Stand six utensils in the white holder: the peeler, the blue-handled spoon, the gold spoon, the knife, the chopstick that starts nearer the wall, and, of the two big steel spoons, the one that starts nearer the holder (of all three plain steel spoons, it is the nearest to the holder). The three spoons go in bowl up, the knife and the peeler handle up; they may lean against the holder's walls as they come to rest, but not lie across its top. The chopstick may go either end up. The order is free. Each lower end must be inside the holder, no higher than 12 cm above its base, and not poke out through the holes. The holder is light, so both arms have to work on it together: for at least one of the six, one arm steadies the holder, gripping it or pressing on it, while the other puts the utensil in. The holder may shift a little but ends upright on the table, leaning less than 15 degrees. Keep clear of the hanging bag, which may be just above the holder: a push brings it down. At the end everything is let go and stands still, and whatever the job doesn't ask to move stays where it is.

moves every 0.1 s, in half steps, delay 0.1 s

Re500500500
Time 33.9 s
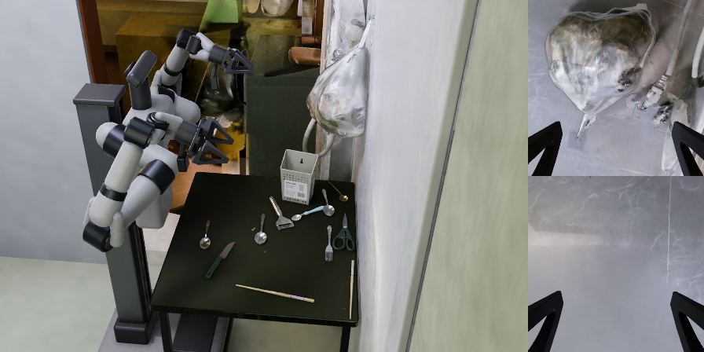C535 R481706576591540491509501600089e400747544 L495704699593536490499529596089e412750746

R506500499506500501500e502500500
R512500501514500503500e504502500
R516498502524500503500e508506499
R520496502530500503500e510508499
R526496501537498504500e512510499
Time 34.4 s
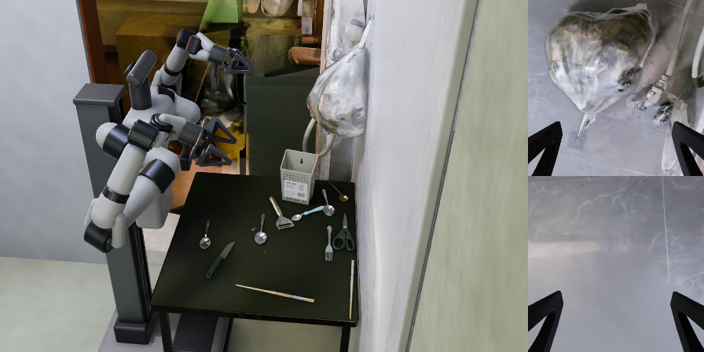C535 R484707577590544497509489599089e401748544 L495704699593536490499529596089e412750746

R532494501541498504500e514510499
R538492498547500505500e516512500
R542490498553502506500e518514500
R548490497557502508500e520516502
R552492497561502508500e524518501
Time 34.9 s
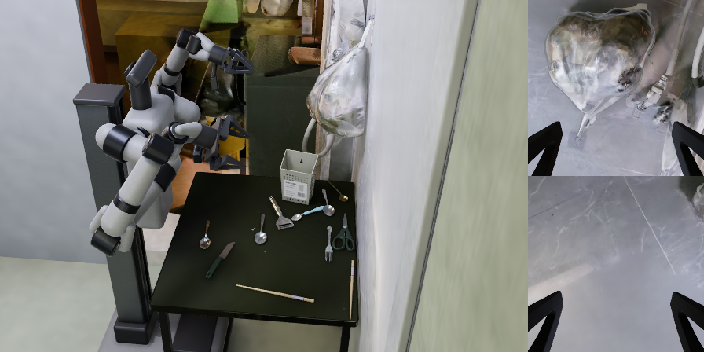C535 R493708577586548517510451586089e405751544 L495704699593536490499529596089e412750746

R558494494563504509500e524520503
R562498493566504513500e527520505
R568502493566506515500e531518505
R572508494566508517500e531520507
R576516498566508519500e533520509
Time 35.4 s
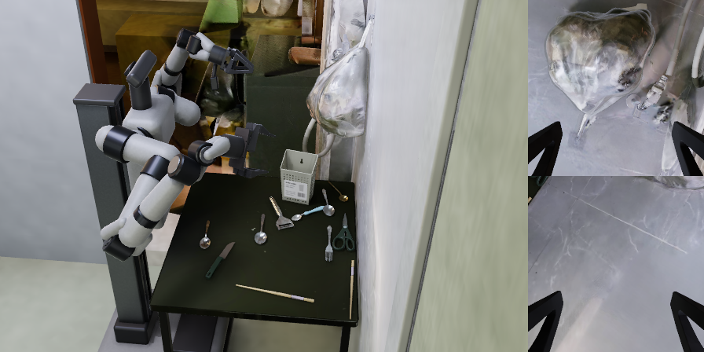C535 R509710577581542541522413545089e411756545 L495704699593536490499529596089e412750746

R579526502565510521500e535520510
R579536508561510524500e535520512
R579546520557510528500e538518514
R577556528556512532500e540518516
R570566539550512535500e538516518
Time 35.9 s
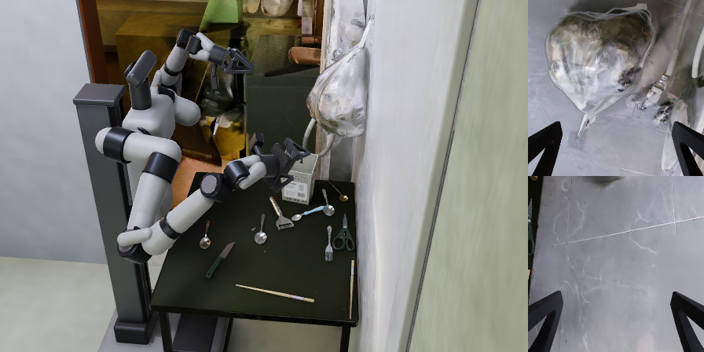C535 R529722582575534557546412491089e420761548 L495704699593536490499529596089e412750746

R563574548544512536500e538514518
R554580559538512538500e538512520
R544586570532510541500e539512522
R533588579526508539500e539510522
R521590582520508540500e537506522
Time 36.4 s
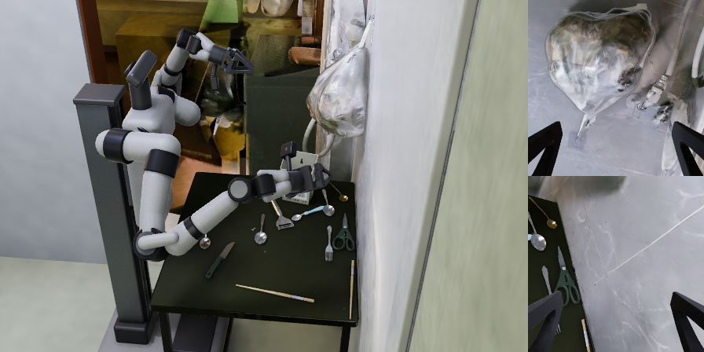C535 R542745598567539563571443459089e429765553 L495704699593536490499529596089e412750746

R505590586514508541500e535506522
R493586587508506539500e533504523
R481582586504504536500e531502523
R472576579498502534500e528500521
R465572572493502533500e526500521
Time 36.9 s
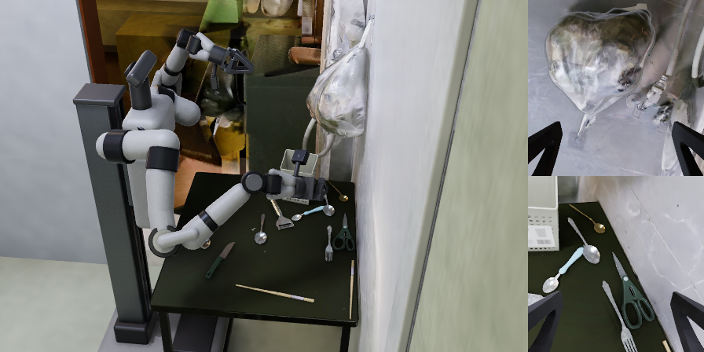C535 R540769622552555566585477452089e437766559 L495704699593536490499529596089e412750746

R461564565493500527500e524498520
R458558555490500523500e520498516
R458552545488500523500e518498514
R462542536490500519500e518498514
R469532527489500513500e513496511
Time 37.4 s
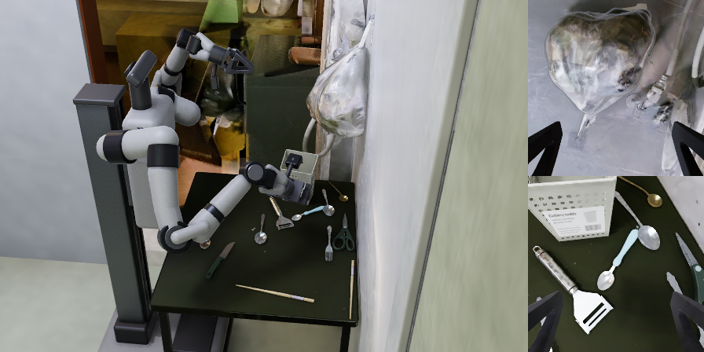C535 R528786638535570562589496454089e442767563 L495704699593536490499529596089e412750746

R472528519491500511500e511496509
R481518514493500507500e509498507
R492510503494500505500e506498503
Re504498502
R504502496
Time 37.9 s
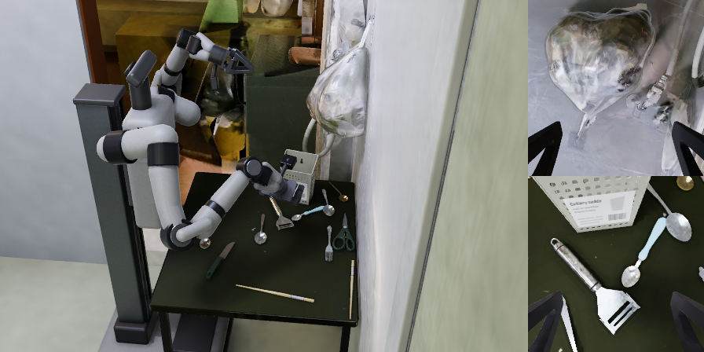C535 R522791643530576558589500455089e444766565 L495704699593536490499529596089e412750746

hold
R502502498
R502502496
R502502496
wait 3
R506514501500512500460
R509526505500524500460
R509538511502532500468
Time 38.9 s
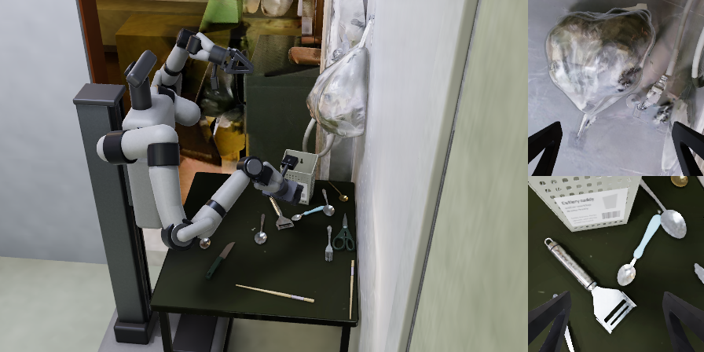C535 R523792642533576556587499450065e444768567 L495704699593536490499529596089e412750746

R509542513502536500488
R509540513502536500500
R506534515504530502500
R505526512502524502500e485532546
R505516506502514502500e492514523
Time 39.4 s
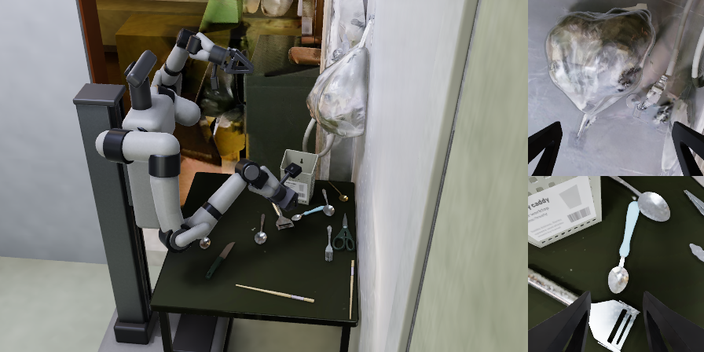C535 R526800644548576544569499428043e439781582 L495704699593536490499529596089e412750746

R503514506502512502500
R503514506502512500500
R500518504500514500500
R502516502500514500500
R502514504500514502500
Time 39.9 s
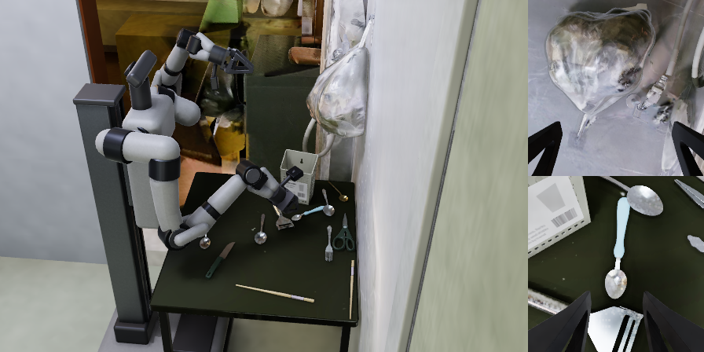C535 R527804645552576539561500420043e437785588 L495704699593536490499529596089e412750746

R502514504500514502500
R500510504500510500500
R498506502
R498504500e501498492
Re503496492
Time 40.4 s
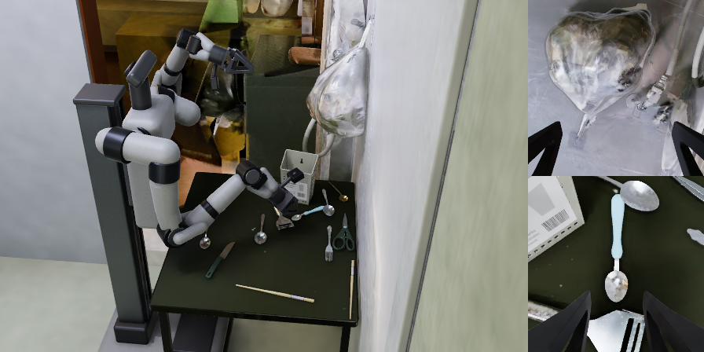C535 R528806646554576536554500416043e436787594 L495704699593536490499529596089e412750746

hold
R504500496
R504500496
R504500496
R502502496
R502502496
hold
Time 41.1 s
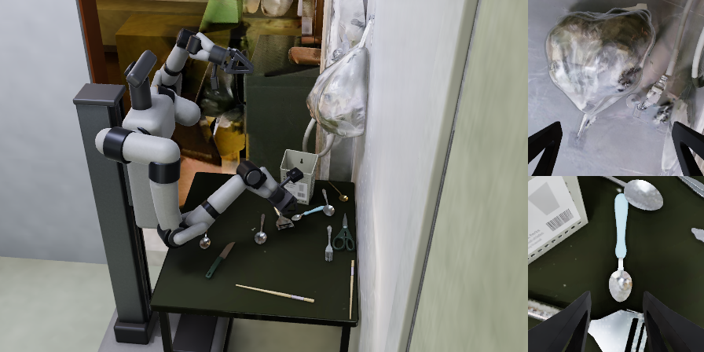C535 R527806647554576536555501416043e436787593 L495704699593536490499529596089e412750746

hold
hold
R514518503
R523532508
R517526506500502502500
R515512508
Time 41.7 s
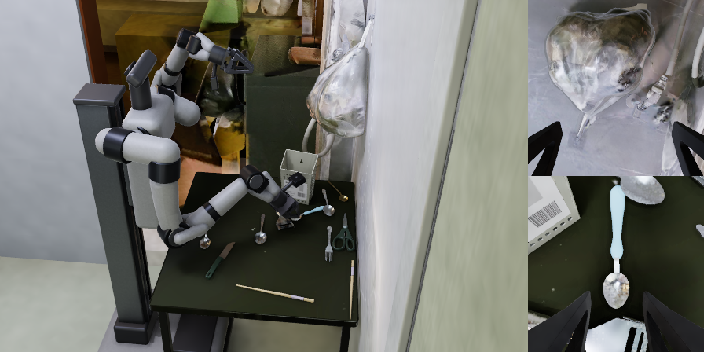C535 R529811646553577535554500416043e436787593 L495704699593536490499529596089e412750746

R515514508
R511518505500502500500
R504516504
R505510506
R500514504
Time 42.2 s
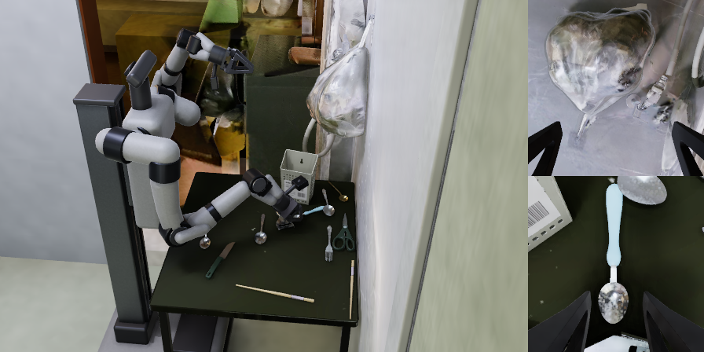C535 R532815647554577534554500416043e437787594 L495704699593536490499529596089e412750746

R498510502
R500508502
R500510502
R498514502e499498490
R498512502e499498490
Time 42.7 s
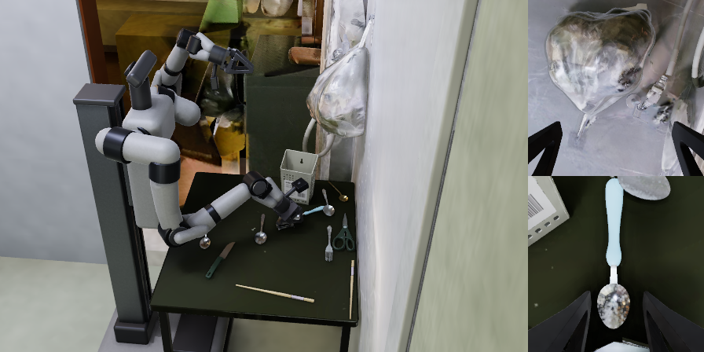C535 R532817648555576534553500415043e436787594 L495704699593536490499529596089e412750746

R498508500
R498508500
R496508500
R496508500
R496508500
R496508500
R496508500
R498508498
R498506498
R498506498
R496506498
R496506498
R496506498
R496504498
R498500498
R498498498500500500460
R498498500500500500460
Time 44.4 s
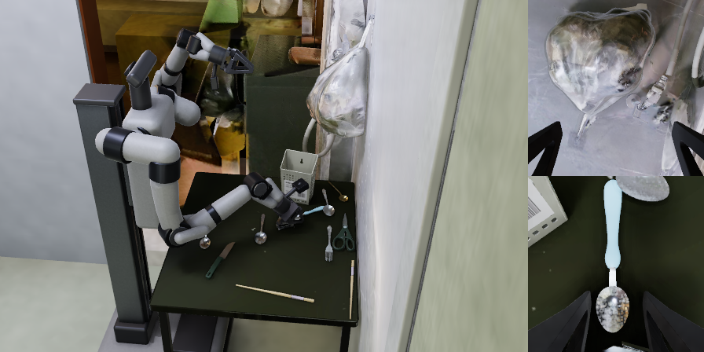C535 R532817648555576534553500415036e437786593 L495704699593536490499529596089e412750746

R498498500500500500471
R498500500500500500476
R498500500500500500476
R498500500500500500476
R498500500
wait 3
R500478500500498500490
R502456500498496498490
R508434501493488487490
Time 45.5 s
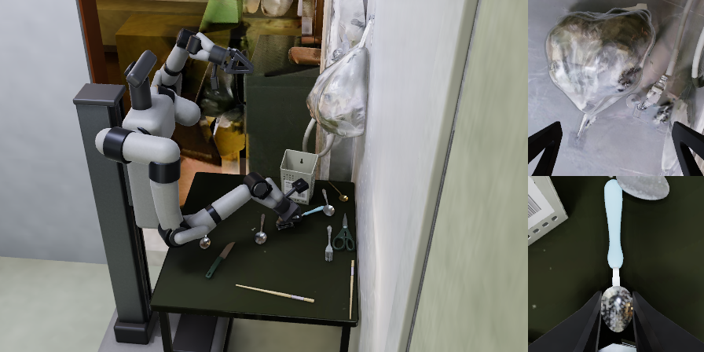C535 R532817647555577534553499415025e437786592 L495704699593536490499529596089e412750746

R521414506489480475490
R523418506485474471490
R526428499483474470490
R524434499483474470490
R522436502483474472490
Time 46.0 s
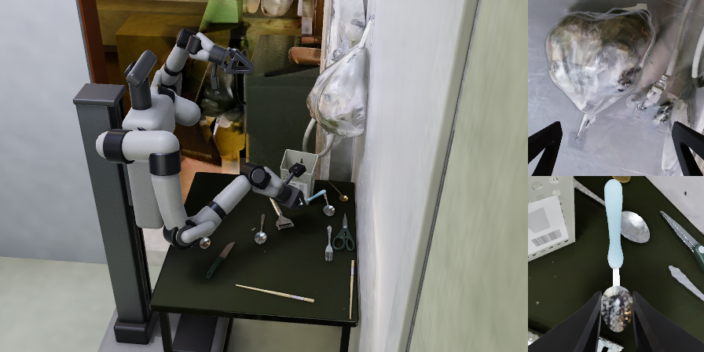C535 R535802647562570535565479427025e443778582 L495704699593536490499529596089e412750746

R522438502483472472490
R523438504483472470490
R520442502483474470490
R519442506483474472490
R517442504483472472490
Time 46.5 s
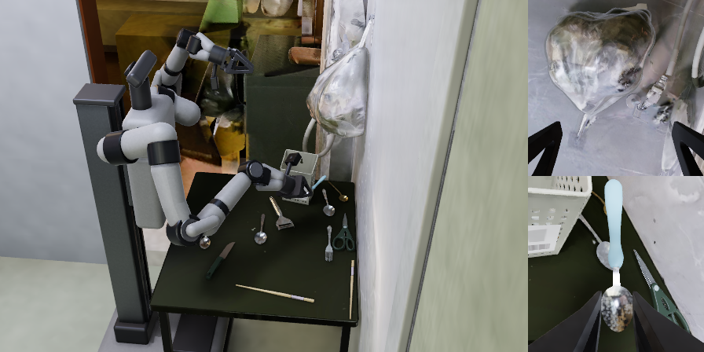C535 R540791647569561539571453448025e448766570 L495704699593536490499529596089e412750746

R519442506483472472490
R516450502481474474490
R513450507481472474490
R513456505481472474490
R511458505481472476490
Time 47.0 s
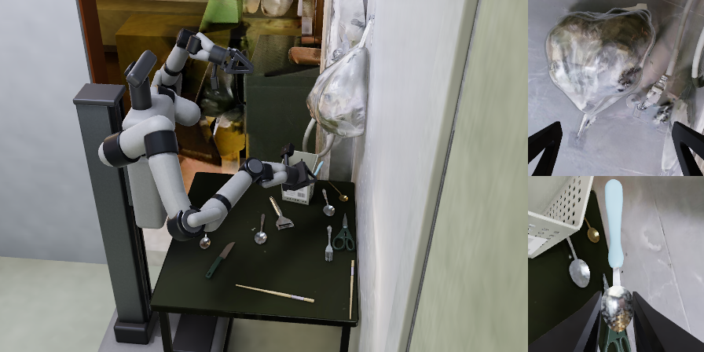C535 R544778648572550548567430473025e450754562 L495704699593536490499529596089e412750746

R509460507479472476490
R507462509479472476490
R505464510479472476490
R505466512480472478490
R505466512480472478490
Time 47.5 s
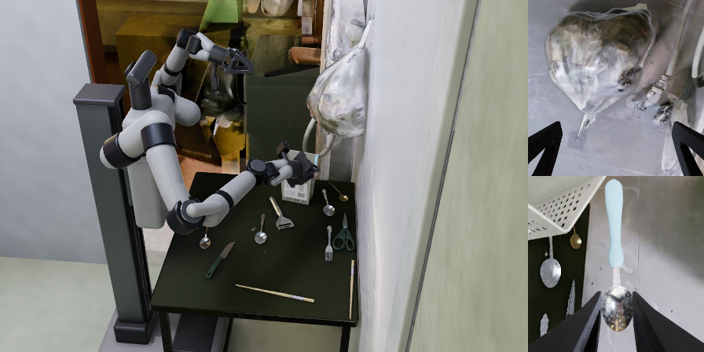C535 R546770649569545557554416501025e452744558 L495704699593536490499529596089e412750746

R503466512480472478490
R501468512478472478490
R501468512478472478490
R501468512480472478490
R501468512480472478490
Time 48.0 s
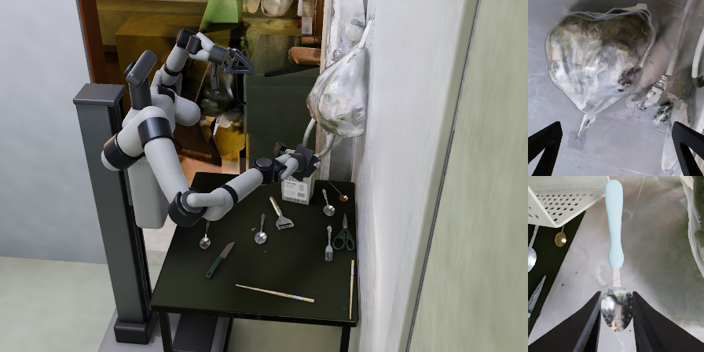C535 R546764652562543565534410528025e453736557 L495704699593536490499529596089e412750746

R501472512478472478490
R503468514477472476490
R504468516479472476490
R499468524480470478490
R497472526480470478490
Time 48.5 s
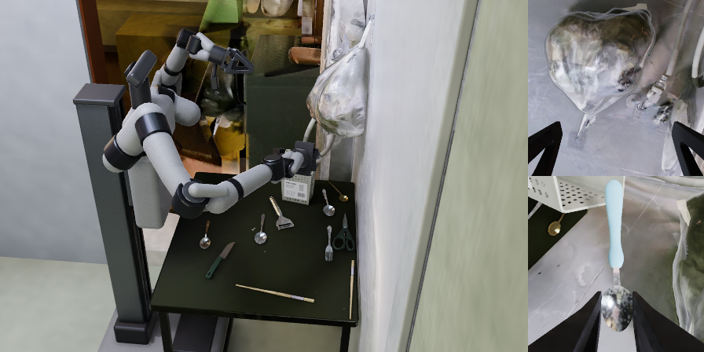C535 R546760652554547570509414551025e456730558 L495704699593536490499529596089e412750746

R499472526480472478490
R497480526482476480490
R495486527484478484490
R493490527486478485490
R496490521491486491490
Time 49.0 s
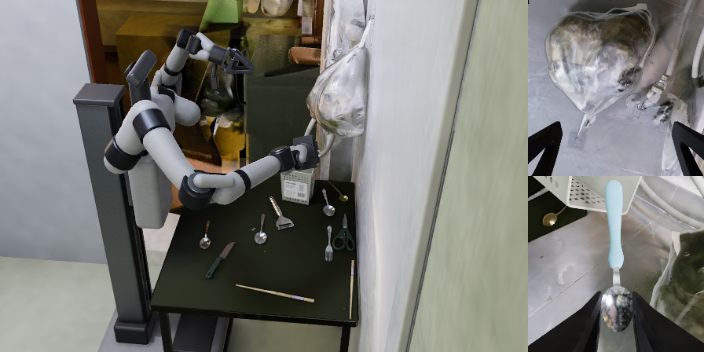C535 R546758656547552572485425564025e460726562 L495704699593536490499529596089e412750746

R496488517498494496490
R496490515
R495492513
R495492513
R495492513
R497492512
R497492510
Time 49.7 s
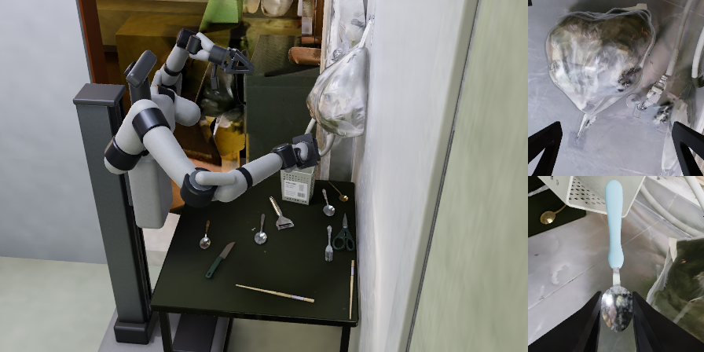C535 R546758657546552572480427565025e461725563 L495704699593536490499529596089e412750746

R497494506
R498496504
R498496504
R498498504
R498496504
R498496504
R496498504
R496498504
R498496504
R498496502
R498496504
R498498504
R495508513491492495506
R492518523485486490500
R489526531478480486500
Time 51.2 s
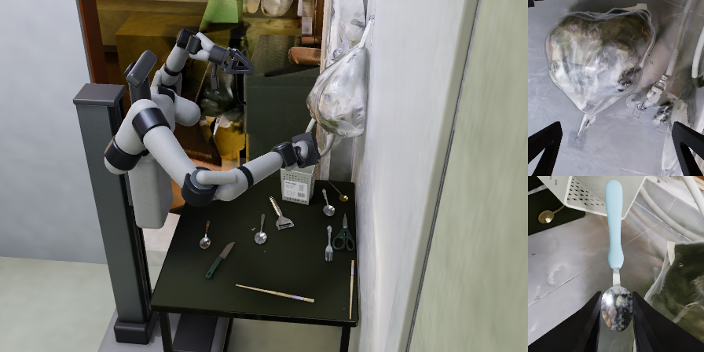C535 R546758658546553571477430567025e462725564 L495704699593536490499529596089e412750746

R486534538476476486500
R486534540474476485500
R488532539472476483500
R486532540472474483500
R488532537472474483500
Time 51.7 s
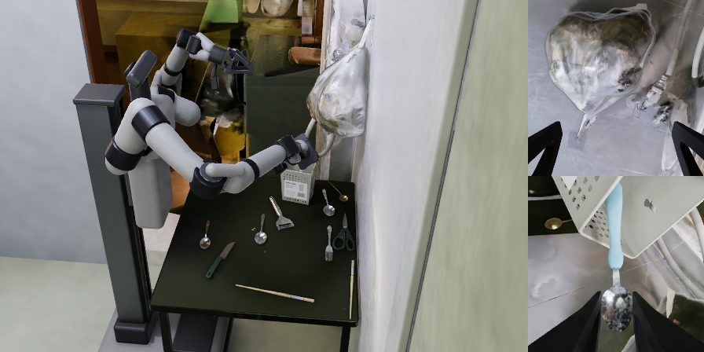C535 R543767666540564566455451575025e467724572 L495704699593536490499529596089e412750746

R486534538472474485500
R486534538472474485500
R486532538474474483500
R486532538472474483500
R486534536472474485500
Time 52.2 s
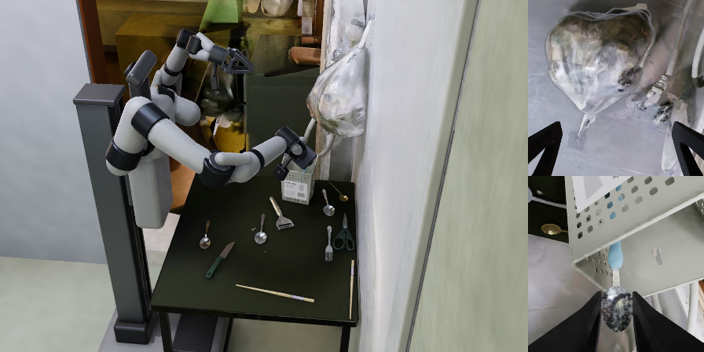C535 R541777673537573557434478572025e471722581 L495704699593536490499529596089e412750746

R488530535474476487500
R491518525485484492500
R492516521487486491500
R496518515485488492500
R492518515485488494500
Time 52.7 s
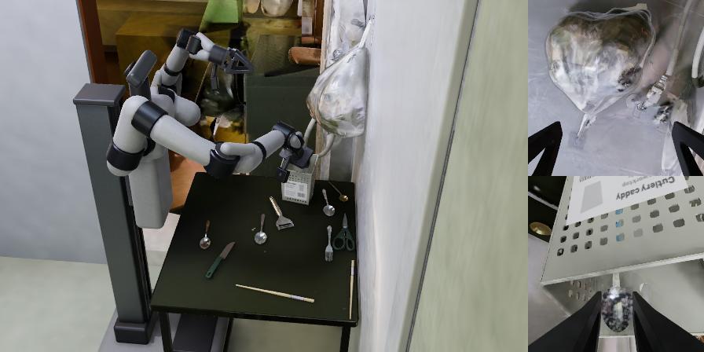C535 R539784679537579549422497563025e474721590 L495704699593536490499529596089e412750746

R492510517489490495500
R495508513491492495500
R495510509491492495500
R495512509492492497500
R495510509492492497500
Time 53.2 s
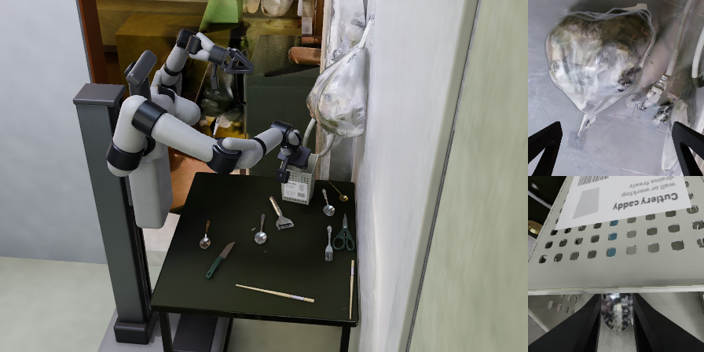C535 R537787682537581545418506557025e475720594 L495704699593536490499529596089e412750746

R495510511491492495500
R497506506494494497500
R496502504498496500514
R500500500500498500511
R500500500500500500507
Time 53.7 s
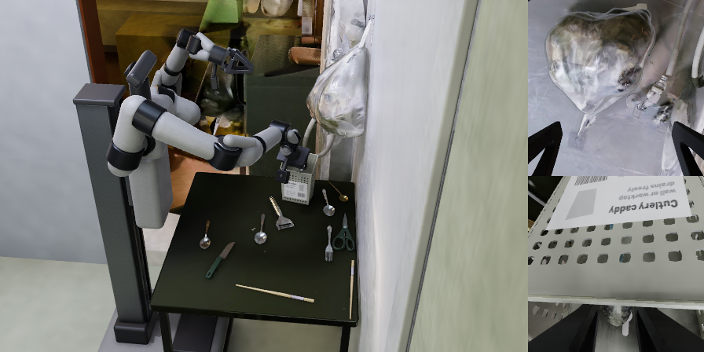C535 R537789683537582543416510553032e475720597 L495704699593536490499529596089e412750746

hold
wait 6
R497484494
R495468486
R491448475500502502500
R495436468505506506500
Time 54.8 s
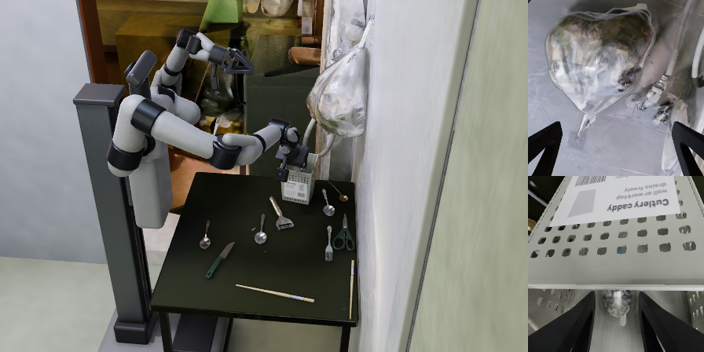C535 R535785682536583543415509553036e475718595 L495704699593536490499529596089e412750746

R500432462511516511500 Le512508499
R501438454514522519500 Le514508499
R506460457514526521522
R510478465516528520522
R507494475516528520513
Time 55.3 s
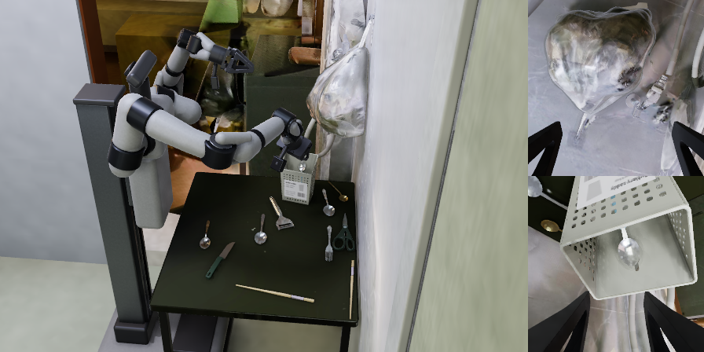C535 R535771674532582548425491566050e472712586 L495704699593536490499530595089e413750746

R510502477516530522500
R512506481518530520500
R516506480518532520500
R518514476516532522500
R518514480516532520500
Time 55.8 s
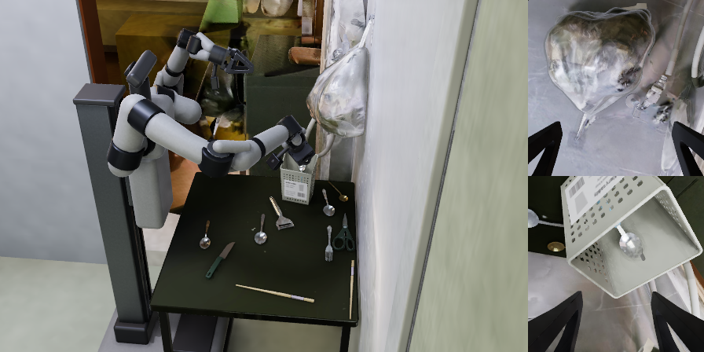C535 R536771670528580553447467578057e471715581 L495704699593536490499529596089e413750746

R520514480516532520500
R518514480516530522500
R518516480516532522500
R518518480514532523500
R516520482514530523500
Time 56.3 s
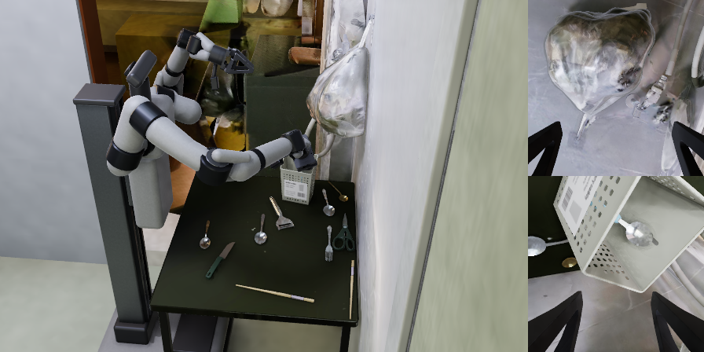C535 R540774667527578557477448582057e470720578 L495704699593536490499529596089e413750746

R518518482516530522500
R518520482516532522500
R518522480514532523500
R516522482514532523500
R516520484514530523500
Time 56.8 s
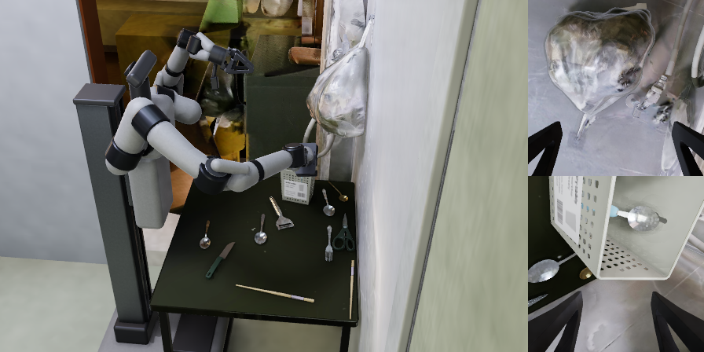C535 R543777664527575561509435576057e469725575 L495704699593536490499529596089e413750746

R516522484515530525500
R515522488515530525500
R514524484515530525500
R512526485515530525500
R513526487515530525500
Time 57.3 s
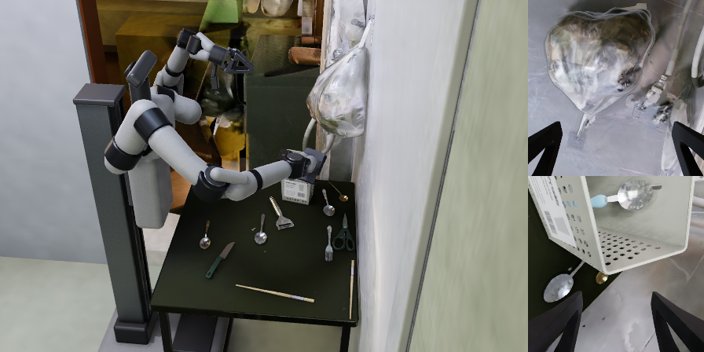C535 R547782662528572564540431560057e468730574 L495704699593536490499529596089e413750746

R513526489515530525500
R511528489515528525500
R509526491515528525500
R509526493515528525500
R510526495515528525500
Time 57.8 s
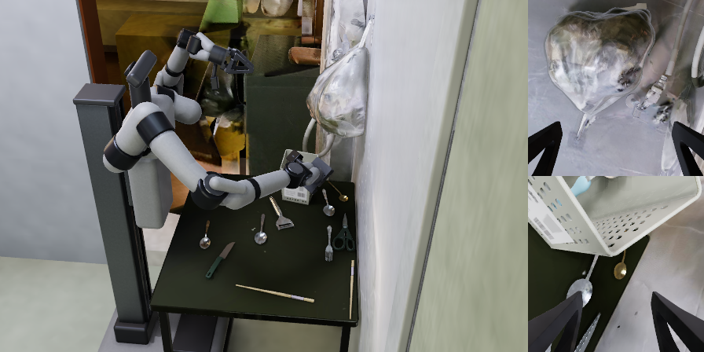C535 R551788659530569565567436537057e466736573 L495704699593536490499529596089e413751746

R506526497515528527500 L518524496503506506460
R504524502515526527500 L533550492507512511460
R501514506510514515500 L527538491505510510460
R501512506509512511500 L525538491505508510465
R506514501510518515500 L535550490507512509481
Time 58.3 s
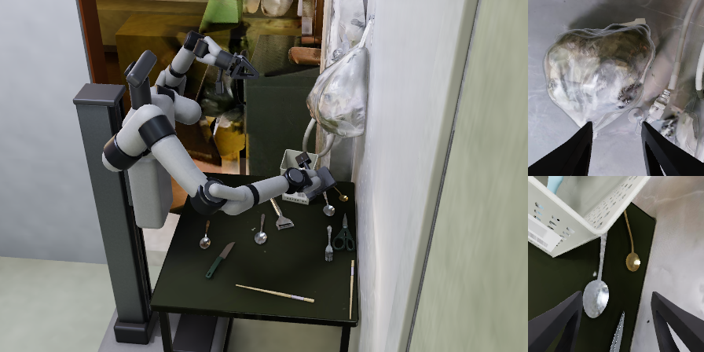C535 R553793657531568566584447515057e466741574 L499711698590541487502526597033e414750747

R506516499510518517500 L539562488509514513494
R504514504512518515500 L535560486509514513500
R506514503512518515500 L537560486507514511500
R506518499512520517500 L539566486507514513500e499472512
R502510504507512511500 L523540490505510508500e493472511
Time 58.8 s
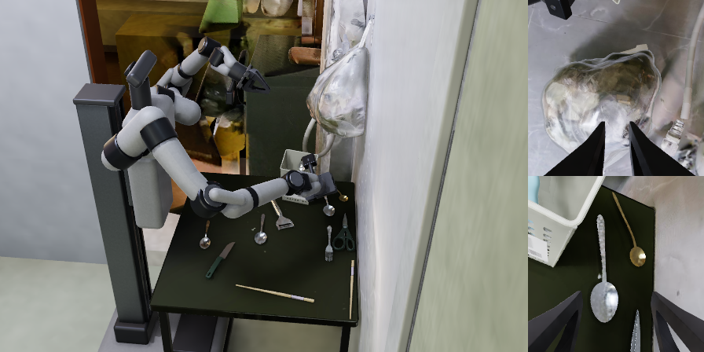C535 R554796657532567568591459498057e465744575 L509725696584551481510519598019e416749748

R504512500507512509500 L523542493505508508500
R506514499509516513500 L536550494505508510500
R508520497510520517500 L541564490505512512500
R504516498505512512500 L525534491503508506500
R504512500507512511500 L525534493503506506500
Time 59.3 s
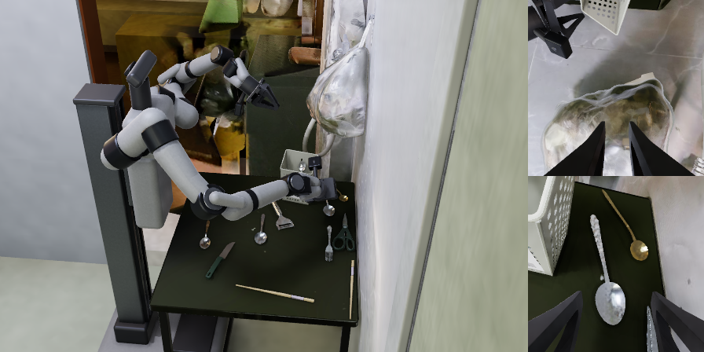C535 R555799657533566568594469485057e465747577 L515738694578559478518513598019e418743750

R506512499509518513500 L535546492503508508500
R508518497510520517500 L541564490505510510500
R502516500505512512500 L523538493503506506500
R504512500507512511500 L523538492503506506500
R506514499509516513500 L533548492505508506500
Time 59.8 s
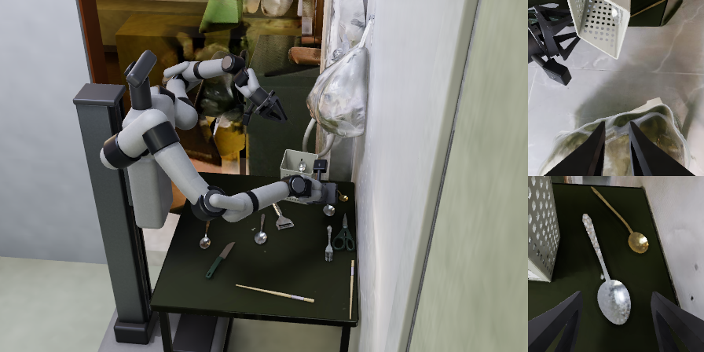C535 R556801656534565568594480472057e465750579 L522749692573564476524509597019e423739752

R506520497510518515500 L537562490505510508500
R502518498505512512500 L523538492503508506500
R502512500505510510500 L521530494502506504500
R504506500505510510500 L522528496502504502500
R502510500505510508500 L520534496502504504500
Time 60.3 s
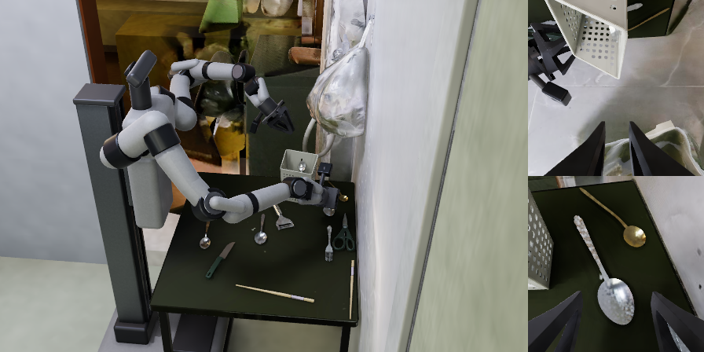C535 R557804656535564568592491461057e465752580 L528759690569568474530506595019e428734752

R502510500505510508500 L516526496
R500510500505508508500 L516520498500504502500
R502506500503506506500 L514518499
R502506500502504504500 L512514499
R502506500502504504500 L510514497500502502500
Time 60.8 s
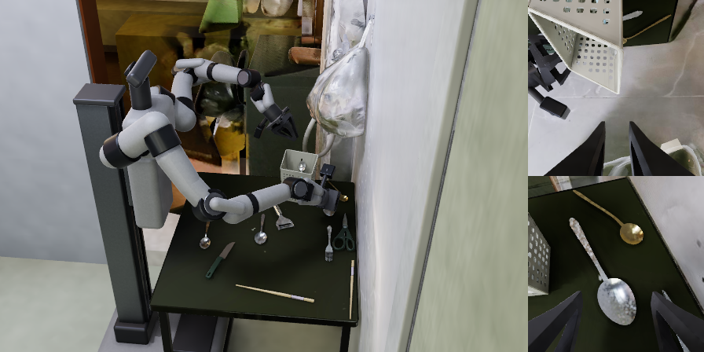C535 R558805656536564568590497456057e465754581 L531764689567570474532504594019e432732752

R500508498502506504500 L510514499
R500508500502506504500 L512514499
R500506500 L510512499498502502500
L506508501
L504502502
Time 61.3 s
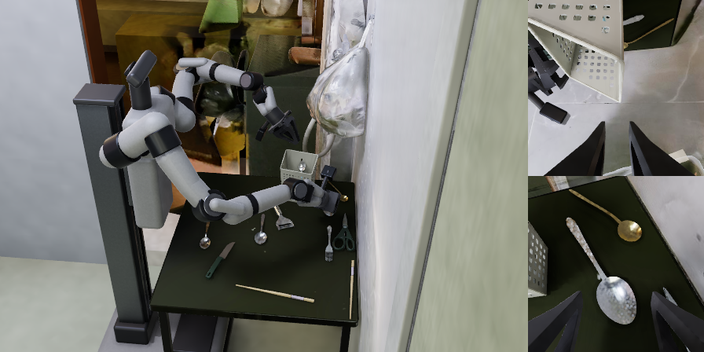C535 R558806656537564568589499454057e465754582 L532767688565571473534504594019e433731752

hold
hold
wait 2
L502502502
hold
hold
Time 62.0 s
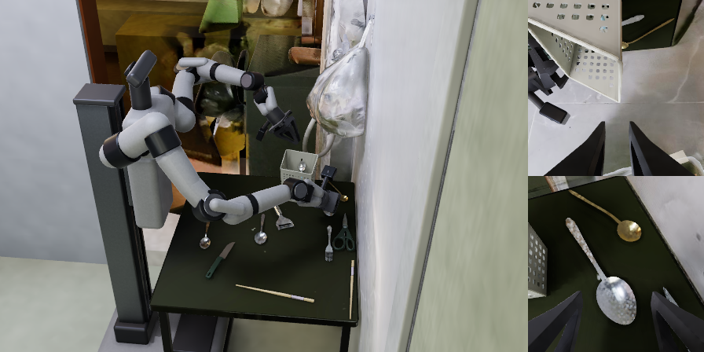C535 R558806656537564568588499453057e465755582 L533767688565571473534505594019e434730752

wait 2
R503520510500496500500 L502512500500498500500
R508538519500494502500 L504522500
R504530518500494500500 L502520500
R500520516 L500518498500498500500
R501518512500494498500 L502516496
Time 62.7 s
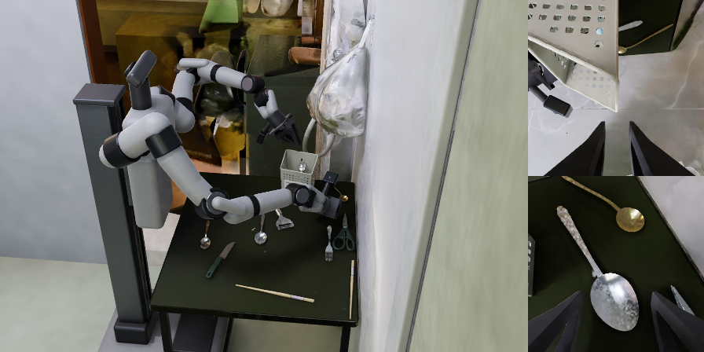C535 R559813657535564568589500454057e466756586 L534770689565571474533505594019e434731752

R501516508 L500516498
R498516502 L500516496
R500512504 L502516496
R498512504 L499520494
R496510504 L497518494
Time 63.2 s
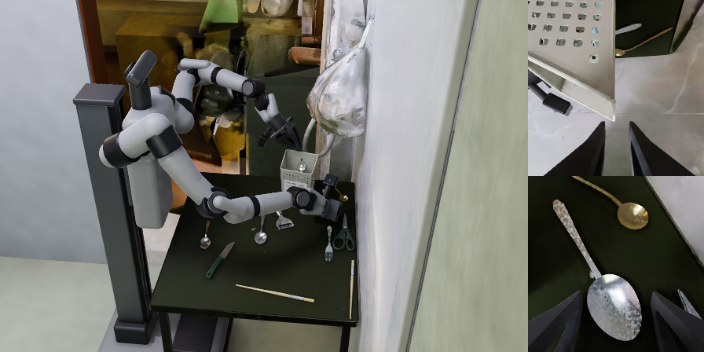C535 R560816658535564568589500455057e467756589 L534774689566571474532505595019e434731752

R498506504 L500510496
R498504502 L498510496
R496504502 L499512494
R496504500 L499514494
R496504500 L499512494
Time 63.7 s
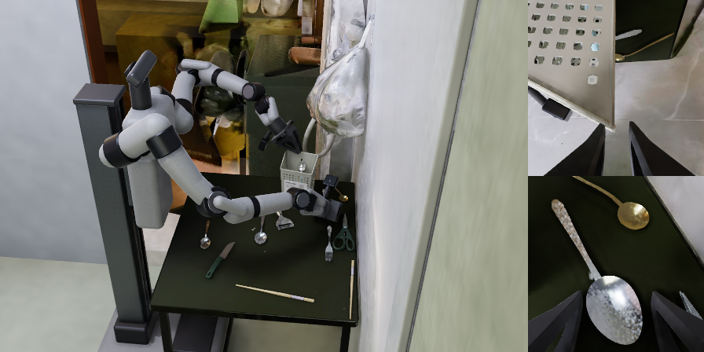C535 R560817658535564568589500455057e467757590 L535777689566571474532505595019e435732751

R496504500 L498506496
R496504500 L498502496
R496504500
hold
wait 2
R500502500500500500460 L500500498500500500481
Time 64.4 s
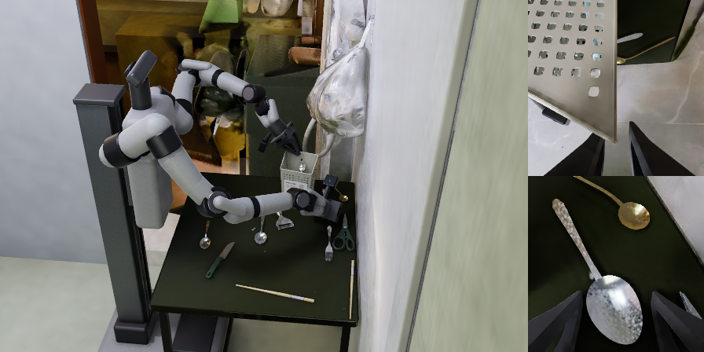C535 R560817658534564569590500455057e467757590 L535778688566571474532505595019e435732751

R500500500500500500460 L500502498500500500481
R498502500500500500460 L498502498500500500492
R498502500500500500460
R498500500500500500460
R498500502500500500460
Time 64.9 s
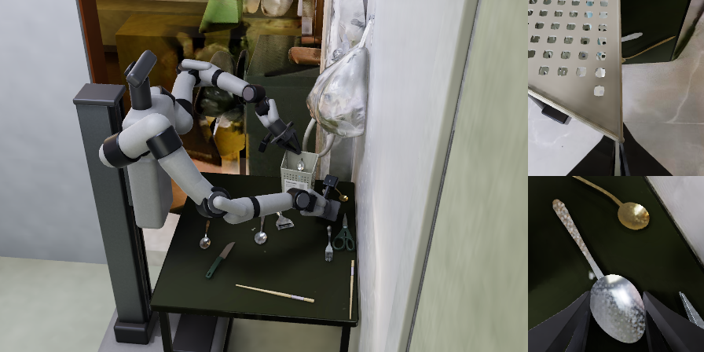C535 R560817658535564569589500455042e467757590 L535778688566571474532505595003e435732751

hold
hold
hold
hold
R500480500500500498490
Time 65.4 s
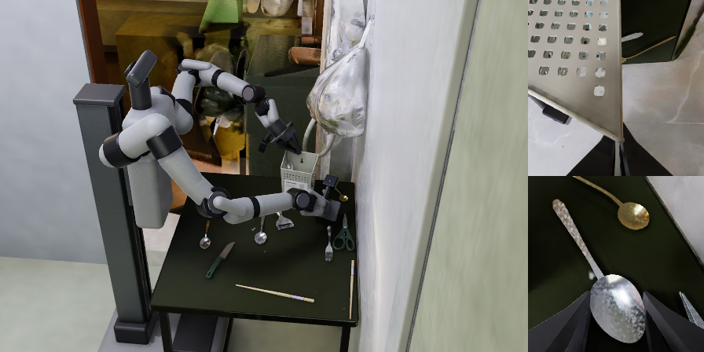C535 R560817658535564569589500455042e466757589 L535778688566571474532505595003e435732751

R500460498500498496490
R507428493498494484490
R518404482497492472490
R522398478496488466490
R520406478496486462490
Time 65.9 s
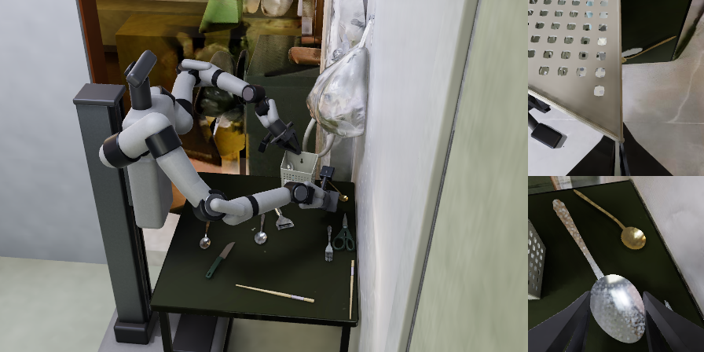C535 R560805658537560571591490460042e465755583 L535778688566571474532505595003e435732751

R516416478496486460490
R514420478496486460490
R516420478494486460490
R516418478494486460490
R512418483496486460490
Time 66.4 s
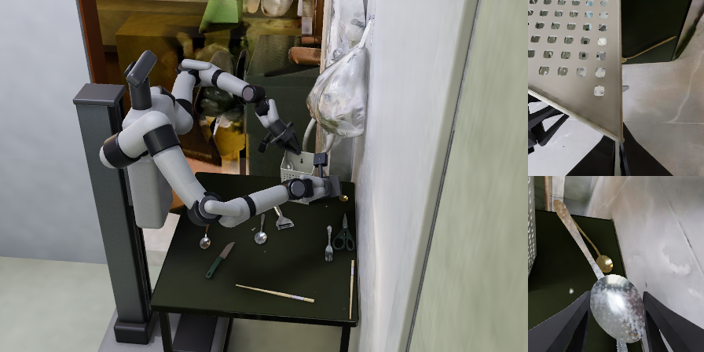C535 R562788654545550575588461473042e462751574 L535778688566571474532505595003e435732751

R510418483496486460490
R508420483496486460490
R506420485494484460490
R499426490494482462490
R493430495494480462490
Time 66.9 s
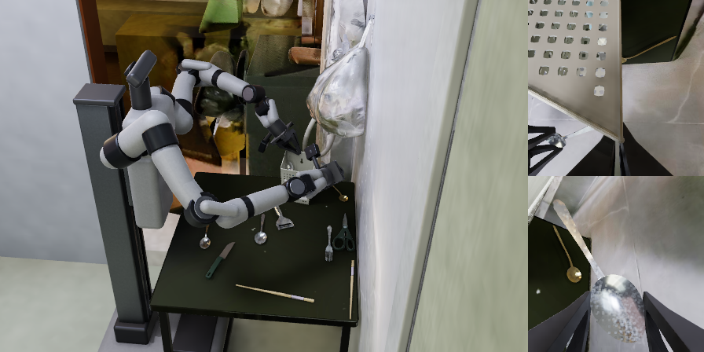C535 R562772651547538580574434487042e461748569 L535778688566571474532505595003e435732751

R486438499492480465490
R482442502490478467490
R479446506490478467490
R477450507488478467490
R479462508489480469490
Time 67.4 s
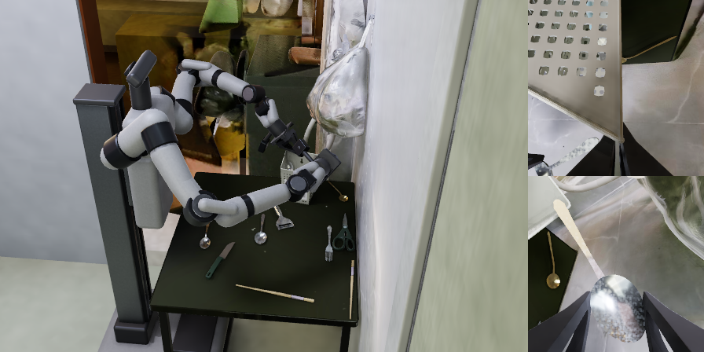C535 R557762652540532586555416505042e461745567 L535778688566571474532505595003e435732751

R483466508491482475490
R489470507494486479490
R496476504496492484490
R498482502497494488490
R497482506495492486490
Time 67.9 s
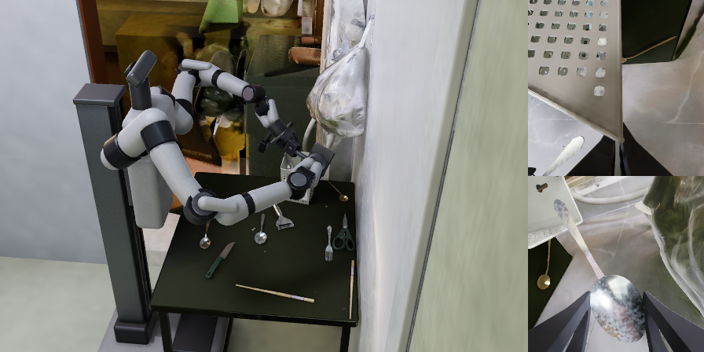C535 R552759654534531589539410517042e461744567 L535778688566571474532505595003e435732751

R495480509492490485490
R495478511494492485490
R495480509494492485490
R499482506497494490490
R502478504501498494490
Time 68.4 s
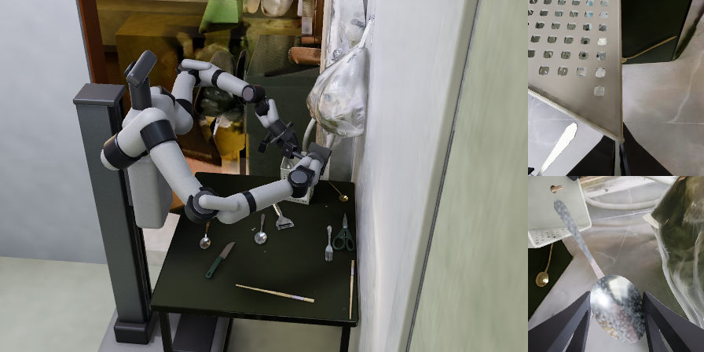C535 R550759656531534589530408525042e462743567 L535778688566571474532505595003e435732751

R506480501
R504484502
R504486500
R504484500
R506486499
R506486499
R504484500
R504484500
R504484500
R504484500
R504486500
R506486499
R501494508493496489506
R496502515486490481500
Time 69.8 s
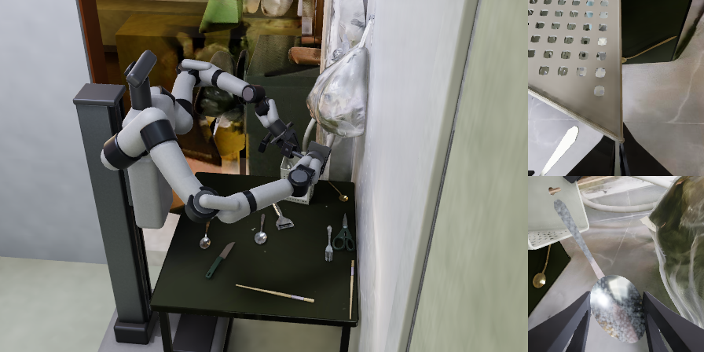C535 R550758656531534589528407526042e462743568 L535778688566571474532505595003e435732751

R487504528481484476500
R489506529479482474500
R485510534477480474500
R487514534477480472500
R487512534477480472500
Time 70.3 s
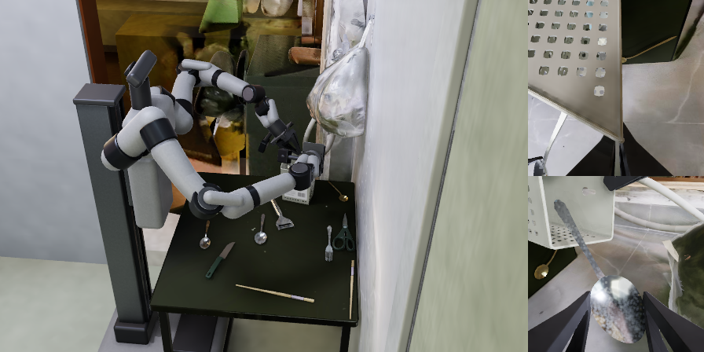C535 R547764661527545585505411545042e465742571 L535778688566571474532505595003e435732751

R487512532477480474500
R487510532477480474500
R489510531477480472500
R489512529475478474500
R487512530475478474500
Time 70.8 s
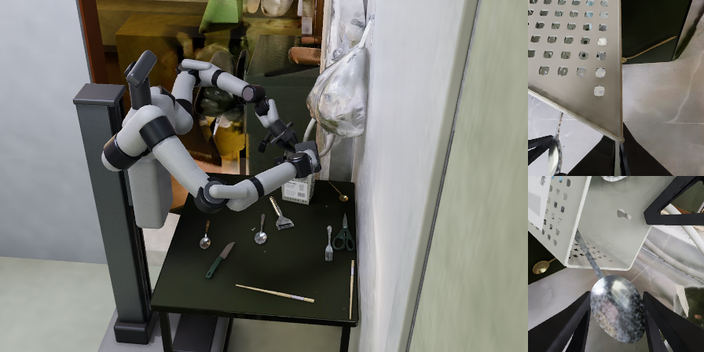C535 R543771668524557578478425562042e468741576 L535778688566571474532505595003e435732751

R489510529475478474500
R489510527477480476500
R492498521486486483500
R496496515491488487500
R495500513489488487500
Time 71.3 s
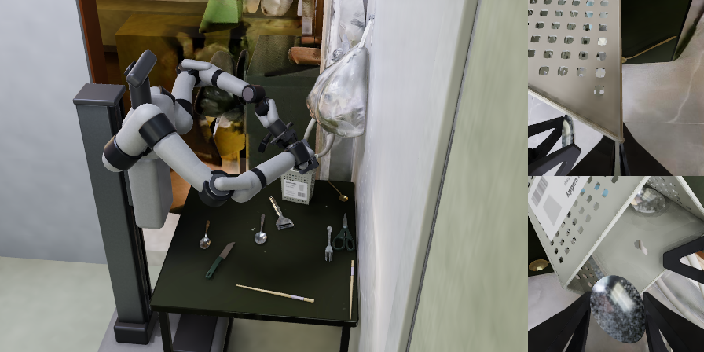C535 R540777673524567570457442570042e470738581 L535778688566571474532505595003e435732751

R494500519489488487500
R496494515491490489500
R497494512493492491500
R497496510491492491500
R495496513491490491500
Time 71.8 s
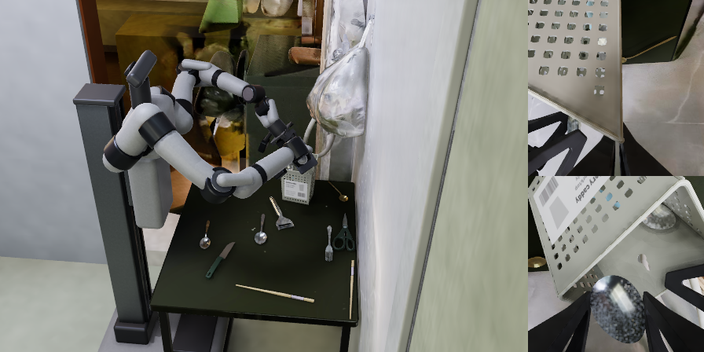C535 R539779675524571566448452571042e471737583 L535778688566571474532505595003e435732751

R497494512493490489500
R501492508495494492514
R500492504498498496512
R503486506500498498508
R502488504
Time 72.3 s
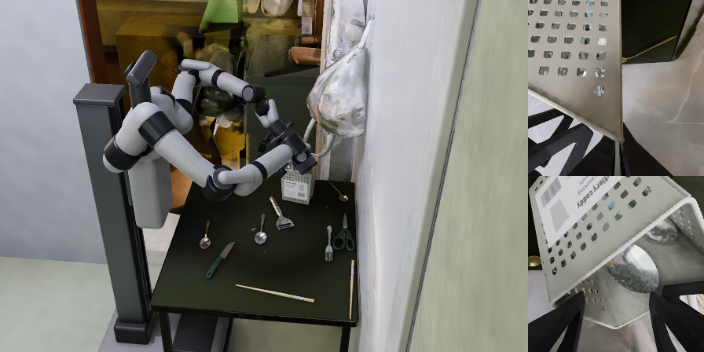C535 R538780676524573564443458570053e472737584 L535778688566571474532505595003e435732751

R502488504
R502490502
R502490502
R502490502
R502490502
R502490502
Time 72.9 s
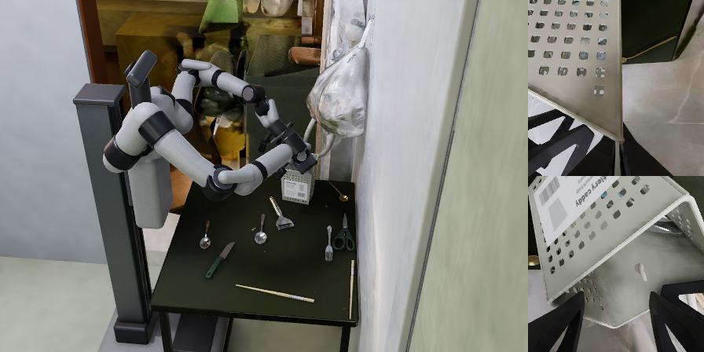C535 R538780677524573564443458570053e472736584 L535778688566571474532505595003e435732751

R502492502
R502496500
hold
hold
R499484490
R500470482
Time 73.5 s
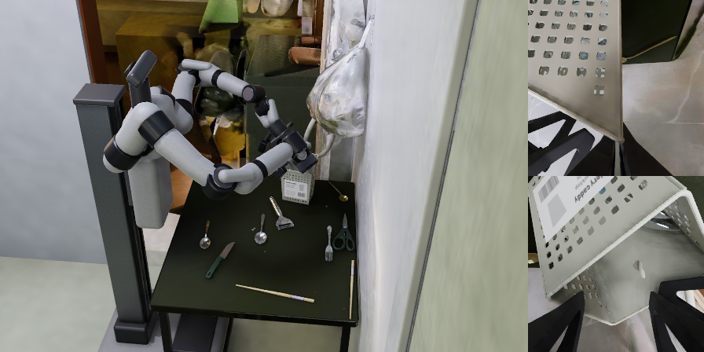C535 R538779677524573564442458570053e472736584 L535778688566571474532505595003e435732751

R507468471505510508500
R517470468512520515500
R521490470512526521493
R526502475515528525493
R528512477515528527500
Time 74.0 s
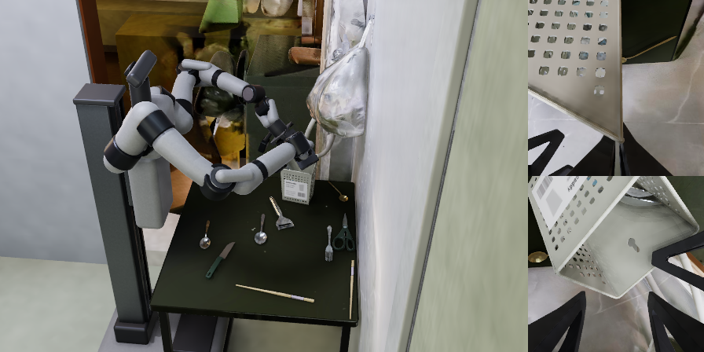C535 R539773673522571567456446571049e471734581 L535778688566571474532505595003e435732751

R530518475513530525500
R528518479515528525500
R526516481515528527500
R528520481515530527500
R525518485515528527500
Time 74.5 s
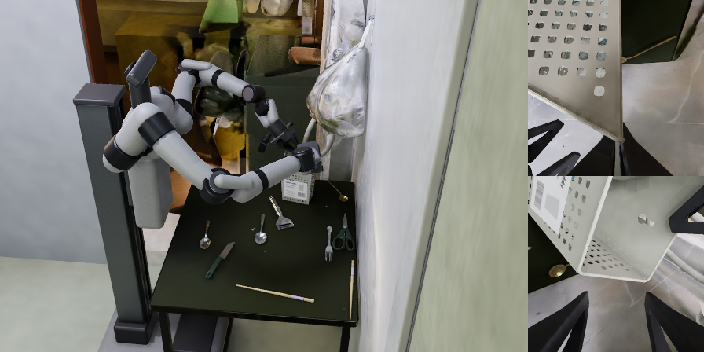C535 R546776669523567571487430570046e471737580 L535778688566571474532505595003e435732751

R527520485515528527500
R529524485513528527500
R523522493515526527500
R522520496515526527500
R521522494515526529500
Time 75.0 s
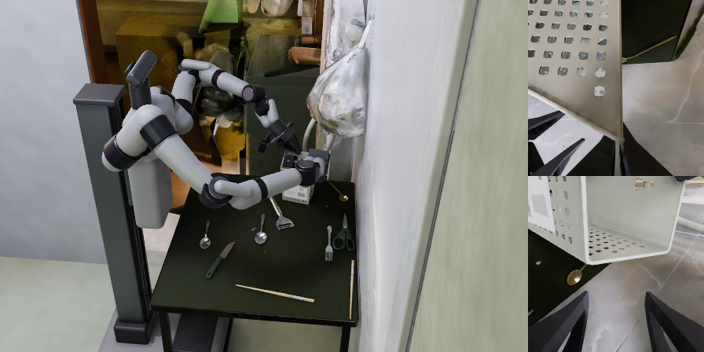C535 R552780666524562574519422560046e470741581 L535778688566571474532505595003e435732751

R521524494513526529500
R522526496513526529500
R520524500515526529500
R520524498515526529500
R518526498515526529500
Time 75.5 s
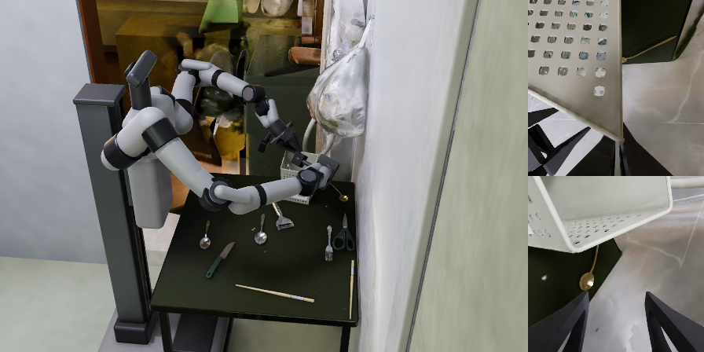C535 R557784665527559576549423542046e469746583 L535778688566571474532505595003e435732751

R518526498515526529500
R518528500513524529500
R518528500513524531500
R518524502515526531500
R517524504515526529500
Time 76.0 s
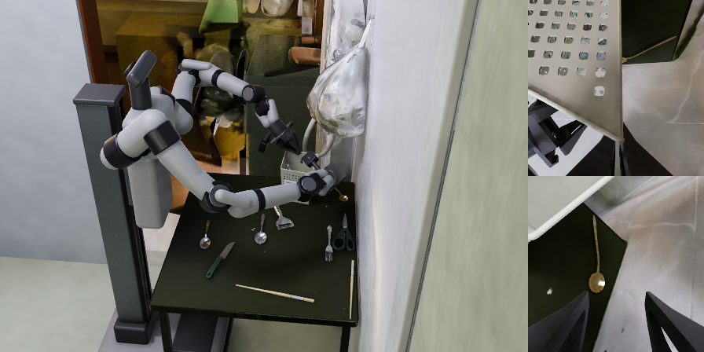C535 R562790665530556577573434519046e469750586 L535778688566571474532505595003e435732751

R514528503515524529500
R514528503515524529500
R514528503515526531500
R513524509515526529500
R513524509515526527500
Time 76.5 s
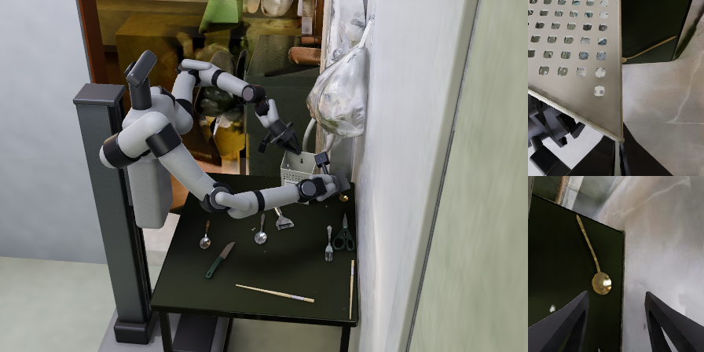C535 R567795665534553577588453494046e469754591 L535778688566571474532505595003e435732751

R513524511515528527500
R513524509515528527500
R510524515513528525500
R510524515513530525500
R506522519512530521500
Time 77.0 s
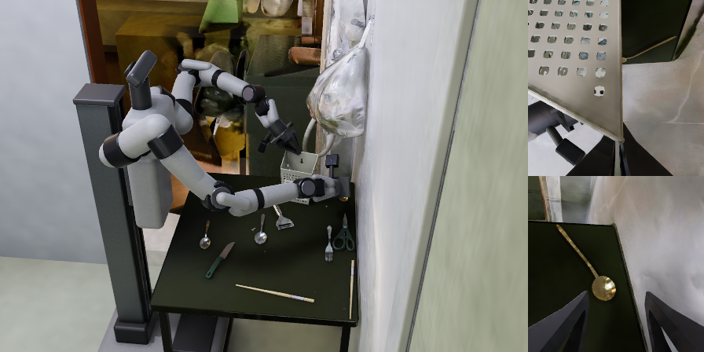C535 R571800668541553574591474468046e469757597 L535778688566571474532505595003e435732751

R504518518510526517500
R502516516509520513500
R503508514507518509500
R501506514505516508500
R499510514505516510500
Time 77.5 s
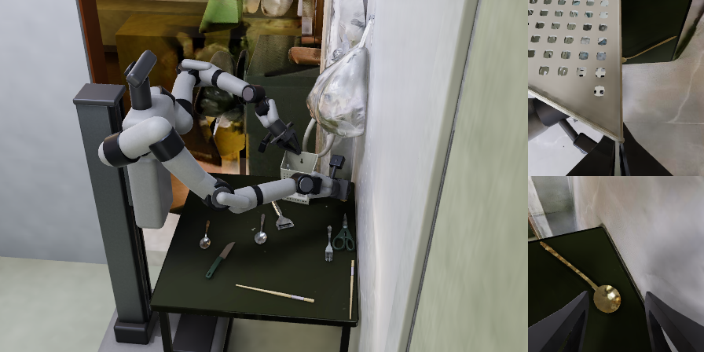C535 R572804671550553569585487449046e468759602 L535778688566571474532505595003e435732751

R499510512505516508500
R501506512505514508500
R499506506505508506500
R498500504
hold
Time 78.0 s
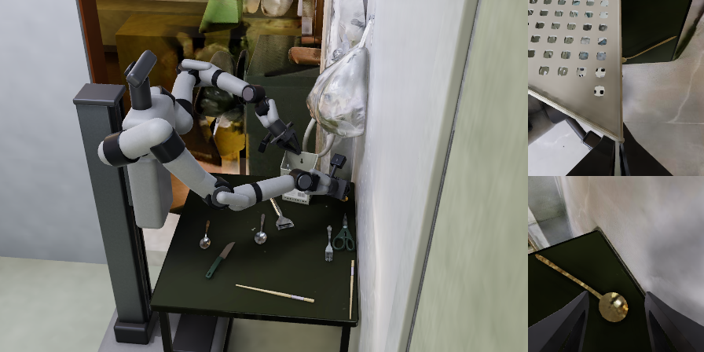C535 R573805674554554565580492441046e468760606 L535778688566571474532505595003e435732751

R498504498
R500504498
R500504498
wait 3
R505518506
R509532511
R505536514
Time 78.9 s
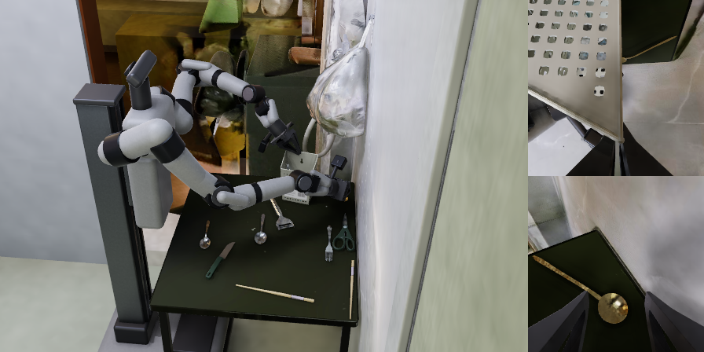C535 R573807674554553565579493439046e468760607 L535778688566571474532505595003e435732751

R503522512
R505510510
R505512506
R502510504
R500508504
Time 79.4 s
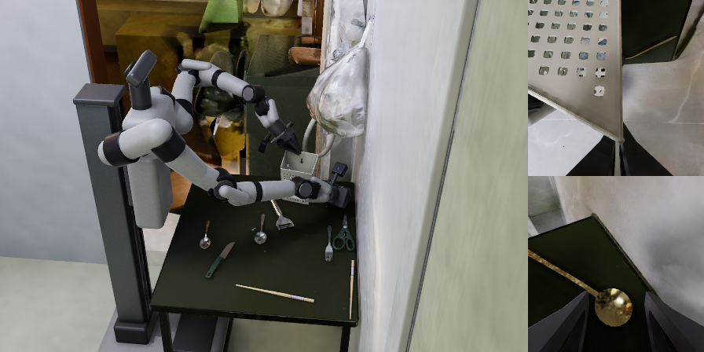C535 R574814675555554564579493439046e470758613 L535778688566571474532505595003e435732751

R502506504
R500508502
R498508504
R500506504
R498504504
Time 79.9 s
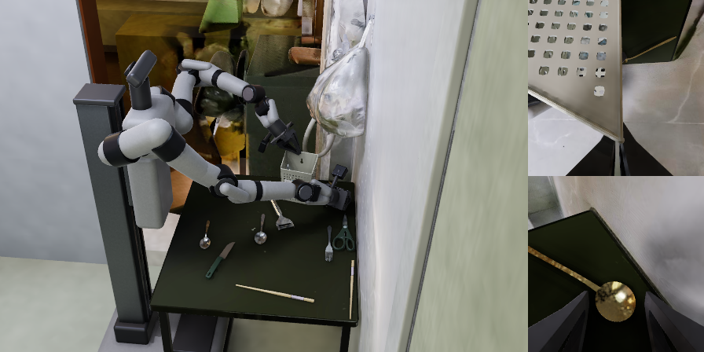C535 R575816675555553564579493439046e471756615 L535778688566571474532505595003e435732751

R496502504
R498502500498500500460
R498502500498500500460
R498502498498500500468
R500502496498500500471
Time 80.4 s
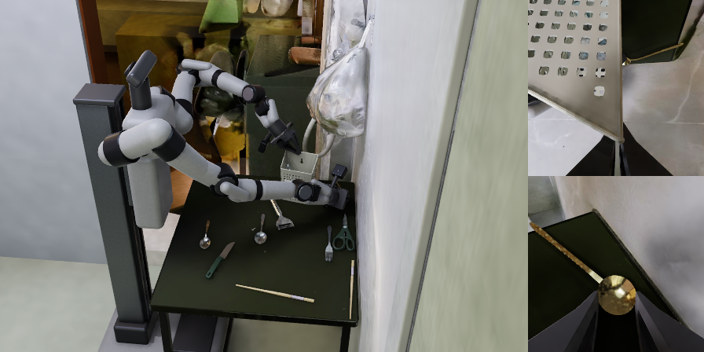C535 R574816676555553565579493439030e471756616 L535778688566571474532505595003e435732751

R500502496498498500471
R501504494498500500471
R502502496
R500502496
hold
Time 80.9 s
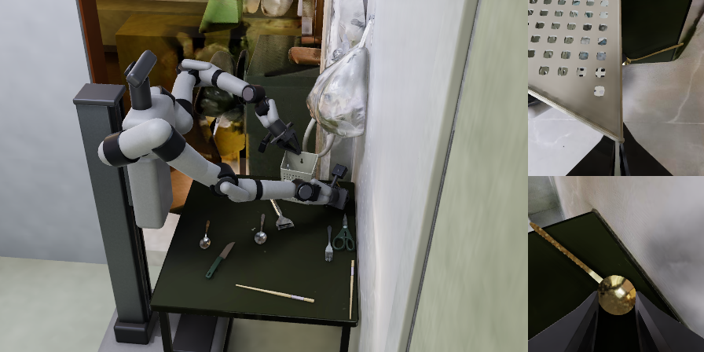C535 R574816676555553565579493439030e471756616 L535778688566571474532505595003e435732751

hold
R500502496
R500502496
R500502496
R500502496
R502502496
R501502494
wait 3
R497482494500498500490
R495460492502496498490
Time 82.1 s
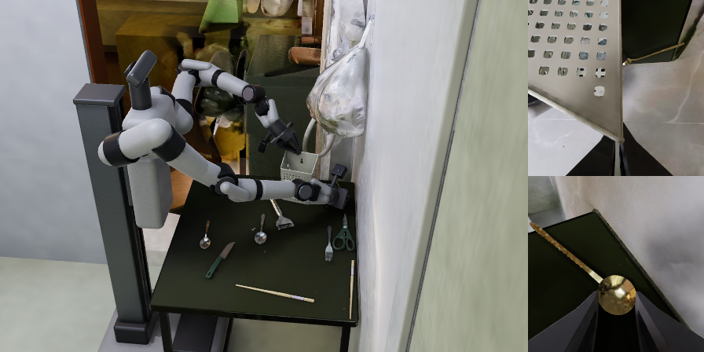C535 R574816677554554565579494439030e471756614 L535778688566571474532505595003e435732751

R501426472504492485490
R503406453507488475490
R498414442507484469490
R492428443507482469490
R490430447509482467490
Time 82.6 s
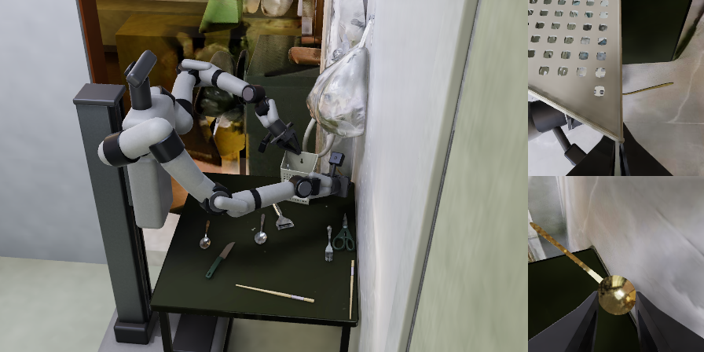C535 R574795669556539573583482447030e467761598 L535778688566571474532505595003e435732751

R493422450508482465490
R491420453508482465490
R491420455506482465490
R484424465504480465490
R477424474502478466490
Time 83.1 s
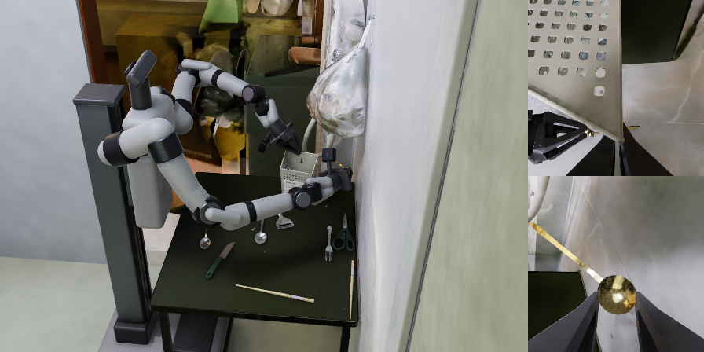C535 R572776658552518584582460458030e463763587 L535778688566571474532505595003e435732751

R467430491496474466490
R460438504492474467490
R457450515486474467490
R456460517485474469490
R467476514487482475490
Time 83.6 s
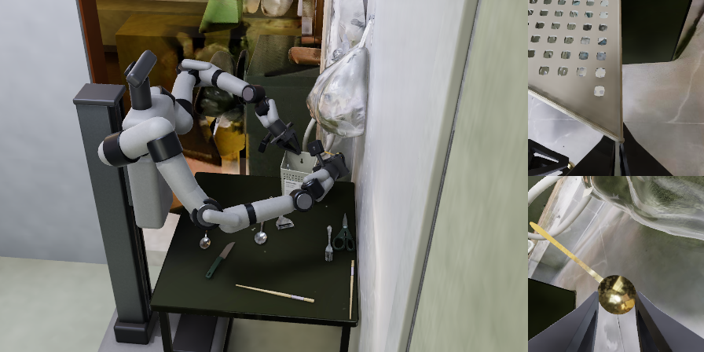C535 R563762658536509593574437477030e462761582 L535778688566571474532505595003e435732751

R479486510490488483490
R485496508491492489490
R485496508491492489490
R485494508493492489490
R485494510493492489490
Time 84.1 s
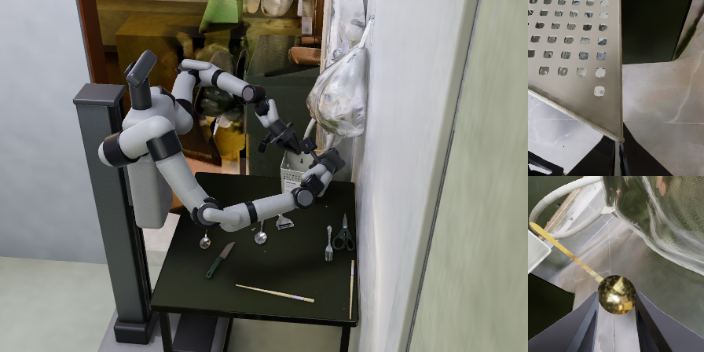C535 R559759660530511595568427487030e463759581 L535778688566571474532505595003e435732751

R489496509493494491490
R492496505495496494490
R494496503
R494496503
R496496502
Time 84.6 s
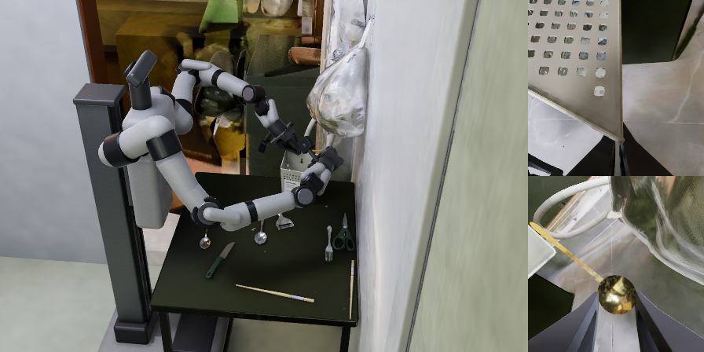C535 R557759661528513595565425491030e463759581 L535778688566571474532505595003e435732751

R496498502
R496498502
R496498502
R496498502
hold
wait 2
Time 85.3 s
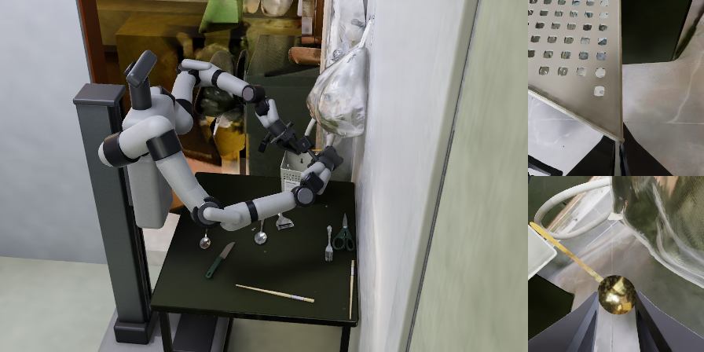C535 R557759661527513595565424492030e463759581 L535778688566571474532505595003e435732751

R496504502493498491506
R492510503486496483500
R490514505482494478500
R492516505481494476500
R491516509479494474500
R491518509479494474500
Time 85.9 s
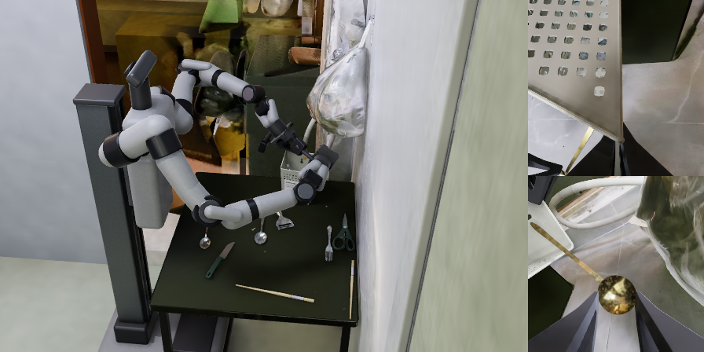C535 R554762663525523594550414508030e464757580 L535778688566571474532505595003e435732751

R487518511479494472500
R487516513481494472500
R484512518481492470500
R484512520481490470500
R484514520481490472500
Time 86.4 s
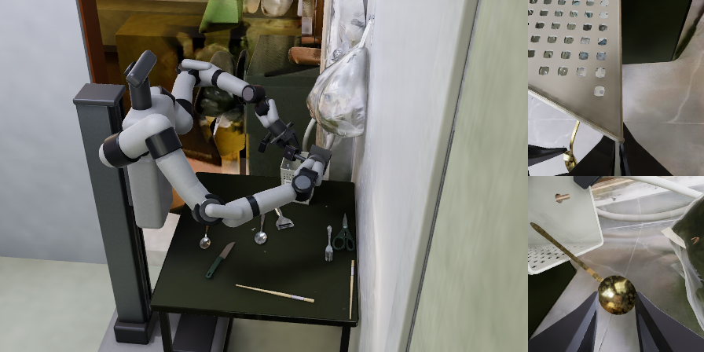C535 R550768666526535590526408529030e464756580 L535778688566571474532505595003e435732751

R484514520481490472500
R480514524479490472500
R480514524479488472500
R480514524481488472500
R480514522483488474500
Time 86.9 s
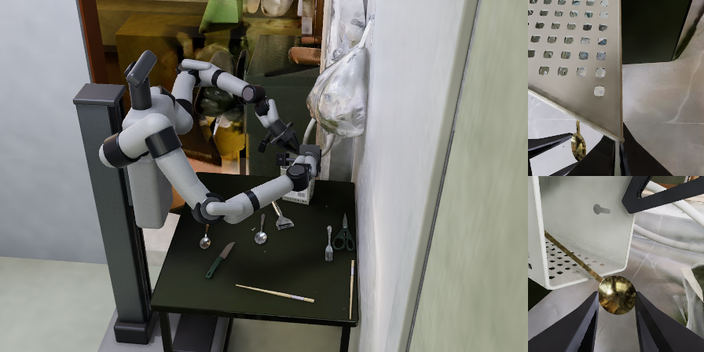C535 R546773672528547584500413549030e464755580 L535778688566571474532505595003e435732751

R484506518490492483500
R489506513493494487500
R491508511491494487500
R487510513491492489500
R491504511493494491500
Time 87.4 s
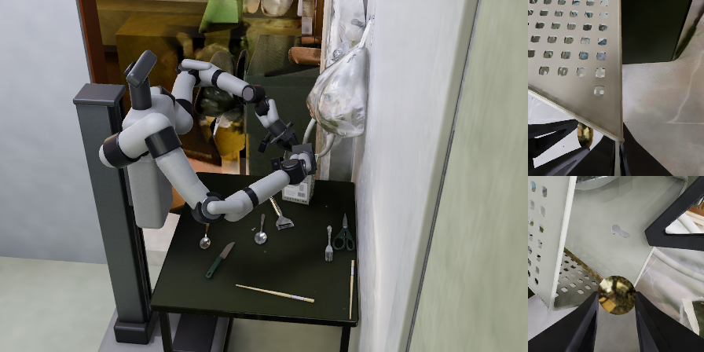C535 R542777675529552580484420558030e464755581 L535778688566571474532505595003e435732751

R495502509495496492500
R493502511497496492500
R495504511497496492500
R493502513495494492500
R495502511497496492500
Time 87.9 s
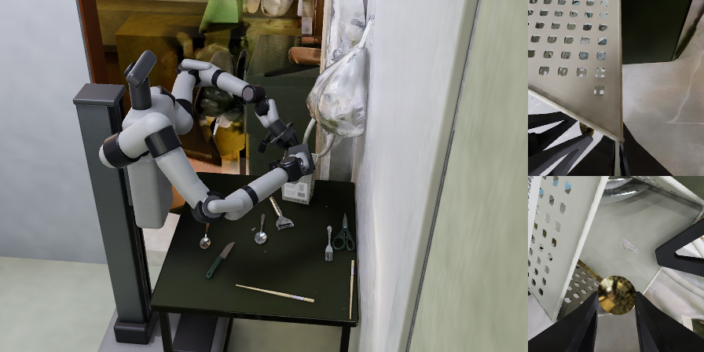C535 R541779676530556577476426563030e464755581 L535778688566571474532505595003e435732751

R497496508500498496514
R499494508502498500512
R499494506502500500508
R501494506
R498498504
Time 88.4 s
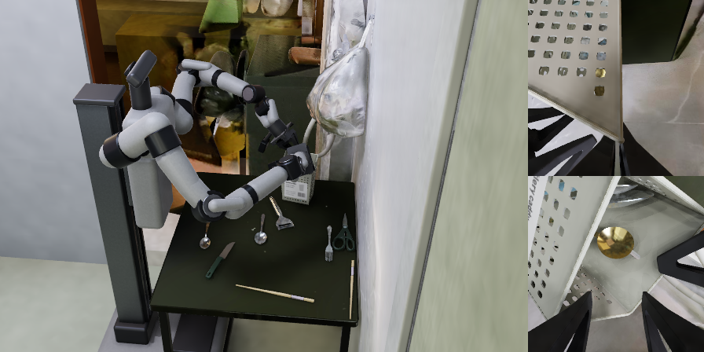C535 R540780677530557577473428564041e465754581 L535778688566571474532505595003e435732751

R500496504
R500496504
R500496504
R500496504
R500496504
R500498504
R500498504
R500498504
R500498504
R500498504
hold
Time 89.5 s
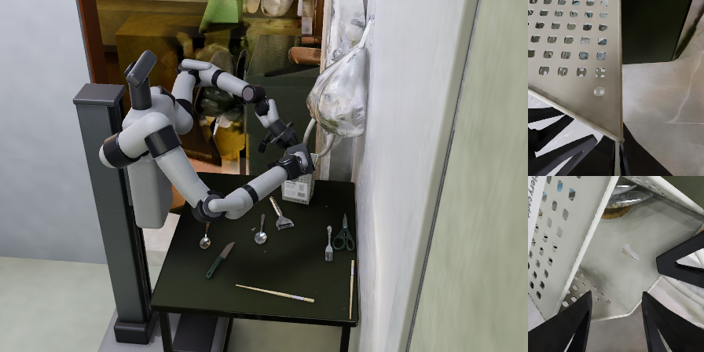C535 R540779677530557577473428564041e465754581 L535778688566571474532505595003e435732751

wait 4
R495486488
R490474479
R480476464491490493500
R473488453480482486500
R467496457474476481496
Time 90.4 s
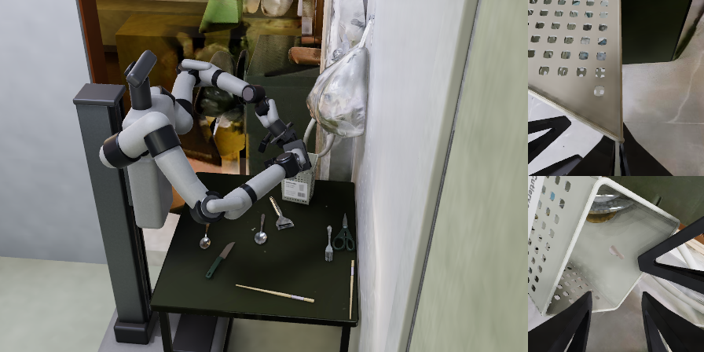C535 R536775675527557577469429563041e464752578 L535778688566571474532505595003e435732751

R468502465474474479500
R467512469474474481500
R469514471474474481500
R471514473474474479500
R471514477474474481500
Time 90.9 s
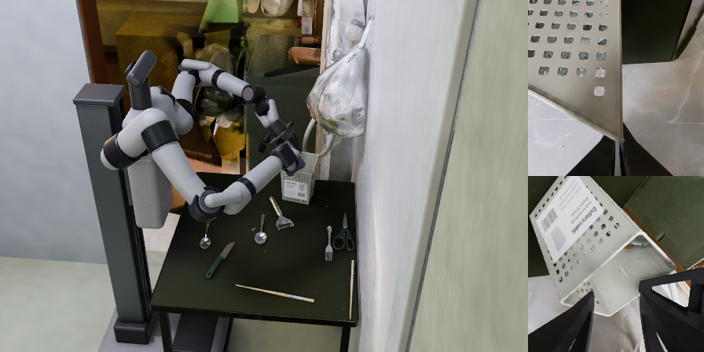C535 R527776669522568570443451566037e464746573 L535778688566571474532505595003e435732751

R469518477472474481500
R471518477472474481500
R474518481474472481500
R476520482474474481500
R476524484472474481500
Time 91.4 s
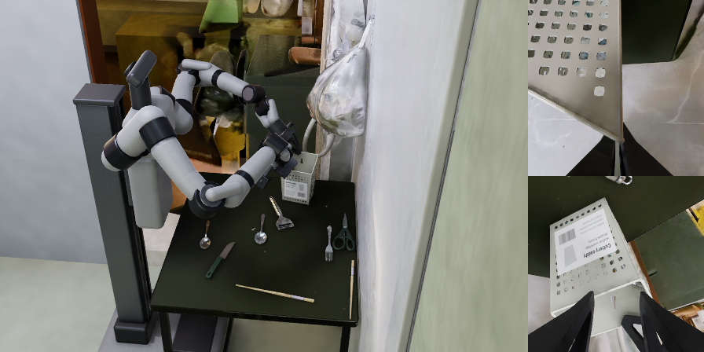C535 R520781666519579559422476558037e465741572 L535778688566571474532505595003e435732751

R476524486472474483500
R481522490474474481500
R481520494474472481500
R480520500476472480500e514438515
R486520501476474480500e514428519
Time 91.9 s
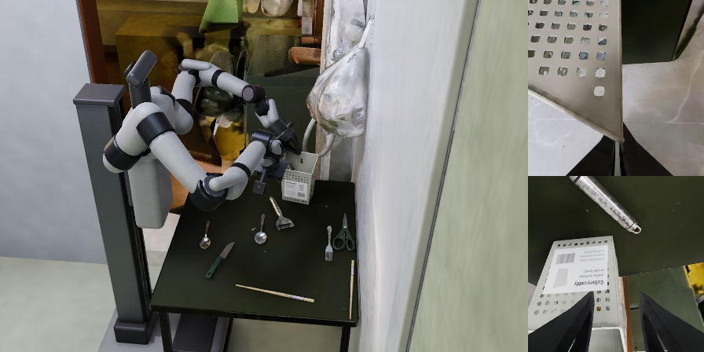C535 R512789664519587544408500540037e466735573 L535778688566571474532505595003e435732751

R496518496474474479500
R500520496474474479500
R496520504476474480500
R490526505476474482500e513438545
R498522504476474480500e514428555
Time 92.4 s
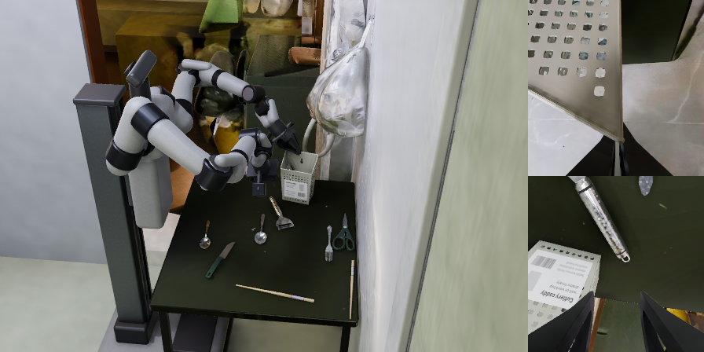C535 R507796665523592530403520514037e469723580 L535778688566571474532505595003e435732751

R505516506474474479500
R511516511476474480500
R509516513480478484500e507452564
R509512505482482486500
R511500505491490491500
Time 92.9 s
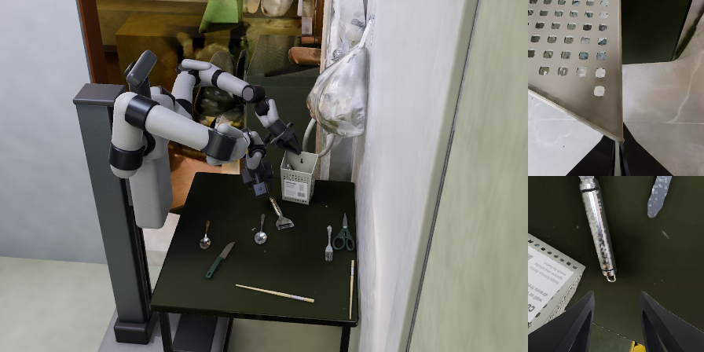C535 R504803667530594518406532488037e472710594 L535778688566571474532505595003e435732751

R513502505493492493500
R516508498491492493500e496466541
R512508501489490493500e493460551
R513500507489490491500
R515502510491490491500
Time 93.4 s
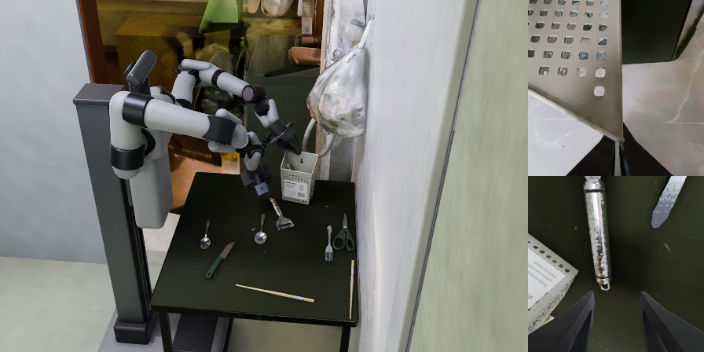C535 R504806667532594513409534477037e471705603 L535778688566571474532505595003e435732751

R511504507493492493500
R510502497495498494500e493478529
R510496497e492476521
R516490498
R514492501
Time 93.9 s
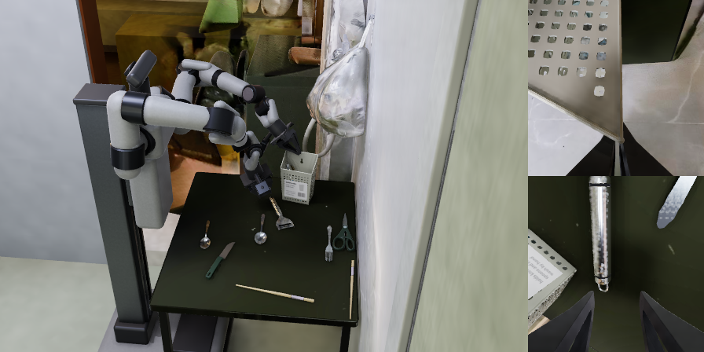C535 R504808668534594511411535472037e471702609 L535778688566571474532505595003e435732751

R512494501
R512494501
R512494501
R512494501
R510494501
R506496499
R504498500
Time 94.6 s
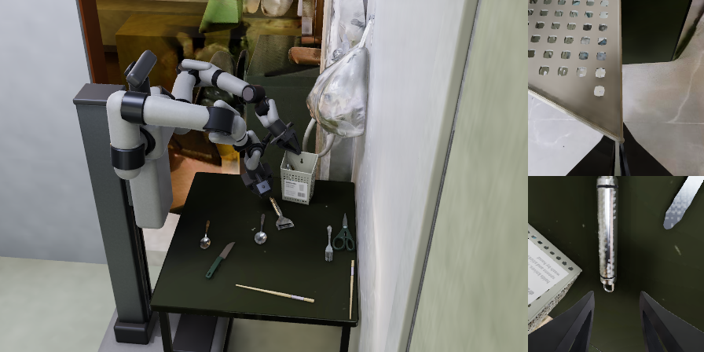C535 R506807668535593511411536472037e471702609 L535778688566571474532505595003e435732751

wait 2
R513512507
R522524514500504500500
R518528514
R503528512e496500541
R501524506e491490543
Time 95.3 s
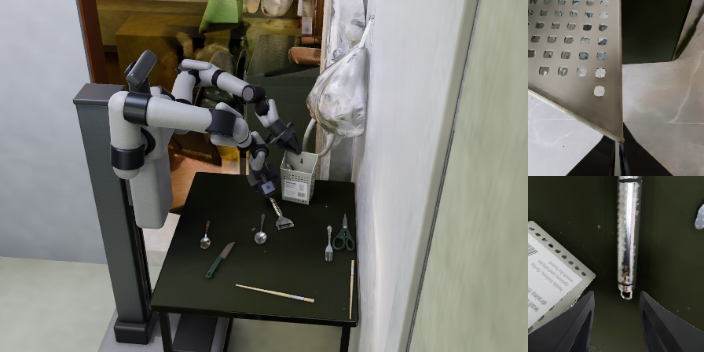C535 R510810671536593511411538475037e471705612 L535778688566571474532505595003e435732751

R506516503
R507508509
R500512504e495496525
R498516502e493496527
R502510502
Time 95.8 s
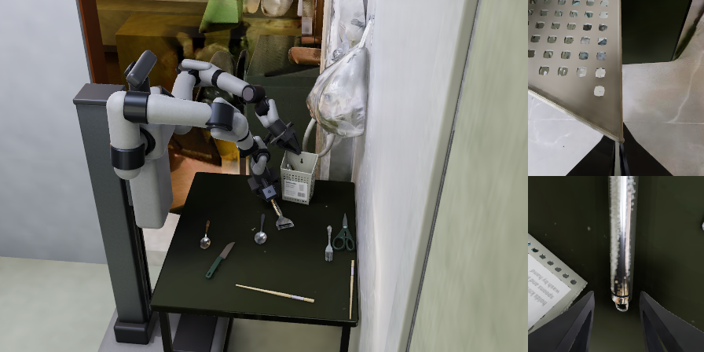C535 R511815671535593510411537474037e470705618 L535778688566571474532505595003e435732751

R504508504
R502510502
R500510502
R496508498e497500508
R496504498e497498508
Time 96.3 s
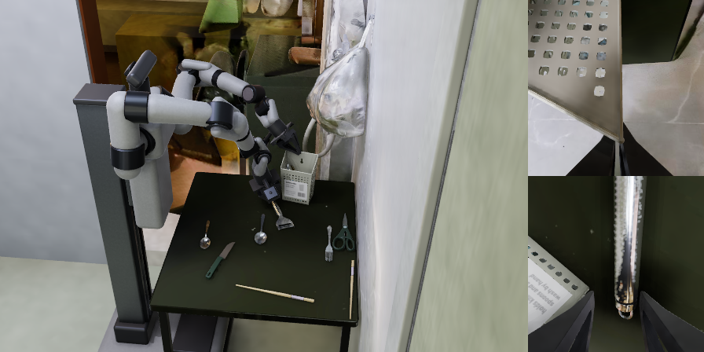C535 R512816672536593510411537474037e470705621 L535778688566571474532505595003e435732751

hold
hold
hold
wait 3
R498504500500502500463
R498508500500502500463
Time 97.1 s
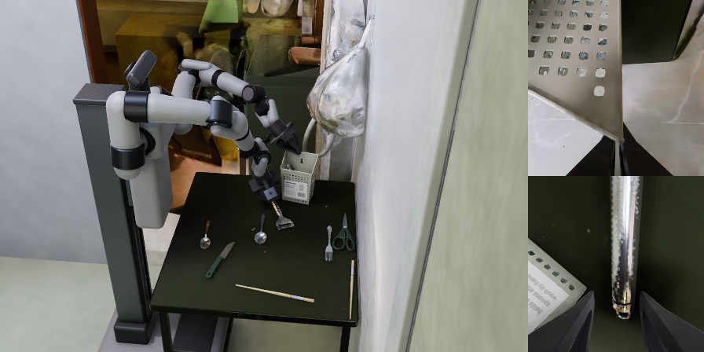C535 R512816672535593511411537474030e470705622 L535778688566571474532505595003e435732751

R500506500500500500477
R500504500500500500484
R500502498498500500484
R500502498500500500485
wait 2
R492488499508508499490
R485474496516516498490
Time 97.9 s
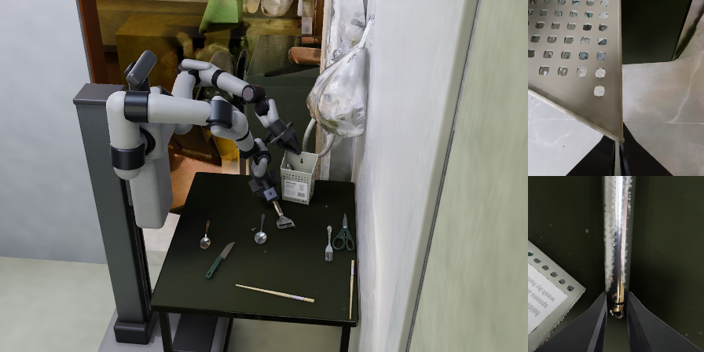C535 R512816672536593511411538475016e469704621 L535778688566571474532505595003e435732751

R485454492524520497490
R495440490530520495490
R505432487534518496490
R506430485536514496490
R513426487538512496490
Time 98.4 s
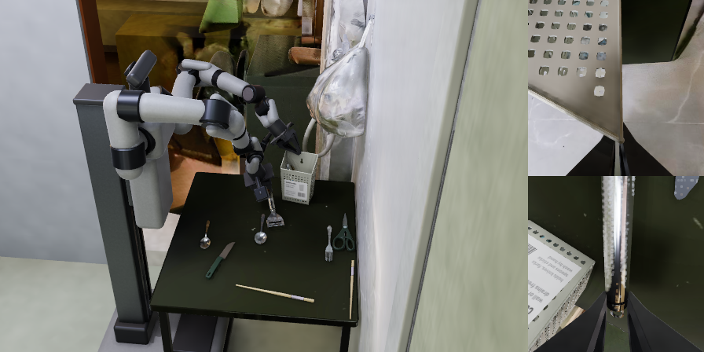C535 R508805671540588528409542497016e468696607 L535778688566571474532505595003e435732751

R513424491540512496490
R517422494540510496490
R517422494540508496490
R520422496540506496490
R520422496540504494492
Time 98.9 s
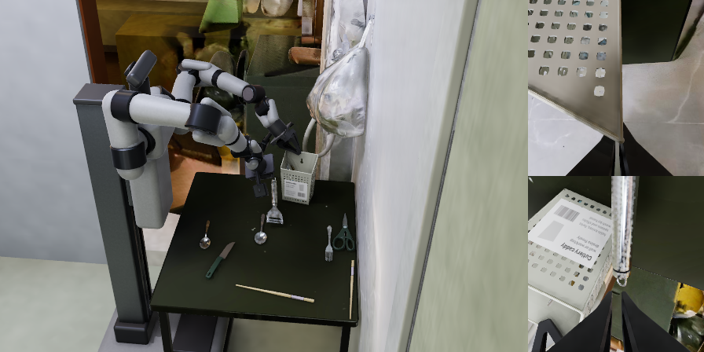C535 R511787670545573552411541520004e462691590 L535778688566571474532505595003e435732751

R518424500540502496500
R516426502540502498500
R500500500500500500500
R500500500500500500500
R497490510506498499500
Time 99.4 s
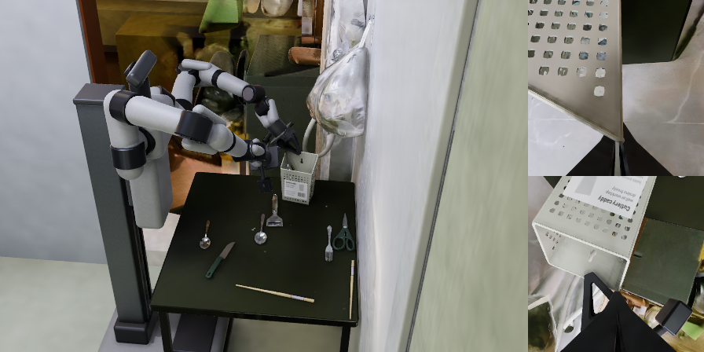C535 R514775670548558566412537530000e458690580 L535778688566571474532505595003e435732751

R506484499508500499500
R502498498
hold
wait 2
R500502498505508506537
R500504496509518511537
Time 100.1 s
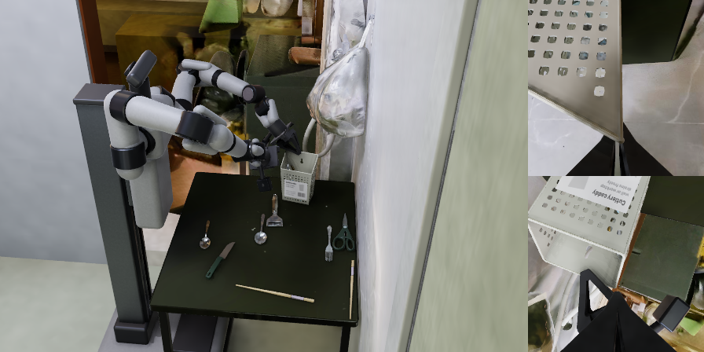C535 R514774671548556568412536532004e458691580 L535778688566571474532505595003e435732751

R497512492514526517529
R493514493514528519508
R495516488514530521500
R495514490516532520500
R497514490516532520500
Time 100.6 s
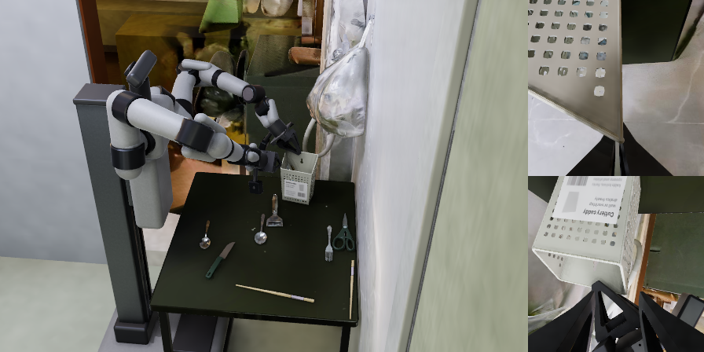C535 R514777669554556563418519554036e459695576 L535778688566571474532505595003e435732751

R495514492516532520500
R497512492516532520500
R495514492516532520500
R495516490516532520500
R493516493516532520500
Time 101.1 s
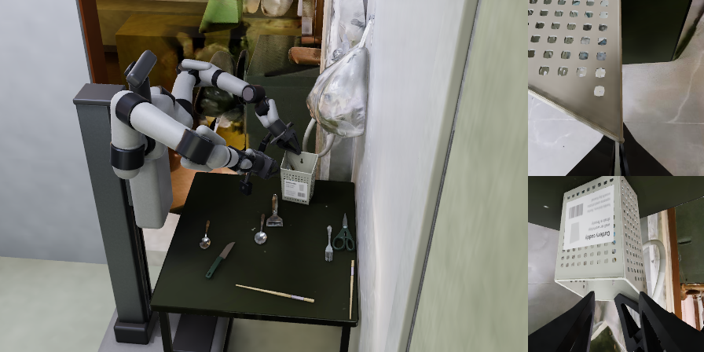C535 R513780667560558555435497576036e459701572 L535778688566571474532505595003e435732751

R495516490516532522500
R495514492516532522500
R495514490516532520500
R493516493514532521500
R493518493514532521500
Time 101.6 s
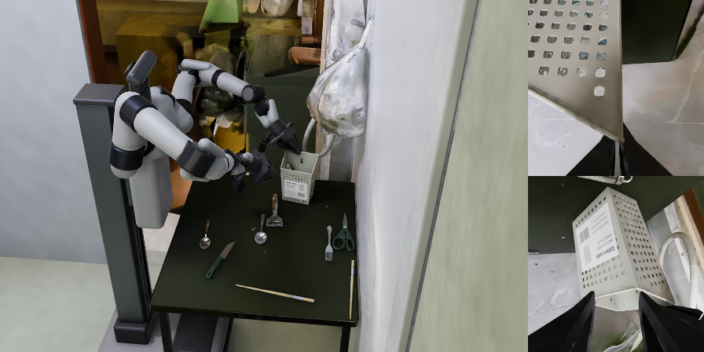C535 R512784665564562546460475588036e459708569 L535778688566571474532505595003e435732751

R495516494514532521500
R493518493514532521500
R493516493514534521500
R491518495514532521500
R492518497516532520500
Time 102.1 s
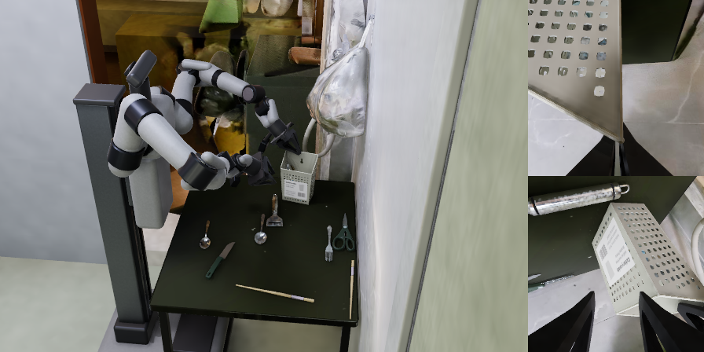C535 R512788663565568535492460591036e460716567 L535778688566571474532505595003e435732751

R492518497514532523500
R490516503514530523500
R490514505514530521500
R490518503514532521500
R488518503514532521500
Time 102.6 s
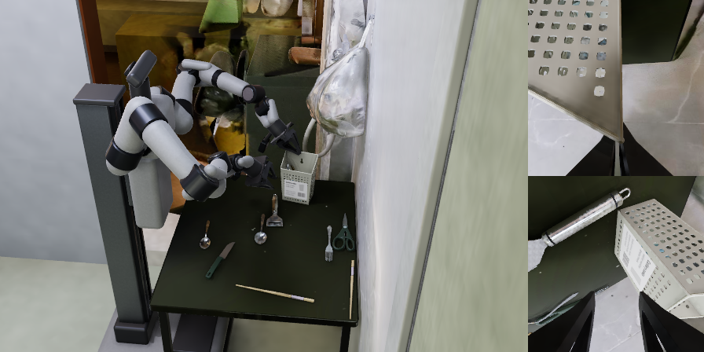C535 R512792661562574525526450583036e461725568 L535778688566571474532505595003e435732751

R488518505516530520500
R488518505514530523500
R490518503514530523500
R492516505514530521500
R490518503514532521500
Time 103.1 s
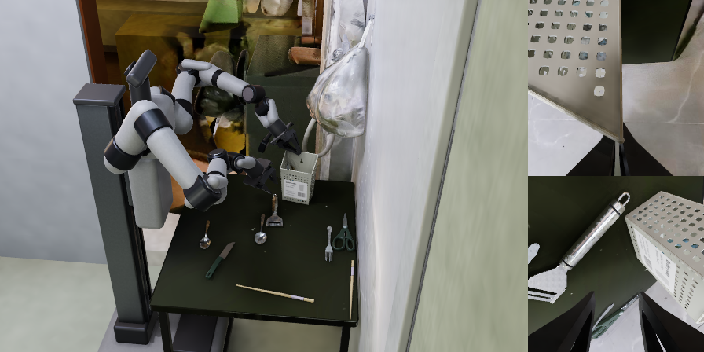C535 R511796660555581518556448564036e462735570 L535778688566571474532505595003e435732751

R490518505514532523500
R490518505514530523500
R494520503512530523500
R494524501512532523500
R494520505512532521500
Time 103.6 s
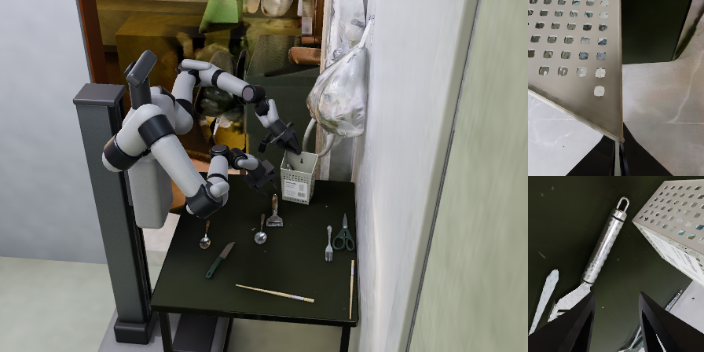C535 R510799659545588514580453539036e462744574 L535778688566571474532505595003e435732751

R492520505512532523500
R495518507512528521500
R497516506512526519500
R493516507508520515500
R495514507508520515500
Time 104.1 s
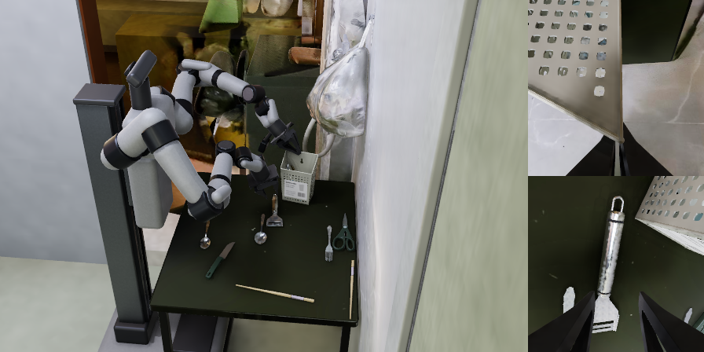C535 R510803659534593513593464512036e462751580 L535778688566571474532505595003e435732751

R497514508510522517500
R499512508508520515500
R493510509503508510500
R495502507
R496500504
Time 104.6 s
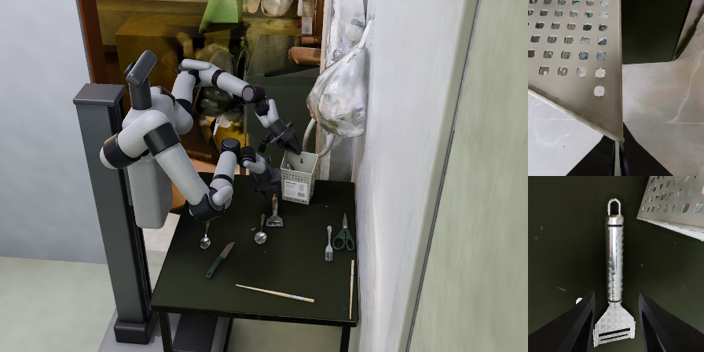C535 R510806660528595513596473497036e463755583 L535778688566571474532505595003e435732751

R496500504
R496500504
R496500504
R496500504
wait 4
R506520499
R512534501500502502500
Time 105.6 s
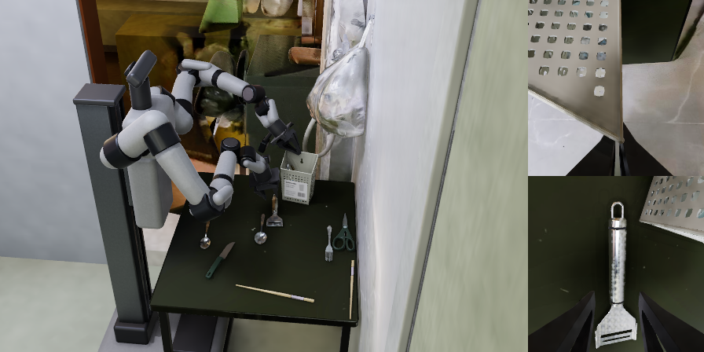C535 R509806661526596514596474497036e463755584 L535778688566571474532505595003e435732751

R510538501
R509526505
R509520505
R510518503
R508512501
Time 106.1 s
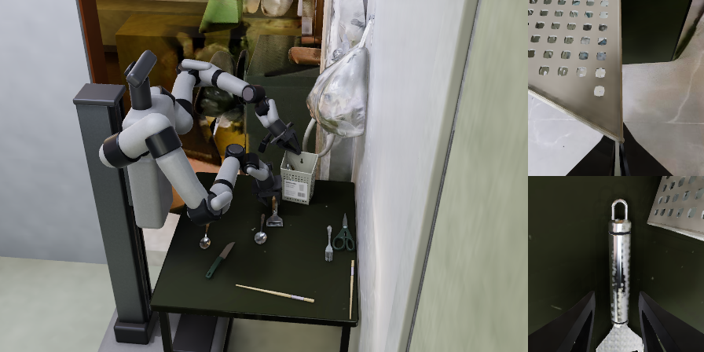C535 R511814661524596513597476496036e461759585 L535778688566571474532505595003e435732751

R506508501
R508508501
R508512501
R506512501
R506508501
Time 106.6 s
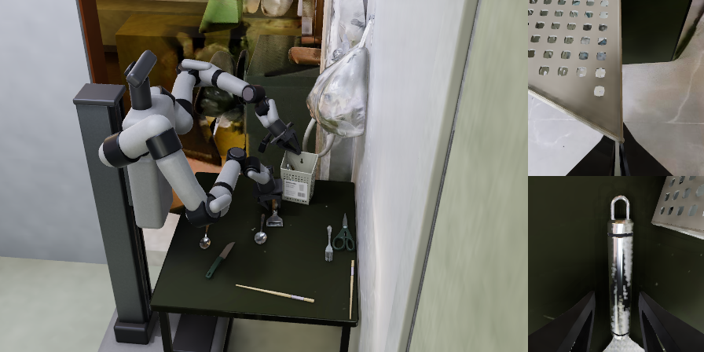C535 R512817661524596513597476496036e460761586 L535778688566571474532505595003e435732751

R506506501
R500500500500500500500
R500500500
hold
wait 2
R500504500500500496464
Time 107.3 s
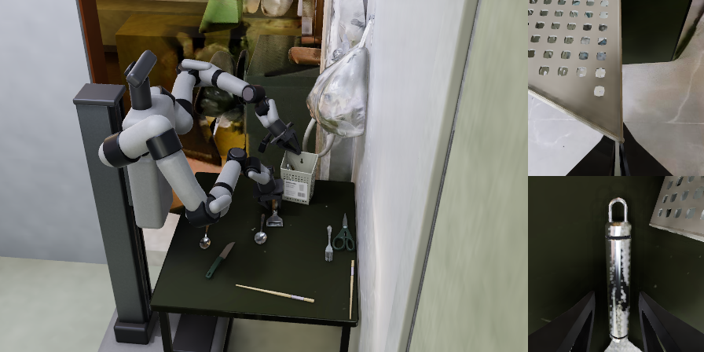C535 R512817661524596514597476496036e459762586 L535778688566571474532505595003e435732751

R500506500499498494464
R500506500499498494478
R500502500500500498484
R500502498500500498484
R500502498500500498485
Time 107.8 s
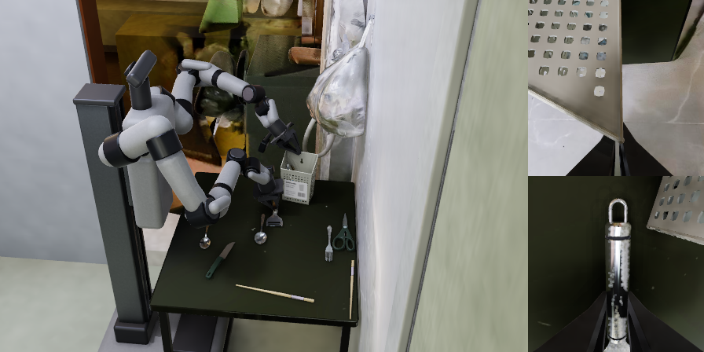C535 R513817661526596514597474496016e459762585 L535778688566571474532505595003e435732751

R500496498
R500490498
R501486492498496498490
R503482486498492498490
R511484469500480498490
R513488456500468500490
R519494436498466498490
R519498430498462498490
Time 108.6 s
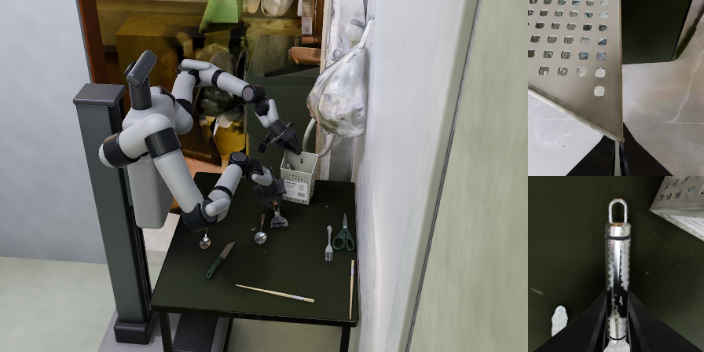C535 R514814656523596518596474513016e457758577 L535778688566571474532505595003e435732751

R517502432498460500490
R519502430498462498490
R516504440498466498490
R514510446498472498490
R513512466500484498490
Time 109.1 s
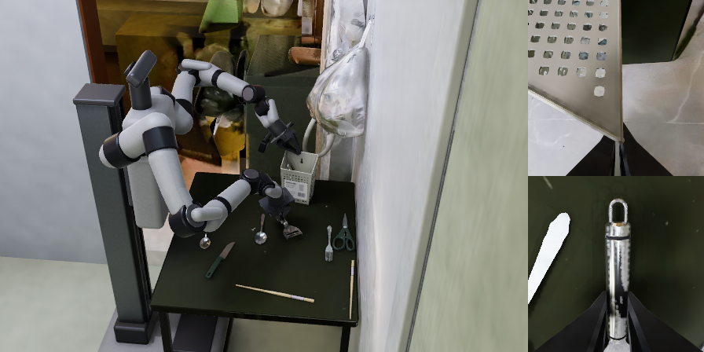C535 R517815642515596525586475545016e452751563 L535778688566571474532505595003e435732751

R508512479500494498490
R504506496
R502506498
R504504498500500498514
R502502500500500498511
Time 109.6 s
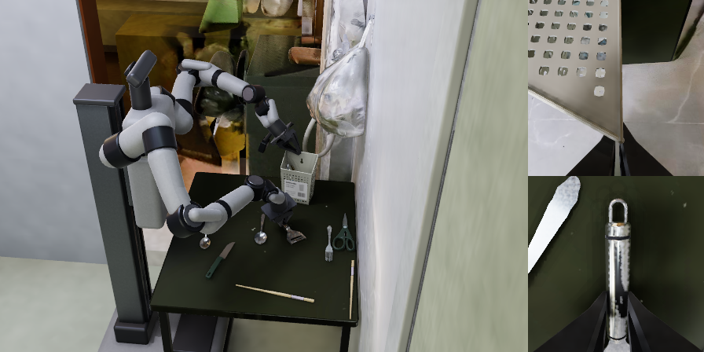C535 R519817638514596525583474549016e451750561 L535778688566571474532505595003e435732751

R502500500500500498509
hold
hold
hold
R497498508488502499511
R492494517474504501511
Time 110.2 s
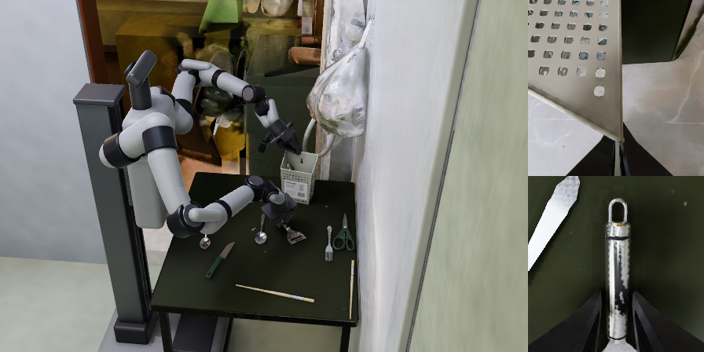C535 R519817638515596524584475549028e452750562 L535778688566571474532505595003e435732751

R487494528466502502507
R491496529468502499500
R497494524470502499500
R496494521474502501500
R496494519480502500500
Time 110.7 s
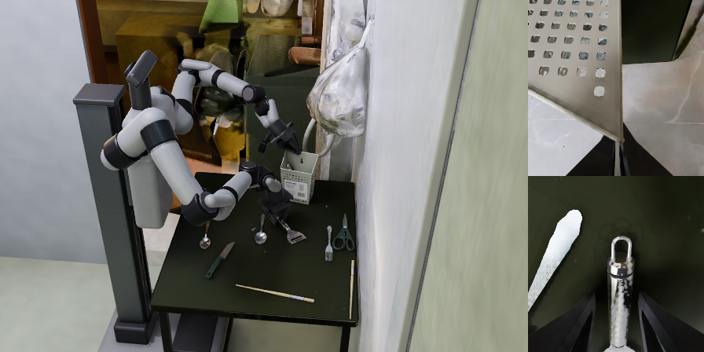C535 R516817642514599497585490551036e460747572 L535778688566571474532505595003e435732751

R501494510490502499500
R499498510490500499500
R499502506484502500500e526470533
R495502513482502500500e531464545
R496498517484500500500
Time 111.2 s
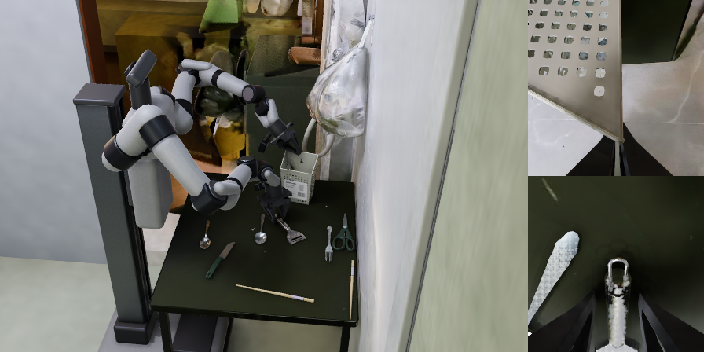C535 R515818644513598483586497551036e465744579 L535778688566571474532505595003e435732751

R496498515492500501500
R497498508
Re505488506
Re504488504
hold
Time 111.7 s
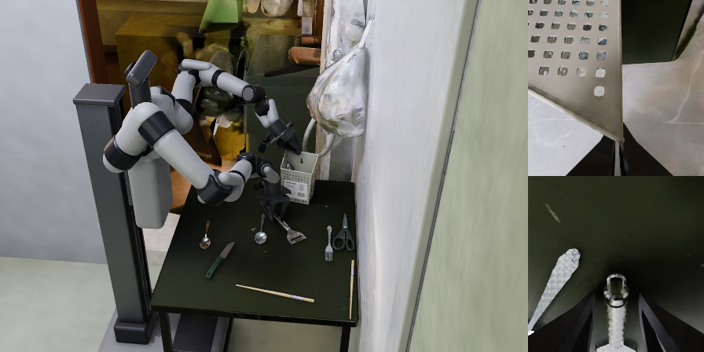C535 R514818646512597478586501551036e468740584 L535778688566571474532505595003e435732751

hold
hold
R498502502
R497502506
R496502504500500500464
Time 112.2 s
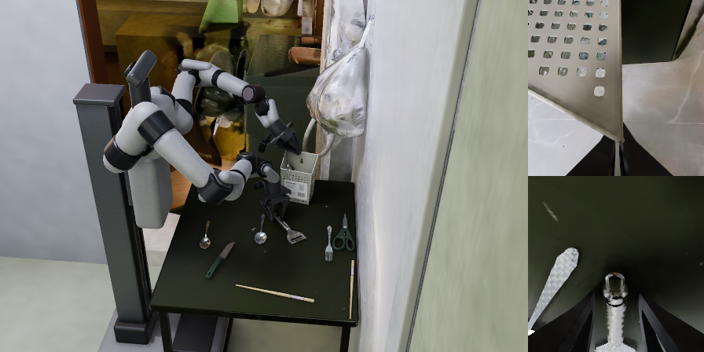C535 R514818646513597478586500550036e469740585 L535778688566571474532505595003e435732751

R498500502500500500464e505490506
R500500500500500500478e502490504
R500500500500500500484
R500500500500500500484
R500500500500500500484
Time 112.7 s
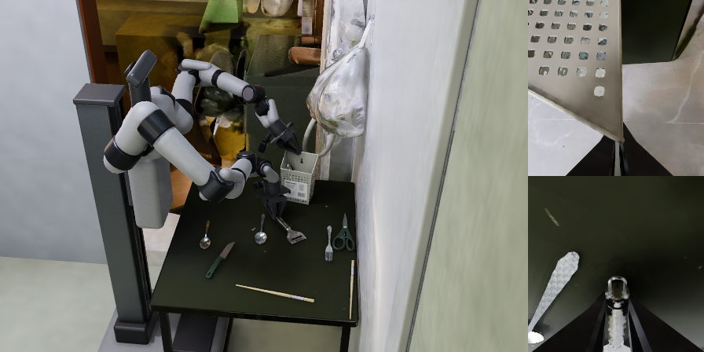C535 R514818647513597478586500550017e469738585 L535778688566571474532505595003e435732751

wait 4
R500480502502500500490
R500460504504500502490
R503434512517502504490
R509418513529504505490e494460458
R509418513535504506490e487464451
R509424513535504506490
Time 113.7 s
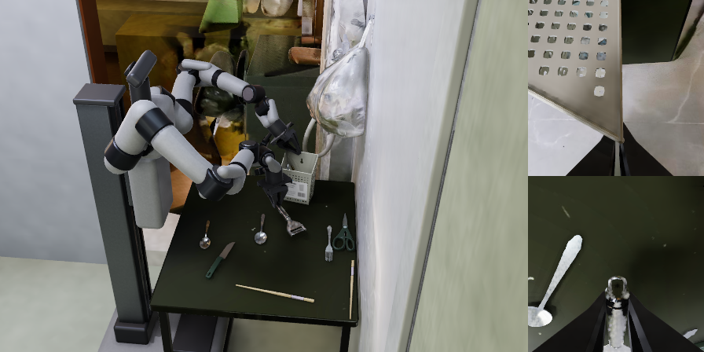C535 R514805650508599492588496548017e469734580 L535778688566571474532505595003e435732751

R510430515537504506490
R502440518537504508490
R500446516537506510490
R502444520539504508490
R502444520539504508490
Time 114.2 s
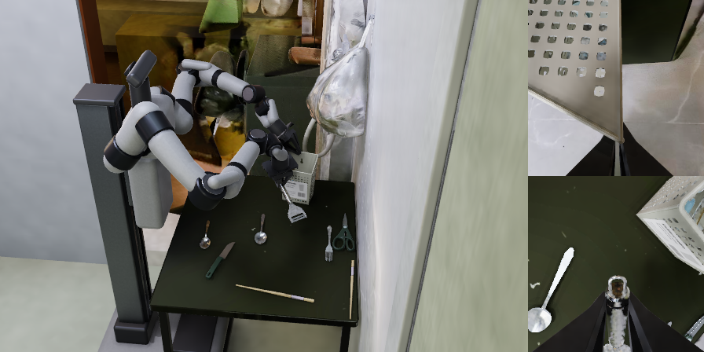C535 R517787655503597525590487541017e465735571 L535778688566571474532505595003e435732751

R500446520539504508490
R500446520539504508490
R500444520539504508490
R500446520537504508490
R502446522539504506490
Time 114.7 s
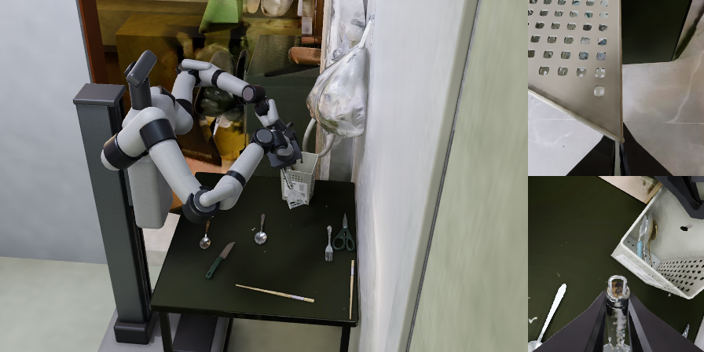C535 R518772661499583556593481530017e461743567 L535778688566571474532505595003e435732751

R503446524539502506490
R501444524539502506490e488538505
R499440526541502506490
R503440524541504506490
R503444524541504506490
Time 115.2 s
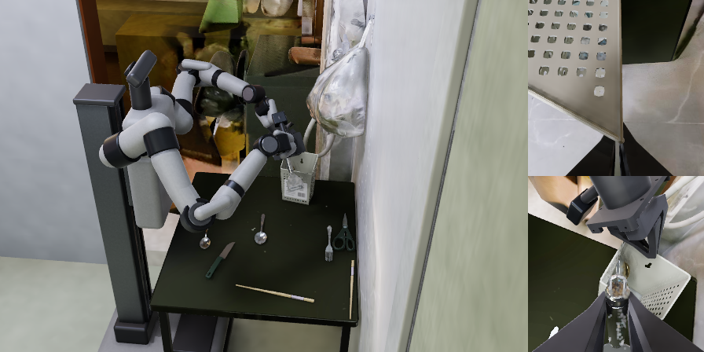C535 R521759665497560580596479519017e458753568 L535778688566571474532505595003e435732751

R503444526541504506490
R503444524541504506490
R504444522541506506490
R510454519541508506490
R514460519539510506490
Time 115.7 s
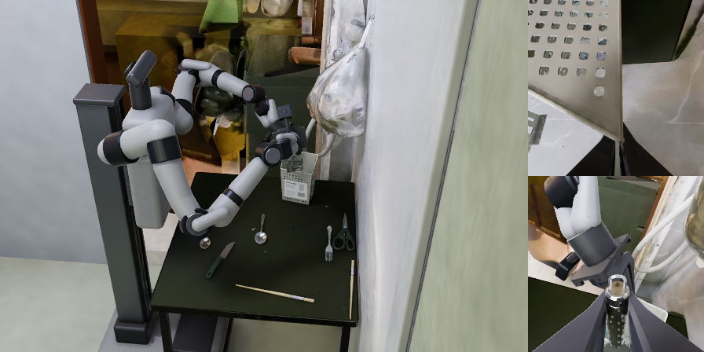C535 R523746670500530595598482506017e455764574 L535778688566571474532505595003e435732751

R509478511524506503490
R500488504510502501490
R500494498
R500492498
R500494498
R500494498
R502494498
R502496498
R500494498
R500494500
R500494500
R500494498
R500494498
R500496498
R510516501502506500505
R522536502500512502500
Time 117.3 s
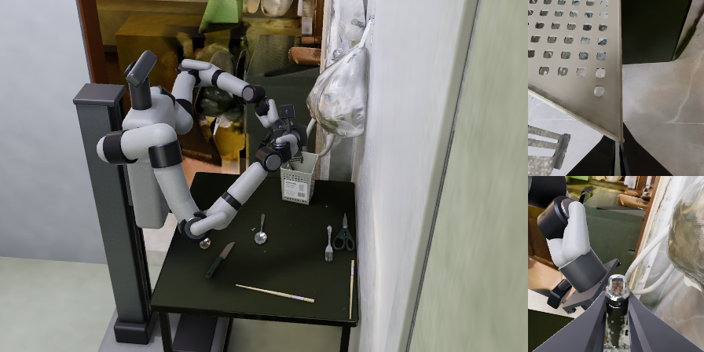C535 R524743672503516599599484499017e453770579 L535778688566571474532505595003e435732751

R530560501499516506500
R526570503499516508500
R516544502500510504500
R511544507496510504500
R513552511492514503500
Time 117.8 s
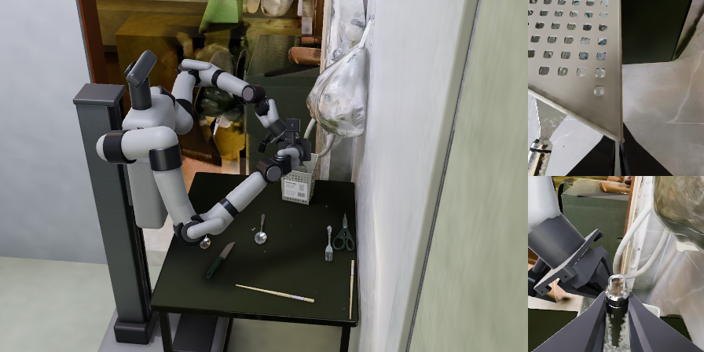C535 R530756672514518597599489488017e450774581 L535778688566571474532505595003e435732751

R507544509494510505500
R501550510491512507500
R498546516486512505500
R494538519488508503500
R496528515490506503500
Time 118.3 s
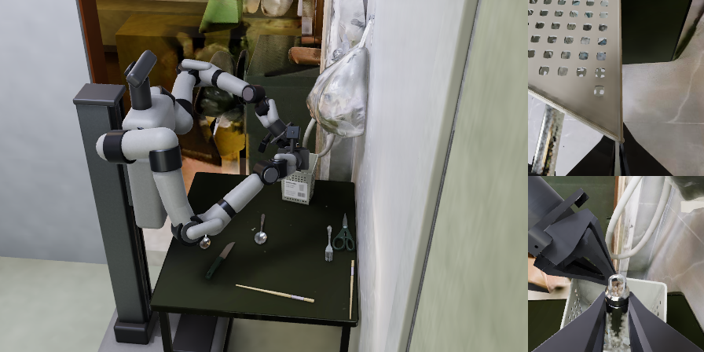C535 R531768676522528594598493479017e448775582 L535778688566571474532505595003e435732751

R496524515490508503500
R494520515490506503500
R493512513492504501500
R497506508494504501500
R497504508496502500500
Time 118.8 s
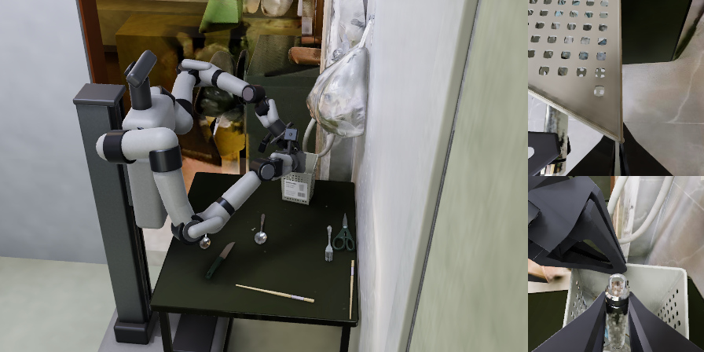C535 R530775679526536590596495474017e449775584 L535778688566571474532505595003e435732751

R495504509496502500500
R495506509494502501500
R497504508494502499500
R499502506496502498500
R498500504498502498514
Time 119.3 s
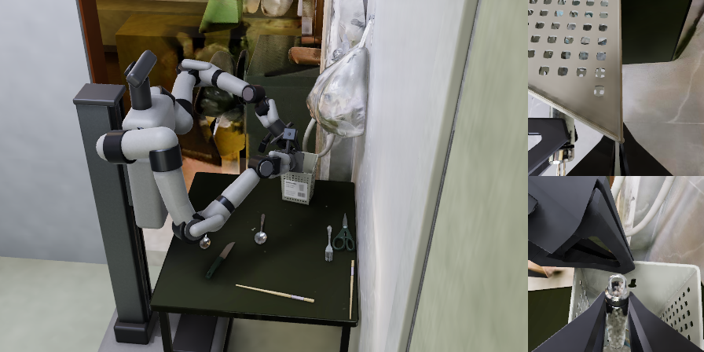C535 R529777681527540588596495473017e449775584 L535778688566571474532505595003e435732751

R500496502498502498511
R500496502500500498507
R500494500
R500494500
R500494500
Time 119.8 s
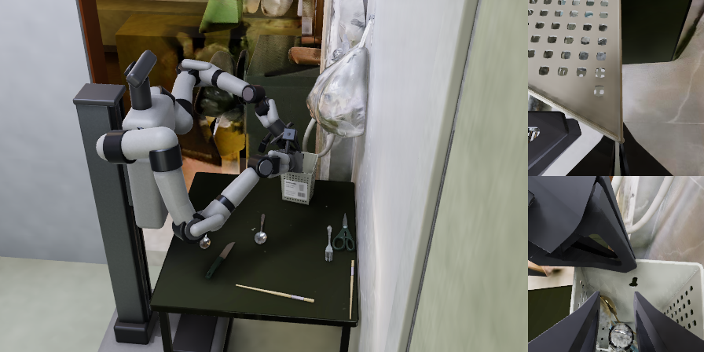C535 R529778681527541587596495472028e449775585 L535778688566571474532505595003e435732751

R500494500
R500494500
R502494500
R502496500
hold
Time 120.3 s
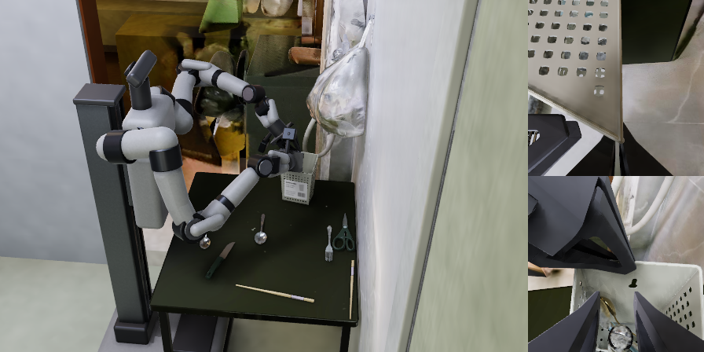C535 R529778681528541587596495472028e449775584 L535778688566571474532505595003e435732751

hold
R499490486
R495484470
R482484448496500502500
R469498435492500505500
R473504451494498505500
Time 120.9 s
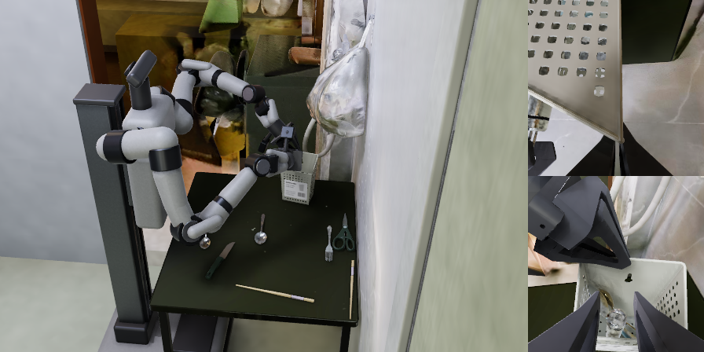C535 R527773675528541587596492472028e447775580 L535778688566571474532505595003e435732751

R469518453495498507512
R460528444493500509512
R455530432491500507507
R469524457493500507500
R469526457493500507500e475480454
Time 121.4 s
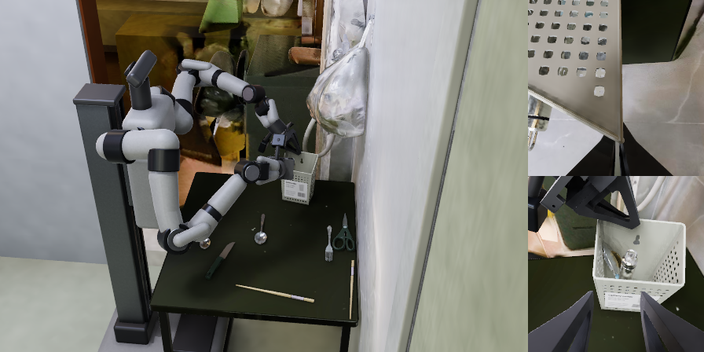C535 R520775662527546584596492473038e440773569 L535778688566571474532505595003e435732751

R462524450493500507500e466474445
R461530432488502505500
R473524457492500505500
R468526461493500507500
R462524450493500507500
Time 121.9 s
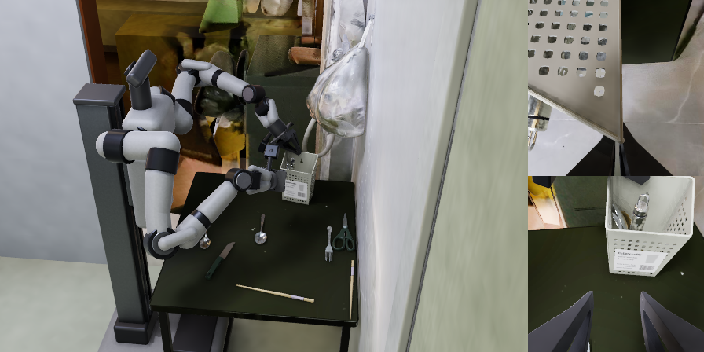C535 R513779650526552581596494473038e432767558 L535778688566571474532505595003e435732751

R453530437491500507500e460426428
R466528461495498507500e480426440
R471526453488502505500
R468520447490502505500
R460532428487502507500
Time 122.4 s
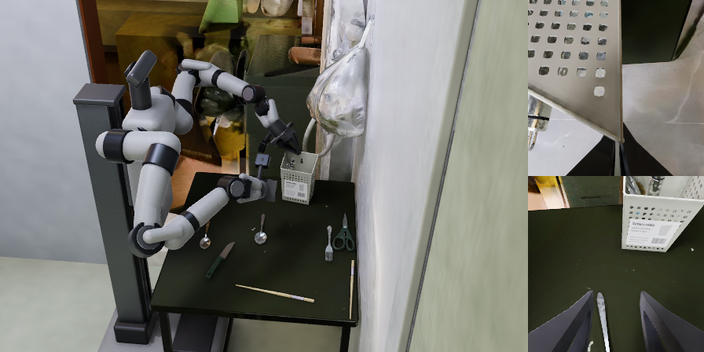C535 R504783640524557579596496474038e426753546 L535778688566571474532505595003e435732751

R475522452490502505500
R473522453490502505500
R464520449492502505500e480402484
R458528430486504505500
R481516450490504503500
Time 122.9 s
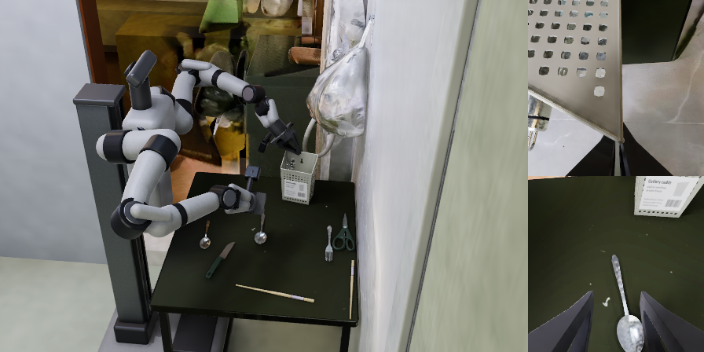C535 R495789628522563575597498474038e420730538 L535778688566571474532505595003e435732751

R479518450490504503500
R466518449492504505500
R456528430487504507500
R475516452492504503500
R475516454492504503500
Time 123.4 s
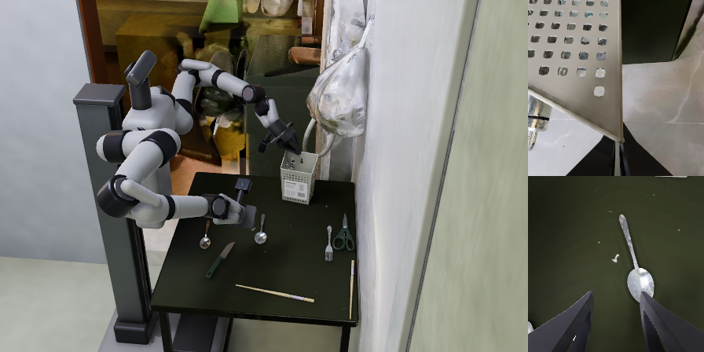C535 R488793615522569569596498472038e416713538 L535778688566571474532505595003e435732751

R464520447490504505500
R456528430486504505500
R471520453490502505500
R471520453490504505500e475478513
R464524443490504505500e469476515
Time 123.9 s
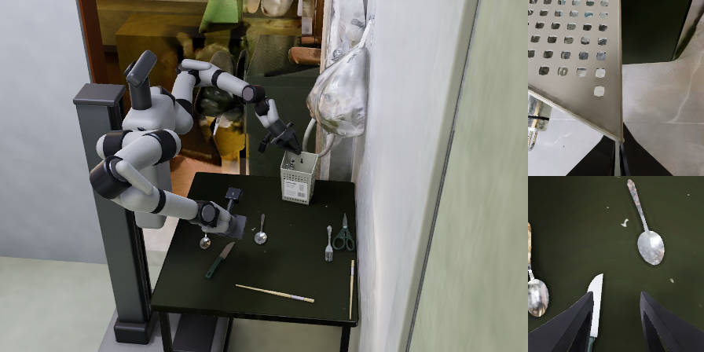C535 R480797605521574565596499470038e412701541 L535778688566571474532505595003e435732751

R469518433488502501500
R494498458491500495500
R473514453490504503500
R462522442490504505500
R456526430489506507500
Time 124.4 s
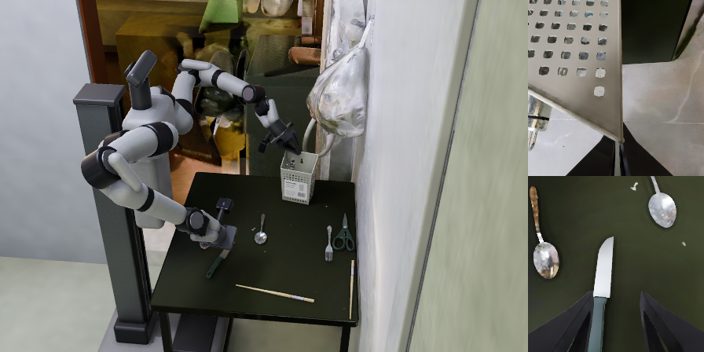C535 R473800594520578560595498470038e408696543 L535778688566571474532505595003e435732751

R468520449490504505500
R474514461492502503500e483494508
R476514464494504503500e483498506
R488510461492502501500
R495502476
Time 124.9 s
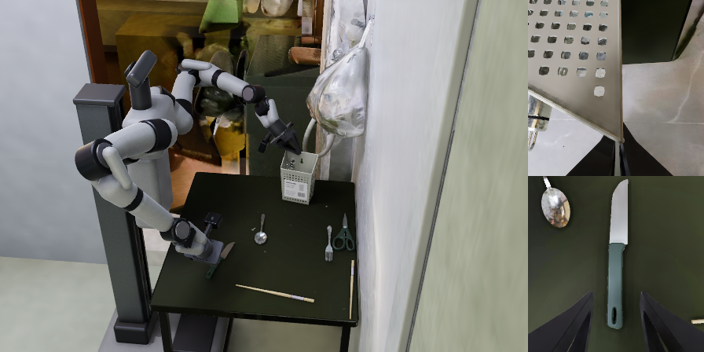C535 R465805583519582554594500466038e404693545 L535778688566571474532505595003e435732751

R488506477496502502500
R485508475496502502500
R486508477496502502500
R486510479
R486508481496502504500
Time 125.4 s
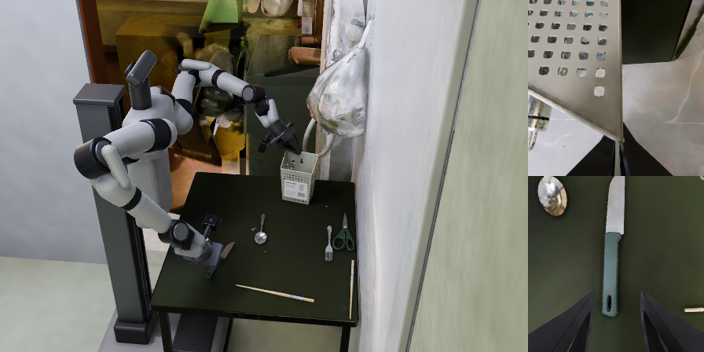C535 R464805580520583552595498467038e404692546 L535778688566571474532505595003e435732751

R486508481
R486508481
R488508485e488502503
R489506491e490504501
R503500494
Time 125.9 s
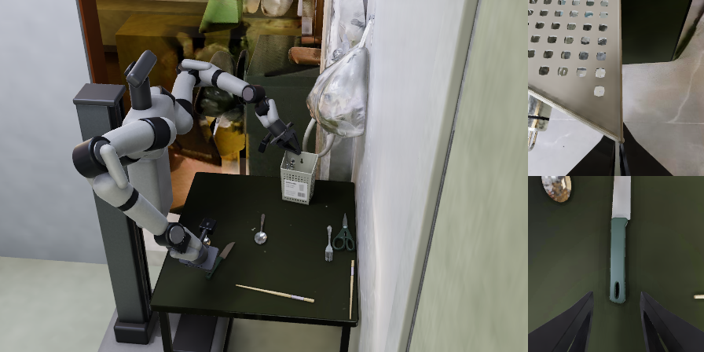C535 R461806577518584551594500466038e403692546 L535778688566571474532505595003e435732751

R508498495
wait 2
R500502496
R500502496
hold
R503520510498502500500
R506534517
R504528518
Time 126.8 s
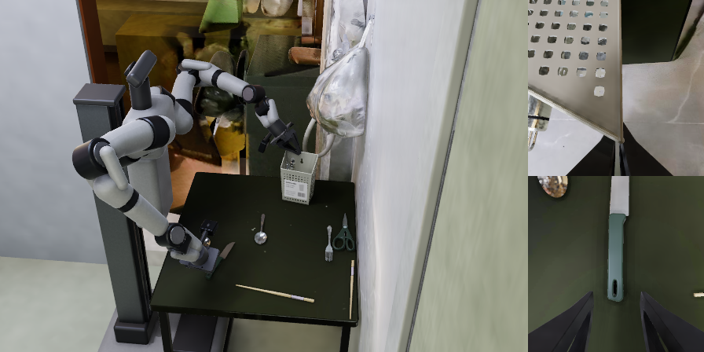C535 R462808578519584550594499466038e403693546 L535778688566571474532505595003e435732751

R501526510
R500528504498504500500
R498528504
R498524500
R498522496
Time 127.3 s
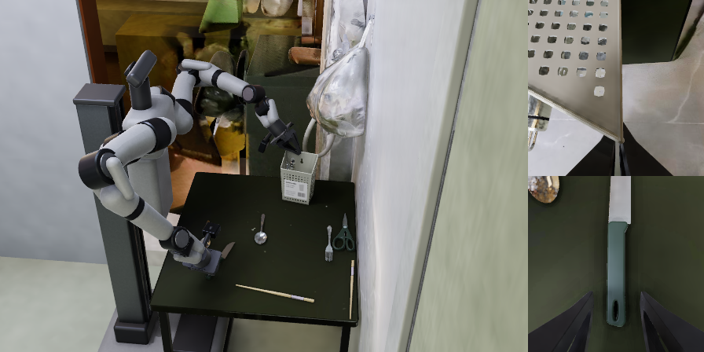C535 R463813581520584551594499465038e406699543 L535778688566571474532505595003e435732751

R495522492
R497514494
R497512494
R500514496
R499516494
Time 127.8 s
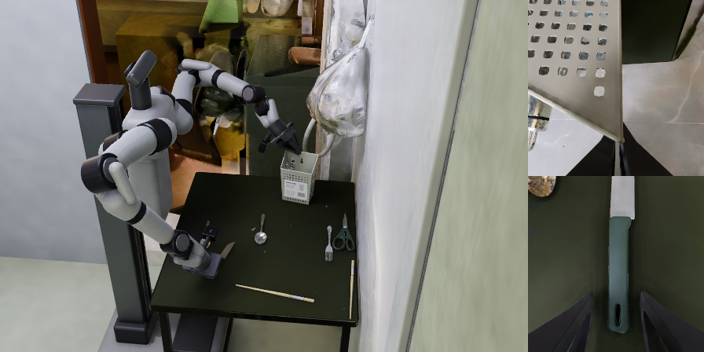C535 R463816581519584551594499465038e407701543 L535778688566571474532505595003e435732751

R499516494
R499510494
R497508494
R497506494
R497506494
R497506494
R497506494
R497506494
R497506494
R497506494
R497506494
R497506494
R497506494
R497506494
R497502494
R497500494
R497500494500502502461
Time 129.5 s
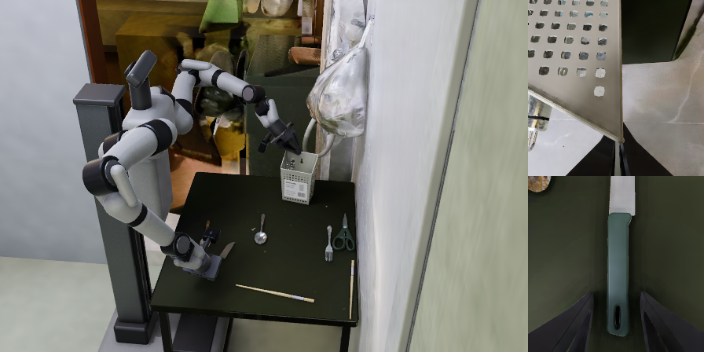C535 R463818581519584551594499465039e408702542 L535778688566571474532505595003e435732751

R498500496500500502461
R500500496500500500476
R500502496498502500483
R500502496498502500483
R498502496500502500483
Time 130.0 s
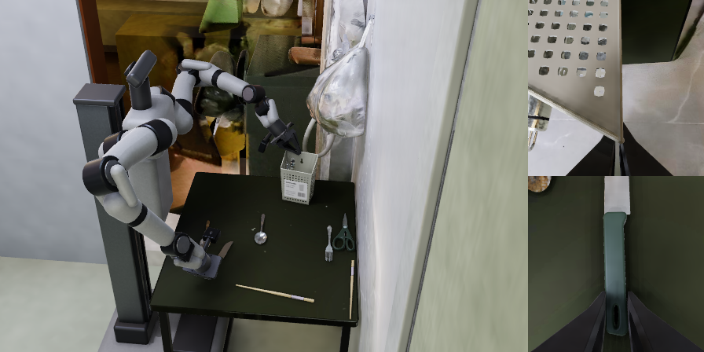C535 R463818581519584551594500465018e408702542 L535778688566571474532505595003e435732751

R497502494
R498500496
R500500496
hold
R498502496
R498502496
R500500496
hold
R500500496
R498502496
R498502496
R500500496
R500500496
R504480500498500498490
R508460503498498496490
R530440517492492485490
R543434528490486477490
R554438533487482471490
R557448528484482467490
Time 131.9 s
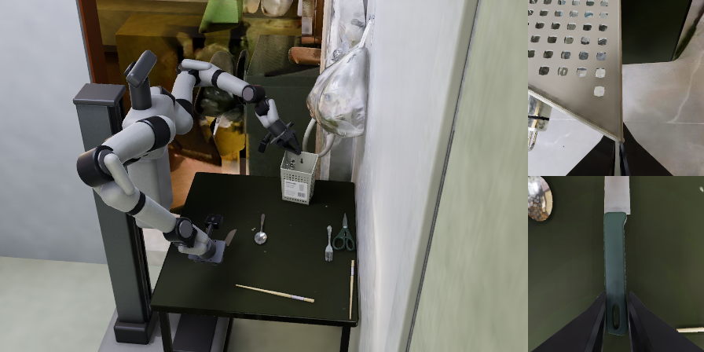C535 R469807585525584548595487473018e405697544 L535778688566571474532505595003e435732751

R556454530484482467490
R558454534486482467490
R560456538486480465490
R559458540486480465490
R557456542486482467490
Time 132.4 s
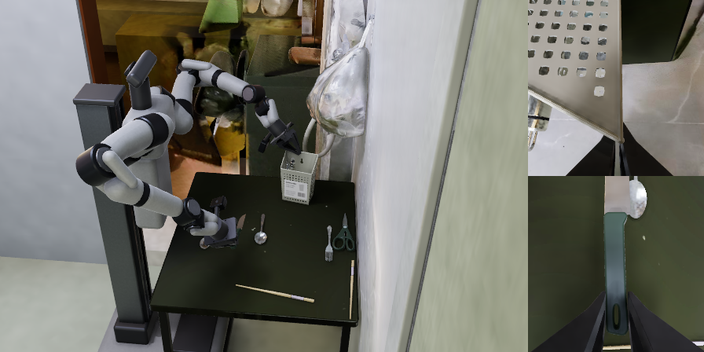C535 R482796592541581542591458492018e405696544 L535778688566571474532505595003e435732751

R557456542486482467490
R559454542486482465490
R557456542486482465490
R557454546486484465490
R555454546486484465490e535508508
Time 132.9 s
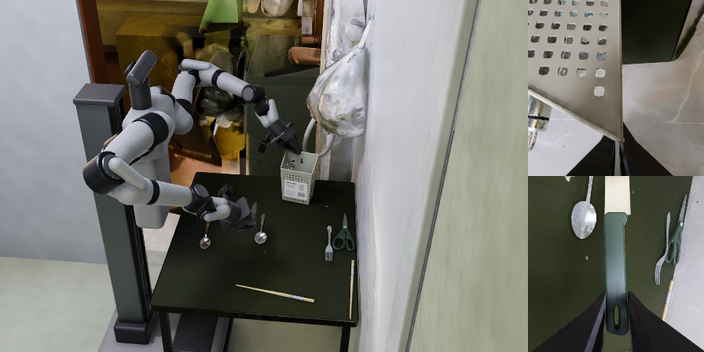C535 R496787601557573539575435512018e410701543 L535778688566571474532505595003e435732751

R555452548486484465490e539502512
R565446543480482460490e547502511
R578426548481482454490
R558442550486486461490
R549454547486488463490
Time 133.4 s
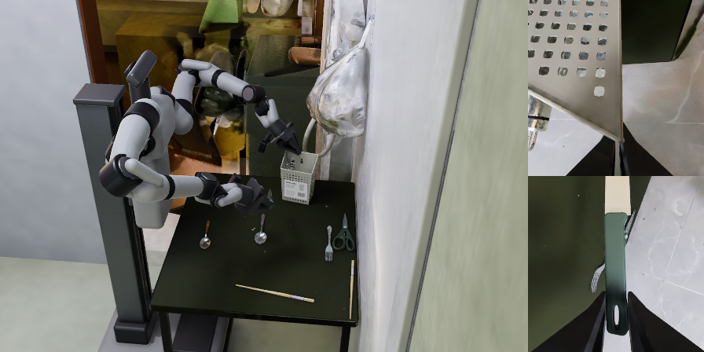C535 R510775612572558539549419531018e419703544 L535778688566571474532505595003e435732751

R549450549486488463490
R551450549486490463490e558504518
R551452547486490463490e561500524
R550446553484488461490
R550442555486488461490
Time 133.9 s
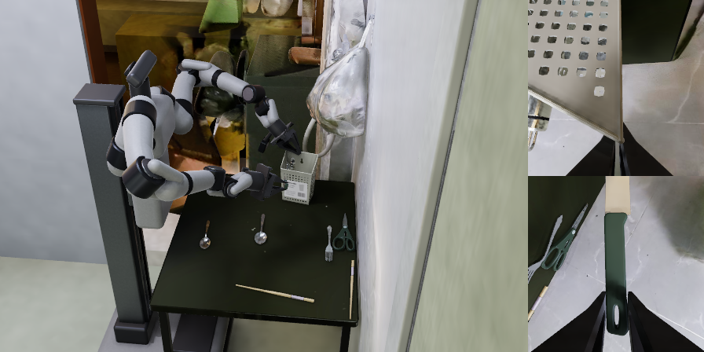C535 R522764623583539540519413545018e431706547 L535778688566571474532505595003e435732751

R544452558488488463490
R544458558488488463490
R536464555489486469490
R525470548489486475490
R520476536492490481490
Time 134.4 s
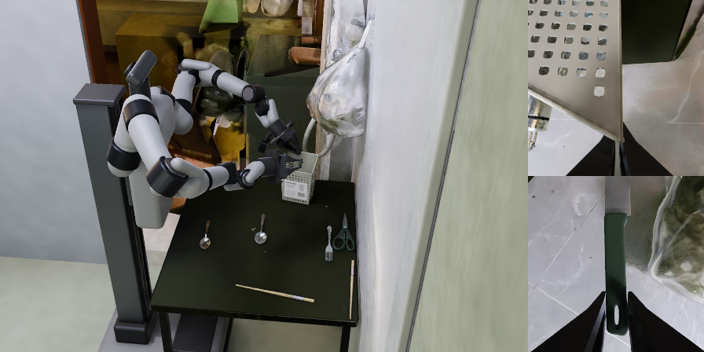C535 R532754637587519546488417555018e444710553 L535778688566571474532505595003e435732751

R515482527495492486490
R512488523495494486490
R510488519493494487490
R508492519493494491490
R508492515495494492490
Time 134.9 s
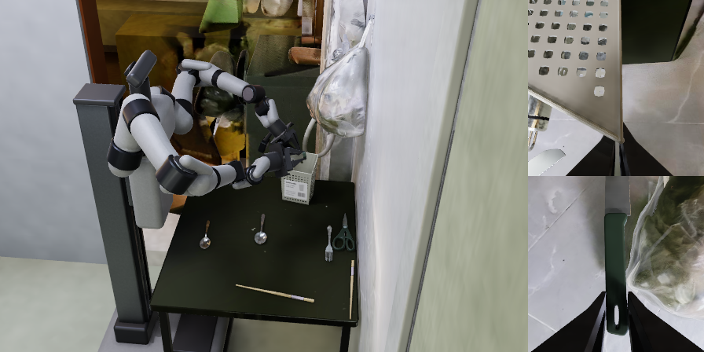C535 R535750643586511551476423559018e449710556 L535778688566571474532505595003e435732751

R507498513495494492490
R505498514493494493490
R506496515493494493490
R503496514495496494490
R503500508
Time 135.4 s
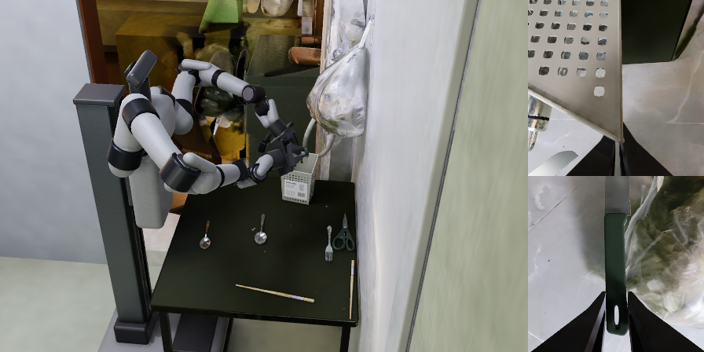C535 R537749646584509553469427561018e451710558 L535778688566571474532505595003e435732751

hold
hold
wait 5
R501508510492494497507
R500514520483488496500
R501520530477482494500
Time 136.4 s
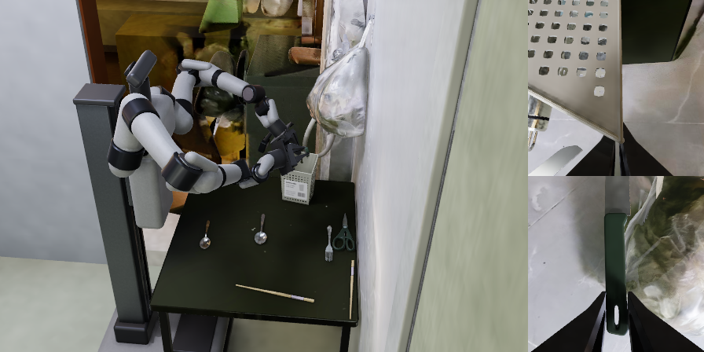C535 R537750647583509556465431563018e452710559 L535778688566571474532505595003e435732751

R502520534475480491500
R504524536473480491500
R500526538473478491500
R500522540473478489500
R500522540473478489500
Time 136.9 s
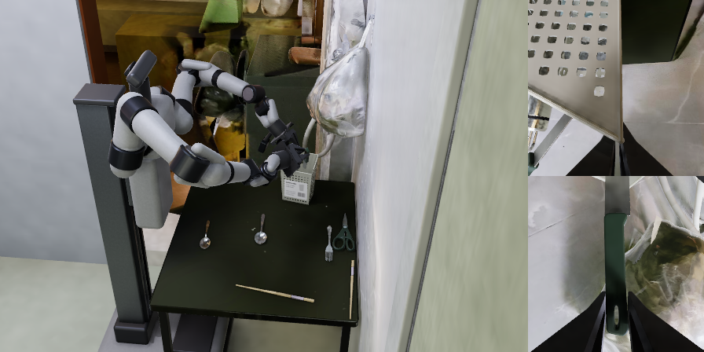C535 R538756655573518566449450570018e456707565 L535778688566571474532505595003e435732751

R498524542471478491500
R498524542471476491500
R500524540473476491500
R500524538473478491500
R498526538471478491500
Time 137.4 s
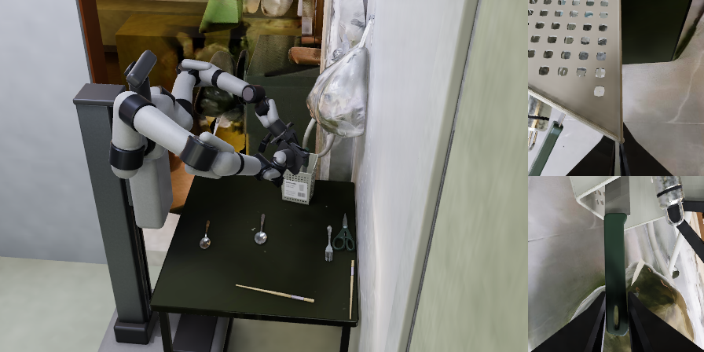C535 R538763665562530573432473569018e461705573 L535778688566571474532505595003e435732751

R496522539473478491500
R497512528483486494500
R496512523488490497500
R498516518486490497500
R500514518485488496500
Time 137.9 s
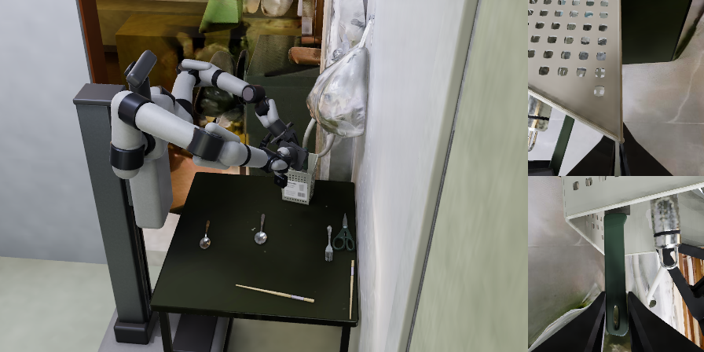C535 R538768672554540574423490563018e465703580 L535778688566571474532505595003e435732751

R498508516492490497500
R497508512492492499500
R497510510492494499500
R499508512492494497500e505504508
R497508512492492497500
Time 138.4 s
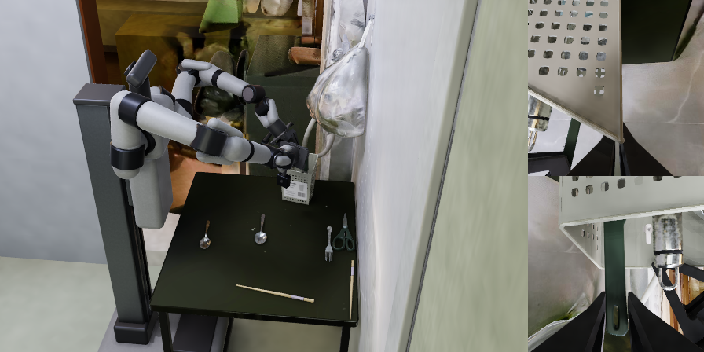C535 R538770675550545574418498557018e466702584 L535778688566571474532505595003e435732751

R501506508494496499500
R501502506498498500514
R498500504500500502511
R500500502500500500507
hold
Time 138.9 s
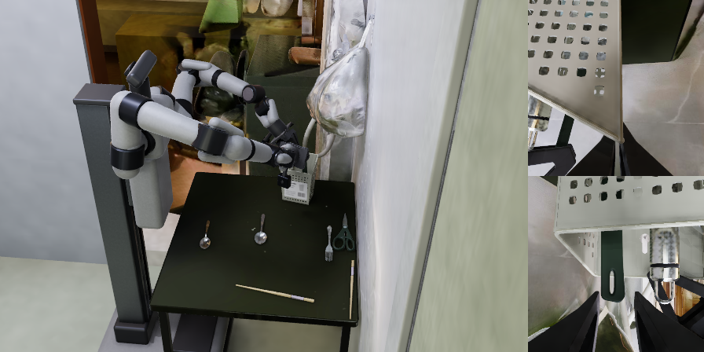C535 R538772676549548573417501555028e467703586 L535778688566571474532505595003e435732751

hold
hold
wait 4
R495486488
R490474477
R495476452505512508500
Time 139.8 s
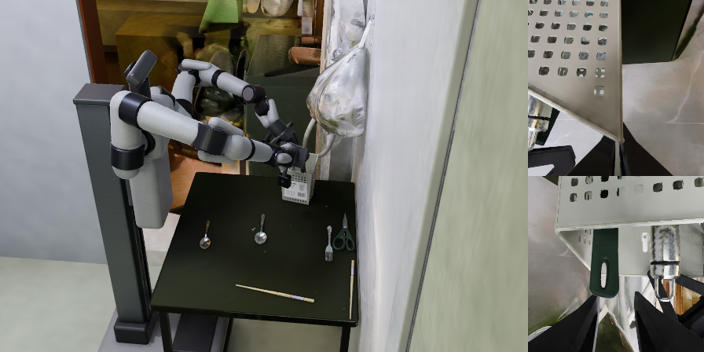C535 R537771675549548573416502555028e467702585 L535778688566571474532505595003e435732751

R501486438511524513500
R509504433514532517493
R514512438514534519493
R514522444516534518495
R512524446516534518500
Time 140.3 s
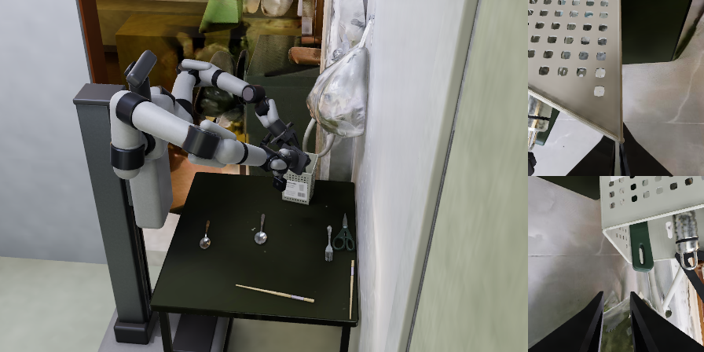C535 R539769662558548566430487571021e462700576 L535778688566571474532505595003e435732751

R514524446516534518500
R517522448516536518500
R517522448518536518500
R515524450518534518500
R515526448516534518500
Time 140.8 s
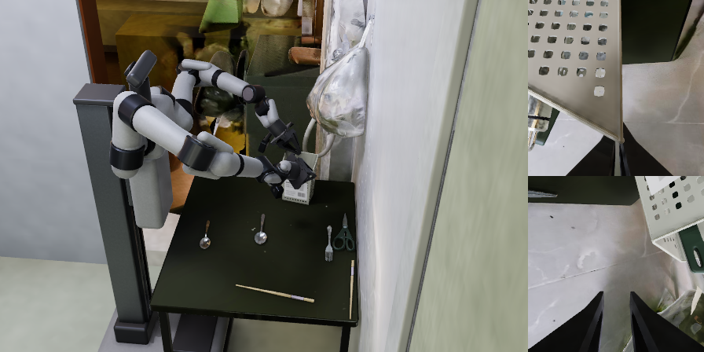C535 R544775650569549554457468584021e460704570 L535778688566571474532505595003e435732751

R515526448516536518500
R515526450516536518500
R515528450516534518500
R515526448516534518500
R512528446516536518500
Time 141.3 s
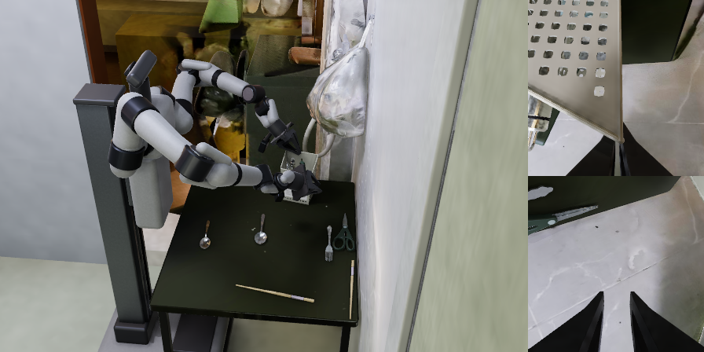C535 R549781638574554539489452587021e458709566 L535778688566571474532505595003e435732751

R512528446516536518500
R511530451516534518500
R513528450516534518500
R514530446514536519500
R514530444514536519500
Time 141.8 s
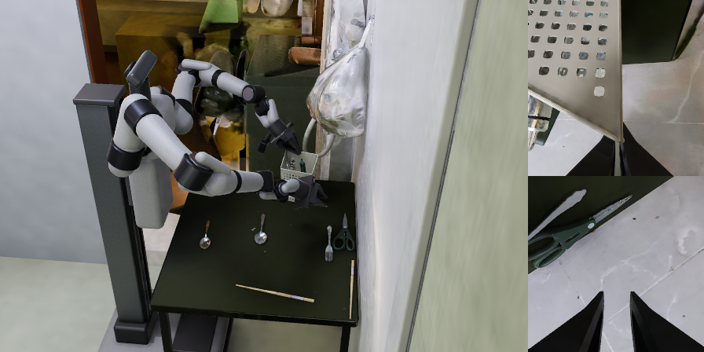C535 R552786627575561526521442578021e458714564 L535778688566571474532505595003e435732751

R516532440514536519500
R514532440514536519500
R512532440514538519500
R512532444514536519500
R512532444514536519500
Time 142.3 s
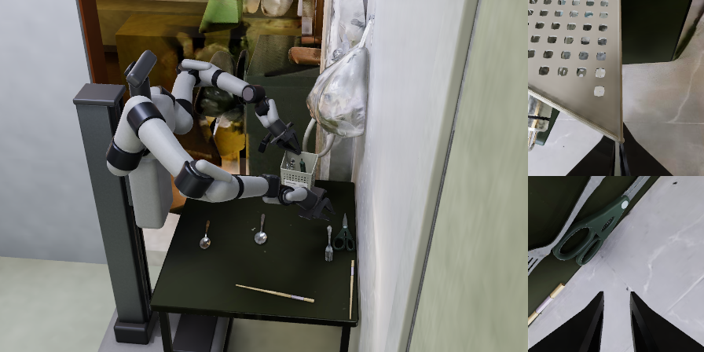C535 R557792615571570512551438560021e458719563 L535778688566571474532505595003e435732751

R512532446514536517500
R509532453516536516500e502532498
R508534457516534518500
R507536453516534520500
R507536451516534518500
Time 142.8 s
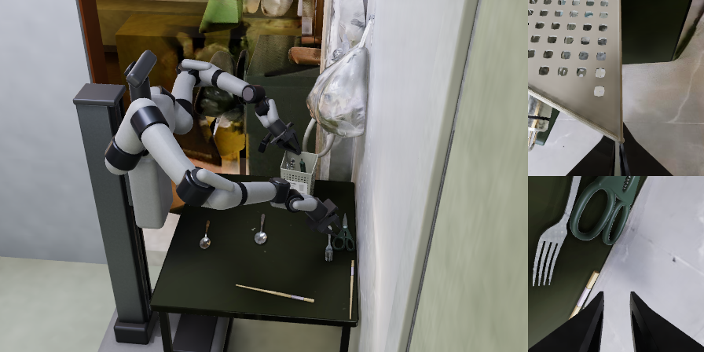C535 R561798601562578501574441533021e459725563 L535778688566571474532505595003e435732751

R509530455516534516500
R501522476509522511500
R500522480509518511500
R504520479511520513500
R505520473509522511500
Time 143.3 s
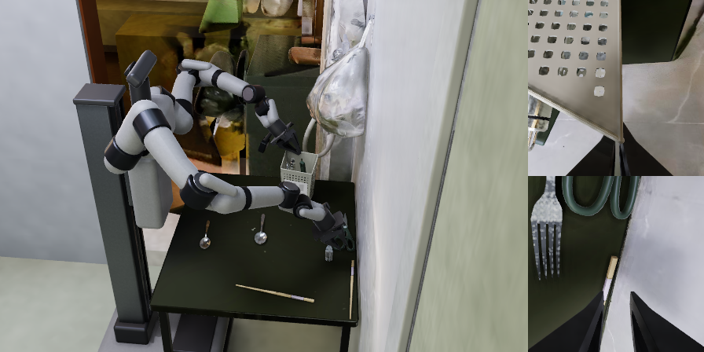C535 R564803592553585496585447509021e461728565 L535778688566571474532505595003e435732751

R500516484505514508500
R497516494507510507500
R497514492507510507500
R499512486507512507500
R499514488505512508500
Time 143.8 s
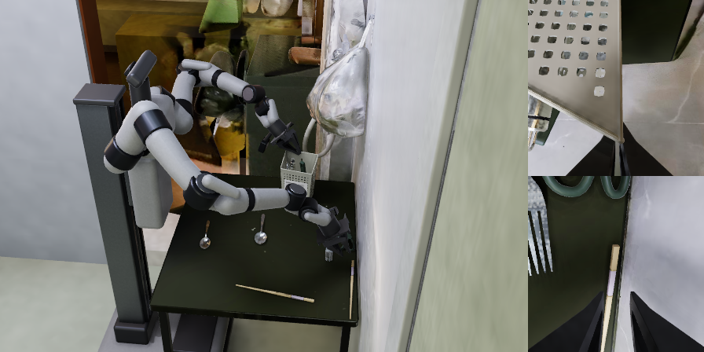C535 R565805588548588494588452497021e462730567 L535778688566571474532505595003e435732751

R499512490505510506500
R497512492507510505500
R497512490507510505500
R497512492503506506500
R496508498
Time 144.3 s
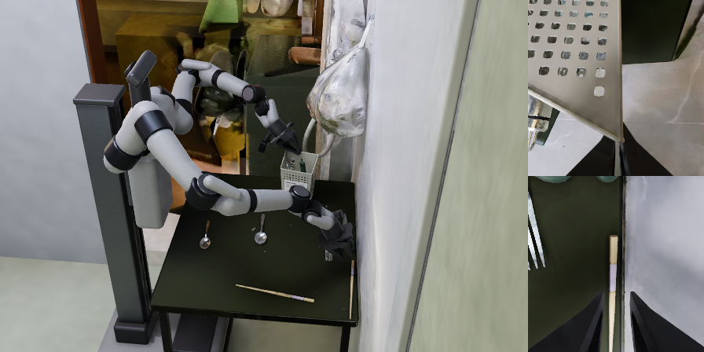C535 R566807585545589494589455489021e463731568 L535778688566571474532505595003e435732751

R496504504
R496502504
R496502502
R496502504
R496502502
R496504502
R496504502
R496502502
R496502502
R496502502
R496502502
R496502502
R498504500
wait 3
R506518501502502500500
R514532499502504500500
R514536499
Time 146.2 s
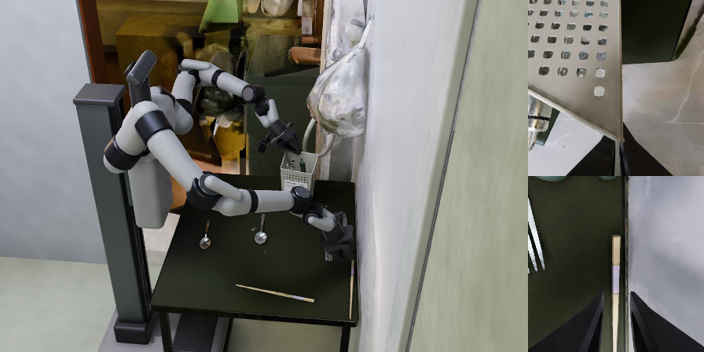C535 R566809584543590494589457486021e464732569 L535778688566571474532505595003e435732751

R512528503
R515518504
R514514501
R510512499
R508510501
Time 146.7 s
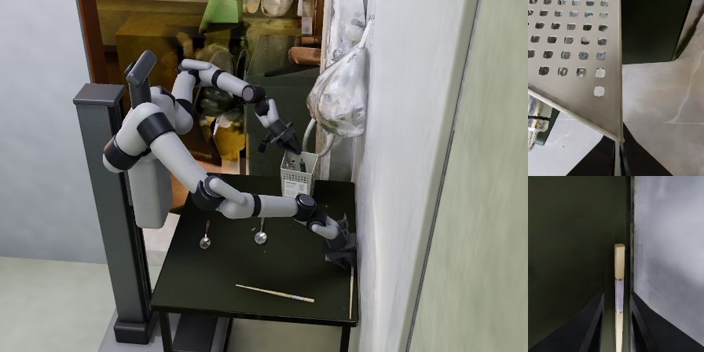C535 R569815584542590494589457485021e467736574 L535778688566571474532505595003e435732751

R508510501
R508510501
R506510499
R506512499
R502512500
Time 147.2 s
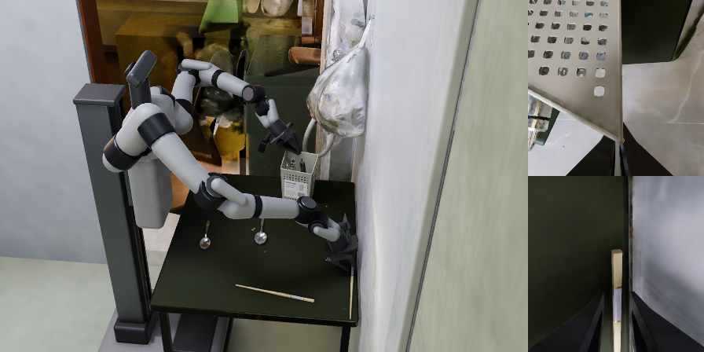C535 R570817584543590494589457485021e468738576 L535778688566571474532505595003e435732751

R498510500
R498508500
R498508500
R498508500
R498508500
R498508500
R498508500
R498508500
R498508498
R498508498
R498508500
R498508500
R498508500500502500495
R496510500500502500495
R500500500
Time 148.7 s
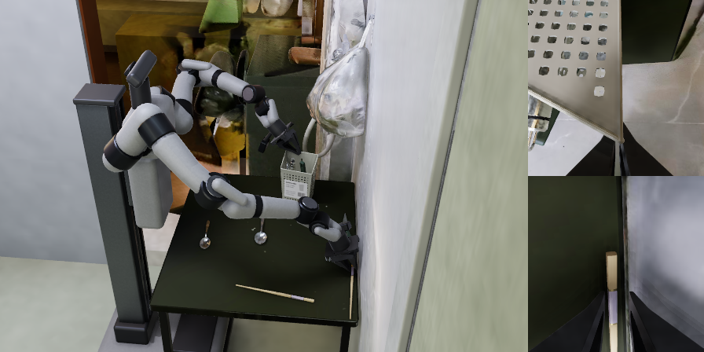C535 R571817584543590494589456485018e468738577 L535778688566571474532505595003e435732751

R500500500
hold
hold
hold
R496504502500498500495
R494510501500498500495
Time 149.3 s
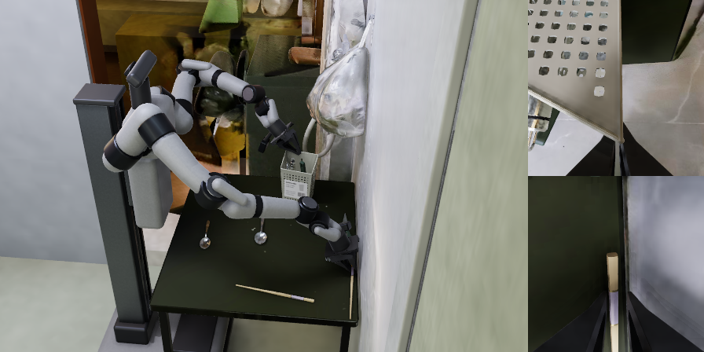C535 R571817584543590494589456484016e468738577 L535778688566571474532505595003e435732751

R494510497500498500495
R496508498500498500495
R496508498500498500495
R496506496500498500495
R496506496498500502495
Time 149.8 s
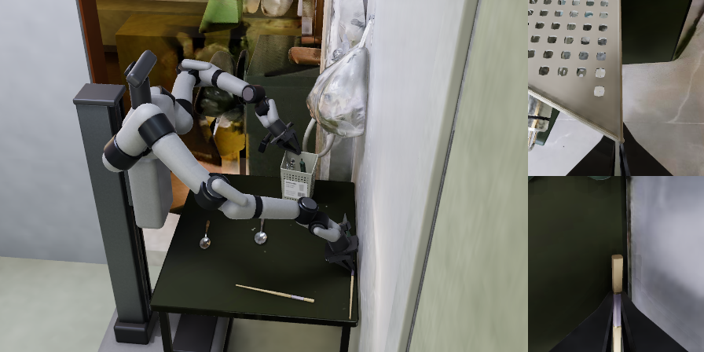C535 R571817584544590494588456485006e468738577 L535778688566571474532505595003e435732751

R496506496498500502495
R496504498500498500495
R498504498500498500507
R496506496
R496506498
R496504498
R496506498
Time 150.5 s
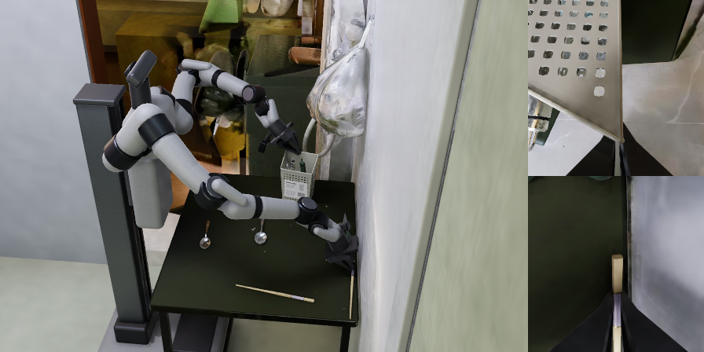C535 R571817584544590494588456485006e467738576 L535778688566571474532505595003e435732751

R496506496
R496506496
R488486501
R479468506502498500500
R474434519512496497500
R476408521518496496500
R477400527526494495500
R476406535534494494500
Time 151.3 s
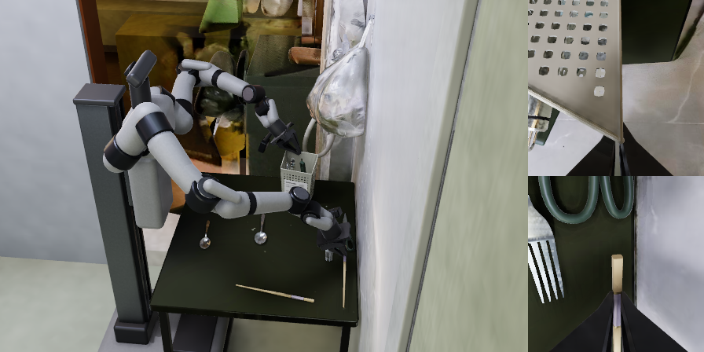C535 R564807592544590506589457484006e462733567 L535778688566571474532505595003e435732751

R476418537538494494500
R476426539538492494500
R478434539538492494500
R476440541538492496500
R478440541538492496500
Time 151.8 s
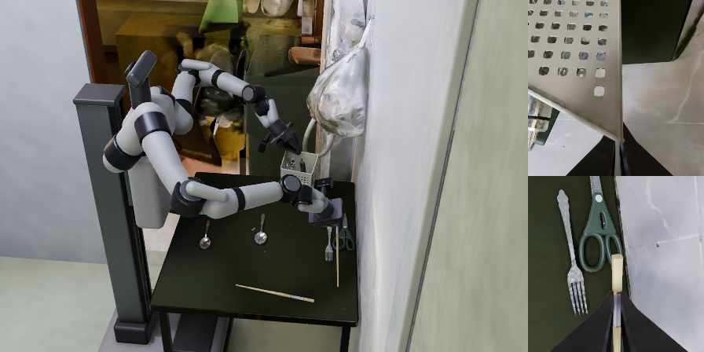C535 R558788605545581538589462476006e454729556 L535778688566571474532505595003e435732751

R478440543538492494500
R481440544538494494500
R479442545538494494500
R479440545540492494500e478524484
R478440543540492494500e480528486
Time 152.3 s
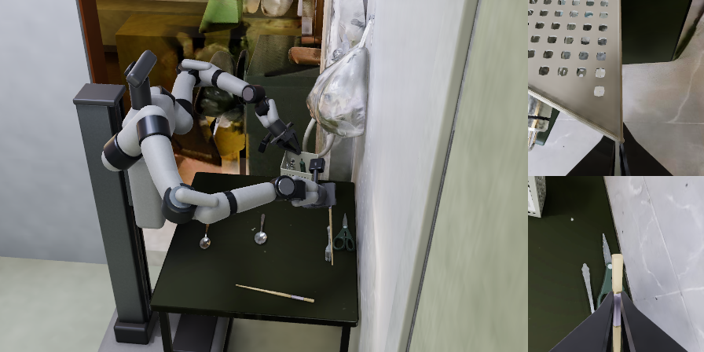C535 R553773618544560566590467470006e449730552 L535778688566571474532505595003e435732751

R474446543540492496500
R475446545538492496500
R477444545538494496500
R478438543540494494500
R477438545540492494500
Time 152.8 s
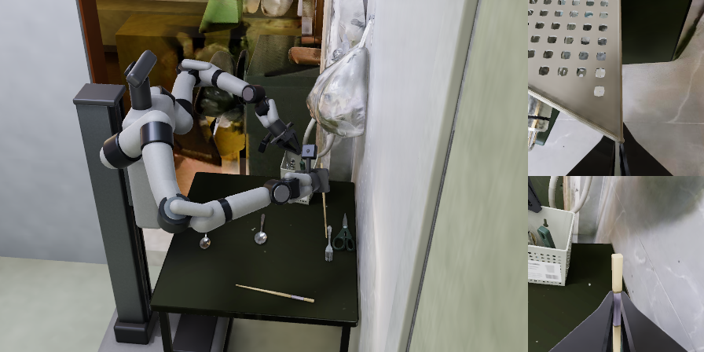C535 R547759629541532585591476466006e446737550 L535778688566571474532505595003e435732751

R477442547540494494500
R477438551542494494500
R473434553542492494500
R475436549542492496500
R475436549542492496500
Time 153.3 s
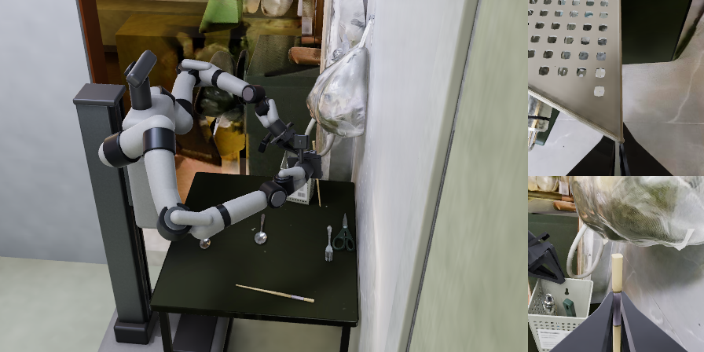C535 R541745641536500593592485464006e445746552 L535778688566571474532505595003e435732751

R473438551542492496500
R471438553542492496500
R474454543532494497500
R479470532522494500500e503536526
R486482520514496501500e500528518
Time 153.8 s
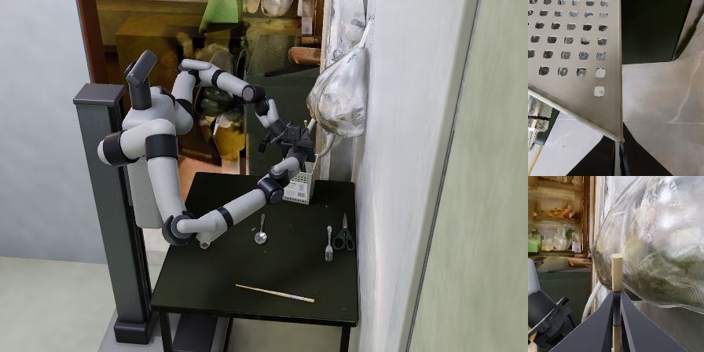C535 R535733652530470591594494467006e447756559 L535778688566571474532505595003e435732751

R488484517512498501500
R489484513508498499500
R491486513508498499500
R493488511506498499500
R491488511508498499500
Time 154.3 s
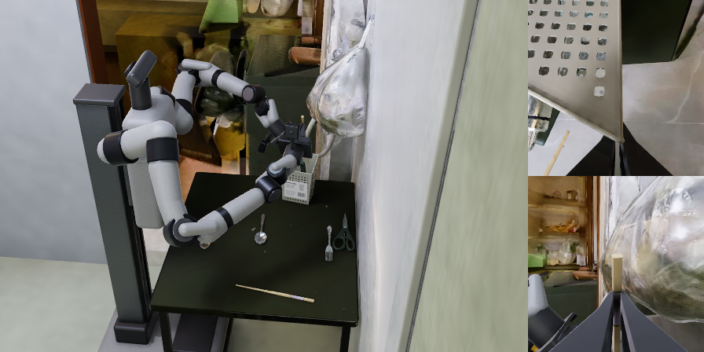C535 R533731656528464589595497468006e447761562 L535778688566571474532505595003e435732751

R491486509508500499500
R493488507506500497500
R494490505
R498492502
R498494500
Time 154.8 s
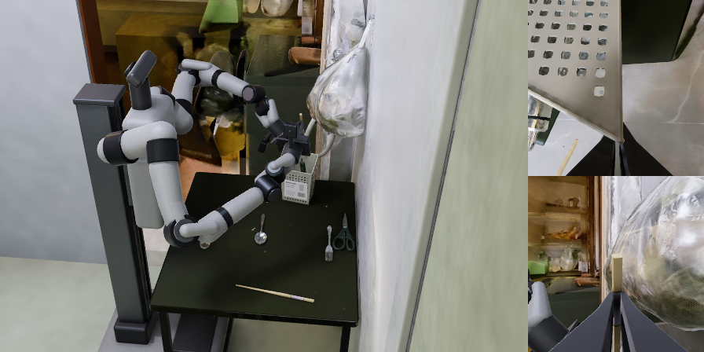C535 R532729658528460587595498469006e447762564 L535778688566571474532505595003e435732751

R498494500
R498496500
R498496500
R498496500
R498496500
R498496500
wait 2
R505516506500496498500
R511536511500492498500
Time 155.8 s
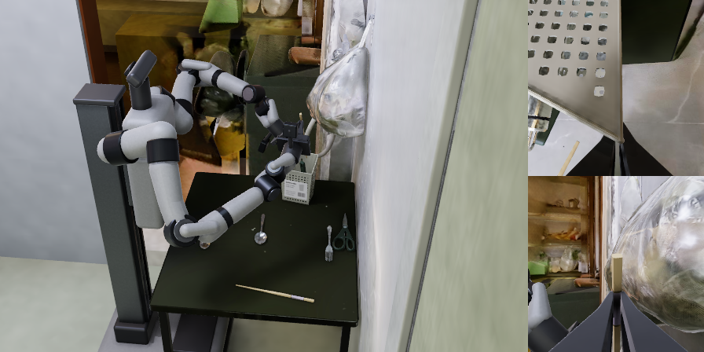C535 R532729658527459587595497469006e447762564 L535778688566571474532505595003e435732751

R520558516498488498500
R520564518496488498500
R520564522494486501500
R520564522494486501500
R522564522492484503500
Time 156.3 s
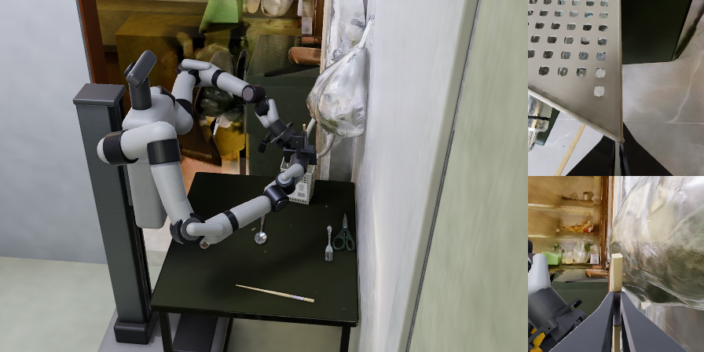C535 R536743662517462591598495479006e451765571 L535778688566571474532505595003e435732751

R521558524490484503500
R514528517494490501500
R512524515494490503500
R511534513490488505500
R513534511492492505500
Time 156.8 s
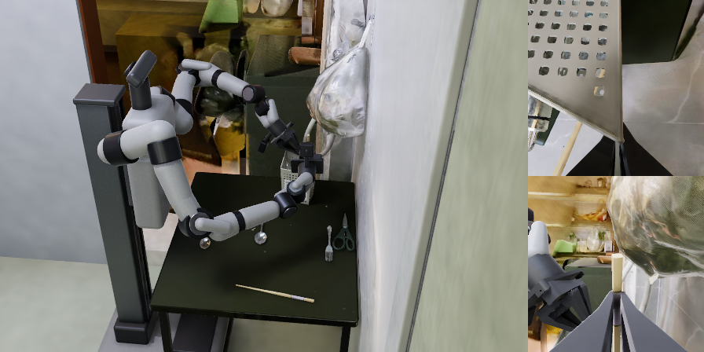C535 R539755666508468594599496490006e455766578 L535778688566571474532505595003e435732751

R509528509492492505500
R507522509494492505500
R507520507494492505500
R505518506494494503500
R506516503494496503500
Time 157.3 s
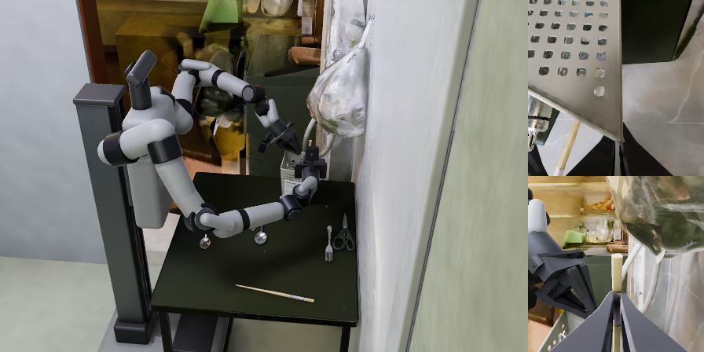C535 R541761669503473596600499497006e459764581 L535778688566571474532505595003e435732751

R506512503496496502500
R504512504496496504500
R506512503496496504500
R506514503496496502500
R504508502
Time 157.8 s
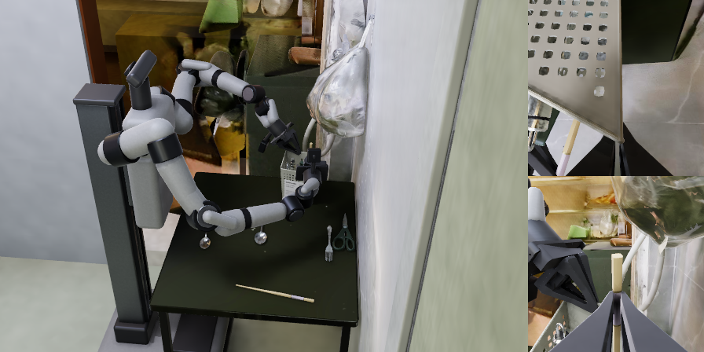C535 R541765670500476597600501500006e460764583 L535778688566571474532505595003e435732751

R504502500498498502514
R504498498500498502512
R504500498500500502508e498506504
R504500498
R500504498
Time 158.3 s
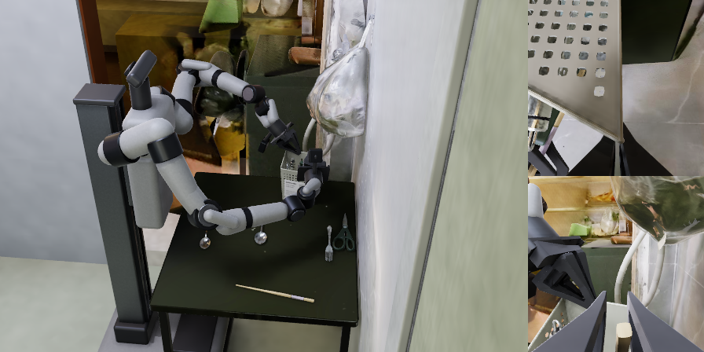C535 R542765670500477597600501500017e461763584 L535778688566571474532505595003e435732751

hold
hold
hold
hold
hold
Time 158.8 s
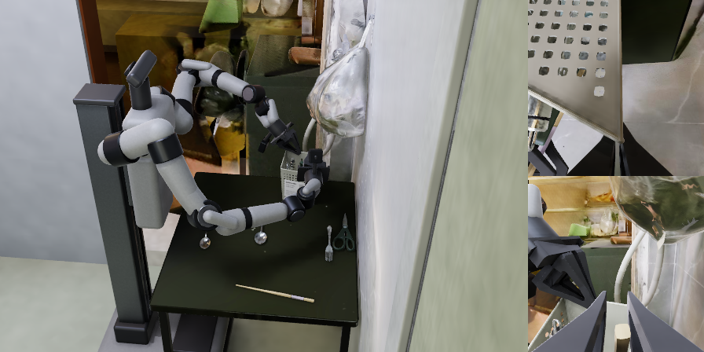C535 R542765670500477597600502500017e460764584 L535778688566571474532505595003e435732751

hold
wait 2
R502492478 L500500500500500500514
R501484456 L500500500500500500512
R503478437 L496484502500500500510
R503480435 L494460503
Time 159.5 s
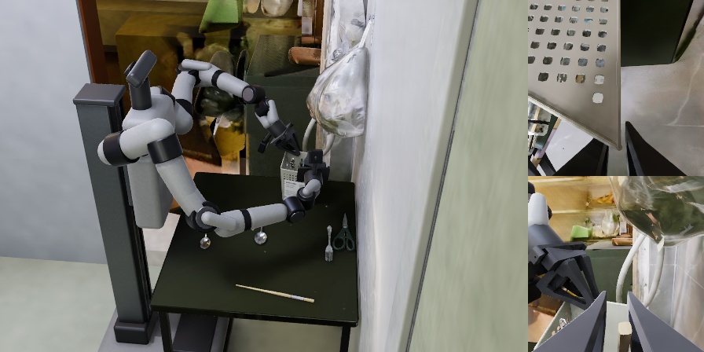C535 R542764665500477597600502501017e459764582 L534779688565572474532505595013e435732751

R502476441 L494442505
R502476443 L496436504501500494500
R502484462 L498458502
R503488468 L488472505
R499484470 L481480508
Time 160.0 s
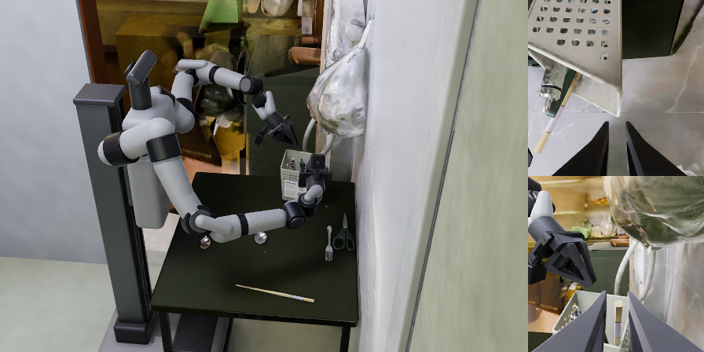C535 R542760653500477597600502500017e457761574 L531771689565572474533505594013e432732752

R501484468 L481480510
R503484472 L487482509
R502490484 L487484507
R499492494 L488488505
R500494498 L490490505
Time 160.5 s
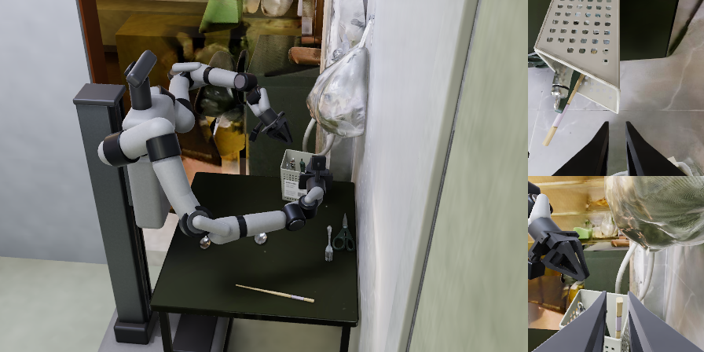C535 R542758648500477597600503500017e456760571 L526769691565572474533505594013e427736752

R502494498 L490492505
R502496496 L488494505
R502496496 L488494505
R502496496 L494494505
R502496496 L498494502
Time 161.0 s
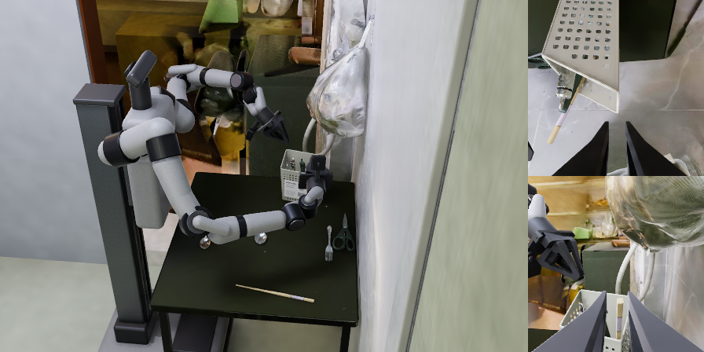C535 R542758648500477597600502501017e456760571 L523769692565571474533505594013e424739752

R502496496 L500494500
R502496498 L502494500
L502492500
L502492500
L502492500
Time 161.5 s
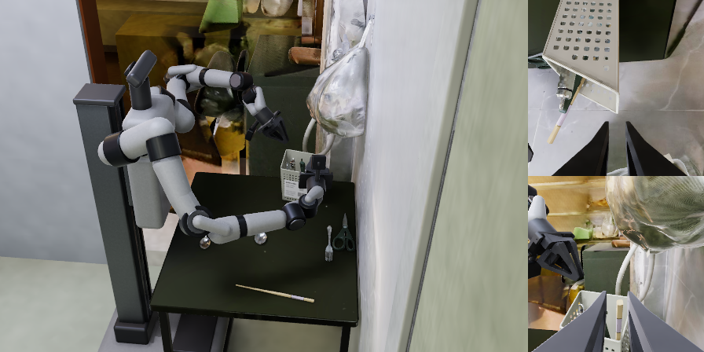C535 R542757648500477597600502501017e456760571 L523769692565571474533505594013e424739752

L502492500
L502492500
L502494500
hold
hold
hold
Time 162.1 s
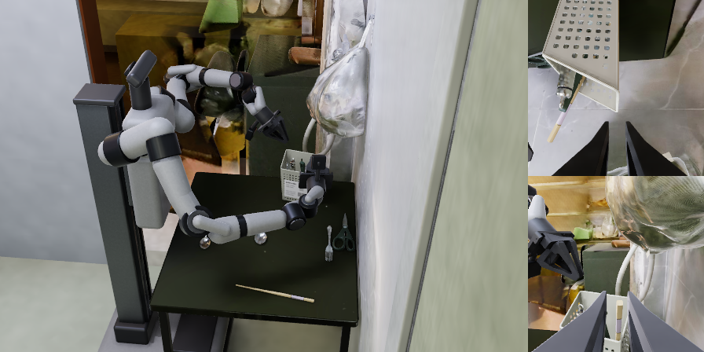C535 R542757648500477597600502501017e456760571 L523769692565571474533505594013e424739752

hold
hold
hold
hold
hold
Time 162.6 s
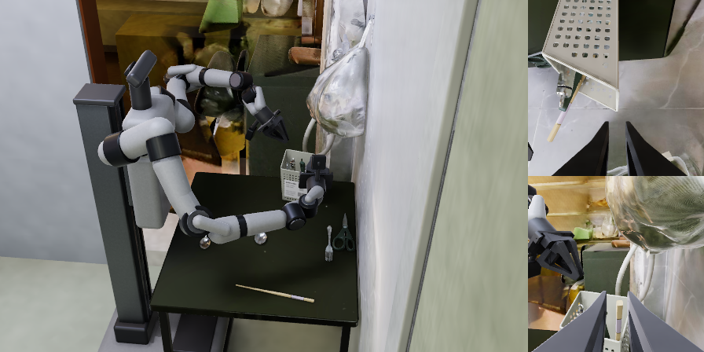C535 R542757648500477597600502501017e456760571 L523768692565571474533504594013e424739752

hold
hold
hold
hold
hold
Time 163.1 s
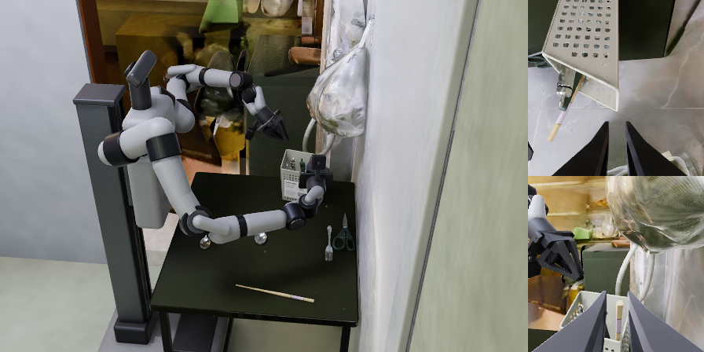C535 R542757648500477597600502501017e456760571 L523768692565571474533504594013e424739752

done
